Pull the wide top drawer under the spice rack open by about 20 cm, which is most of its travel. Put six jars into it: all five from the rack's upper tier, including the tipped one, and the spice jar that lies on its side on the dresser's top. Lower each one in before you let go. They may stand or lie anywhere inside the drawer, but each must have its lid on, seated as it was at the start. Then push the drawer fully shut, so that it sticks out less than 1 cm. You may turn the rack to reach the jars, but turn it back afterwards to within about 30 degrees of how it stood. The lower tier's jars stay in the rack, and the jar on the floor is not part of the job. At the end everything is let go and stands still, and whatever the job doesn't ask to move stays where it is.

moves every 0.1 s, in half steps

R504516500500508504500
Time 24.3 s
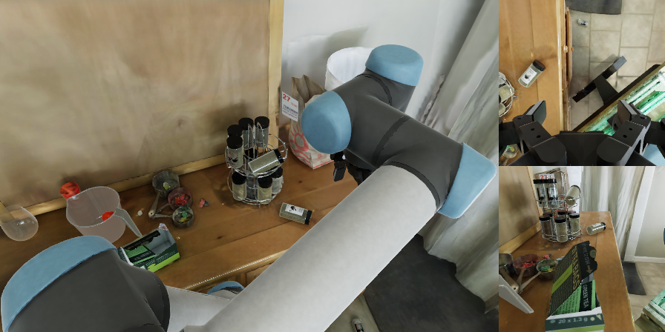C546 R550634355499600498537498407085

R510534503499516509500
R522582506499542522500
R534626508499566534500
R546666513498588547494
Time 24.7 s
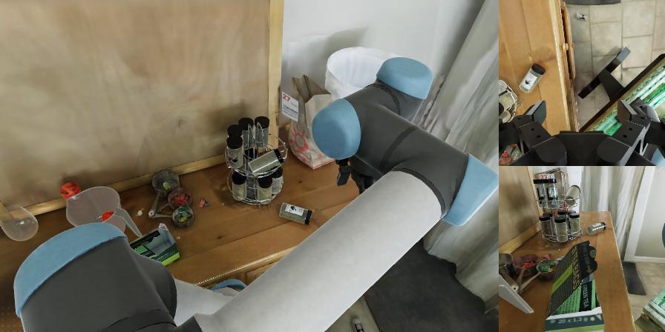C546 R553642356492600499524501403085

R552692514498606555494
R556704514497616561491
R556708514498622563490
R556710514497624565494
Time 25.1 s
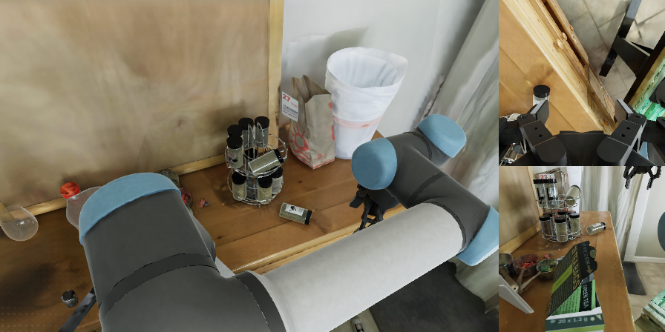C546 R560665358470595507478500403078

R556708514499624566495
R555714516499624566495
R556718519499624566500
R551726523499614562493
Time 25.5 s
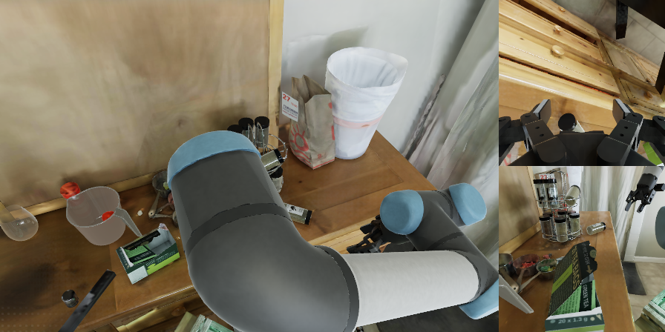C546 R568690360454585527434488426073

R545732526497604556494
R532734532498586547500
R520732537499570538500
R506712538499550530500
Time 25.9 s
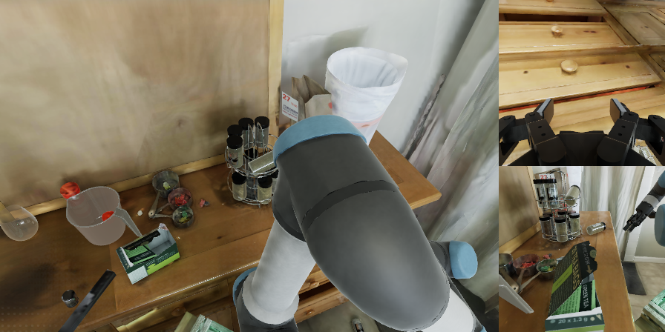C546 R573718364452575545415472456068

R497690537500534521500
R489646531499522513500
R488612525499512509500
R487572515500506504500
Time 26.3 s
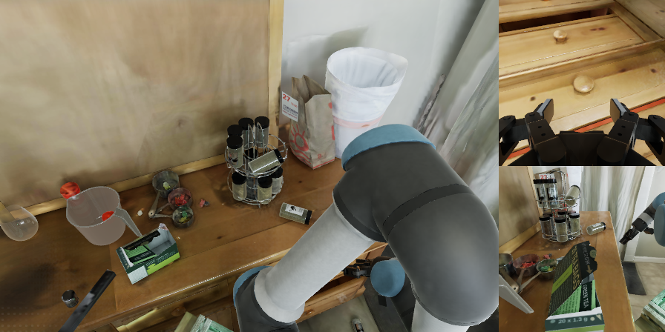C546 R574737368453573550412467465068

R488542509
R490524506
R491512504
R492506502
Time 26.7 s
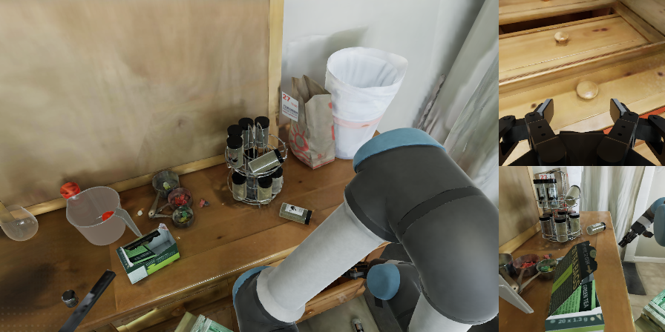C546 R573741369453572551412467466068

R490504501
R493502500
R493502500
hold
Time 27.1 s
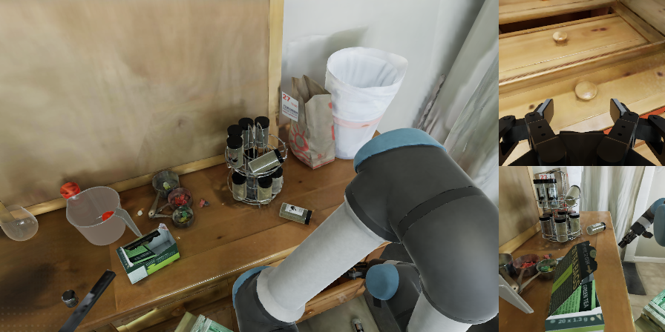C546 R572741369453572551412466466068

hold
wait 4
R494506506
R487514515
R466534531
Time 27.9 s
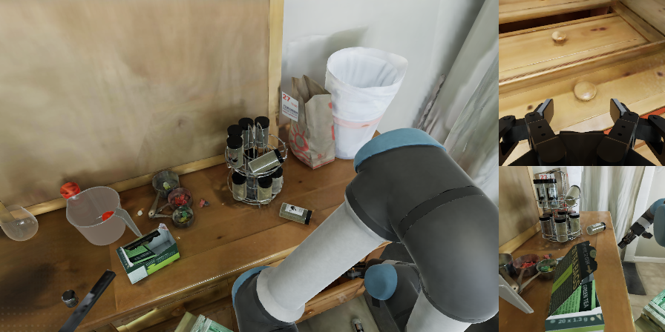C546 R571742370453572550412466466068

R449550549
R440562555
R438568559
R445564551
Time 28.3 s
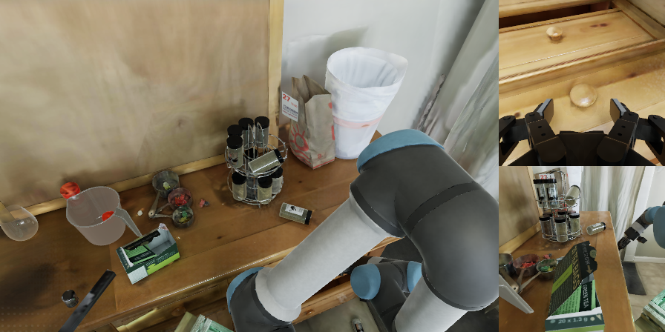C546 R565749376453572550412466466068

R454556543
R465546533500500500494
R473536526500500500494
R483524518500500500484
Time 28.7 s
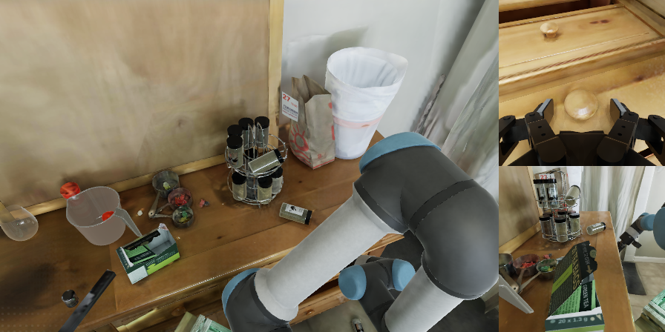C546 R560754381453572550412466466065

R490514510500500500484
R494508506500500500483
R499504502500500500484
R500502500500500500489
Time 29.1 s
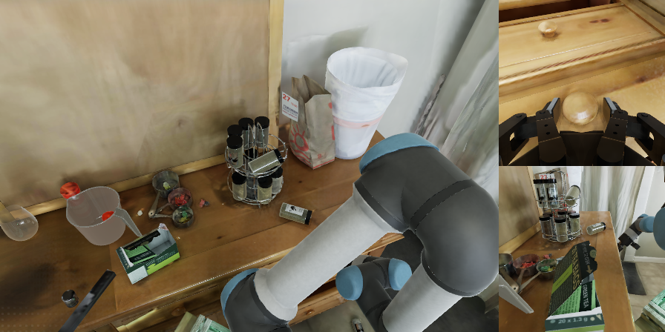C546 R559756381453572550412466466049

R502500501500500500491
R503498499500500500493
R503498499500500500494
R501498498500500500493
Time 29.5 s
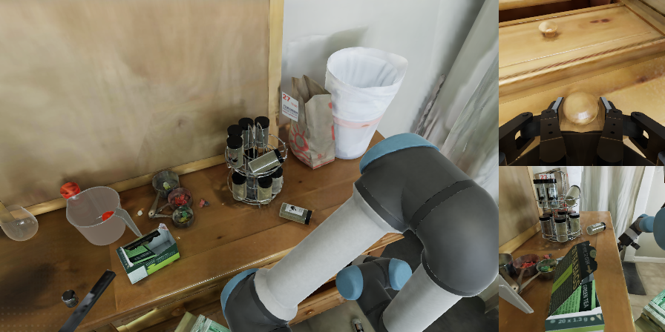C546 R560756382453572550412466466041

R501498498500500500493
R499496497500500500460
R499496497500500500460
R499496497500500500460
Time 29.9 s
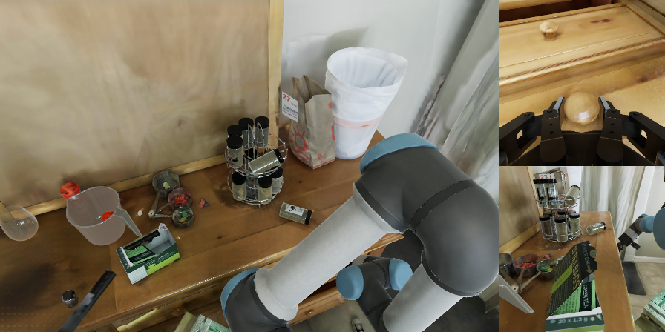C546 R560756381453572550412466466040

R499496497
R499496497
R499496497
R499496497
R499496497
R499496497
R499496497
R499496497
R498496499
R498496499
R498496499
R499496497
R502496489
R505496480
R513496457
R520498438
R528498419
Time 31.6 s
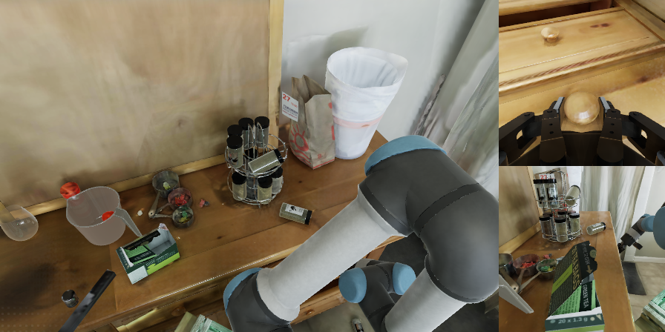C546 R561756377453572551412466466040

R534498406
R537498397
R537498392
R539498389
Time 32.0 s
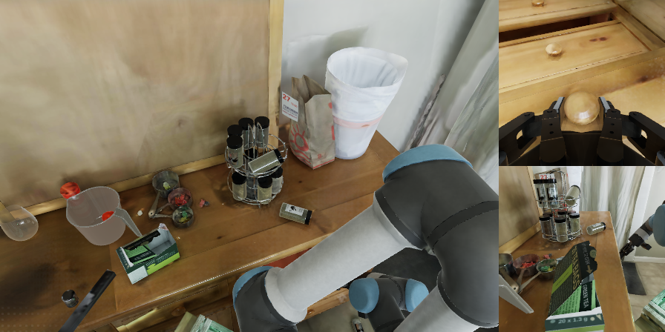C546 R566756366453572551412466466040

R539498389
R540498387
R540498387
R540498387
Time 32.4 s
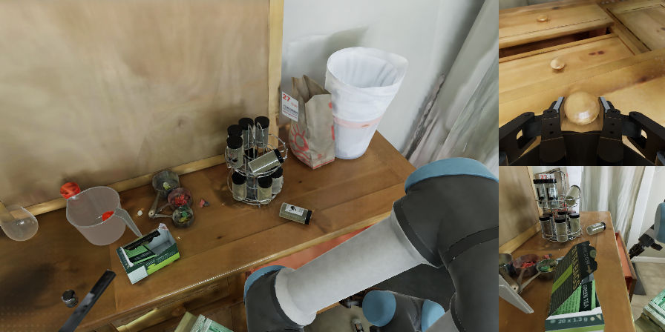C546 R571756353453572551412466466040

R540500387
R539500389
R538500390
R532500405
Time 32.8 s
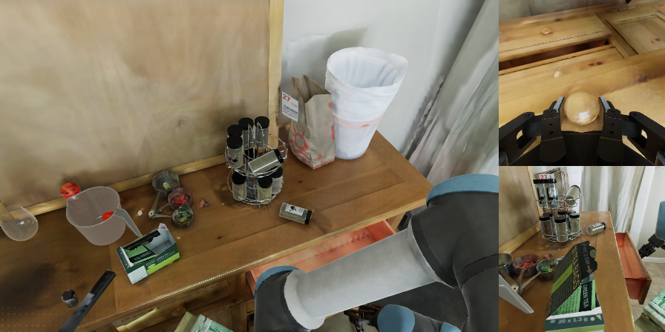C546 R576756341453572551412466466040

R527500421
R518500446
R509500464
R504500477499500502530
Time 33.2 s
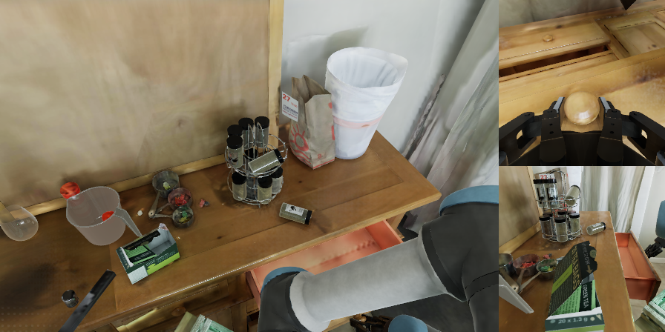C546 R578756334453572551412466466040

R502500485499500502530
R500500488499500502530
R500500493497500501530
R499500495497500501526
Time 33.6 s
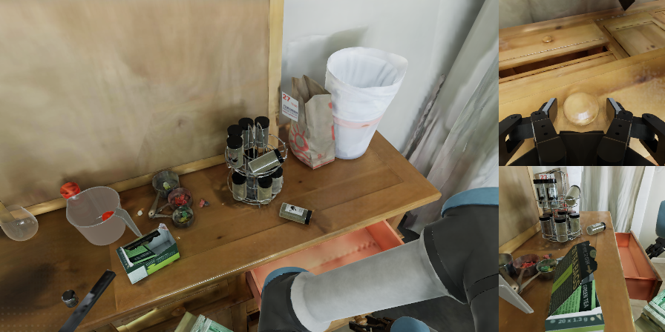C546 R578756332452572551412466466064

R500500496498500499511
hold
hold
hold
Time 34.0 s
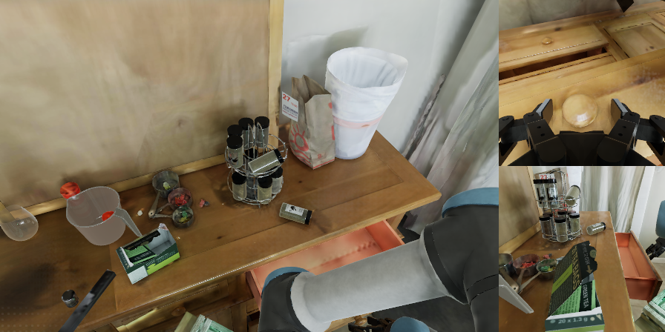C546 R578756332453572550412466467070

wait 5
R508488493
R515474486
R521438480
R524406475
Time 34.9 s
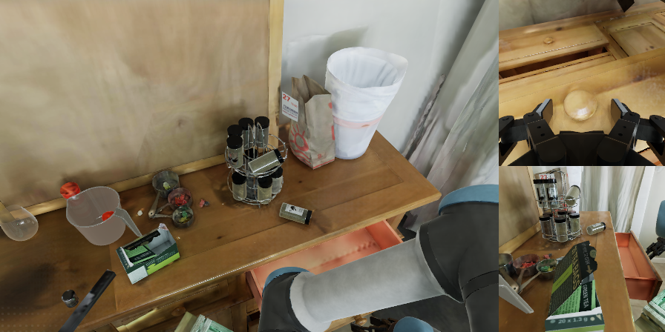C546 R580753331453572551412466467070

R511362488
R498328503
R479304527498492496500
R464290546496488491500
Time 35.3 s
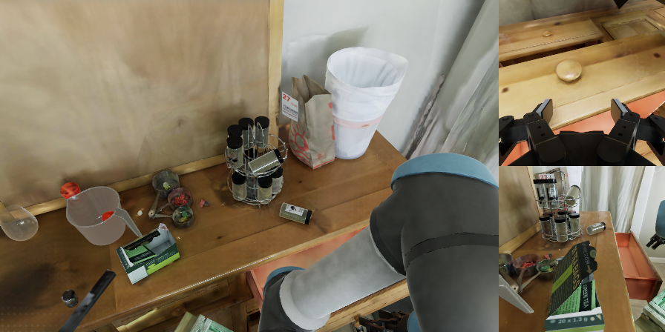C546 R580734331453573550412466466070

R442294573494478483500
R426300591491470476500
R406320614490458466500
R394338631486450460500
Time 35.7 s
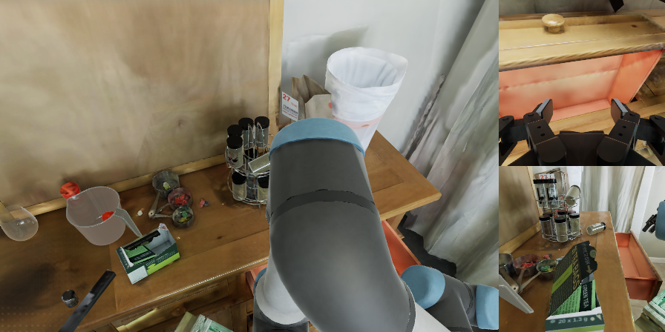C546 R573710341455578542414473457070

R381364646482438451500
R372386657479430444500
R364406666478424439500
R360420673478420434500
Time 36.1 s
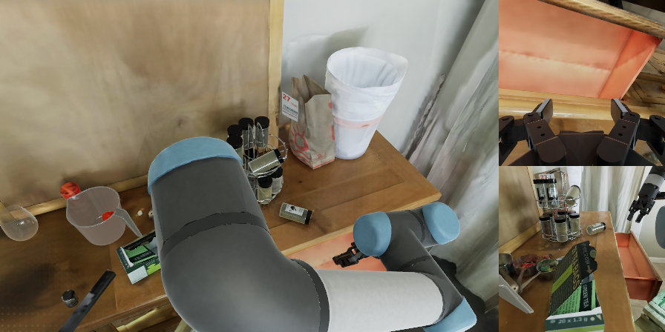C546 R558696359464590523424486436070

R360430673478420434500
R362436674479420432500
R375444659481430441500
R389452644484438447500
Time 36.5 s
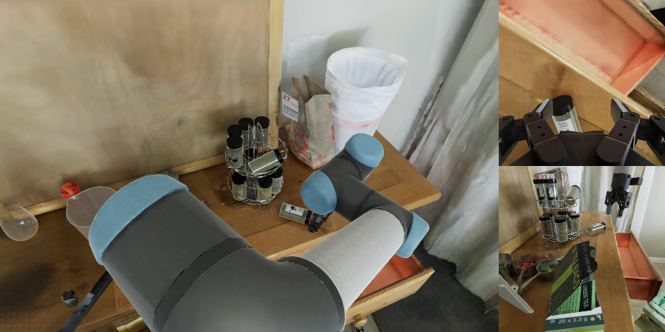C546 R543688379485599506447497415070

R413464611488452461500
R435474585492464470500
R457484554495478481500
R474492533497486489500
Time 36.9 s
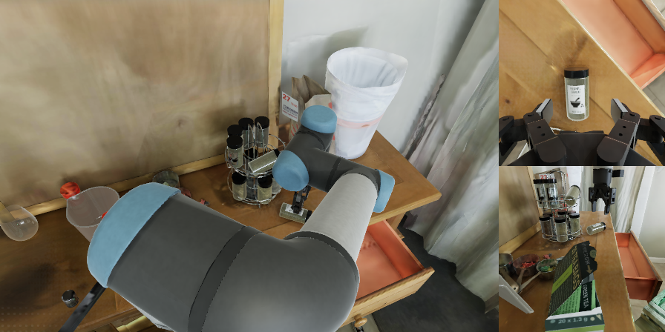C546 R534684390498600501462500408070

R487496518497494494500
R494500510
R497502505
R498502503
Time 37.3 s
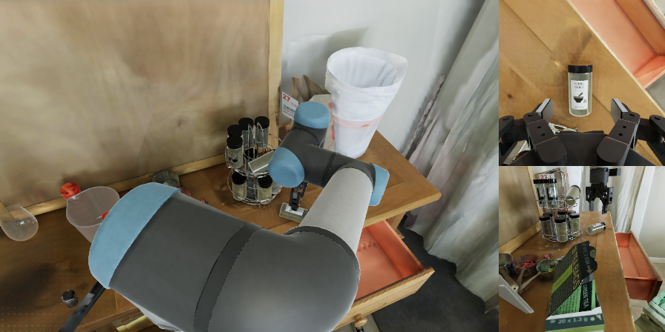C546 R533684392500600500463500407070

hold
hold
hold
hold
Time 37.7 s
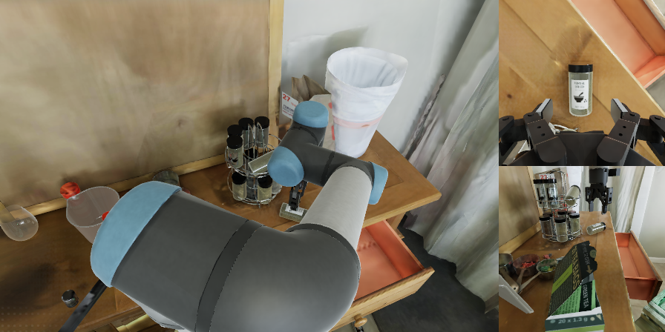C546 R533684392500600500463500407070

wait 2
R503514499
R504528500
R504556500
R506582501
R504588500
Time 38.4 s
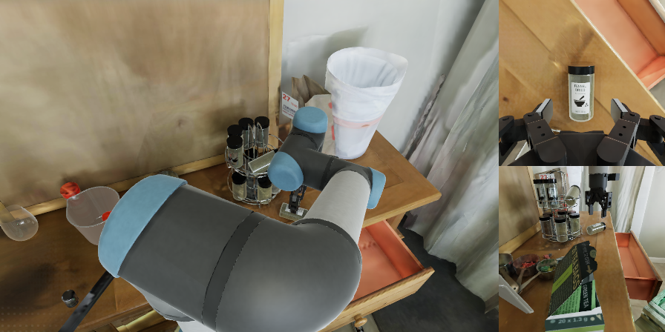C546 R533689392500600500464500407070

R503584499
R503576499
R501568498
R502558497
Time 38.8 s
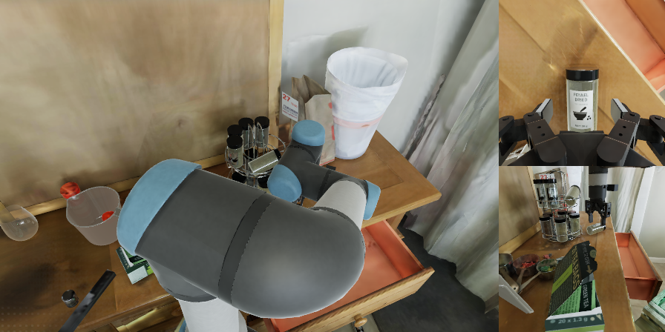C546 R533698393500600500464500407070

R502552497
R502538497
R501526498
R501514498500500500460
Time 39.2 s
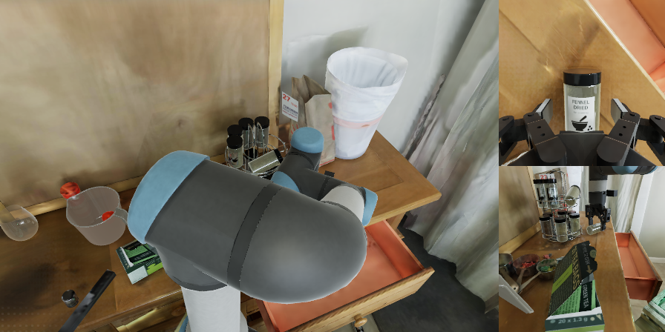C546 R533703392500600500464500407070

R501508498500500500460
R501504498500500500460
R501502498
R501502498500500500460
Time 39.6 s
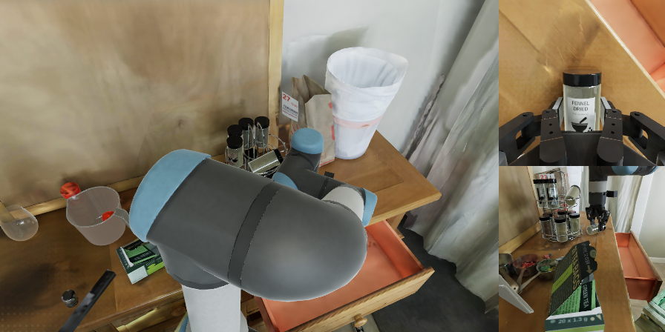C546 R533704392500600500464500407041

R501502498500500500460
R501502498500500500460
R499502497500500500460
R499500497500500500460
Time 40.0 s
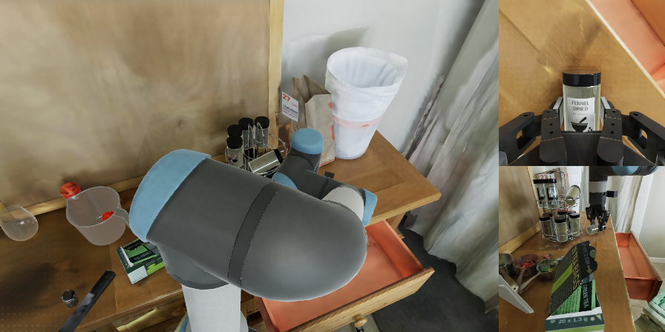C546 R533704393501600500464500407040

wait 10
R499484497
R500470496
R509452484499508502490
R519436476500516500490
R545442443500536500490
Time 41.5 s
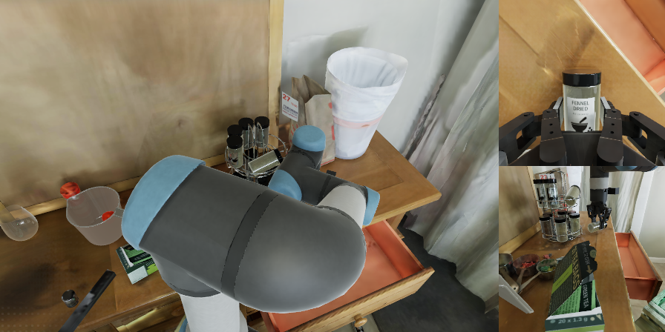C546 R534700391500600499461499408040

R566454414500556500490
R593470376501578498490
R609482348501596498490
R615504338501604498490
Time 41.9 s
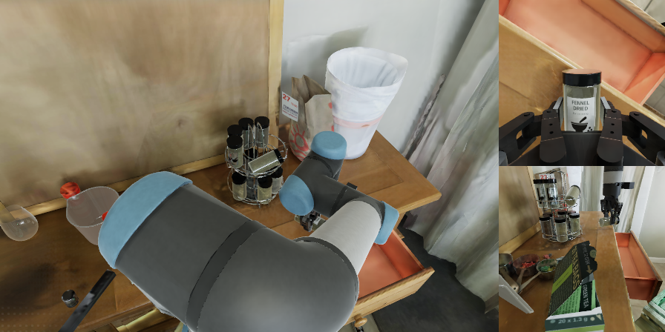C546 R544696378500600499437499423040

R617522334501606498490
R601558357500592500490
R584590382500578500490
R558634420500554500490
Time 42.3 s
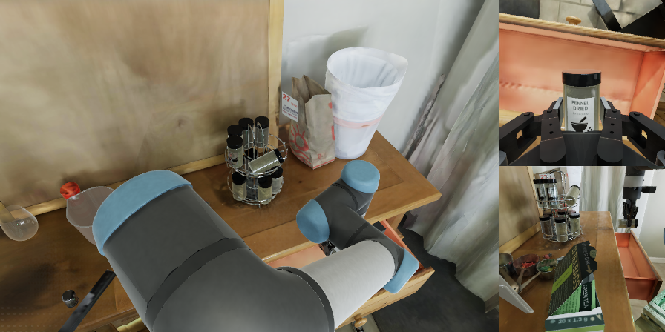C546 R557702360500600499412499453040

R535670451501536498490
R517698478501522498490
R506714494501512498490
R498718503500506500490
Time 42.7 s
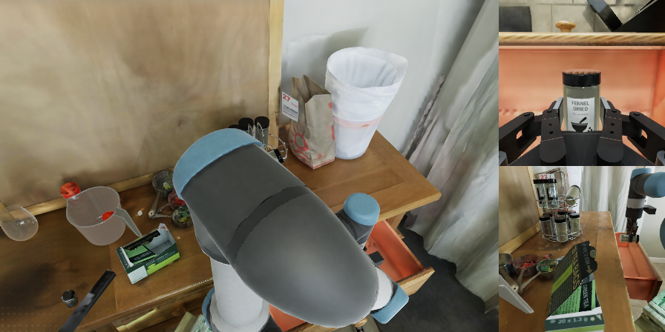C546 R561724357500600500407500463040

R494716506
R493694505
R493674505
R494634503
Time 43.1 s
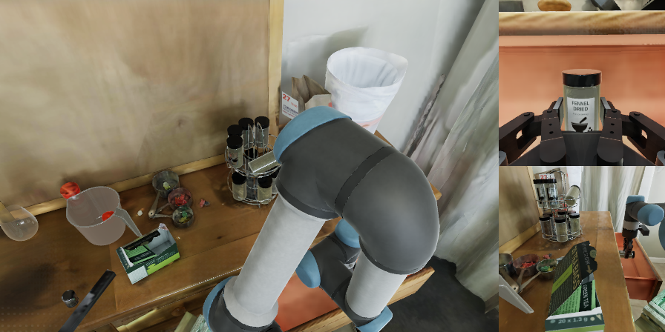C546 R560748357500600499407500464040

R495600501
R496564502
R499538502
R501520503
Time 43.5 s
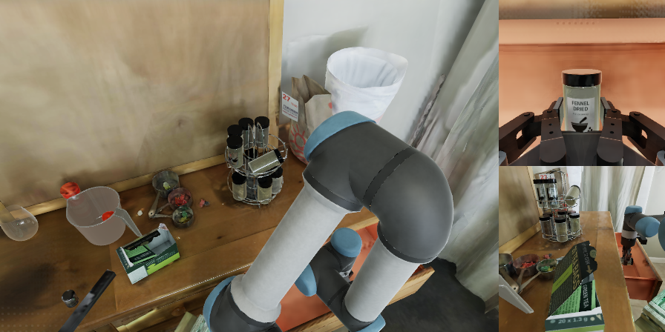C546 R560758357500600499407499464040

R501508503
R501504503
R502500504
hold
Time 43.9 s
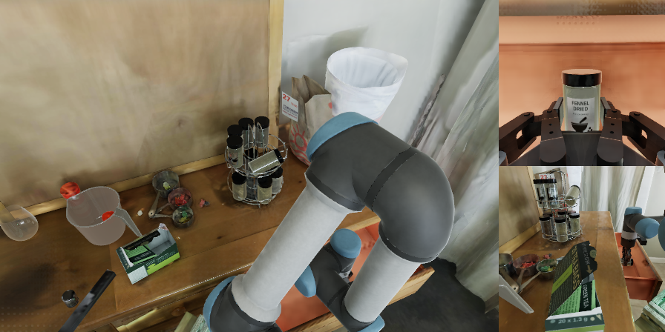C546 R560759357500600499407500464040

hold
hold
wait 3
R498510499
R500520500
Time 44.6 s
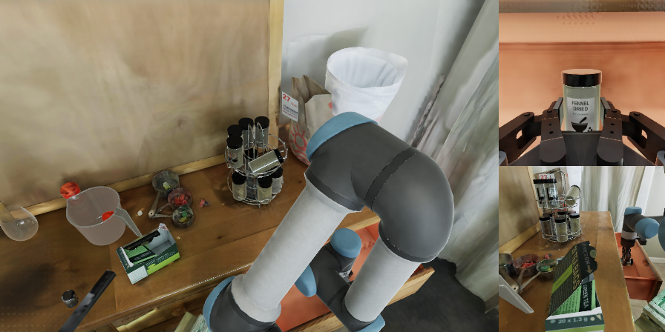C546 R560759357500600499407500464040

R500528500
R500534500
R500534500
R498532499
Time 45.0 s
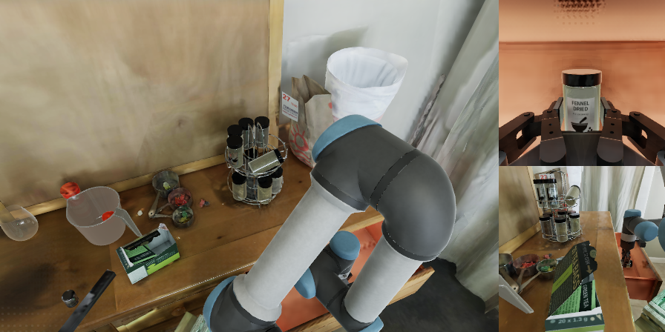C546 R560762357500600499407500464040

R498524499
R498516499
R500510500500500500517
R500506500500500500517
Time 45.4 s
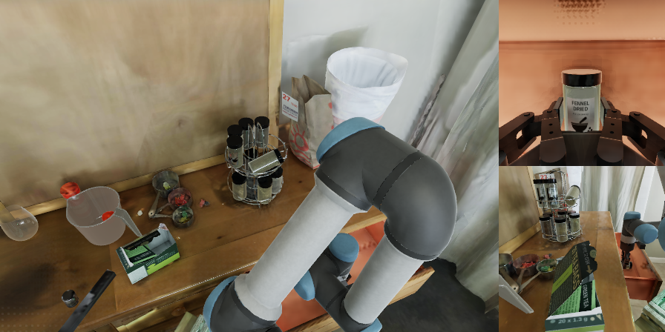C546 R560765357500600499407500464040

R500504500500500500517
R500502500500500500517
R500500500500500500515
hold
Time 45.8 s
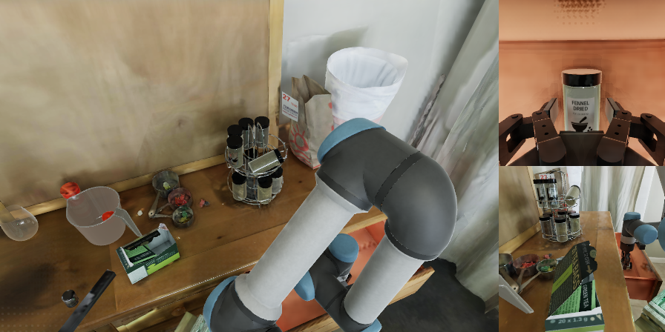C546 R560765357500600499407500464057

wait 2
R500482500
R501466498
R502418497
R501378494
R502334492
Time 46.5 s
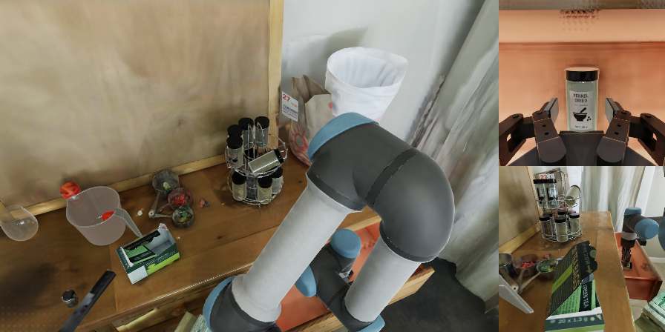C546 R560757357500600499407500464056

R502302489
R499282495502496501500
R494272499502492501500
R486268513502482504500
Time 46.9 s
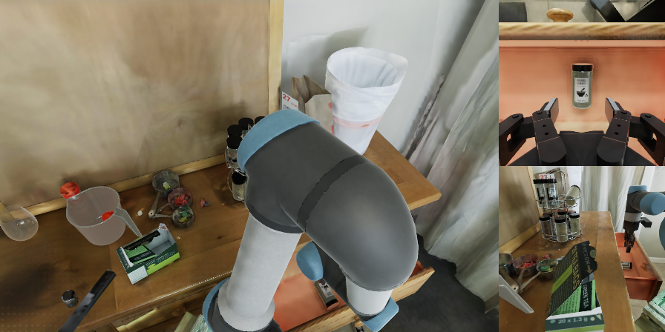C546 R560733357499600499407499463056

R480266523502476504500
R470268540503464506500
R460270553505456507500
R449278572506442510500
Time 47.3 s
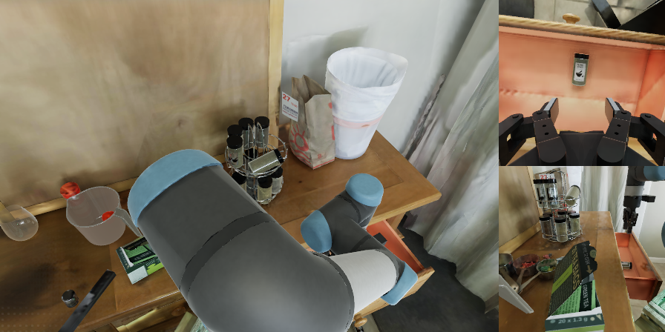C546 R557706362497600500413497451056

R441284586506432510500
R432294602506420513500
R426302616508412514500
R419316629509402517500
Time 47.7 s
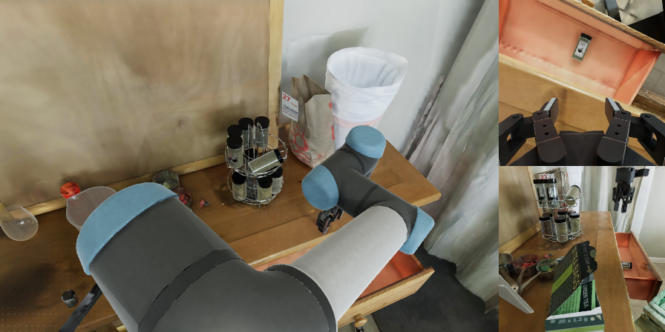C546 R550681373492600501433495426056

R413326639511394518500
R408338648510388519500
R404346654511382520500
R403354656510384522500
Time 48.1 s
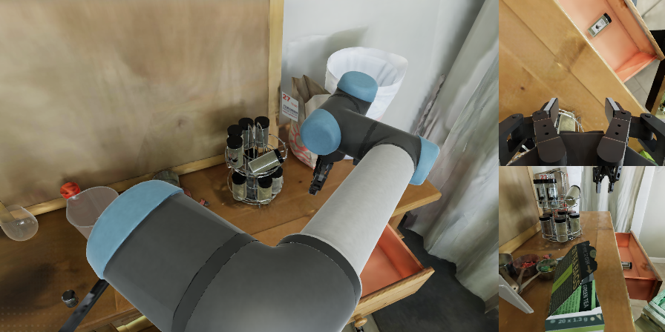C546 R540661391484599499473495404056

R404360654509386521500
R413376639508400518500
R423392624507412516500
R440418595505434512500
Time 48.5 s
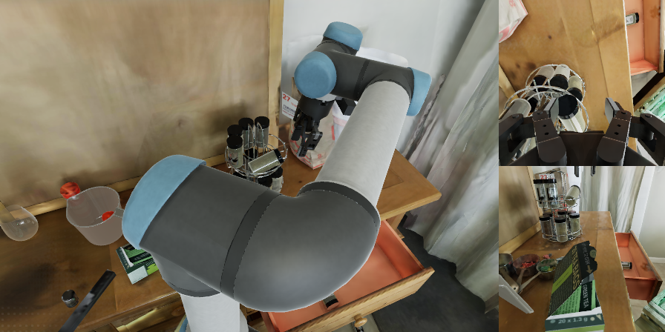C546 R529646408477597494516498401056

R456440572504450509500
R471462546503468506500
R482478527502482504500
R492488514501490503500
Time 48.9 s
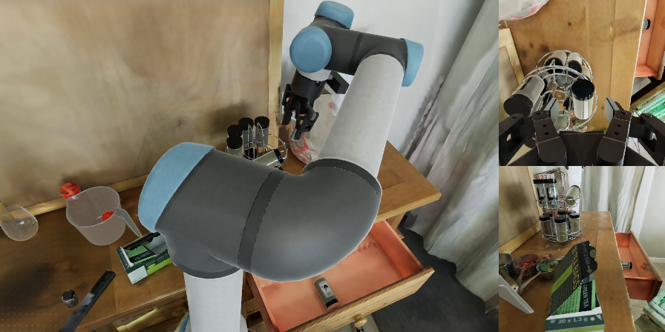C546 R525640415476597492531500405056

R496494507
R498498503
hold
hold
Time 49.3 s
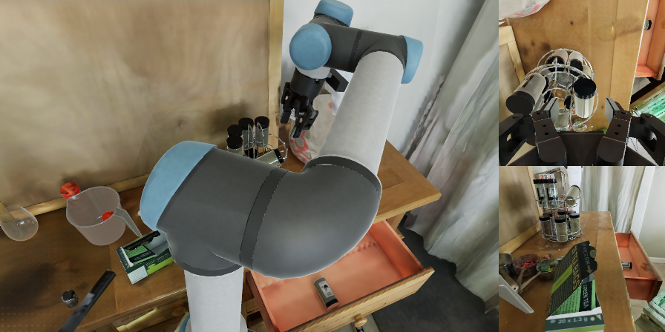C546 R525639415475597491533500406056

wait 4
R494514494
R487530490
R474562480
R464588474
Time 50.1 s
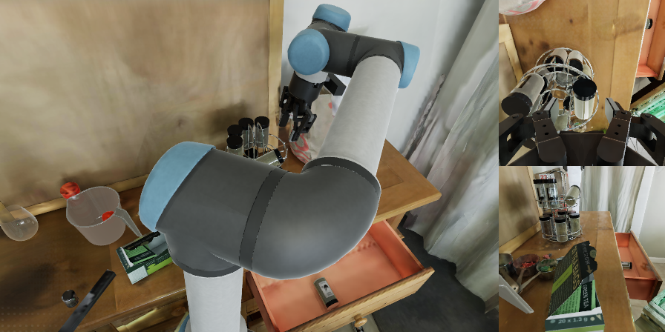C546 R524643415475596491533500406056

R464594474
R466592478
R472580484
R478570487
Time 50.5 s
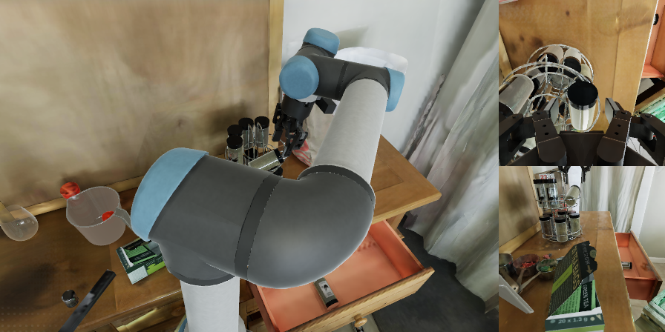C546 R520654412475596491533499406056

R483560490
R484550491
R490534494
R493522496
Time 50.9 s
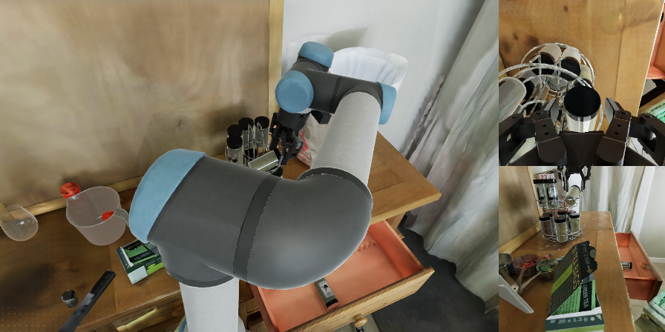C546 R518661411475596491533499406056

R495510497501502498460
R498504496501502498460
R498500496501502498460
hold
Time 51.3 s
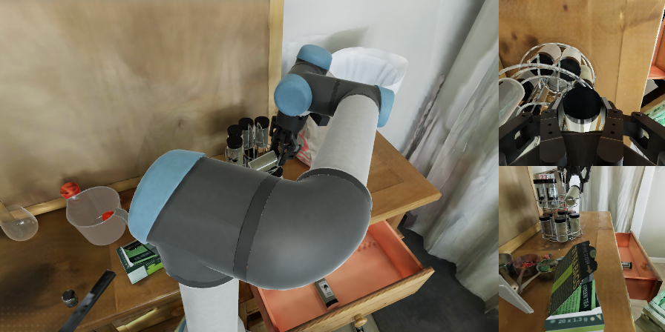C546 R517662411475597491533500405042

R499498497501502498460
R501498498500500500460
R501498498500500500460
R501500498500500500460
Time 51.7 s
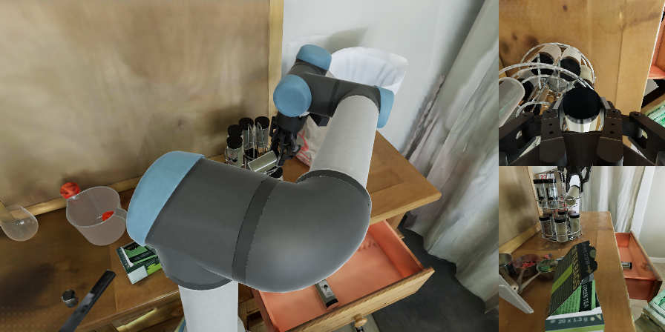C546 R517662411476597492532500405041

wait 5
R505488503
R510476503
R515454506
R521434508
R528420504
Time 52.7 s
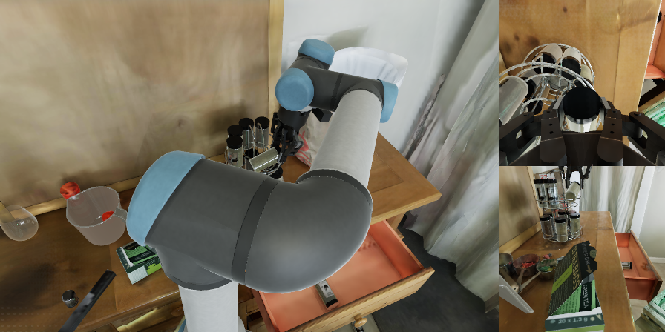C546 R519657411476597491532500405041

R535410499501500503490
R539434469499500506490
R540460442497500510490
R544502396495500516490
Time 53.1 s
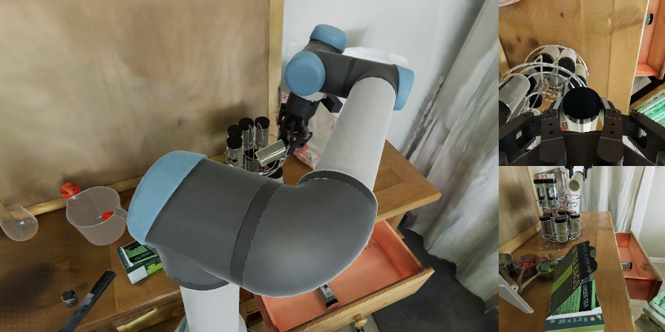C546 R523650408474596490532499405041

R547536359495500520490
R548566329493500524490
R549584311492500526490
R549604309492500526490
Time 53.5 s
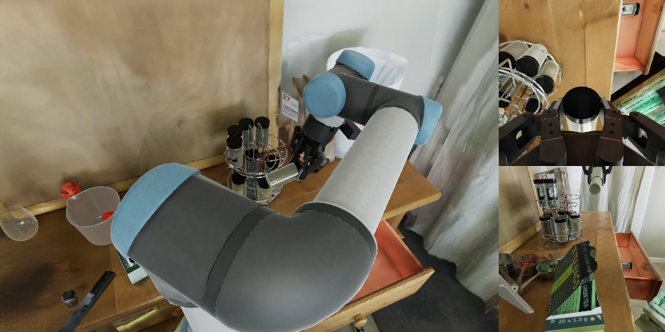C546 R529656389465593487533499406041

R546618309492502526490
R544638320492502526490
R542652328493502524490
R536670345494500522490
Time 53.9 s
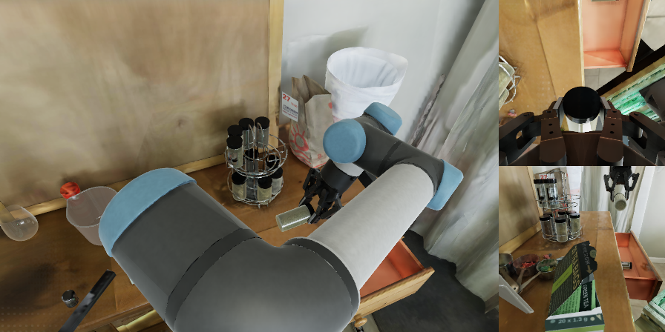C546 R535672367456588484532499405041

R534684362496500519490
R528700384495500516490
R523710400496500514490
R516720424497500510490
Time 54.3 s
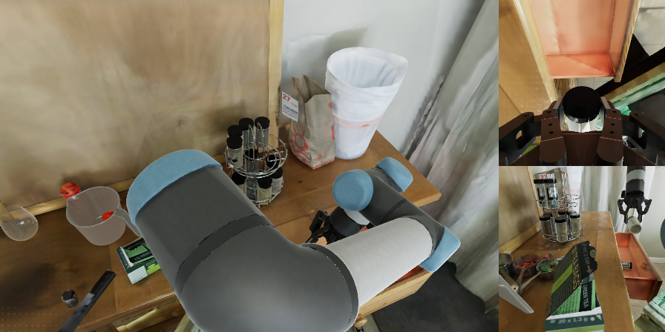C546 R539695352450585483533500405041

R512728440498500508490
R505732464
R498734483
R492730507
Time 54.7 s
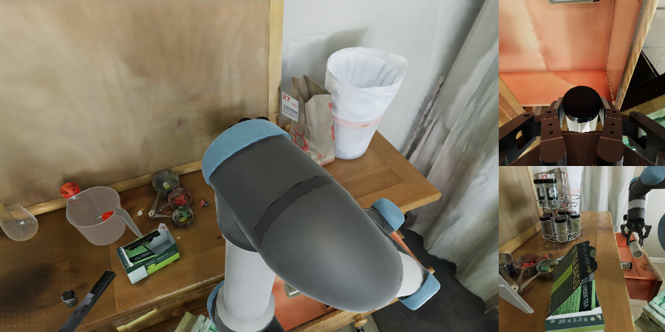C546 R540722347448583482533500406041

R485726526
R483702529
R482682527
R485642519
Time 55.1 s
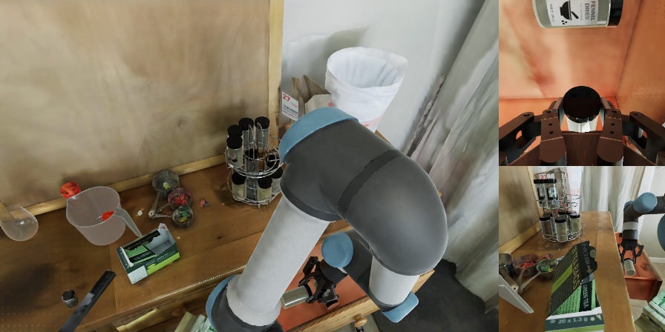C546 R539747350448583482533500406041

R489608512
R493570508
R497542505
R498522503
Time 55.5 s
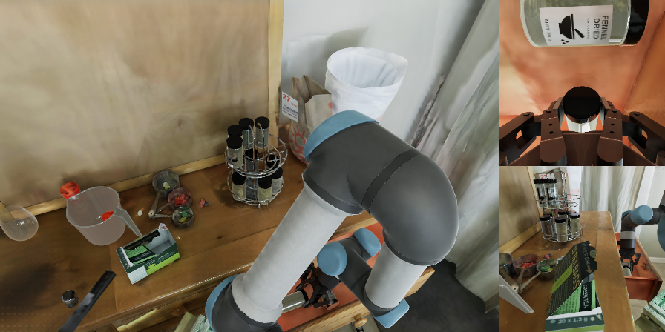C546 R538757351448583482533500406041

R498512503
R498506503
hold
hold
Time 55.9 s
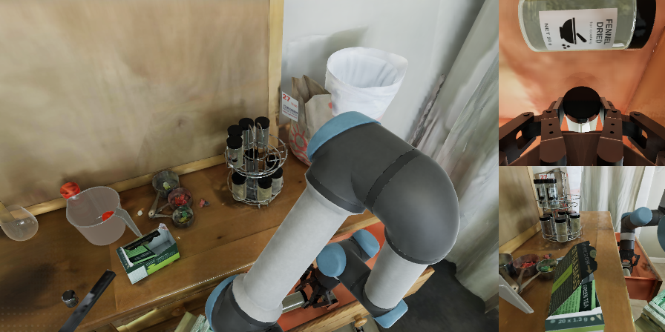C546 R538759351447583482533500405041

hold
hold
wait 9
R501510498
R501522498
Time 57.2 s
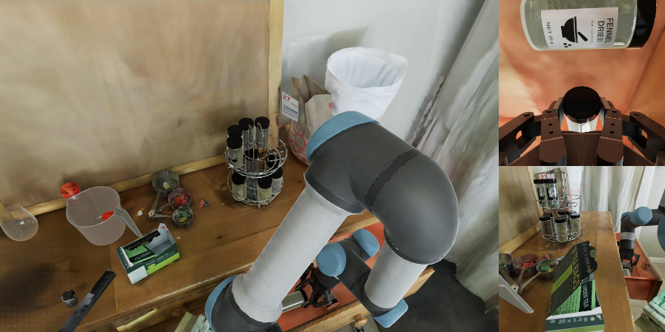C546 R538758351447583482533500405041

R501530498
R501536498
R501536498
R502534501
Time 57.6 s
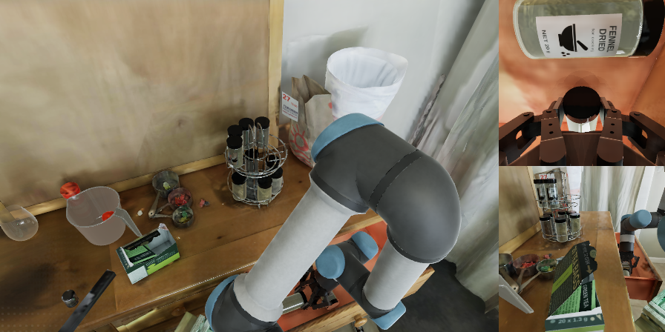C546 R538762351448583482533500405041

R502526501
R502518501
R500512500499500502516
R500508500499500502516
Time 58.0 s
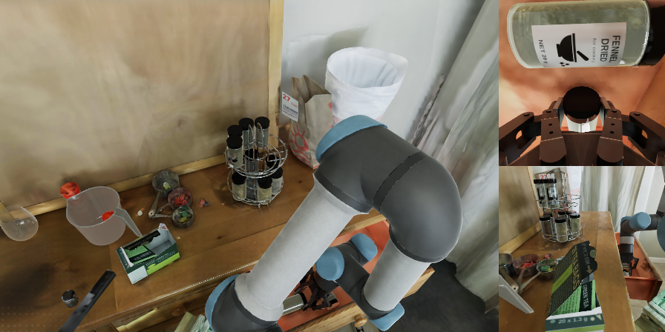C546 R538764351447583482533500406041

R500506500500500500516
R500502500500500500516
R500500500500500500515
hold
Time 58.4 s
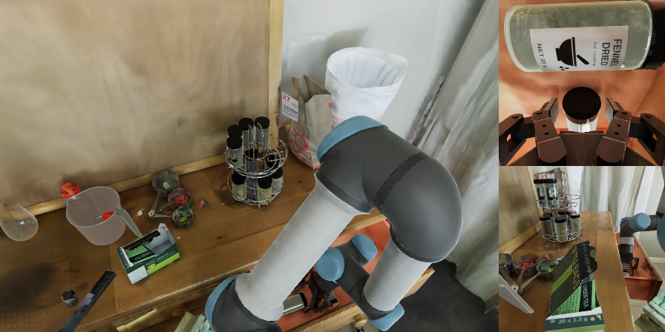C546 R538765351447583482533500406057

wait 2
R500480500
R500464500
R502414497
R502370492
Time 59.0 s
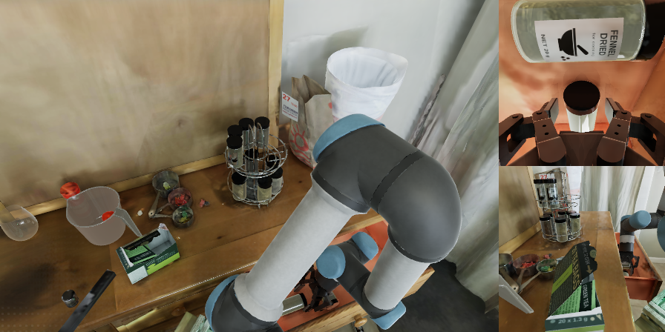C546 R538760351447583482533500406057

R509326477
R514296464
R512276463
R510264467
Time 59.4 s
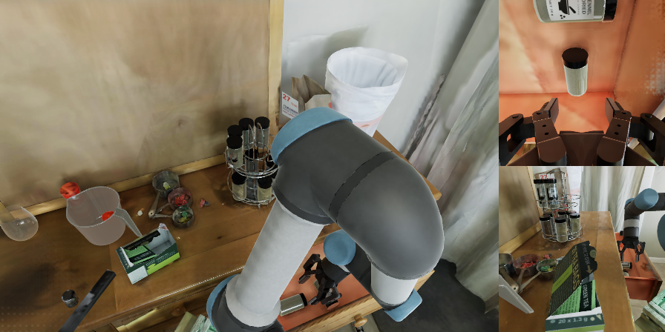C546 R540738348447583482533500405057

R497260485498508499500
R488258500498514496500
R469262526496532495500
R454266547492546493500
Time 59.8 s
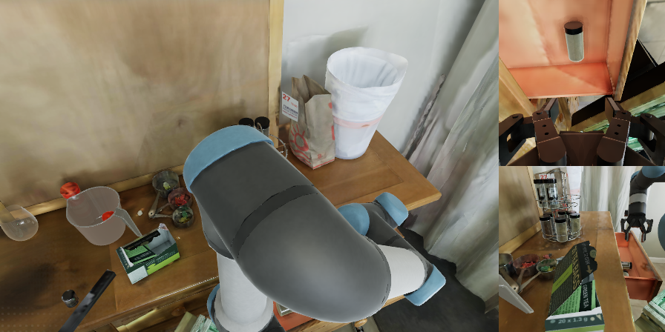C546 R539709348447583484527499404057

R433280576490570490500
R416292597486590488500
R403318612483608486500
R396340620481620485500
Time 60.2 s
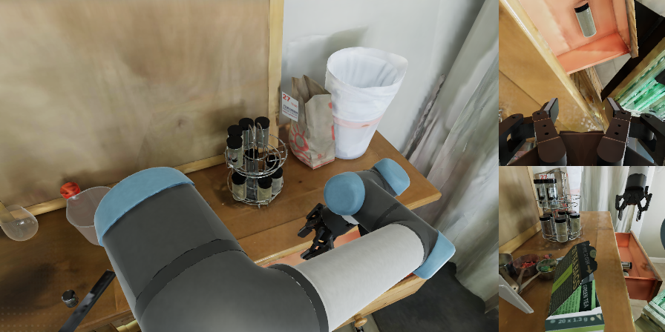C546 R530685359448585497493492401057

R394360623480628484500
R396374624480632484500
R398384624481636482500
R397386625481640482500
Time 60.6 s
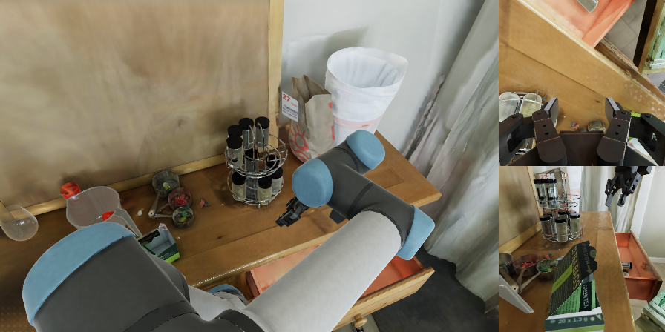C546 R519671372457589513446486417057

R394384628479644481500
R391380633479652481500
R384372641480660479500
R374364649478668478500
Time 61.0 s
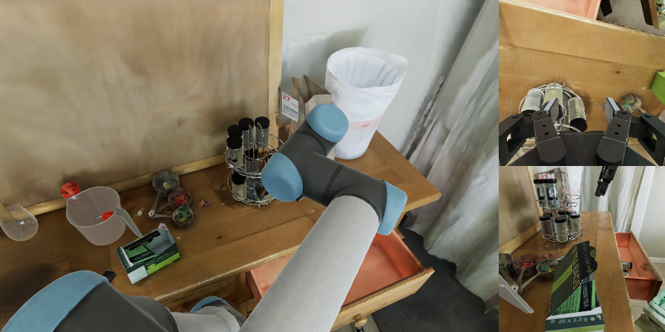C546 R511662383472593521415486449057

R366354660479674476500
R355346670478680474500
R355346670482674476500
R353348669485668475500
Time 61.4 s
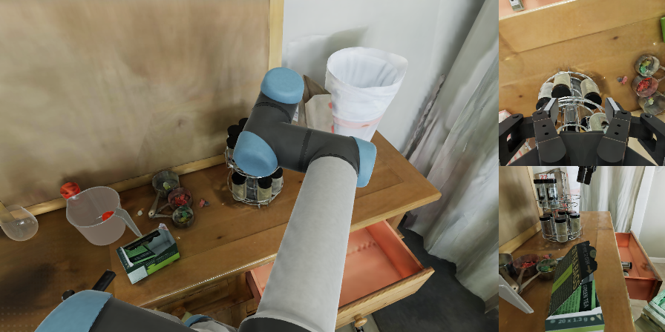C546 R503651394488597521401490491057

R364362655488648477500
R376380634491628479500
R397404607496600484500
R420430578498574487500
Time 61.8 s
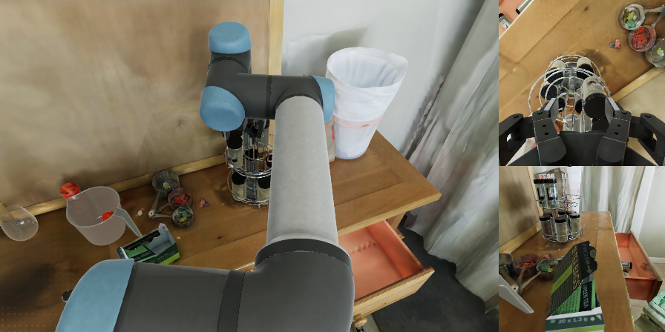C546 R491639408505598518407498537057

R446456550501546491500
R468476528500524496500
R483488513501512498500
R492496507
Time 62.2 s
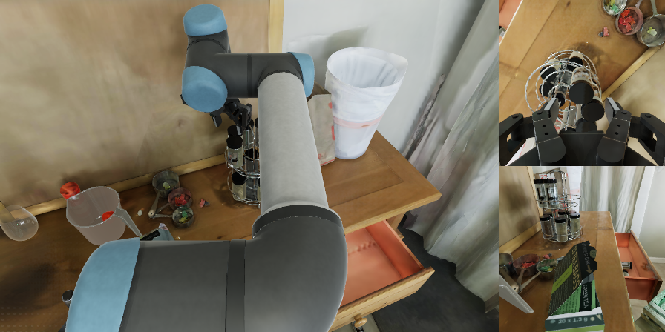C546 R487635413510598517413500550057

R495498501
hold
hold
hold
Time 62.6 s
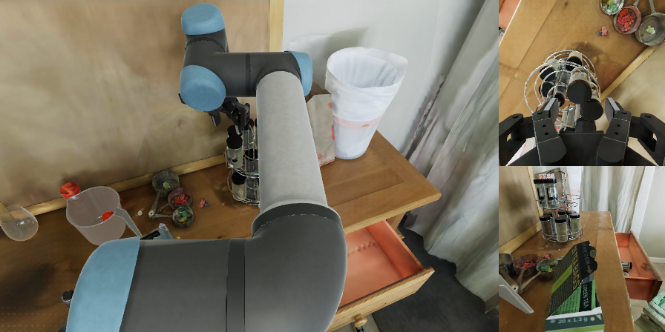C546 R486635413510598517414500551057

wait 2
R504514500
R508528502
R512554507501500498500
R516578509
R516582512
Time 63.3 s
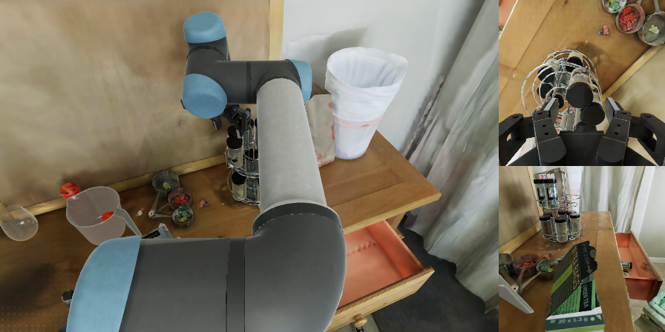C546 R487640414510598517414500550057

R515582511
R514574512
R512566511
R510558510
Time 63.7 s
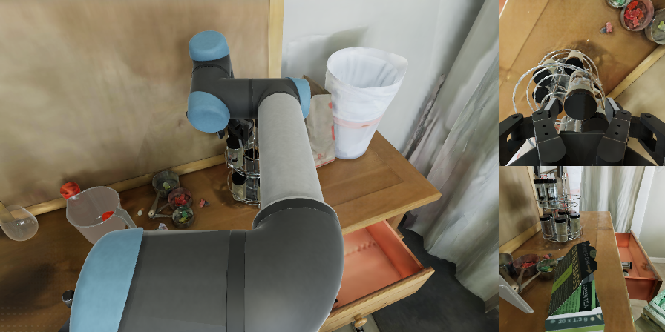C546 R488649415510598518414500550057

R509550508
R508536507
R507526504
R505516503500500500460
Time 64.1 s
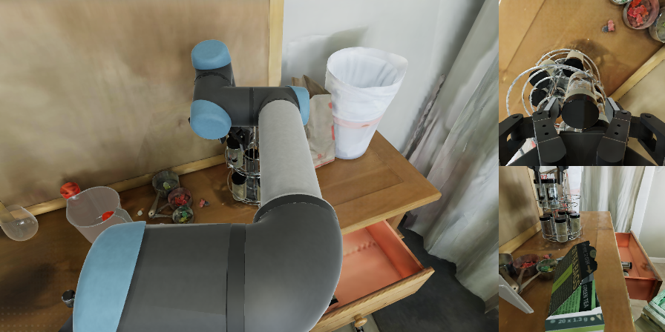C546 R488653416511598518414500550057

R506510501500500500460
R504506500500500500460
R504504500
R504504500500500500460
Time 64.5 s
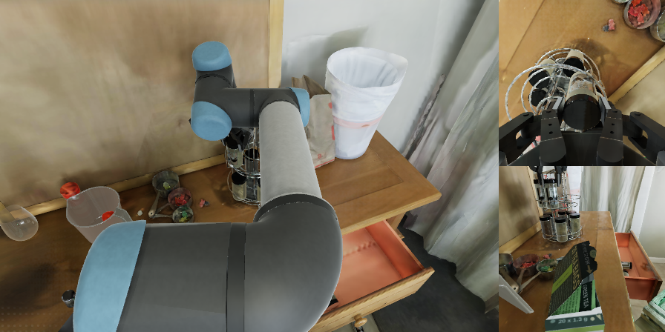C546 R489654416511598518414500550041

R503504499500500500460
R503504499500500500460
R501504498500500500460
R501504498
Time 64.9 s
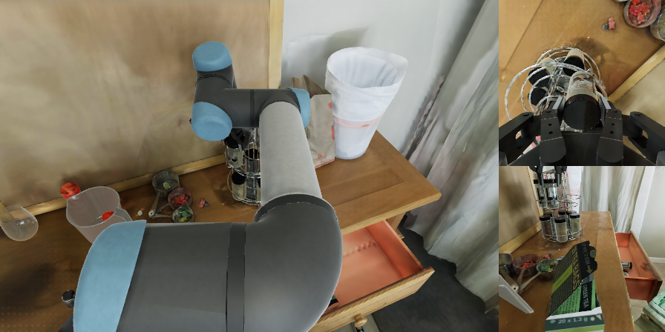C546 R489654416511598519413500550041

R502502497
R502502497
R500502496
R500502496
R500504496
R500504496
R500502496
R500502496
R500488496
R500472496
R500438496
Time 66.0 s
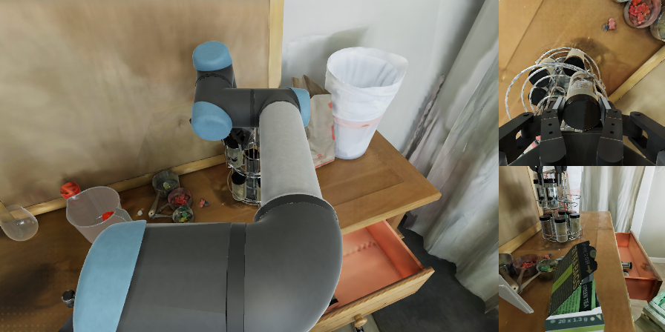C546 R489653416511598518413500550041

R501406498
R501358498
R501320498
R504310498
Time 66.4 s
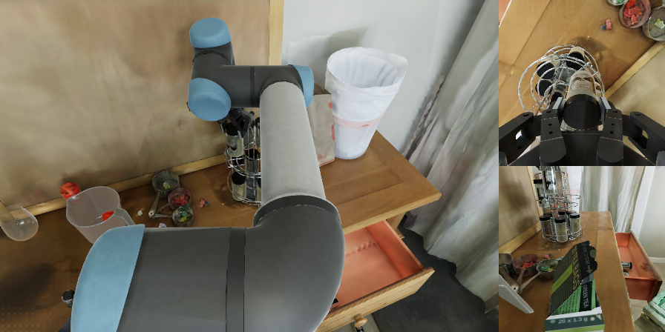C546 R489639416511598518413500550041

R505308496
R523344488502496501490
R542378480502492501490
R585430466502482501490
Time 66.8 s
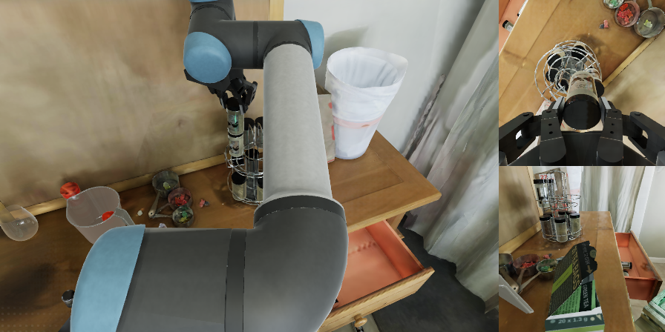C546 R491621415510598518413500549041

R623470451502474501490
R659502437502466501490
R685526429500460500490
R700538422502458501490
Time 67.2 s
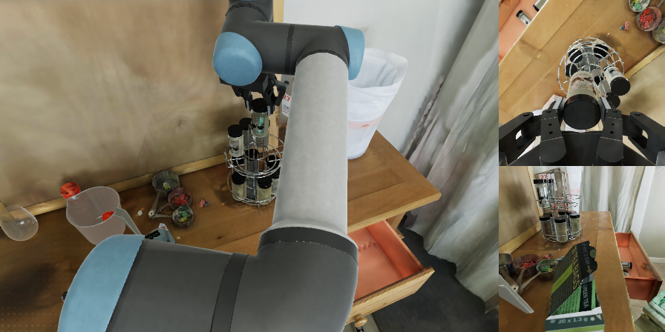C546 R509620409507598519407500537041

R707544419503456499490
R710548416503454499490
R713548415503454499490
R713550415503452499490
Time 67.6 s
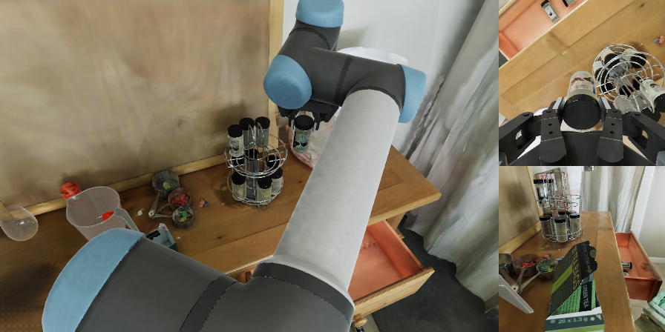C546 R534626400504598520402500519041

R715550416503452499490
R712554417503452499490
R712558417503452499490
R708572420503454499490
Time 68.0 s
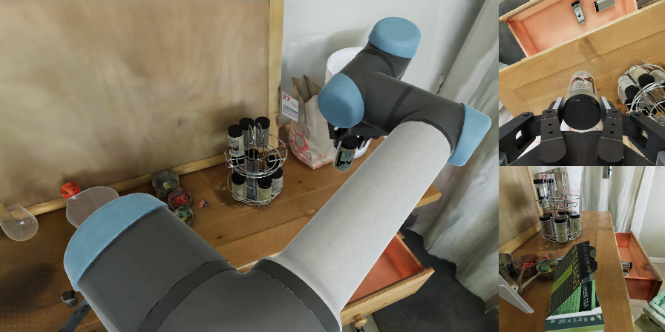C546 R560633390500598521400500499041

R705584422502456501490
R694608428502458501490
R685626432502460501490
R666650441502464501490
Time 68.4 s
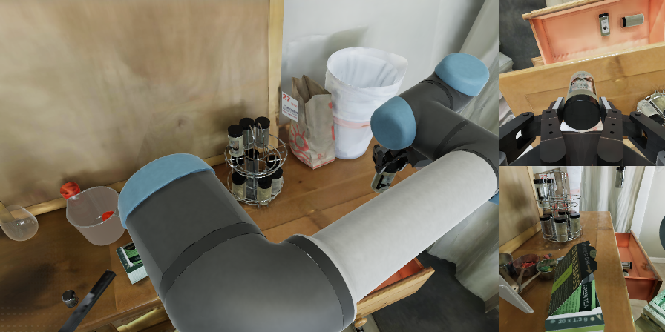C546 R584645382496598521402500481041

R650670448500468500490
R625690459500472500490
R605706466500476500490
R578718478500482500490
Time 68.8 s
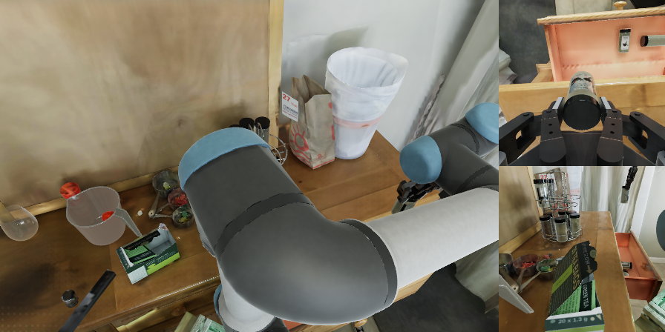C546 R601667376493598520405500469041

R556726486500486500490
R535732495502492501490
R518736501
R506736506
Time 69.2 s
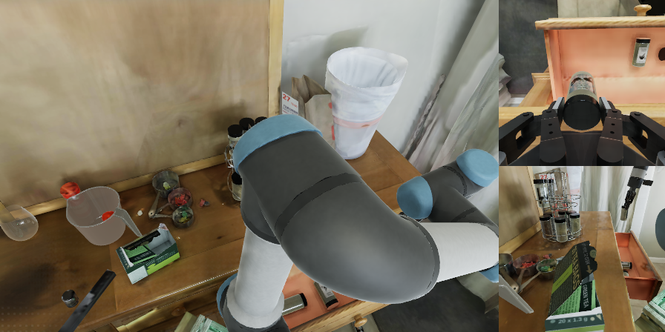C546 R606695376492598520406500465041

R499738509
R494734510
R493730512
R491706511
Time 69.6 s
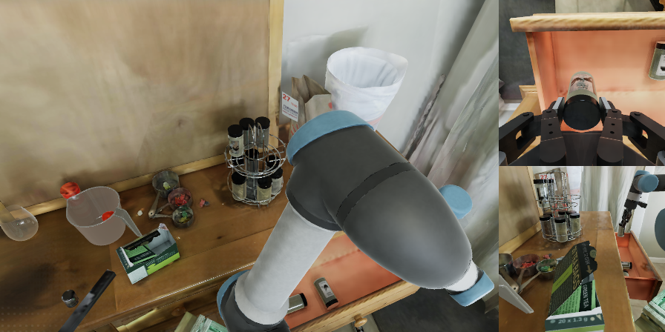C546 R607723376492598520406500465041

R492682509
R493640505
R494606503
R494568503
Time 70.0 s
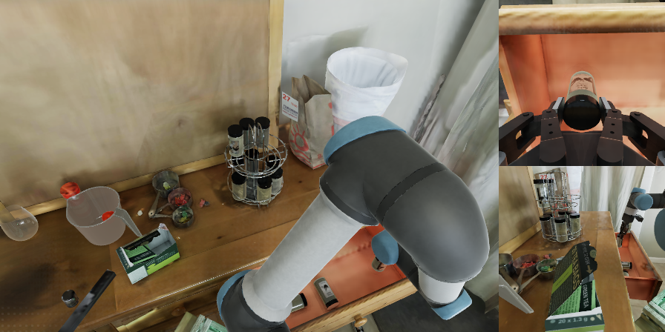C546 R606741377492598520406500465041

R495540504
R495520504
R498510503
R498504503
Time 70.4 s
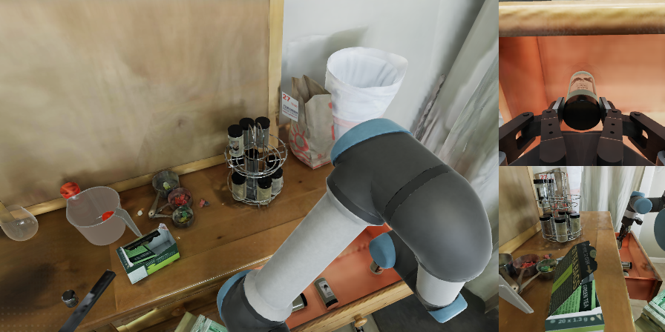C546 R606745377492598520406500465041

R498502503
R498500503
hold
hold
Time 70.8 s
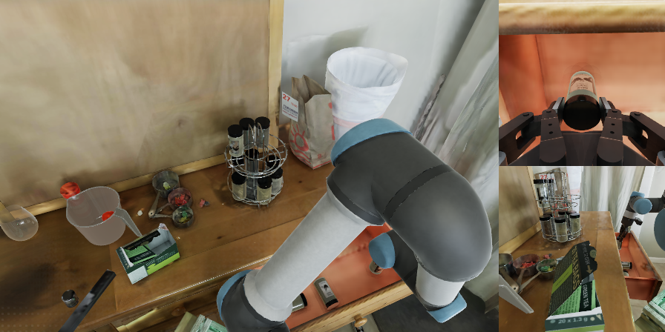C546 R606745377492598520406499465041

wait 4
R500510500
R500520500
R500528500
R500534500
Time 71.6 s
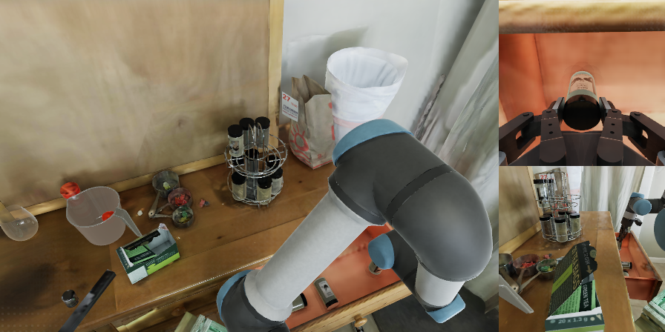C546 R605747377492598520406500465041

R500534500
R500532500
R500522500
R500516500
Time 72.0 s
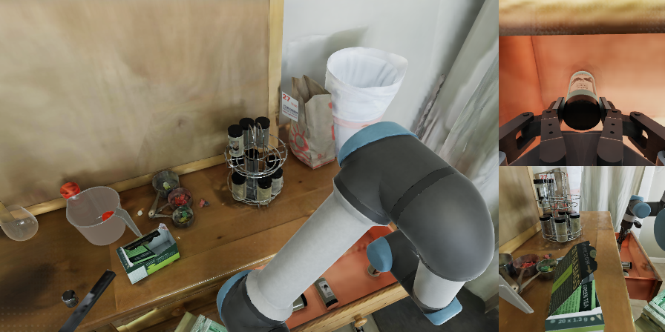C546 R605750377492598520406500465041

R500510500498500499516
R500506500498500499516
R501504498498500499516
R501502498500500500516
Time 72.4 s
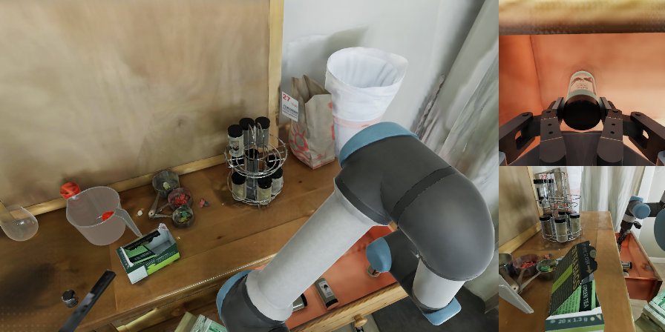C546 R605751378492598520406500465050

R501502498500500500515
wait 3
R501482498
R502466497
R503418495
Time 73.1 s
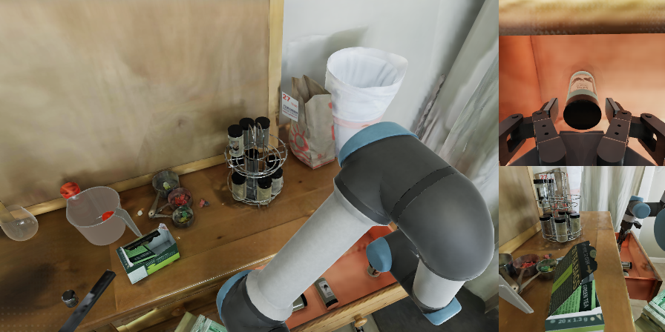C546 R606750377492598520407499464057

R505374491
R504330489
R504298486
R495278488501496498500
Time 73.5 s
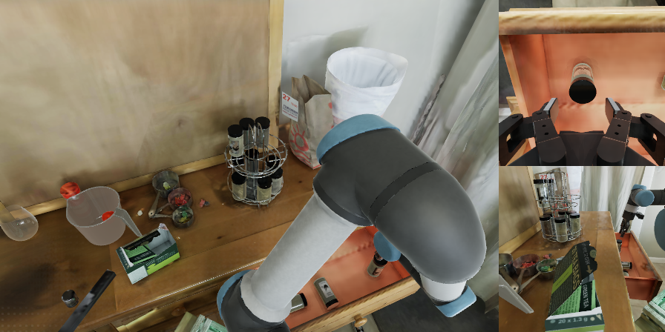C546 R606733376492598520407499464057

R489266491501494498500
R471262497499488497500
R456262504499484497500
R433270516499474495500
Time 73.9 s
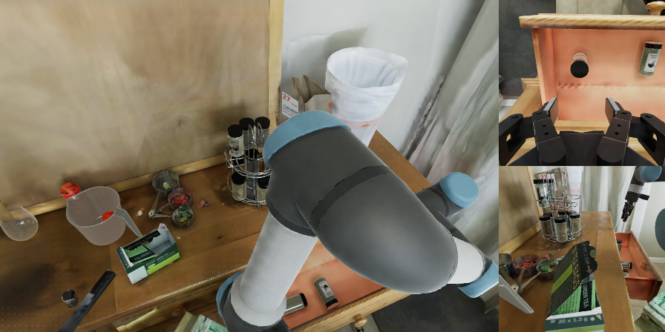C546 R604705376491598519408500461057

R412276528499468495500
R386290540498458492500
R369304551498450492500
R348324560498442492500
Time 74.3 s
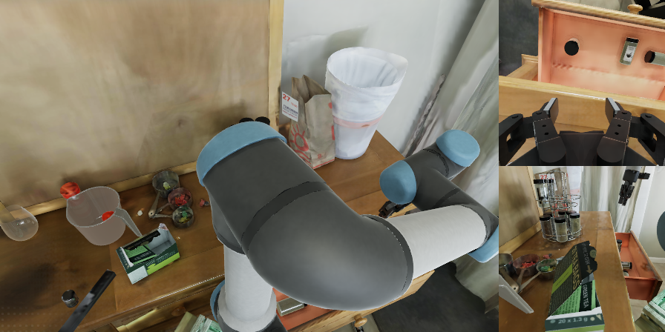C546 R592681381491598517416501446057

R334340568496436491500
R320360576497430489500
R309376581497426489500
R303388585495422488500
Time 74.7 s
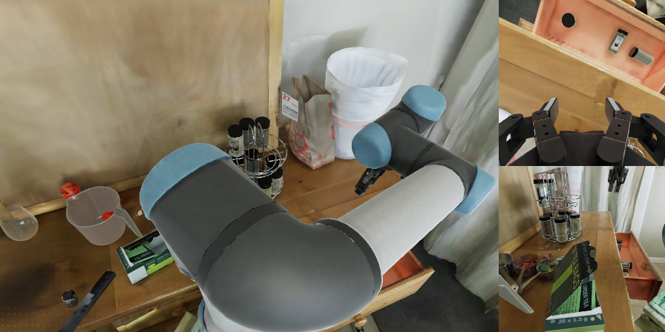C546 R572664390490599513434503425057

R298396586495420488500
R297402588495418488500
R294404589495418488500
R294406589495418488500
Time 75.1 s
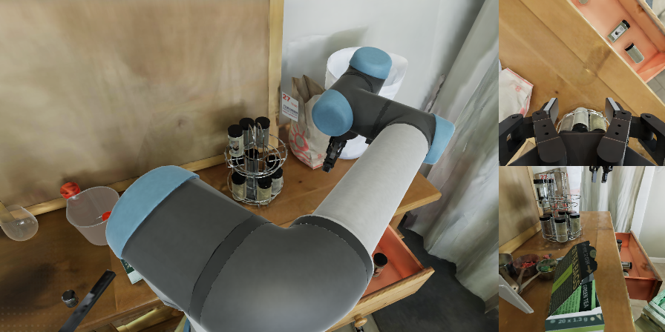C546 R548652401492599508462504407057

R294408589495418488500
R296410590495418488500
R296410590495418488500
R297412588497420489500
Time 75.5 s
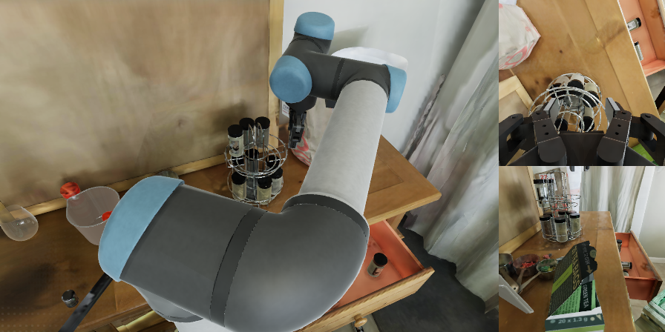C546 R524641412495600504496503400057

R297412588497422489500
R312422581496430491500
R328428574496436491500
R359460559497450494500
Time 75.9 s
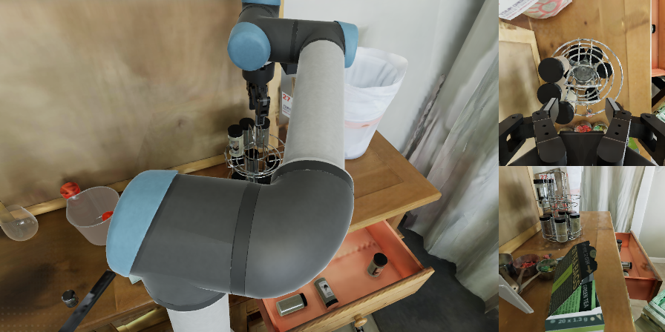C546 R502632422498600501526502403057

R385488547497460494500
R422514531498472496500
R448530518499482497500
R472526509498490499500
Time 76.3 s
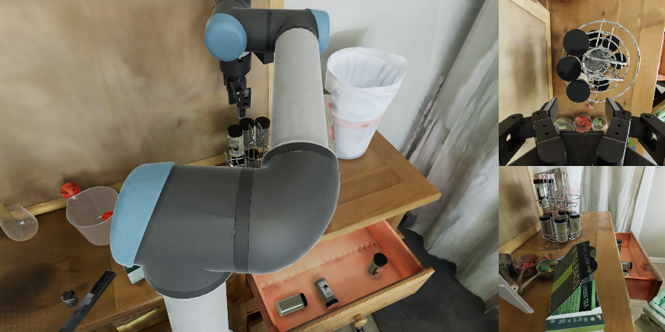C546 R491632427500600500538500408057

R484520504
R491512499
R494508499
R497504498
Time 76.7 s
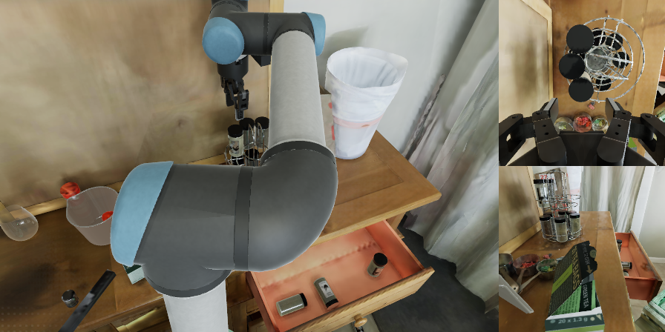C546 R490634428500600500540500408057

R497504498
R497502498
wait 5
R502514501
R502530501500502500500
R501558503
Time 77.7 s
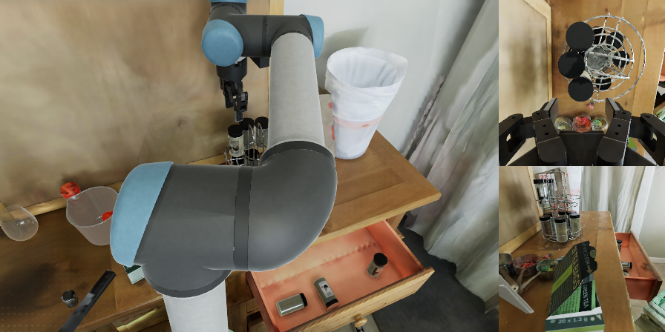C546 R489636427500600499540500408057

R501582503501504498500
R501586503
R501582503
R502574501
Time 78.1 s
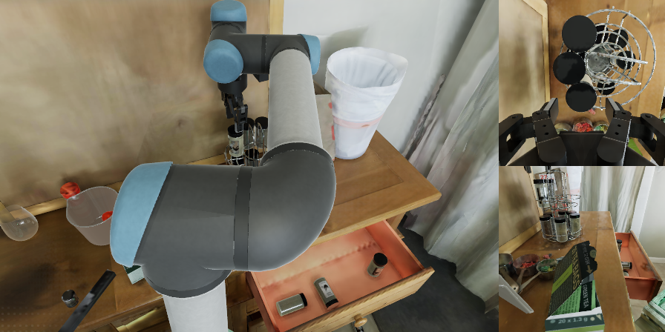C546 R489645428500600500539499408057

R502566501
R502556501
R499548502
R499534502
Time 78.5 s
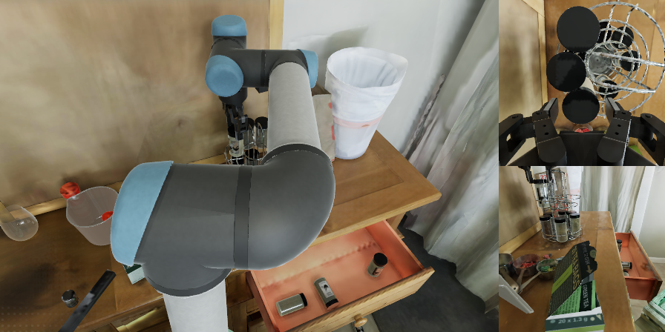C546 R489652427500600500538499408057

R499522502
R501512503502500501460
R502506501502500501460
R502502501502500501460
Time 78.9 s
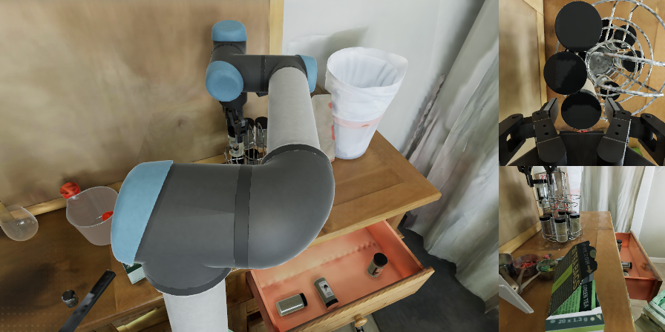C546 R489655428500600500538500408050

R502498501
R502496501500500500460
R502494501500500500460
R501494498500500500460
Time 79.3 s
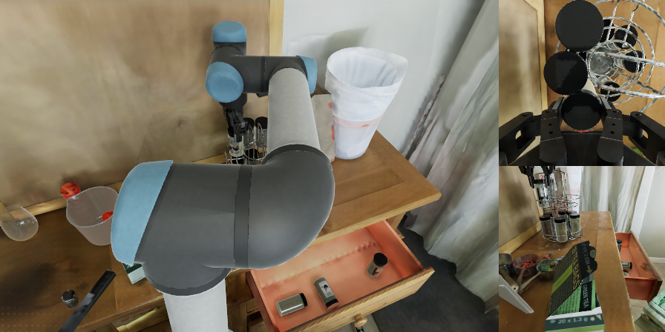C546 R489655428500600500539500408041

R501494498500500500460
R502496501
R502496501
R502496501
R500496500
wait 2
R500482500
R500468500
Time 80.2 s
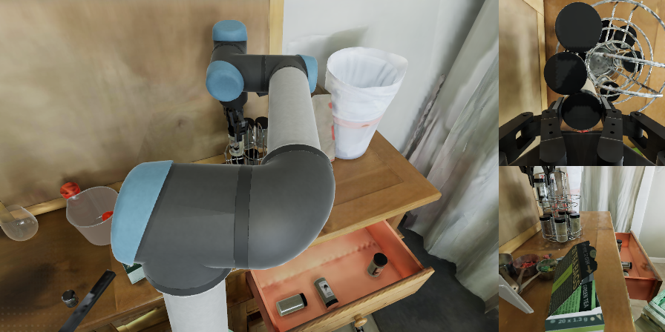C546 R489654428500600500539500408041

R500434500
R500406500
R500360500
R500324500
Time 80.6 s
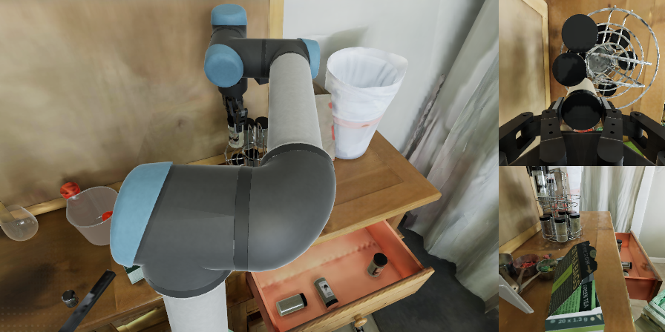C546 R489643428500600500539500408041

R505308496500504500490
R512302491
R536336477499514502490
R558372464497524501490
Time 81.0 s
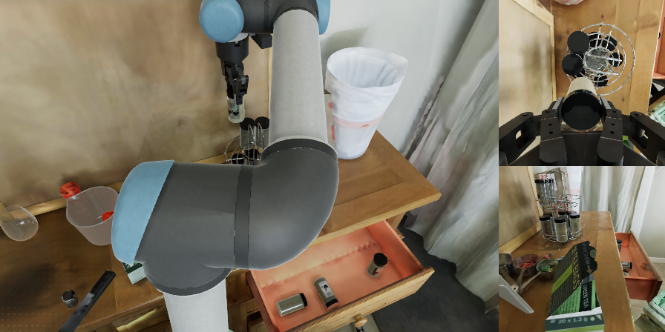C546 R491620427500600501536501407041

R600428440497540501490
R634472420498554499490
R662508404500566500490
R681532392500574500490
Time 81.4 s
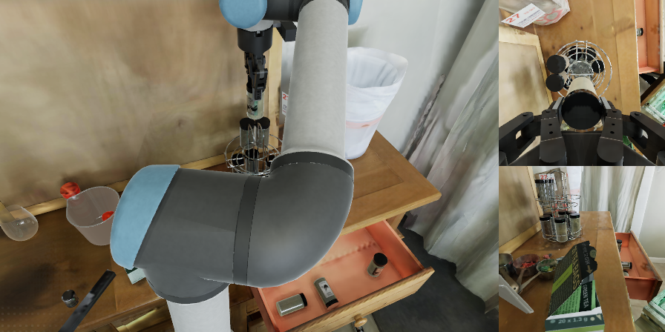C546 R505614418500600500517500401041

R692546385500580500490
R696554380500584500490
R699558380500588500490
R699560380500588500490
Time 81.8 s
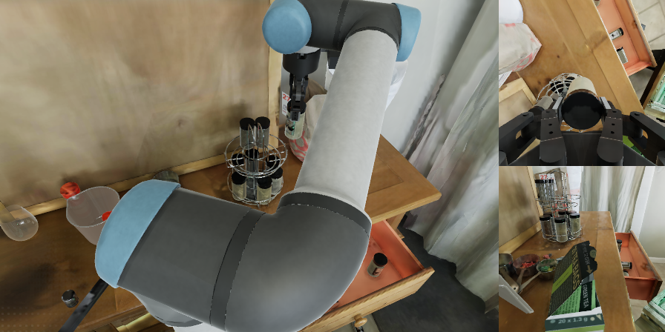C546 R529619405500600500483500401041

R699562380500590500490
R699562380500590500490
R697568379500588500490
R696574380500586500490
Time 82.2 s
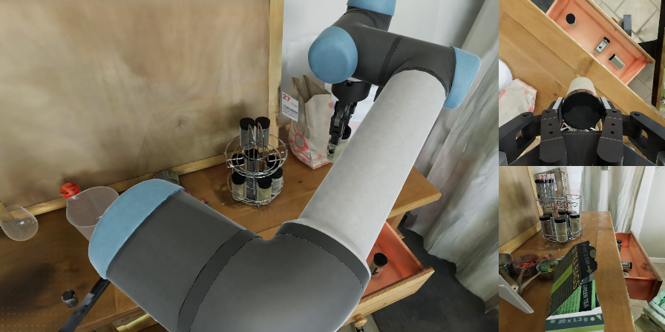C546 R553626391500600500448501414041

R690592384499582502490
R684606387499580502490
R672628394499574502490
R662646400500570500490
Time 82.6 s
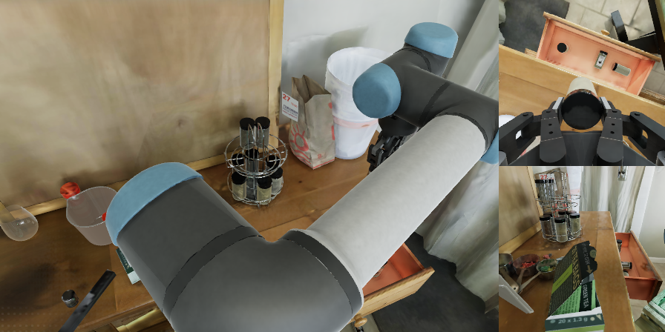C546 R576638377500600500423500436041

R644668410500560500490
R628688419500552500490
R605708434499542502490
R585722445499534502490
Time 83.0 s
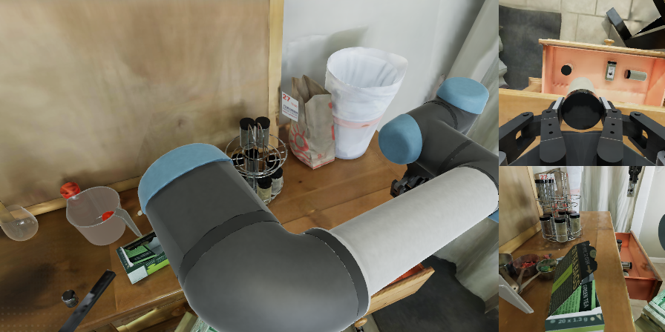C546 R592659368501600500411501455041

R561734459499526502490
R543740469499520502490
R525746480499512502490
R512748486499508502490
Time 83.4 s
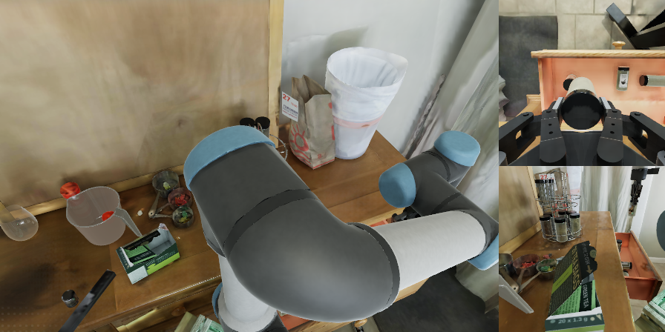C546 R599686364501600500407501463041

R503748490
R497748494
R494744494
R491742495
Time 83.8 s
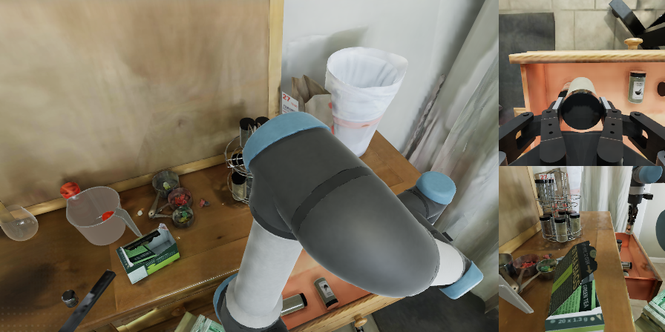C546 R600715364501600500407501464041

R491718495
R491694495
R491652495
R491616495
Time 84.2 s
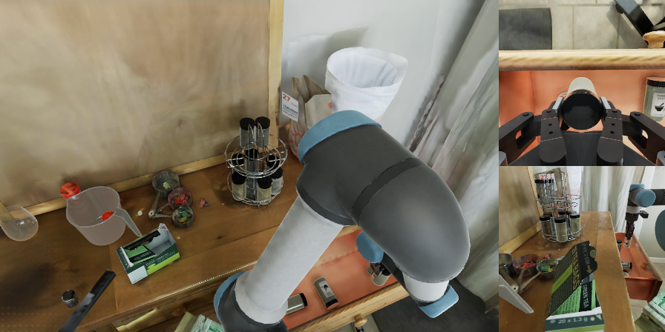C546 R600738364501600500407501464041

R491576495
R491548495
R491528495
R493518496
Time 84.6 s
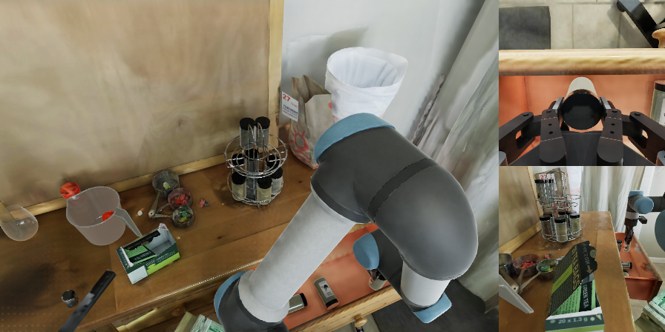C546 R600744363501600500407501464041

R493512496
R493508496
R495506497
R497502498
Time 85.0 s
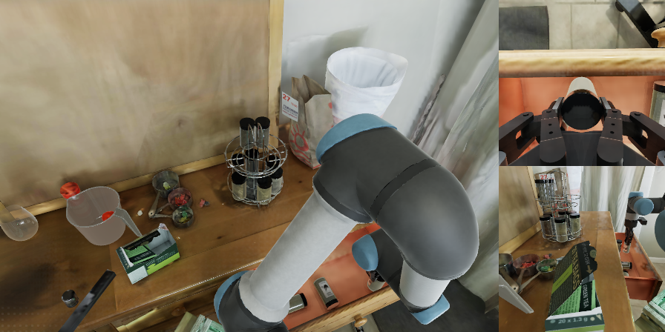C546 R599746363500600500407500464041

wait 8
R503498502
R503508502
R503518502
R502528501
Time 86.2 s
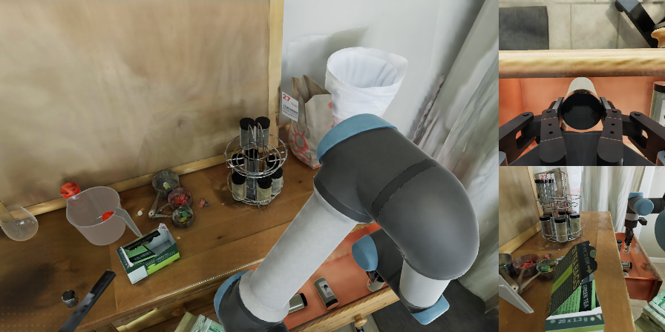C546 R599746363500600500406500465041

R502534501
R500536500
R500534500
R500526500
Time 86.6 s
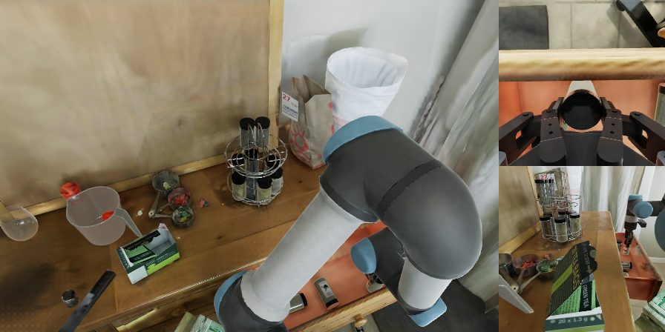C546 R599750363500600500407500465041

R498520499
R498514499500500500516
R498510499500500500516
R498508499500500500516
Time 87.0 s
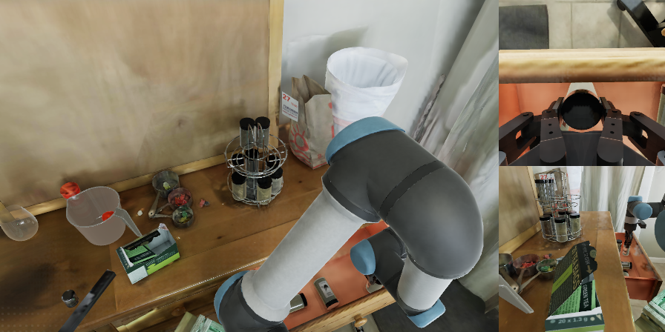C546 R599751363500600500407500465042

R498506499500500500516
R498506499499500502515
R497504498
R498504499
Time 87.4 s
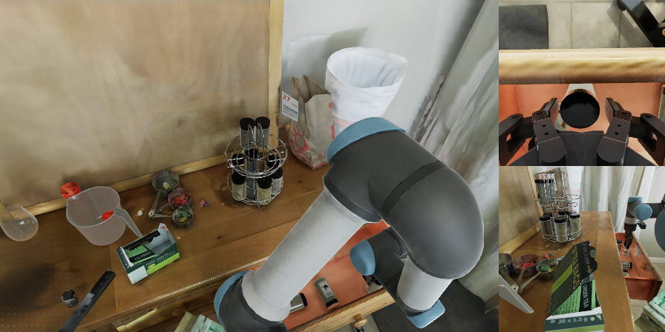C546 R599752363500600500406500465057

R498502499
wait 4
R502480501
R502464501
R502416501
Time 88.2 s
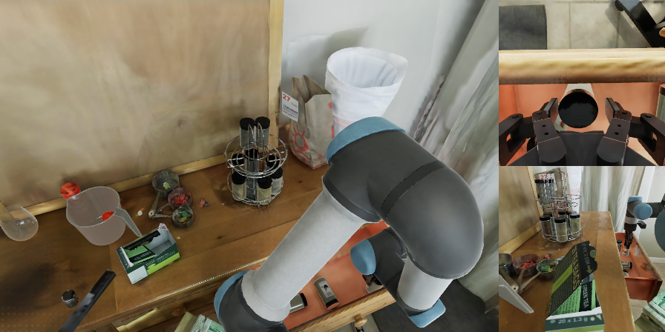C546 R599751363499600500407499465057

R502372501
R501326503
R501294503
R493274508501496498500
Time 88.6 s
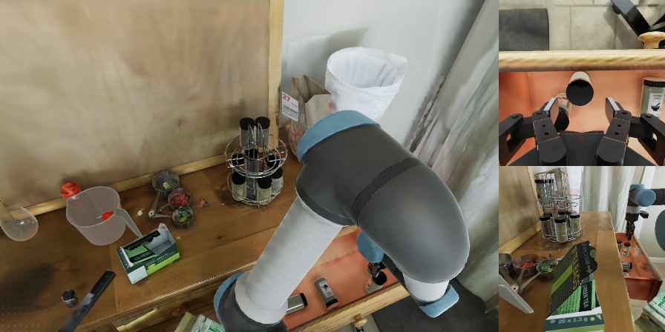C546 R599733363499600499406499465057

R486264513501492498500
R470262524501484498500
R455262534501478498500
R437268549501468498500
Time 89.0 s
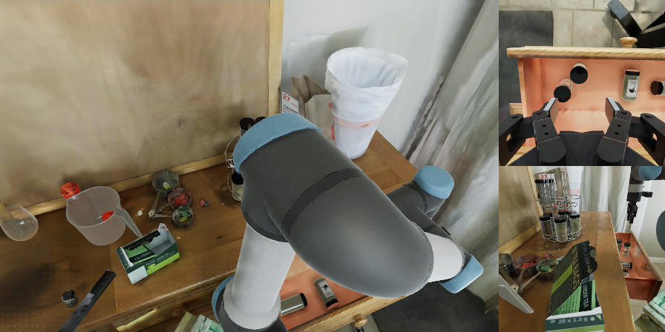C546 R597705365499600500408499460057

R421276561501460498500
R403288576501450498500
R387300587501440498500
R370318600501430498500
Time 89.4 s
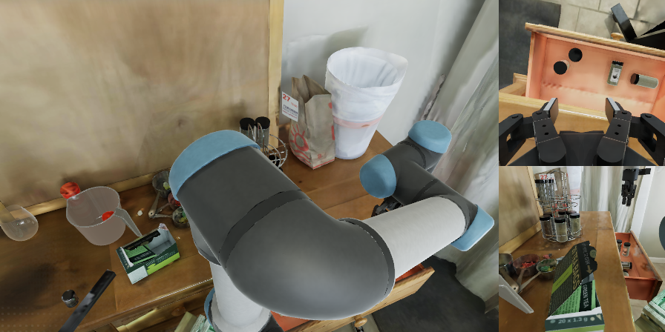C546 R587680374499600499418499443057

R359334612501422498500
R346354621501412498500
R338368628501406498500
R331380633501400498500
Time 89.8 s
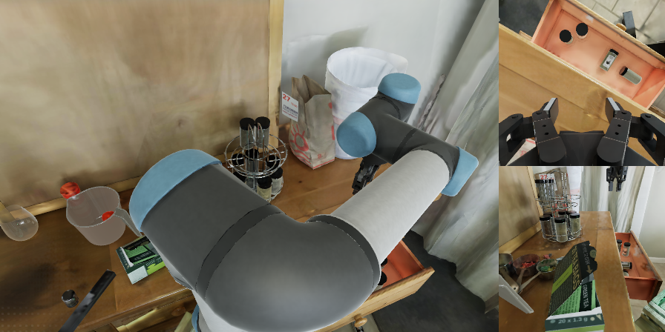C546 R570662388500600499442499419057

R327388635500398500500
R324394636500396500500
R323398638500396500500
R323400638500396500500
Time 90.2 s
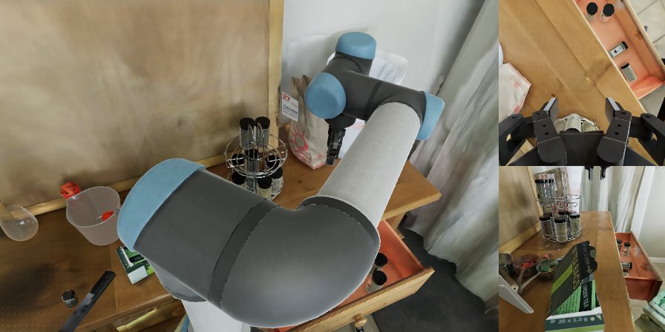C546 R549649405500600499481500402057

R322402640502396501500
R323404638502398501500
R323406638502400501500
R336414627500410500500
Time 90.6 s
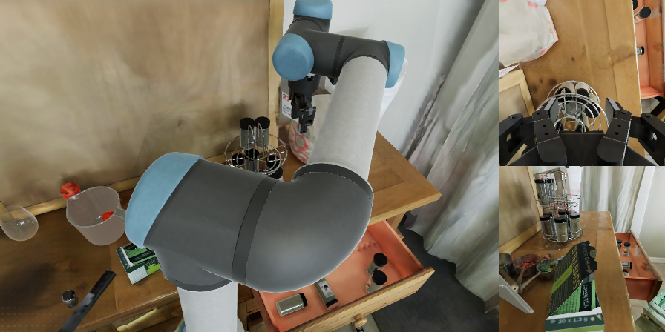C546 R529637421500600500523500403057

R348422618500420500500
R375454596500436500500
R398484577500448500500
R429512551500464500500
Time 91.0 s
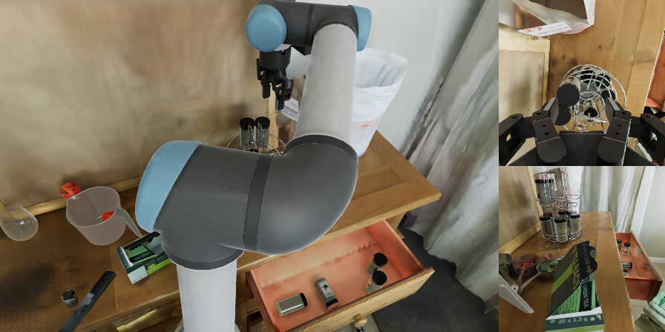C546 R514631433500600500549500413057

R453528533500478500500
R471528518500488500500
R482520511500494500500
R490514506
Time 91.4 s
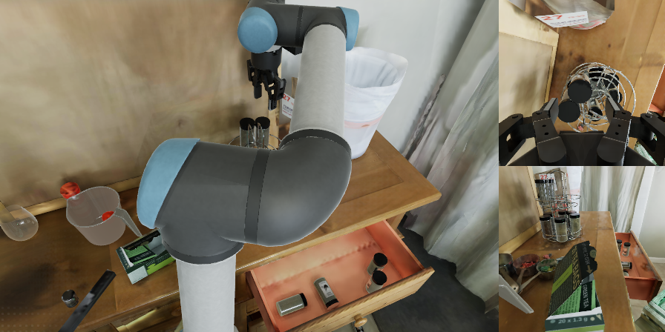C546 R510633436500600500555500417057

R494508503
R495506501
R495506501
R495504501
R497504501
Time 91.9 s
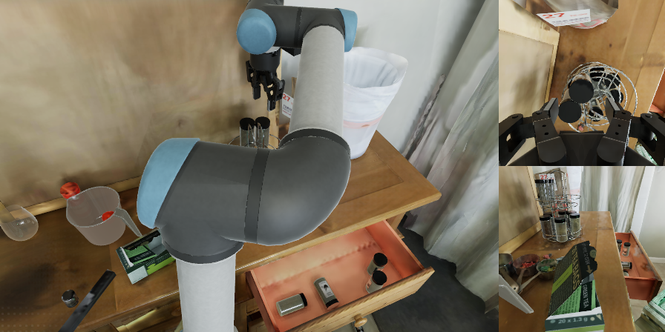C546 R509634437500600500556500417057

hold
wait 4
R500512500500502500500
R500526500500506500500
R500556500500510500500
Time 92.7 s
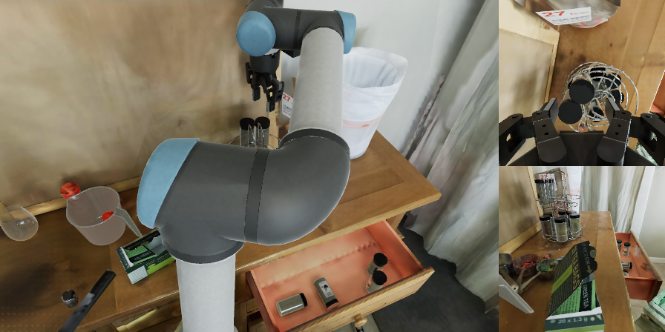C546 R509636437500600500555500417057

R502580501500512500500
R503582499502510501500
R501580498502506501500
R501570498
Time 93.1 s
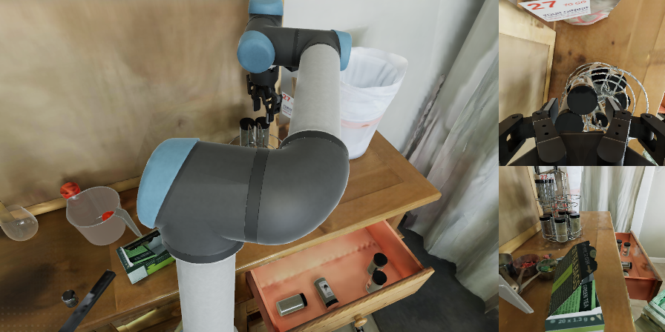C546 R509646437500600499552500415057

R501560498
R501550498
R503542499
R503528499
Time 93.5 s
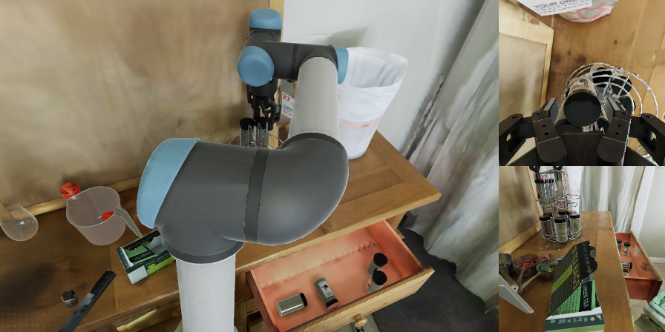C546 R509653437500600500552500415057

R503518499
R503510499500502500460
R503504499500502500460
R502500501500502500460
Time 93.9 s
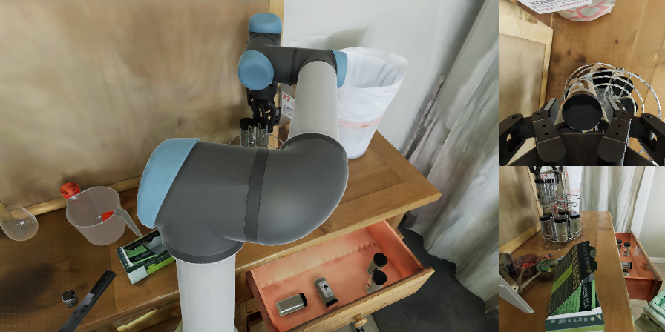C546 R509654437500600500552500415050

hold
R502500501500500500460
R502500501500500500460
R502500501500500500460
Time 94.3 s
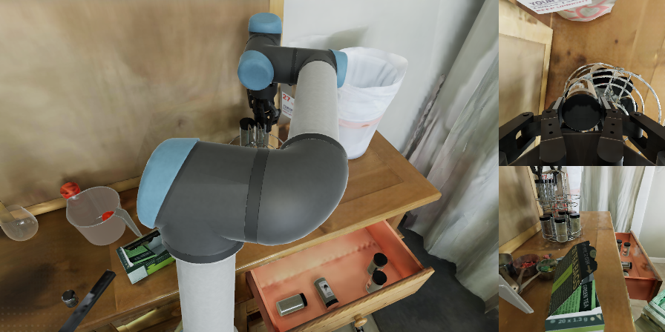C546 R509654437500600500552500414041

R502500501500500500460
R502484501
R502468501
R500432500
R501402498
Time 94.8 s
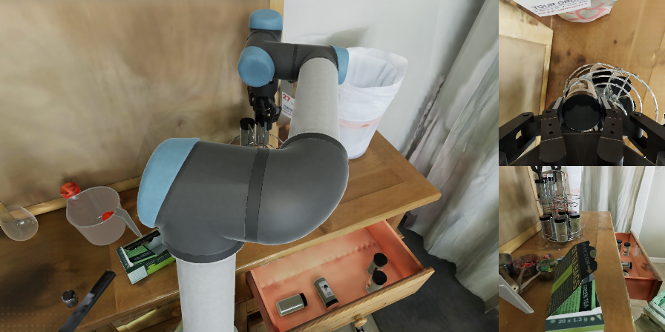C546 R509651437500600500552500414041

R514388487500508500490
R526384476500514500490
R557416445503534499490
R584450419503550499490
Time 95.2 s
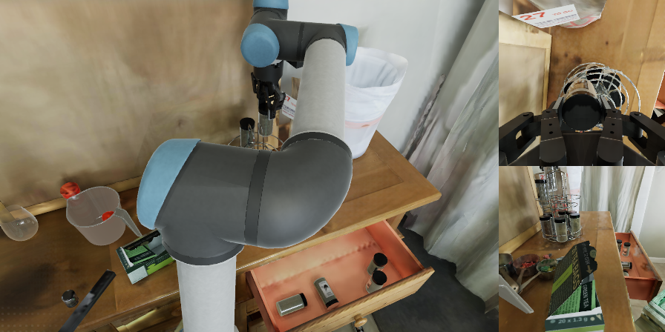C546 R513640434500600499546499411041

R615488386503572499490
R639520363501588498490
R653540348501602498490
R662552340501610498490
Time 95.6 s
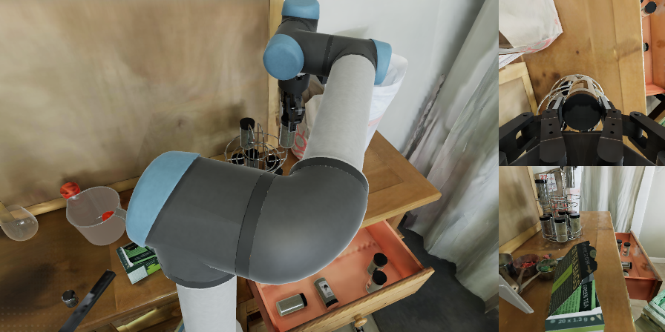C546 R528641420500600499514499401041

R667558336501614498490
R669560332503616499490
R668570334503616499490
R665578335503616499490
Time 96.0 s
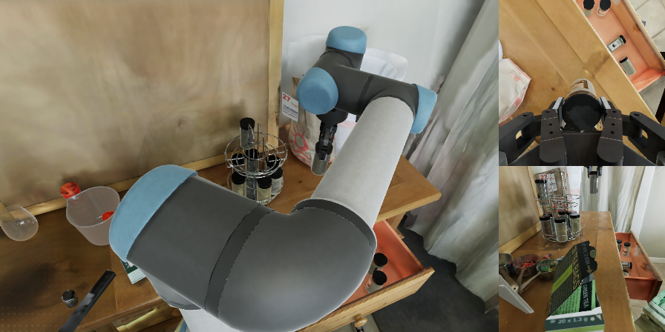C546 R549649400500600500466500406041

R658596342500612500490
R653612348500608500490
R640636362500600500490
R632654373501592498490
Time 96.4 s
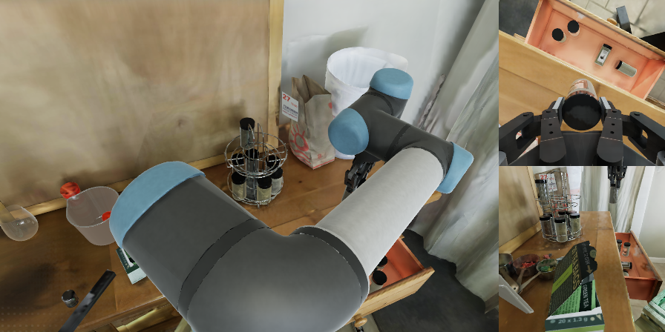C546 R568663382499600499428499430041

R614678391501578498490
R598696407501568498490
R576714429501554498490
R560726445500542500490
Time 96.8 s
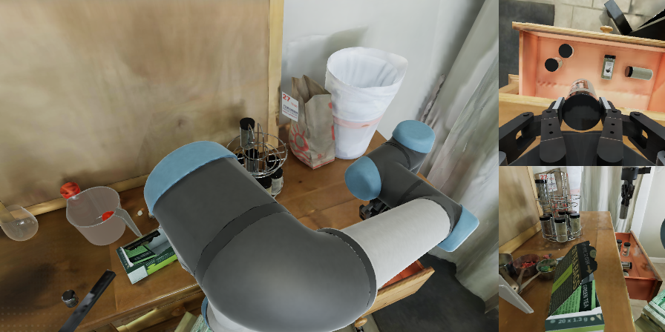C546 R581685371500600500411500454041

R539736465500530500490
R523740481500520500490
R508740493500512500490
R499740502500506500490
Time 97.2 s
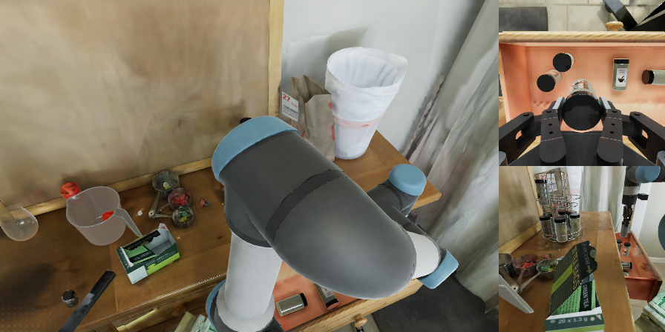C546 R586714368500600500407500463041

R495716504
R494694503
R492650502
R492612502
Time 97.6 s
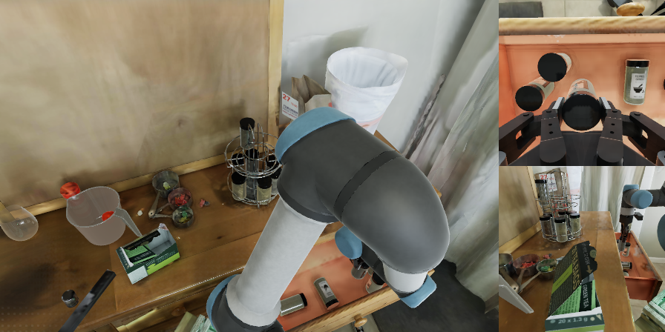C546 R586738369500600500407500464041

R493572500
R495542501
R495522501
R495510501
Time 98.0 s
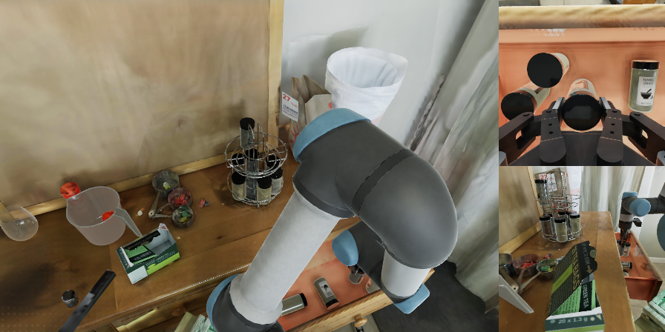C546 R585745369500600500407500465041

R495504501
R495502501
R496500502
hold
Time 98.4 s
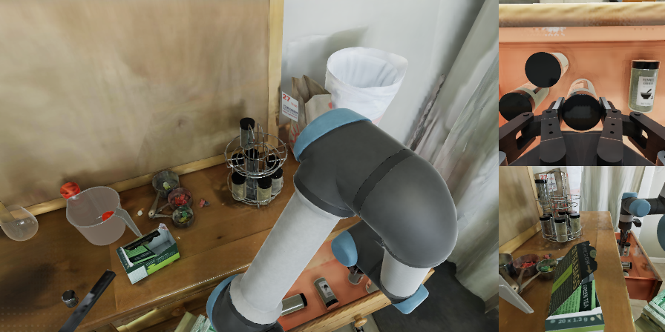C546 R585745369500600500407500464041

hold
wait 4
R500508500
R500520500
R500528500
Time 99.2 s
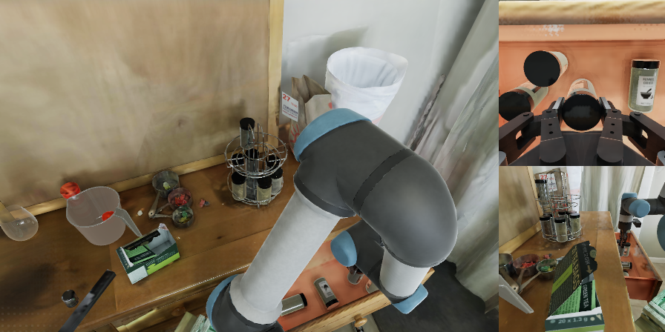C546 R585746369500600500407500464041

R500534500
R500534500
R500532500
R502524501
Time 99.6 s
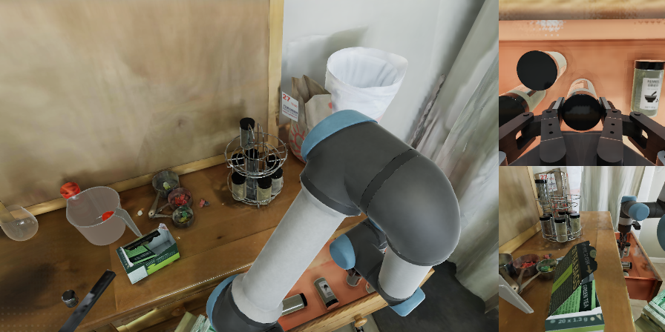C546 R585750369500600500407500464041

R502516501
R502510501500500500516
R502506501500500500516
R502502501501500498516
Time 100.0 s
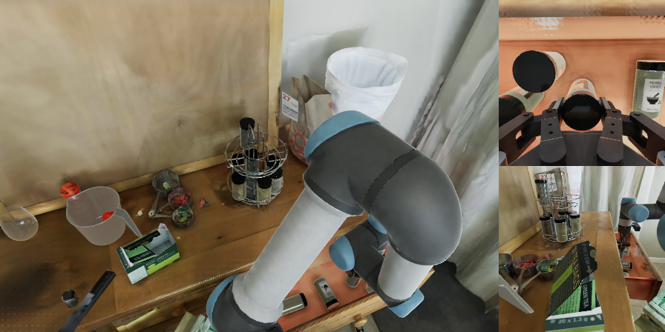C546 R585751369500600500407500464042

R502500501501500498516
R502500501501500498515
hold
hold
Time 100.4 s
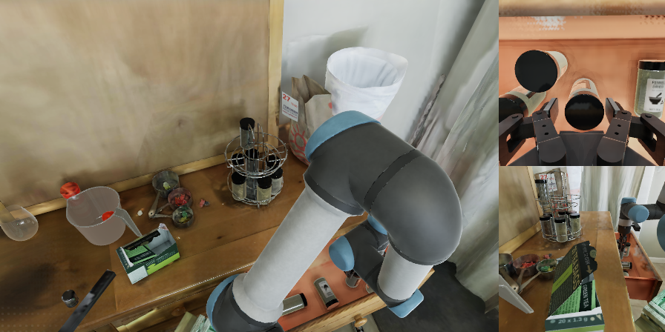C546 R585751369501600500407501464057

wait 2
R499482497
R500466496
R501414494
R505370491
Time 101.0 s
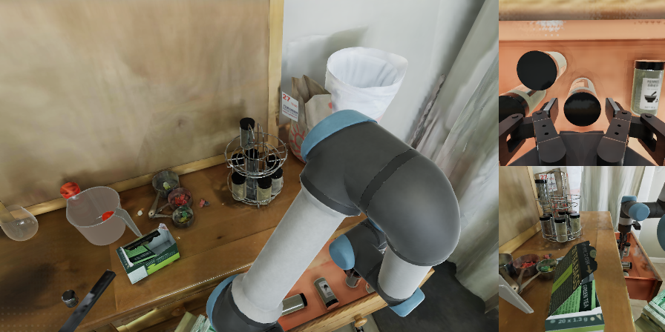C546 R585748369500600500407500464057

R506322490
R508290486
R508270486
R506258485
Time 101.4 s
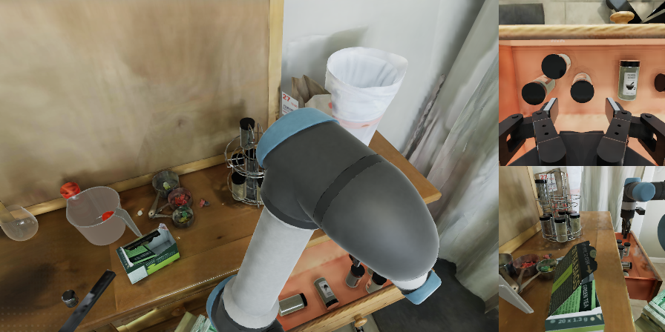C546 R585725368500600500407500464057

R498252492
R490250497
R473252510500498500500
R457254522
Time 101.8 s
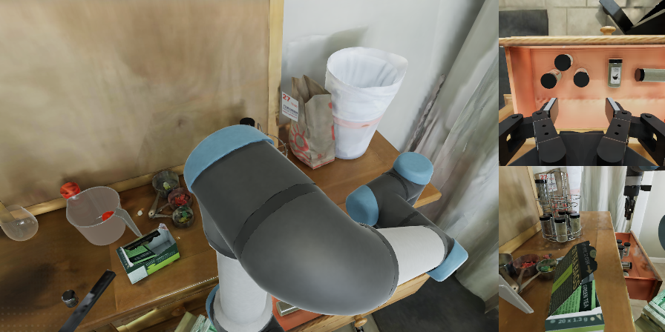C546 R584697368500600500407500464057

R434264543500494500500
R413274558501492498500
R390294577501490498500
R372310593501490498500
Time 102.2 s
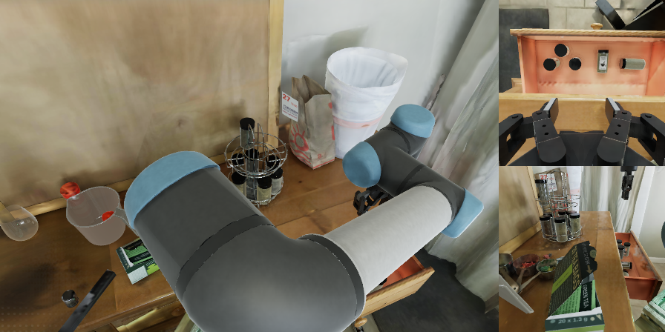C546 R575670374500600500408499461057

R354334608501488498500
R343354619501488498500
R331376628501486498500
R324392636500486500500
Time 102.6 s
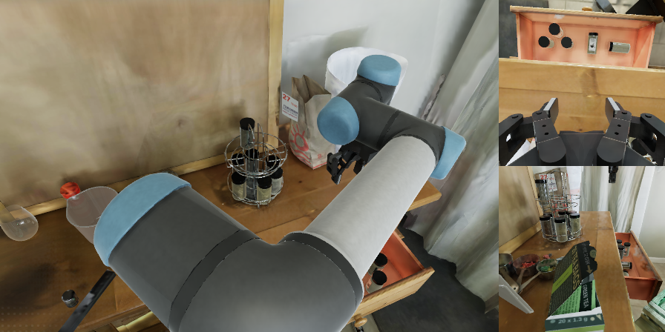C546 R557653388500600500410500457057

R319406640500486500500
R317414644500486500500
R315418644500486500500
R315422644500486500500
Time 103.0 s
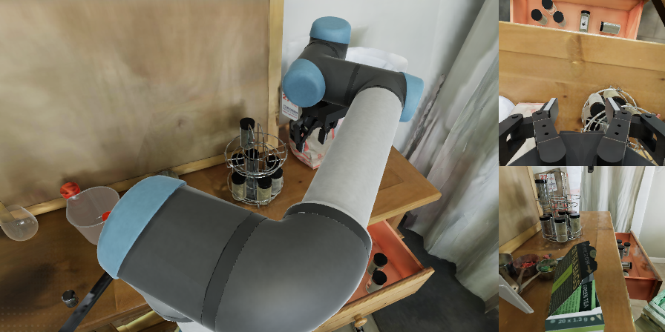C546 R536642406500600500413500451057

R315422644500486500500
R315424644500484500500
R327430635500486500500
R338436624500486500500
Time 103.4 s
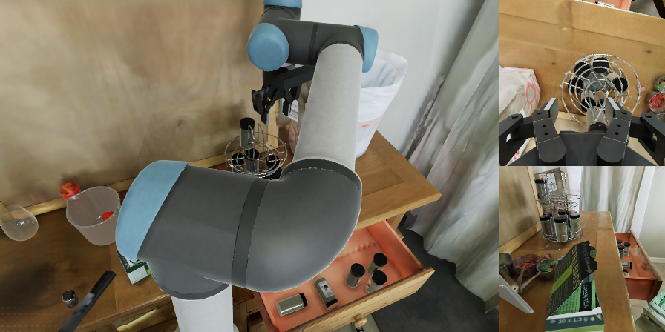C546 R514634423500600500416500446057

R367464601500490500500
R392492583502492501500
R426516556
R452530535
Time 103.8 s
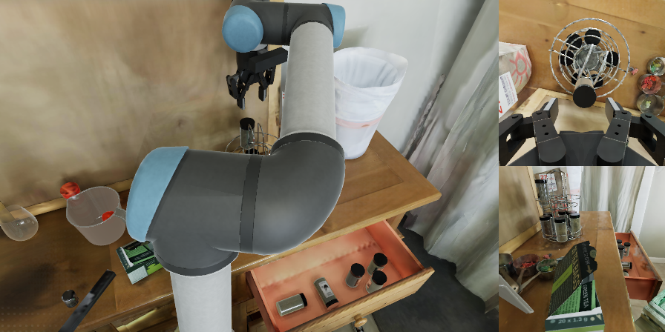C546 R500632434500600500418500443057

R473526519
R487518511
R493510505
R496506502
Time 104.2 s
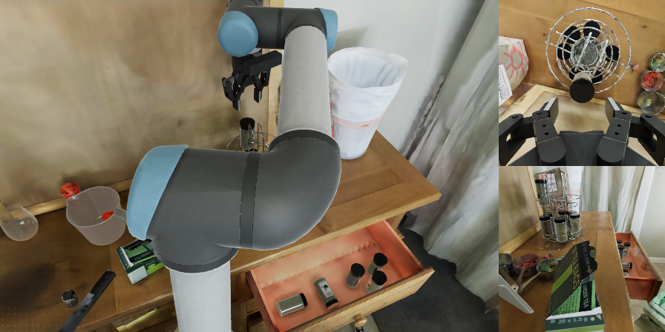C546 R498634435500600500418500443057

R497504501
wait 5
R500512500
R501528503
R501556503
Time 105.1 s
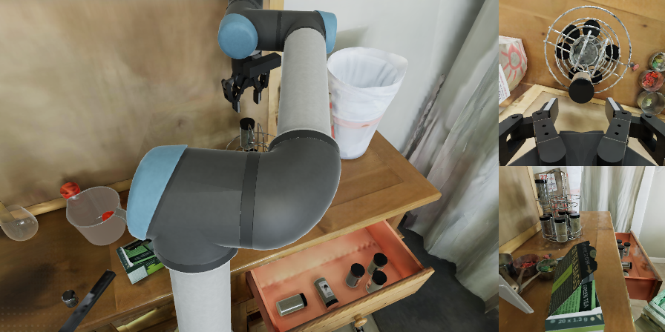C546 R498636436500600500418500443057

R501580503
R499584502
R500582500
R500574500
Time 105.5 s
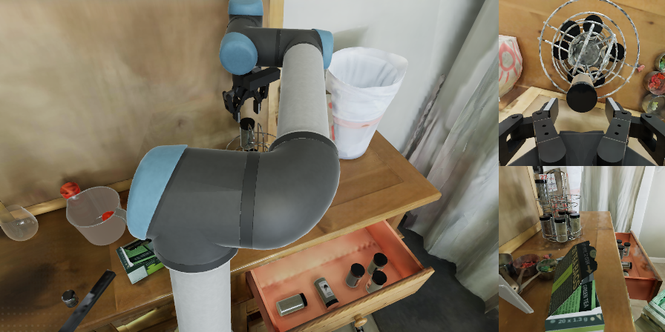C546 R498645436500600500418500443057

R500566500
R500556500
R500548500
R500534500
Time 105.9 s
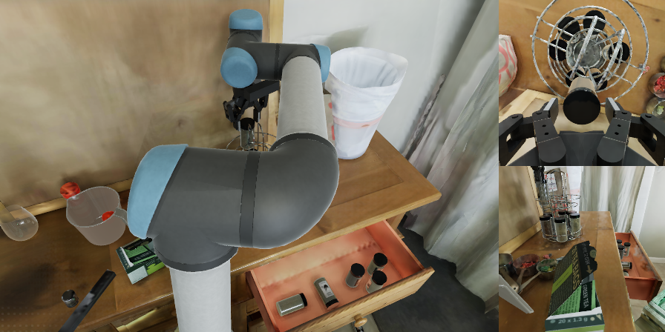C546 R498652436500600500418500443057

R500522500
R500512500498500499460
R500506500498500499460
R500502500500500500460
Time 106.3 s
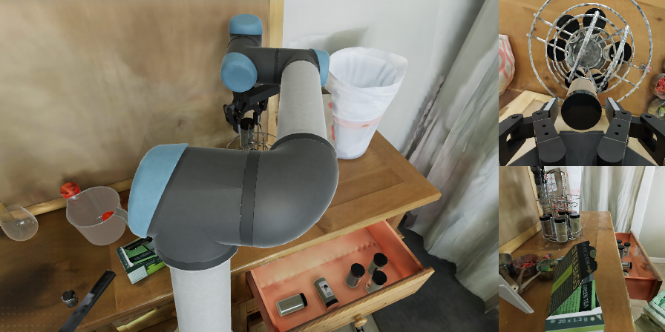C546 R498655436500600500418500443050

R503498499
R503496499500500500460
R503496499500500500460
R501496498500500500460
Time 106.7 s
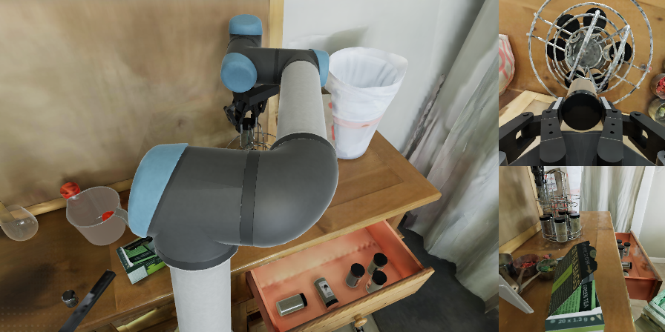C546 R498655436500600500418500443041

R501496498500500500460
R501496498
R503496499
R503496499
R503496499
R503496499
R501496498
R501496498
R503496499
R503496499
R503482499
R503466499
R503430499
R503398499
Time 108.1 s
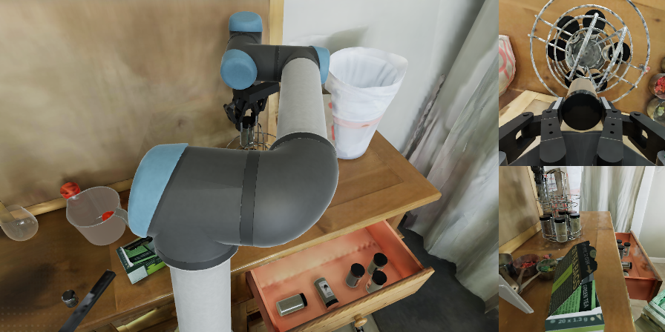C546 R498652436500600499418499443041

R503350499
R503310499
R507294492
R512290486
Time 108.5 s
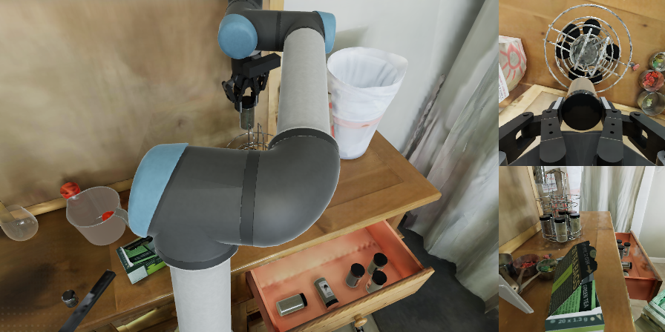C546 R498633436500600499418499443041

R532326465501502498490
R551362448501504498490
R586418416501508498490
R615462386501510498490
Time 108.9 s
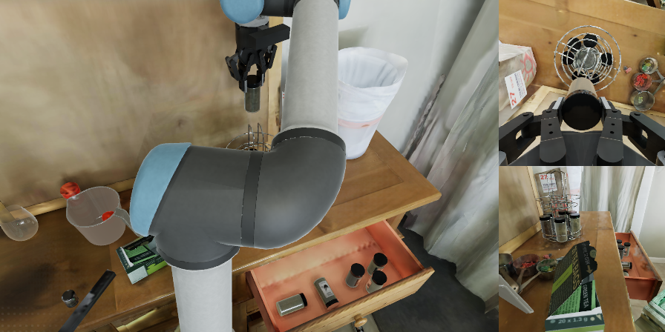C546 R503617431500600499417500444041

R638498362503512499490
R652524345502514501490
R661540337502514501490
R664548332502514501490
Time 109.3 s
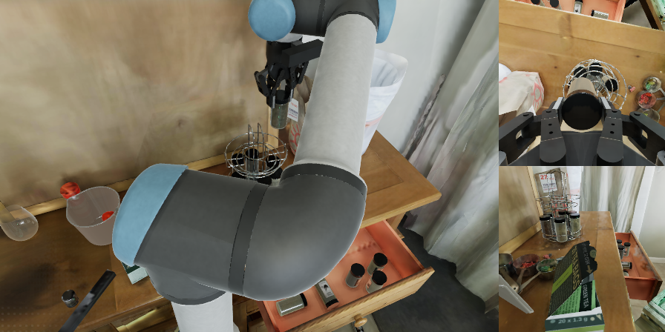C546 R520619414500600499415499448041

R666552330503516499490
R664554329503516499490
R663562331503516499490
R660568332501514498490
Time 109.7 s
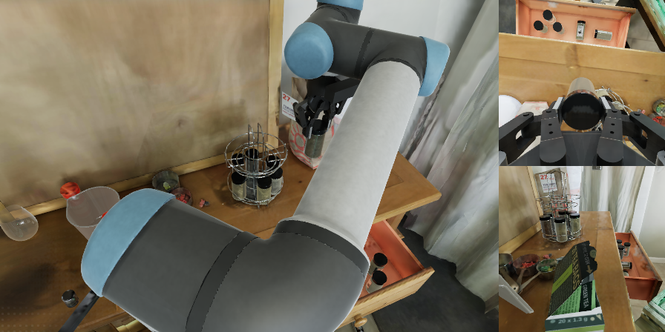C546 R540626394500600500411499454041

R654584337501514498490
R650598342501514498490
R641620353501514498490
R634638360500512500490
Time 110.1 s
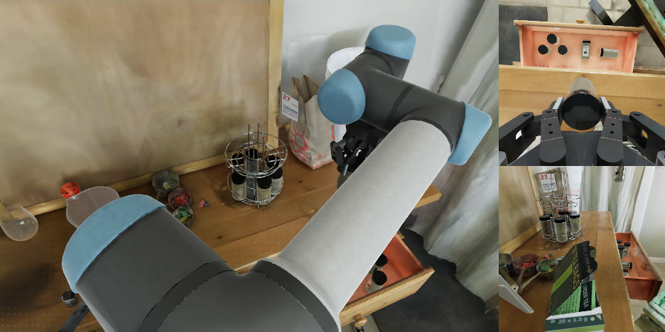C546 R559639376500600500409500459041

R619660375500510500490
R606678388500510500490
R586694407501508498490
R571708421501508498490
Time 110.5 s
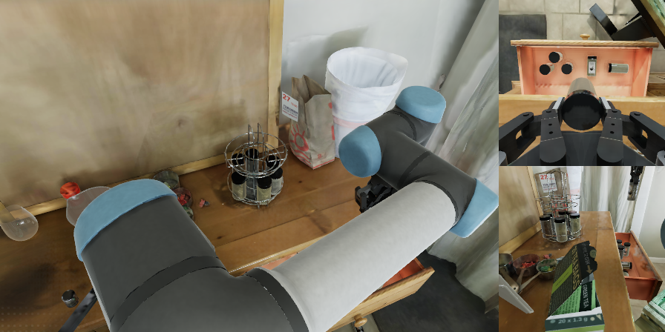C546 R572660362499600499407499462041

R553718441
R540726454
R525732468
R515734479
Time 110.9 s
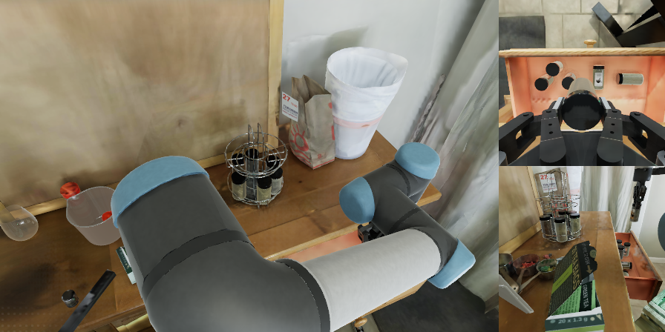C546 R577687357500600500407500464041

R507736488
R502736492
R501734494
R501730494
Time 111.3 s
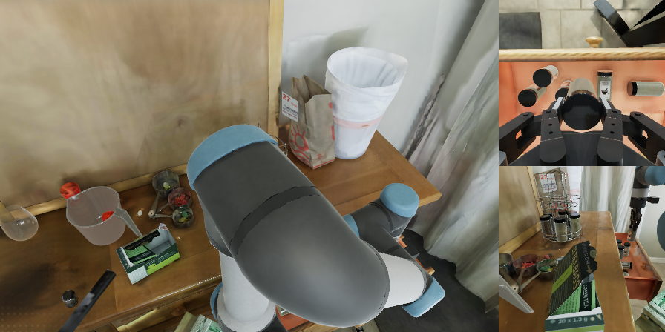C546 R578716356500600500407500464041

R500706496
R500684496
R500642496
R500606496
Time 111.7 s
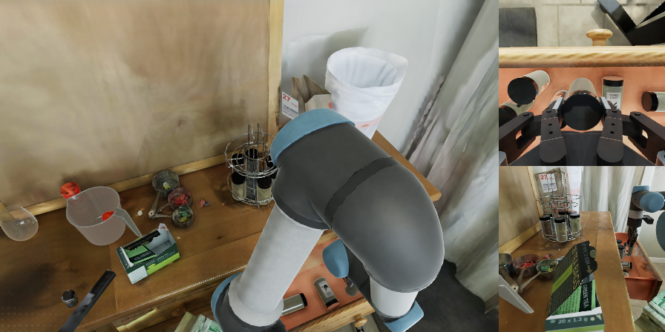C546 R578739356500600500407500464041

R502566497
R504538498
R504518498
R505508499
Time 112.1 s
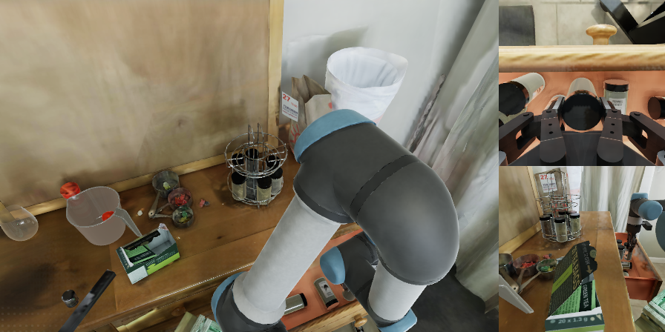C546 R577745356500600500407500464041

R505502499
R505500499
R505500499
R505500499
R504498500
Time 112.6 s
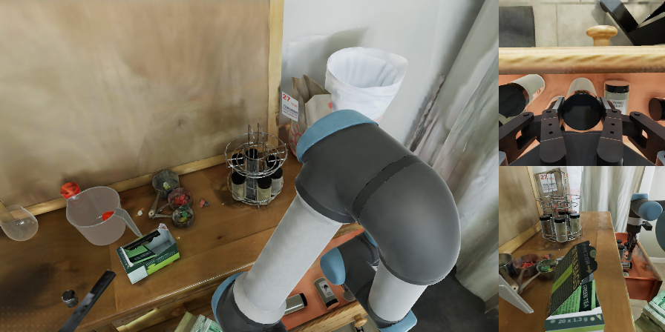C546 R578746355500600500407500464041

hold
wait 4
R500510500
R500520500
R500528500
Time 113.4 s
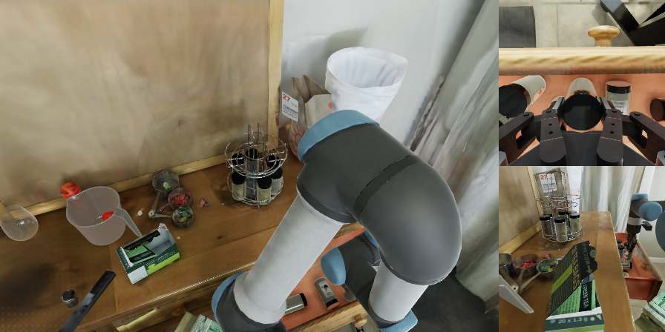C546 R578746355500600500407500464041

R497536501
R497534501
R497532501
R498524499
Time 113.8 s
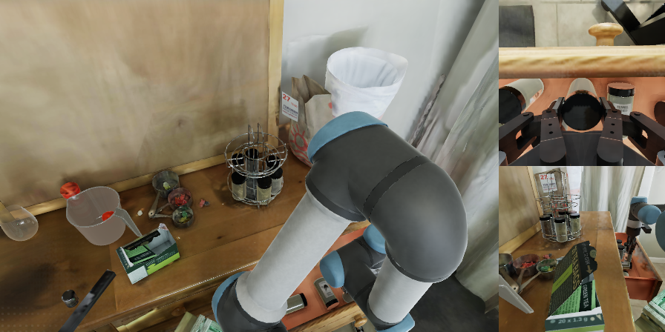C546 R578750355500600500407500464041

R498518499
R498512499500500500516
R497508501500500500516
R497504501500500500516
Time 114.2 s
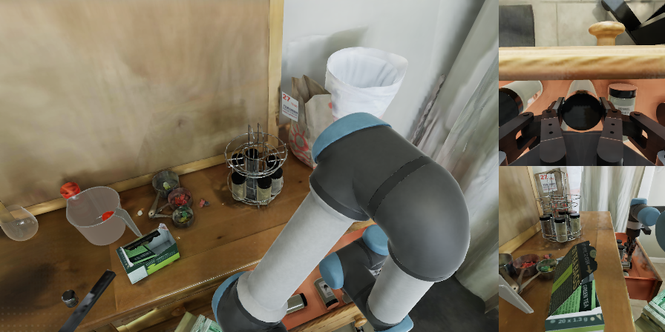C546 R578751355500600500407500464041

R497504501500500500516
R498502499500500500515
hold
hold
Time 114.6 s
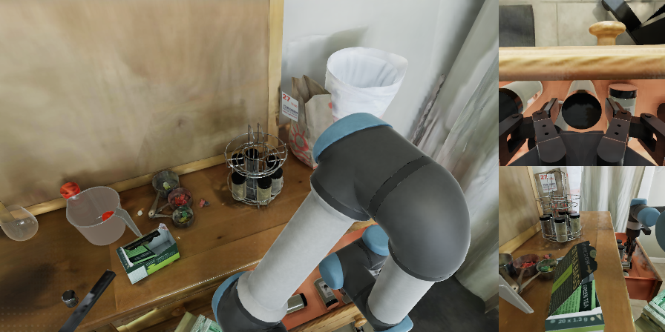C546 R578752355500600500407500464057

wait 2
R500482500
R500464500
R500418500
R500376500
R503358488507500504500
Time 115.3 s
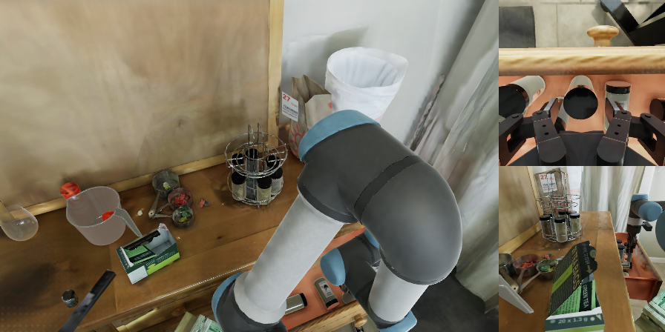C546 R578744355500600500407500464057

R504354472511500509500
R512386431526502520478
R517418392537504528478
R522456351550506541460
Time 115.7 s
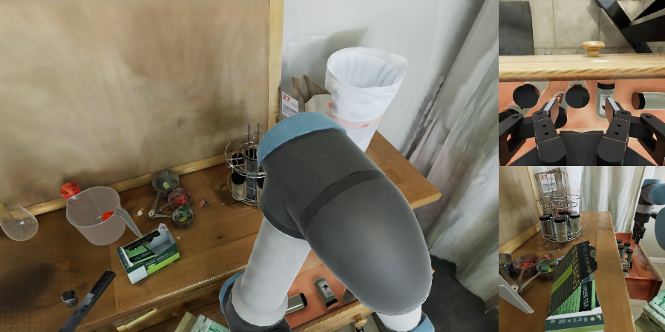C546 R579730348492599508407496465050

R527484322562508548460
R526522328561508547460
R524554343559508541466
R517598387546508529478
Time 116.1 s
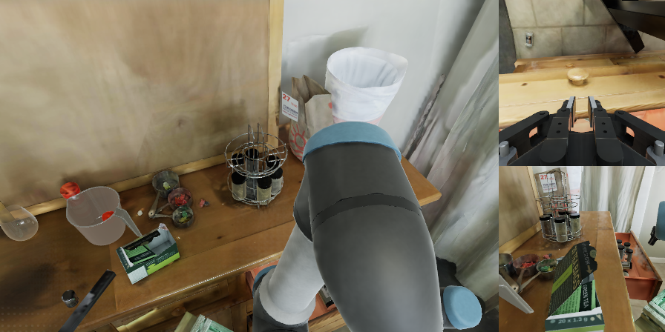C546 R582732328473591531408485465011

R512634424532506521484
R506640466521504512494
R501638494510502506500
R492604521506502501500
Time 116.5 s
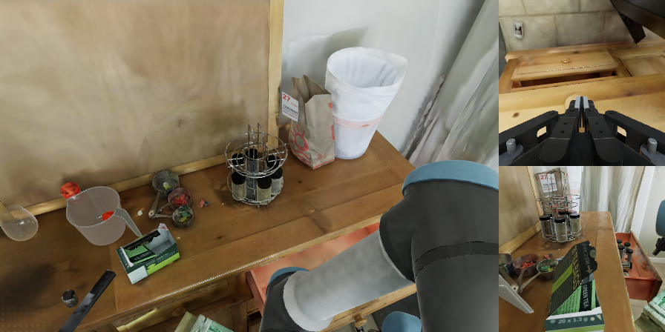C546 R583748322468586540408482465001

R486572540
R484542548
R482522552
R477510568
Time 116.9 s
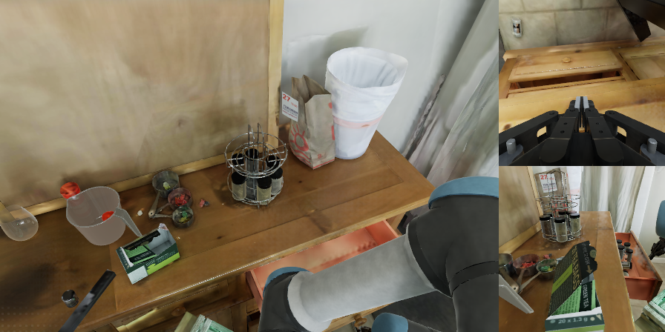C546 R581755327469586541408483465001

R472504581
R464500597
R459500610
R455498617
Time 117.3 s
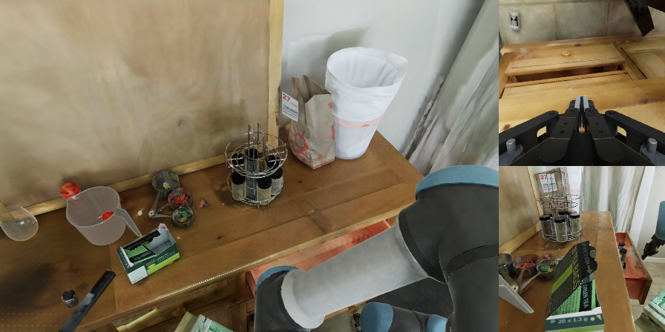C546 R577755337469586541408483465001

R452498623
R451498624
R450498626
R452498627
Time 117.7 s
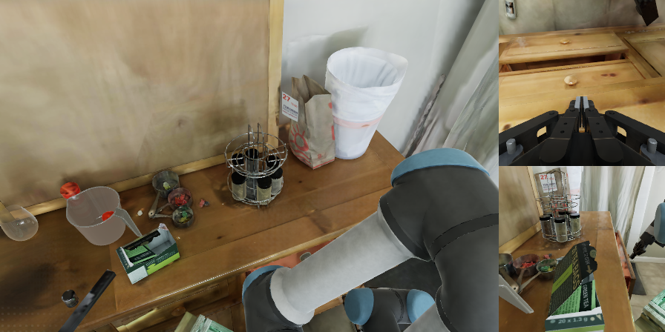C546 R571755352469586541408483465001

R452498627
R453498621
R456498616
R465498593
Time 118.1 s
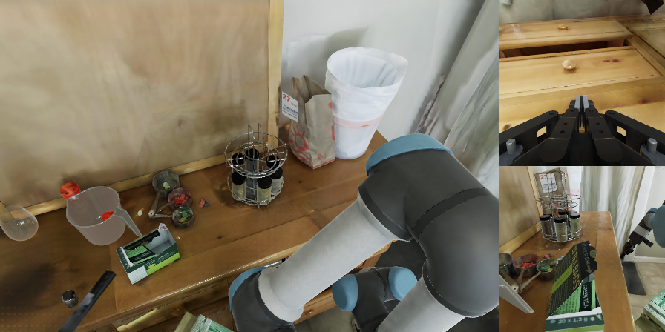C546 R566755366469586541408483465001

R472498572
R481500553
R486500540
R488500532
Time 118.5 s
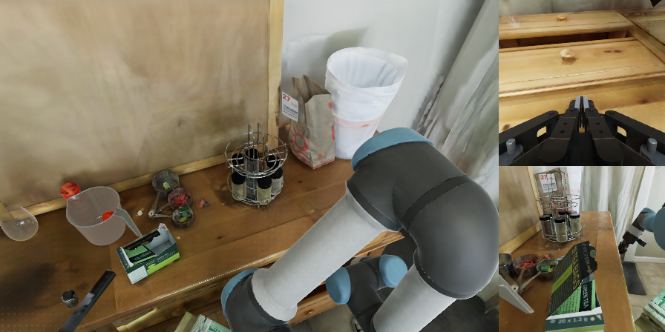C546 R563755373469586541408483465001

R491498527
R495498520
R496498514
R498498511
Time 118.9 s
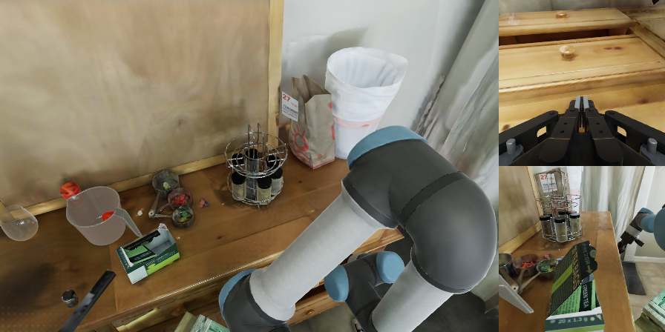C546 R562755375469586541408483465001

R500498507
R500498504
R500498504
R500498504
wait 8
R508496486
R514494471
R521470448500500500527
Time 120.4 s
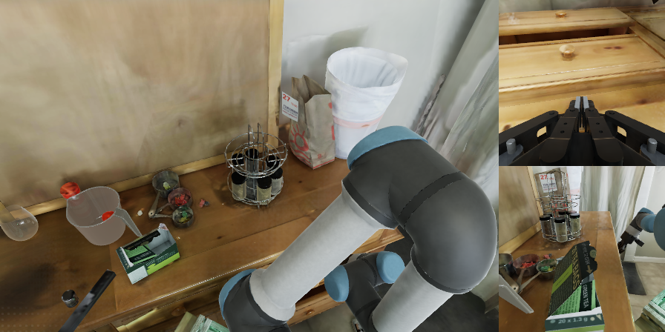C546 R562755374468585541408483465001

R528446428500500500527
R528416428500500500540
R523394432500500500540
R518400446500500500540
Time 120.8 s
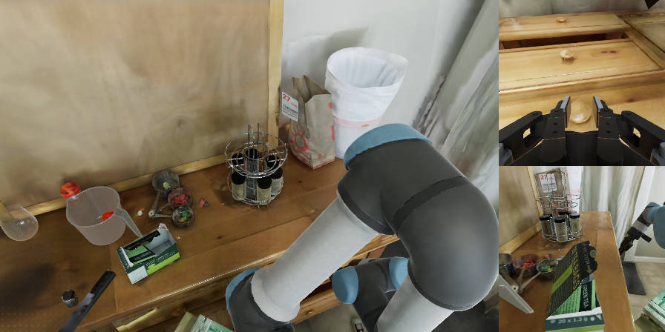C546 R565746367468585542408483465033

R512414459500500500540
R509440473498500499540
R506462482498500499540
R504480489498500499534
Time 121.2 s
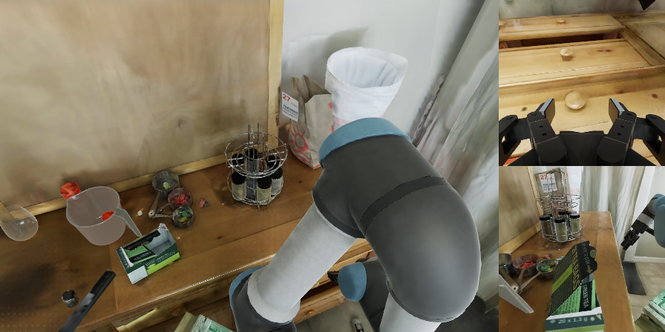C546 R566738363468585542408483465070

R502490492498500499520
R501494494500500500508
R501498494
R501498494
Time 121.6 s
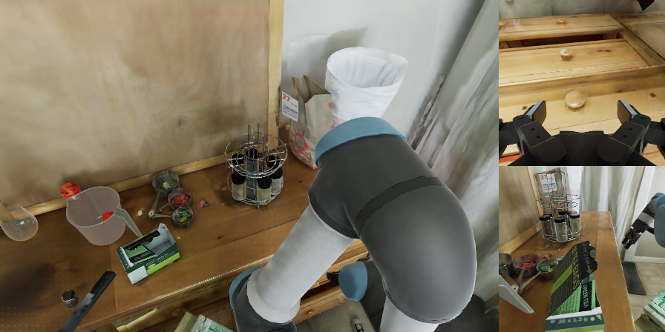C546 R567737363468585542408483465085

R502500497
hold
hold
hold
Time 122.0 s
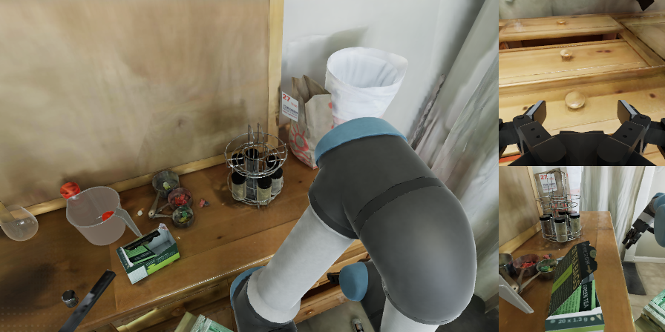C546 R567737362468585542408483465085

hold
hold
hold
hold
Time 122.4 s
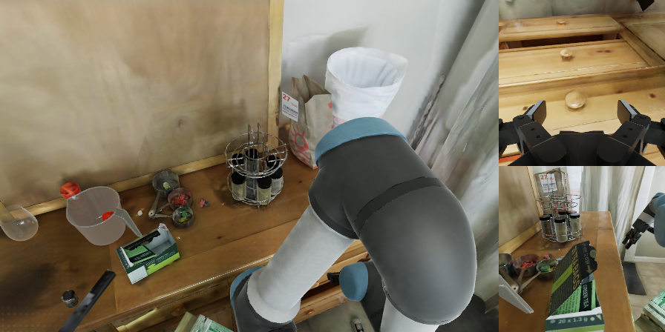C546 R567737362468585542408483465085

hold
hold
hold
hold
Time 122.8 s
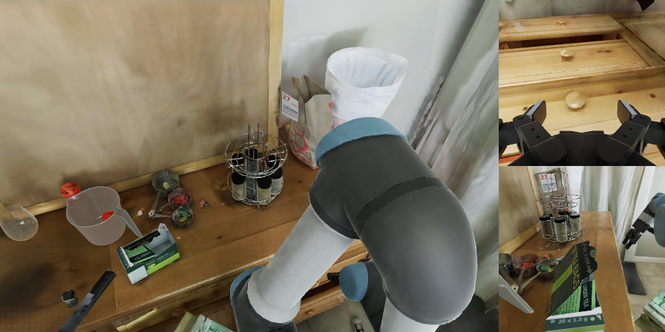C546 R567737362468585542408483465085

hold
hold
hold
hold
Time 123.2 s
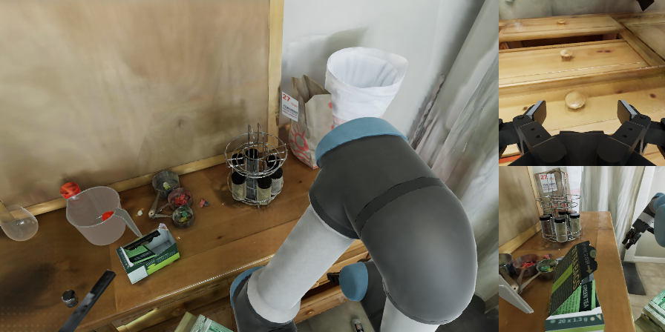C546 R567737363468585542408483465085

done
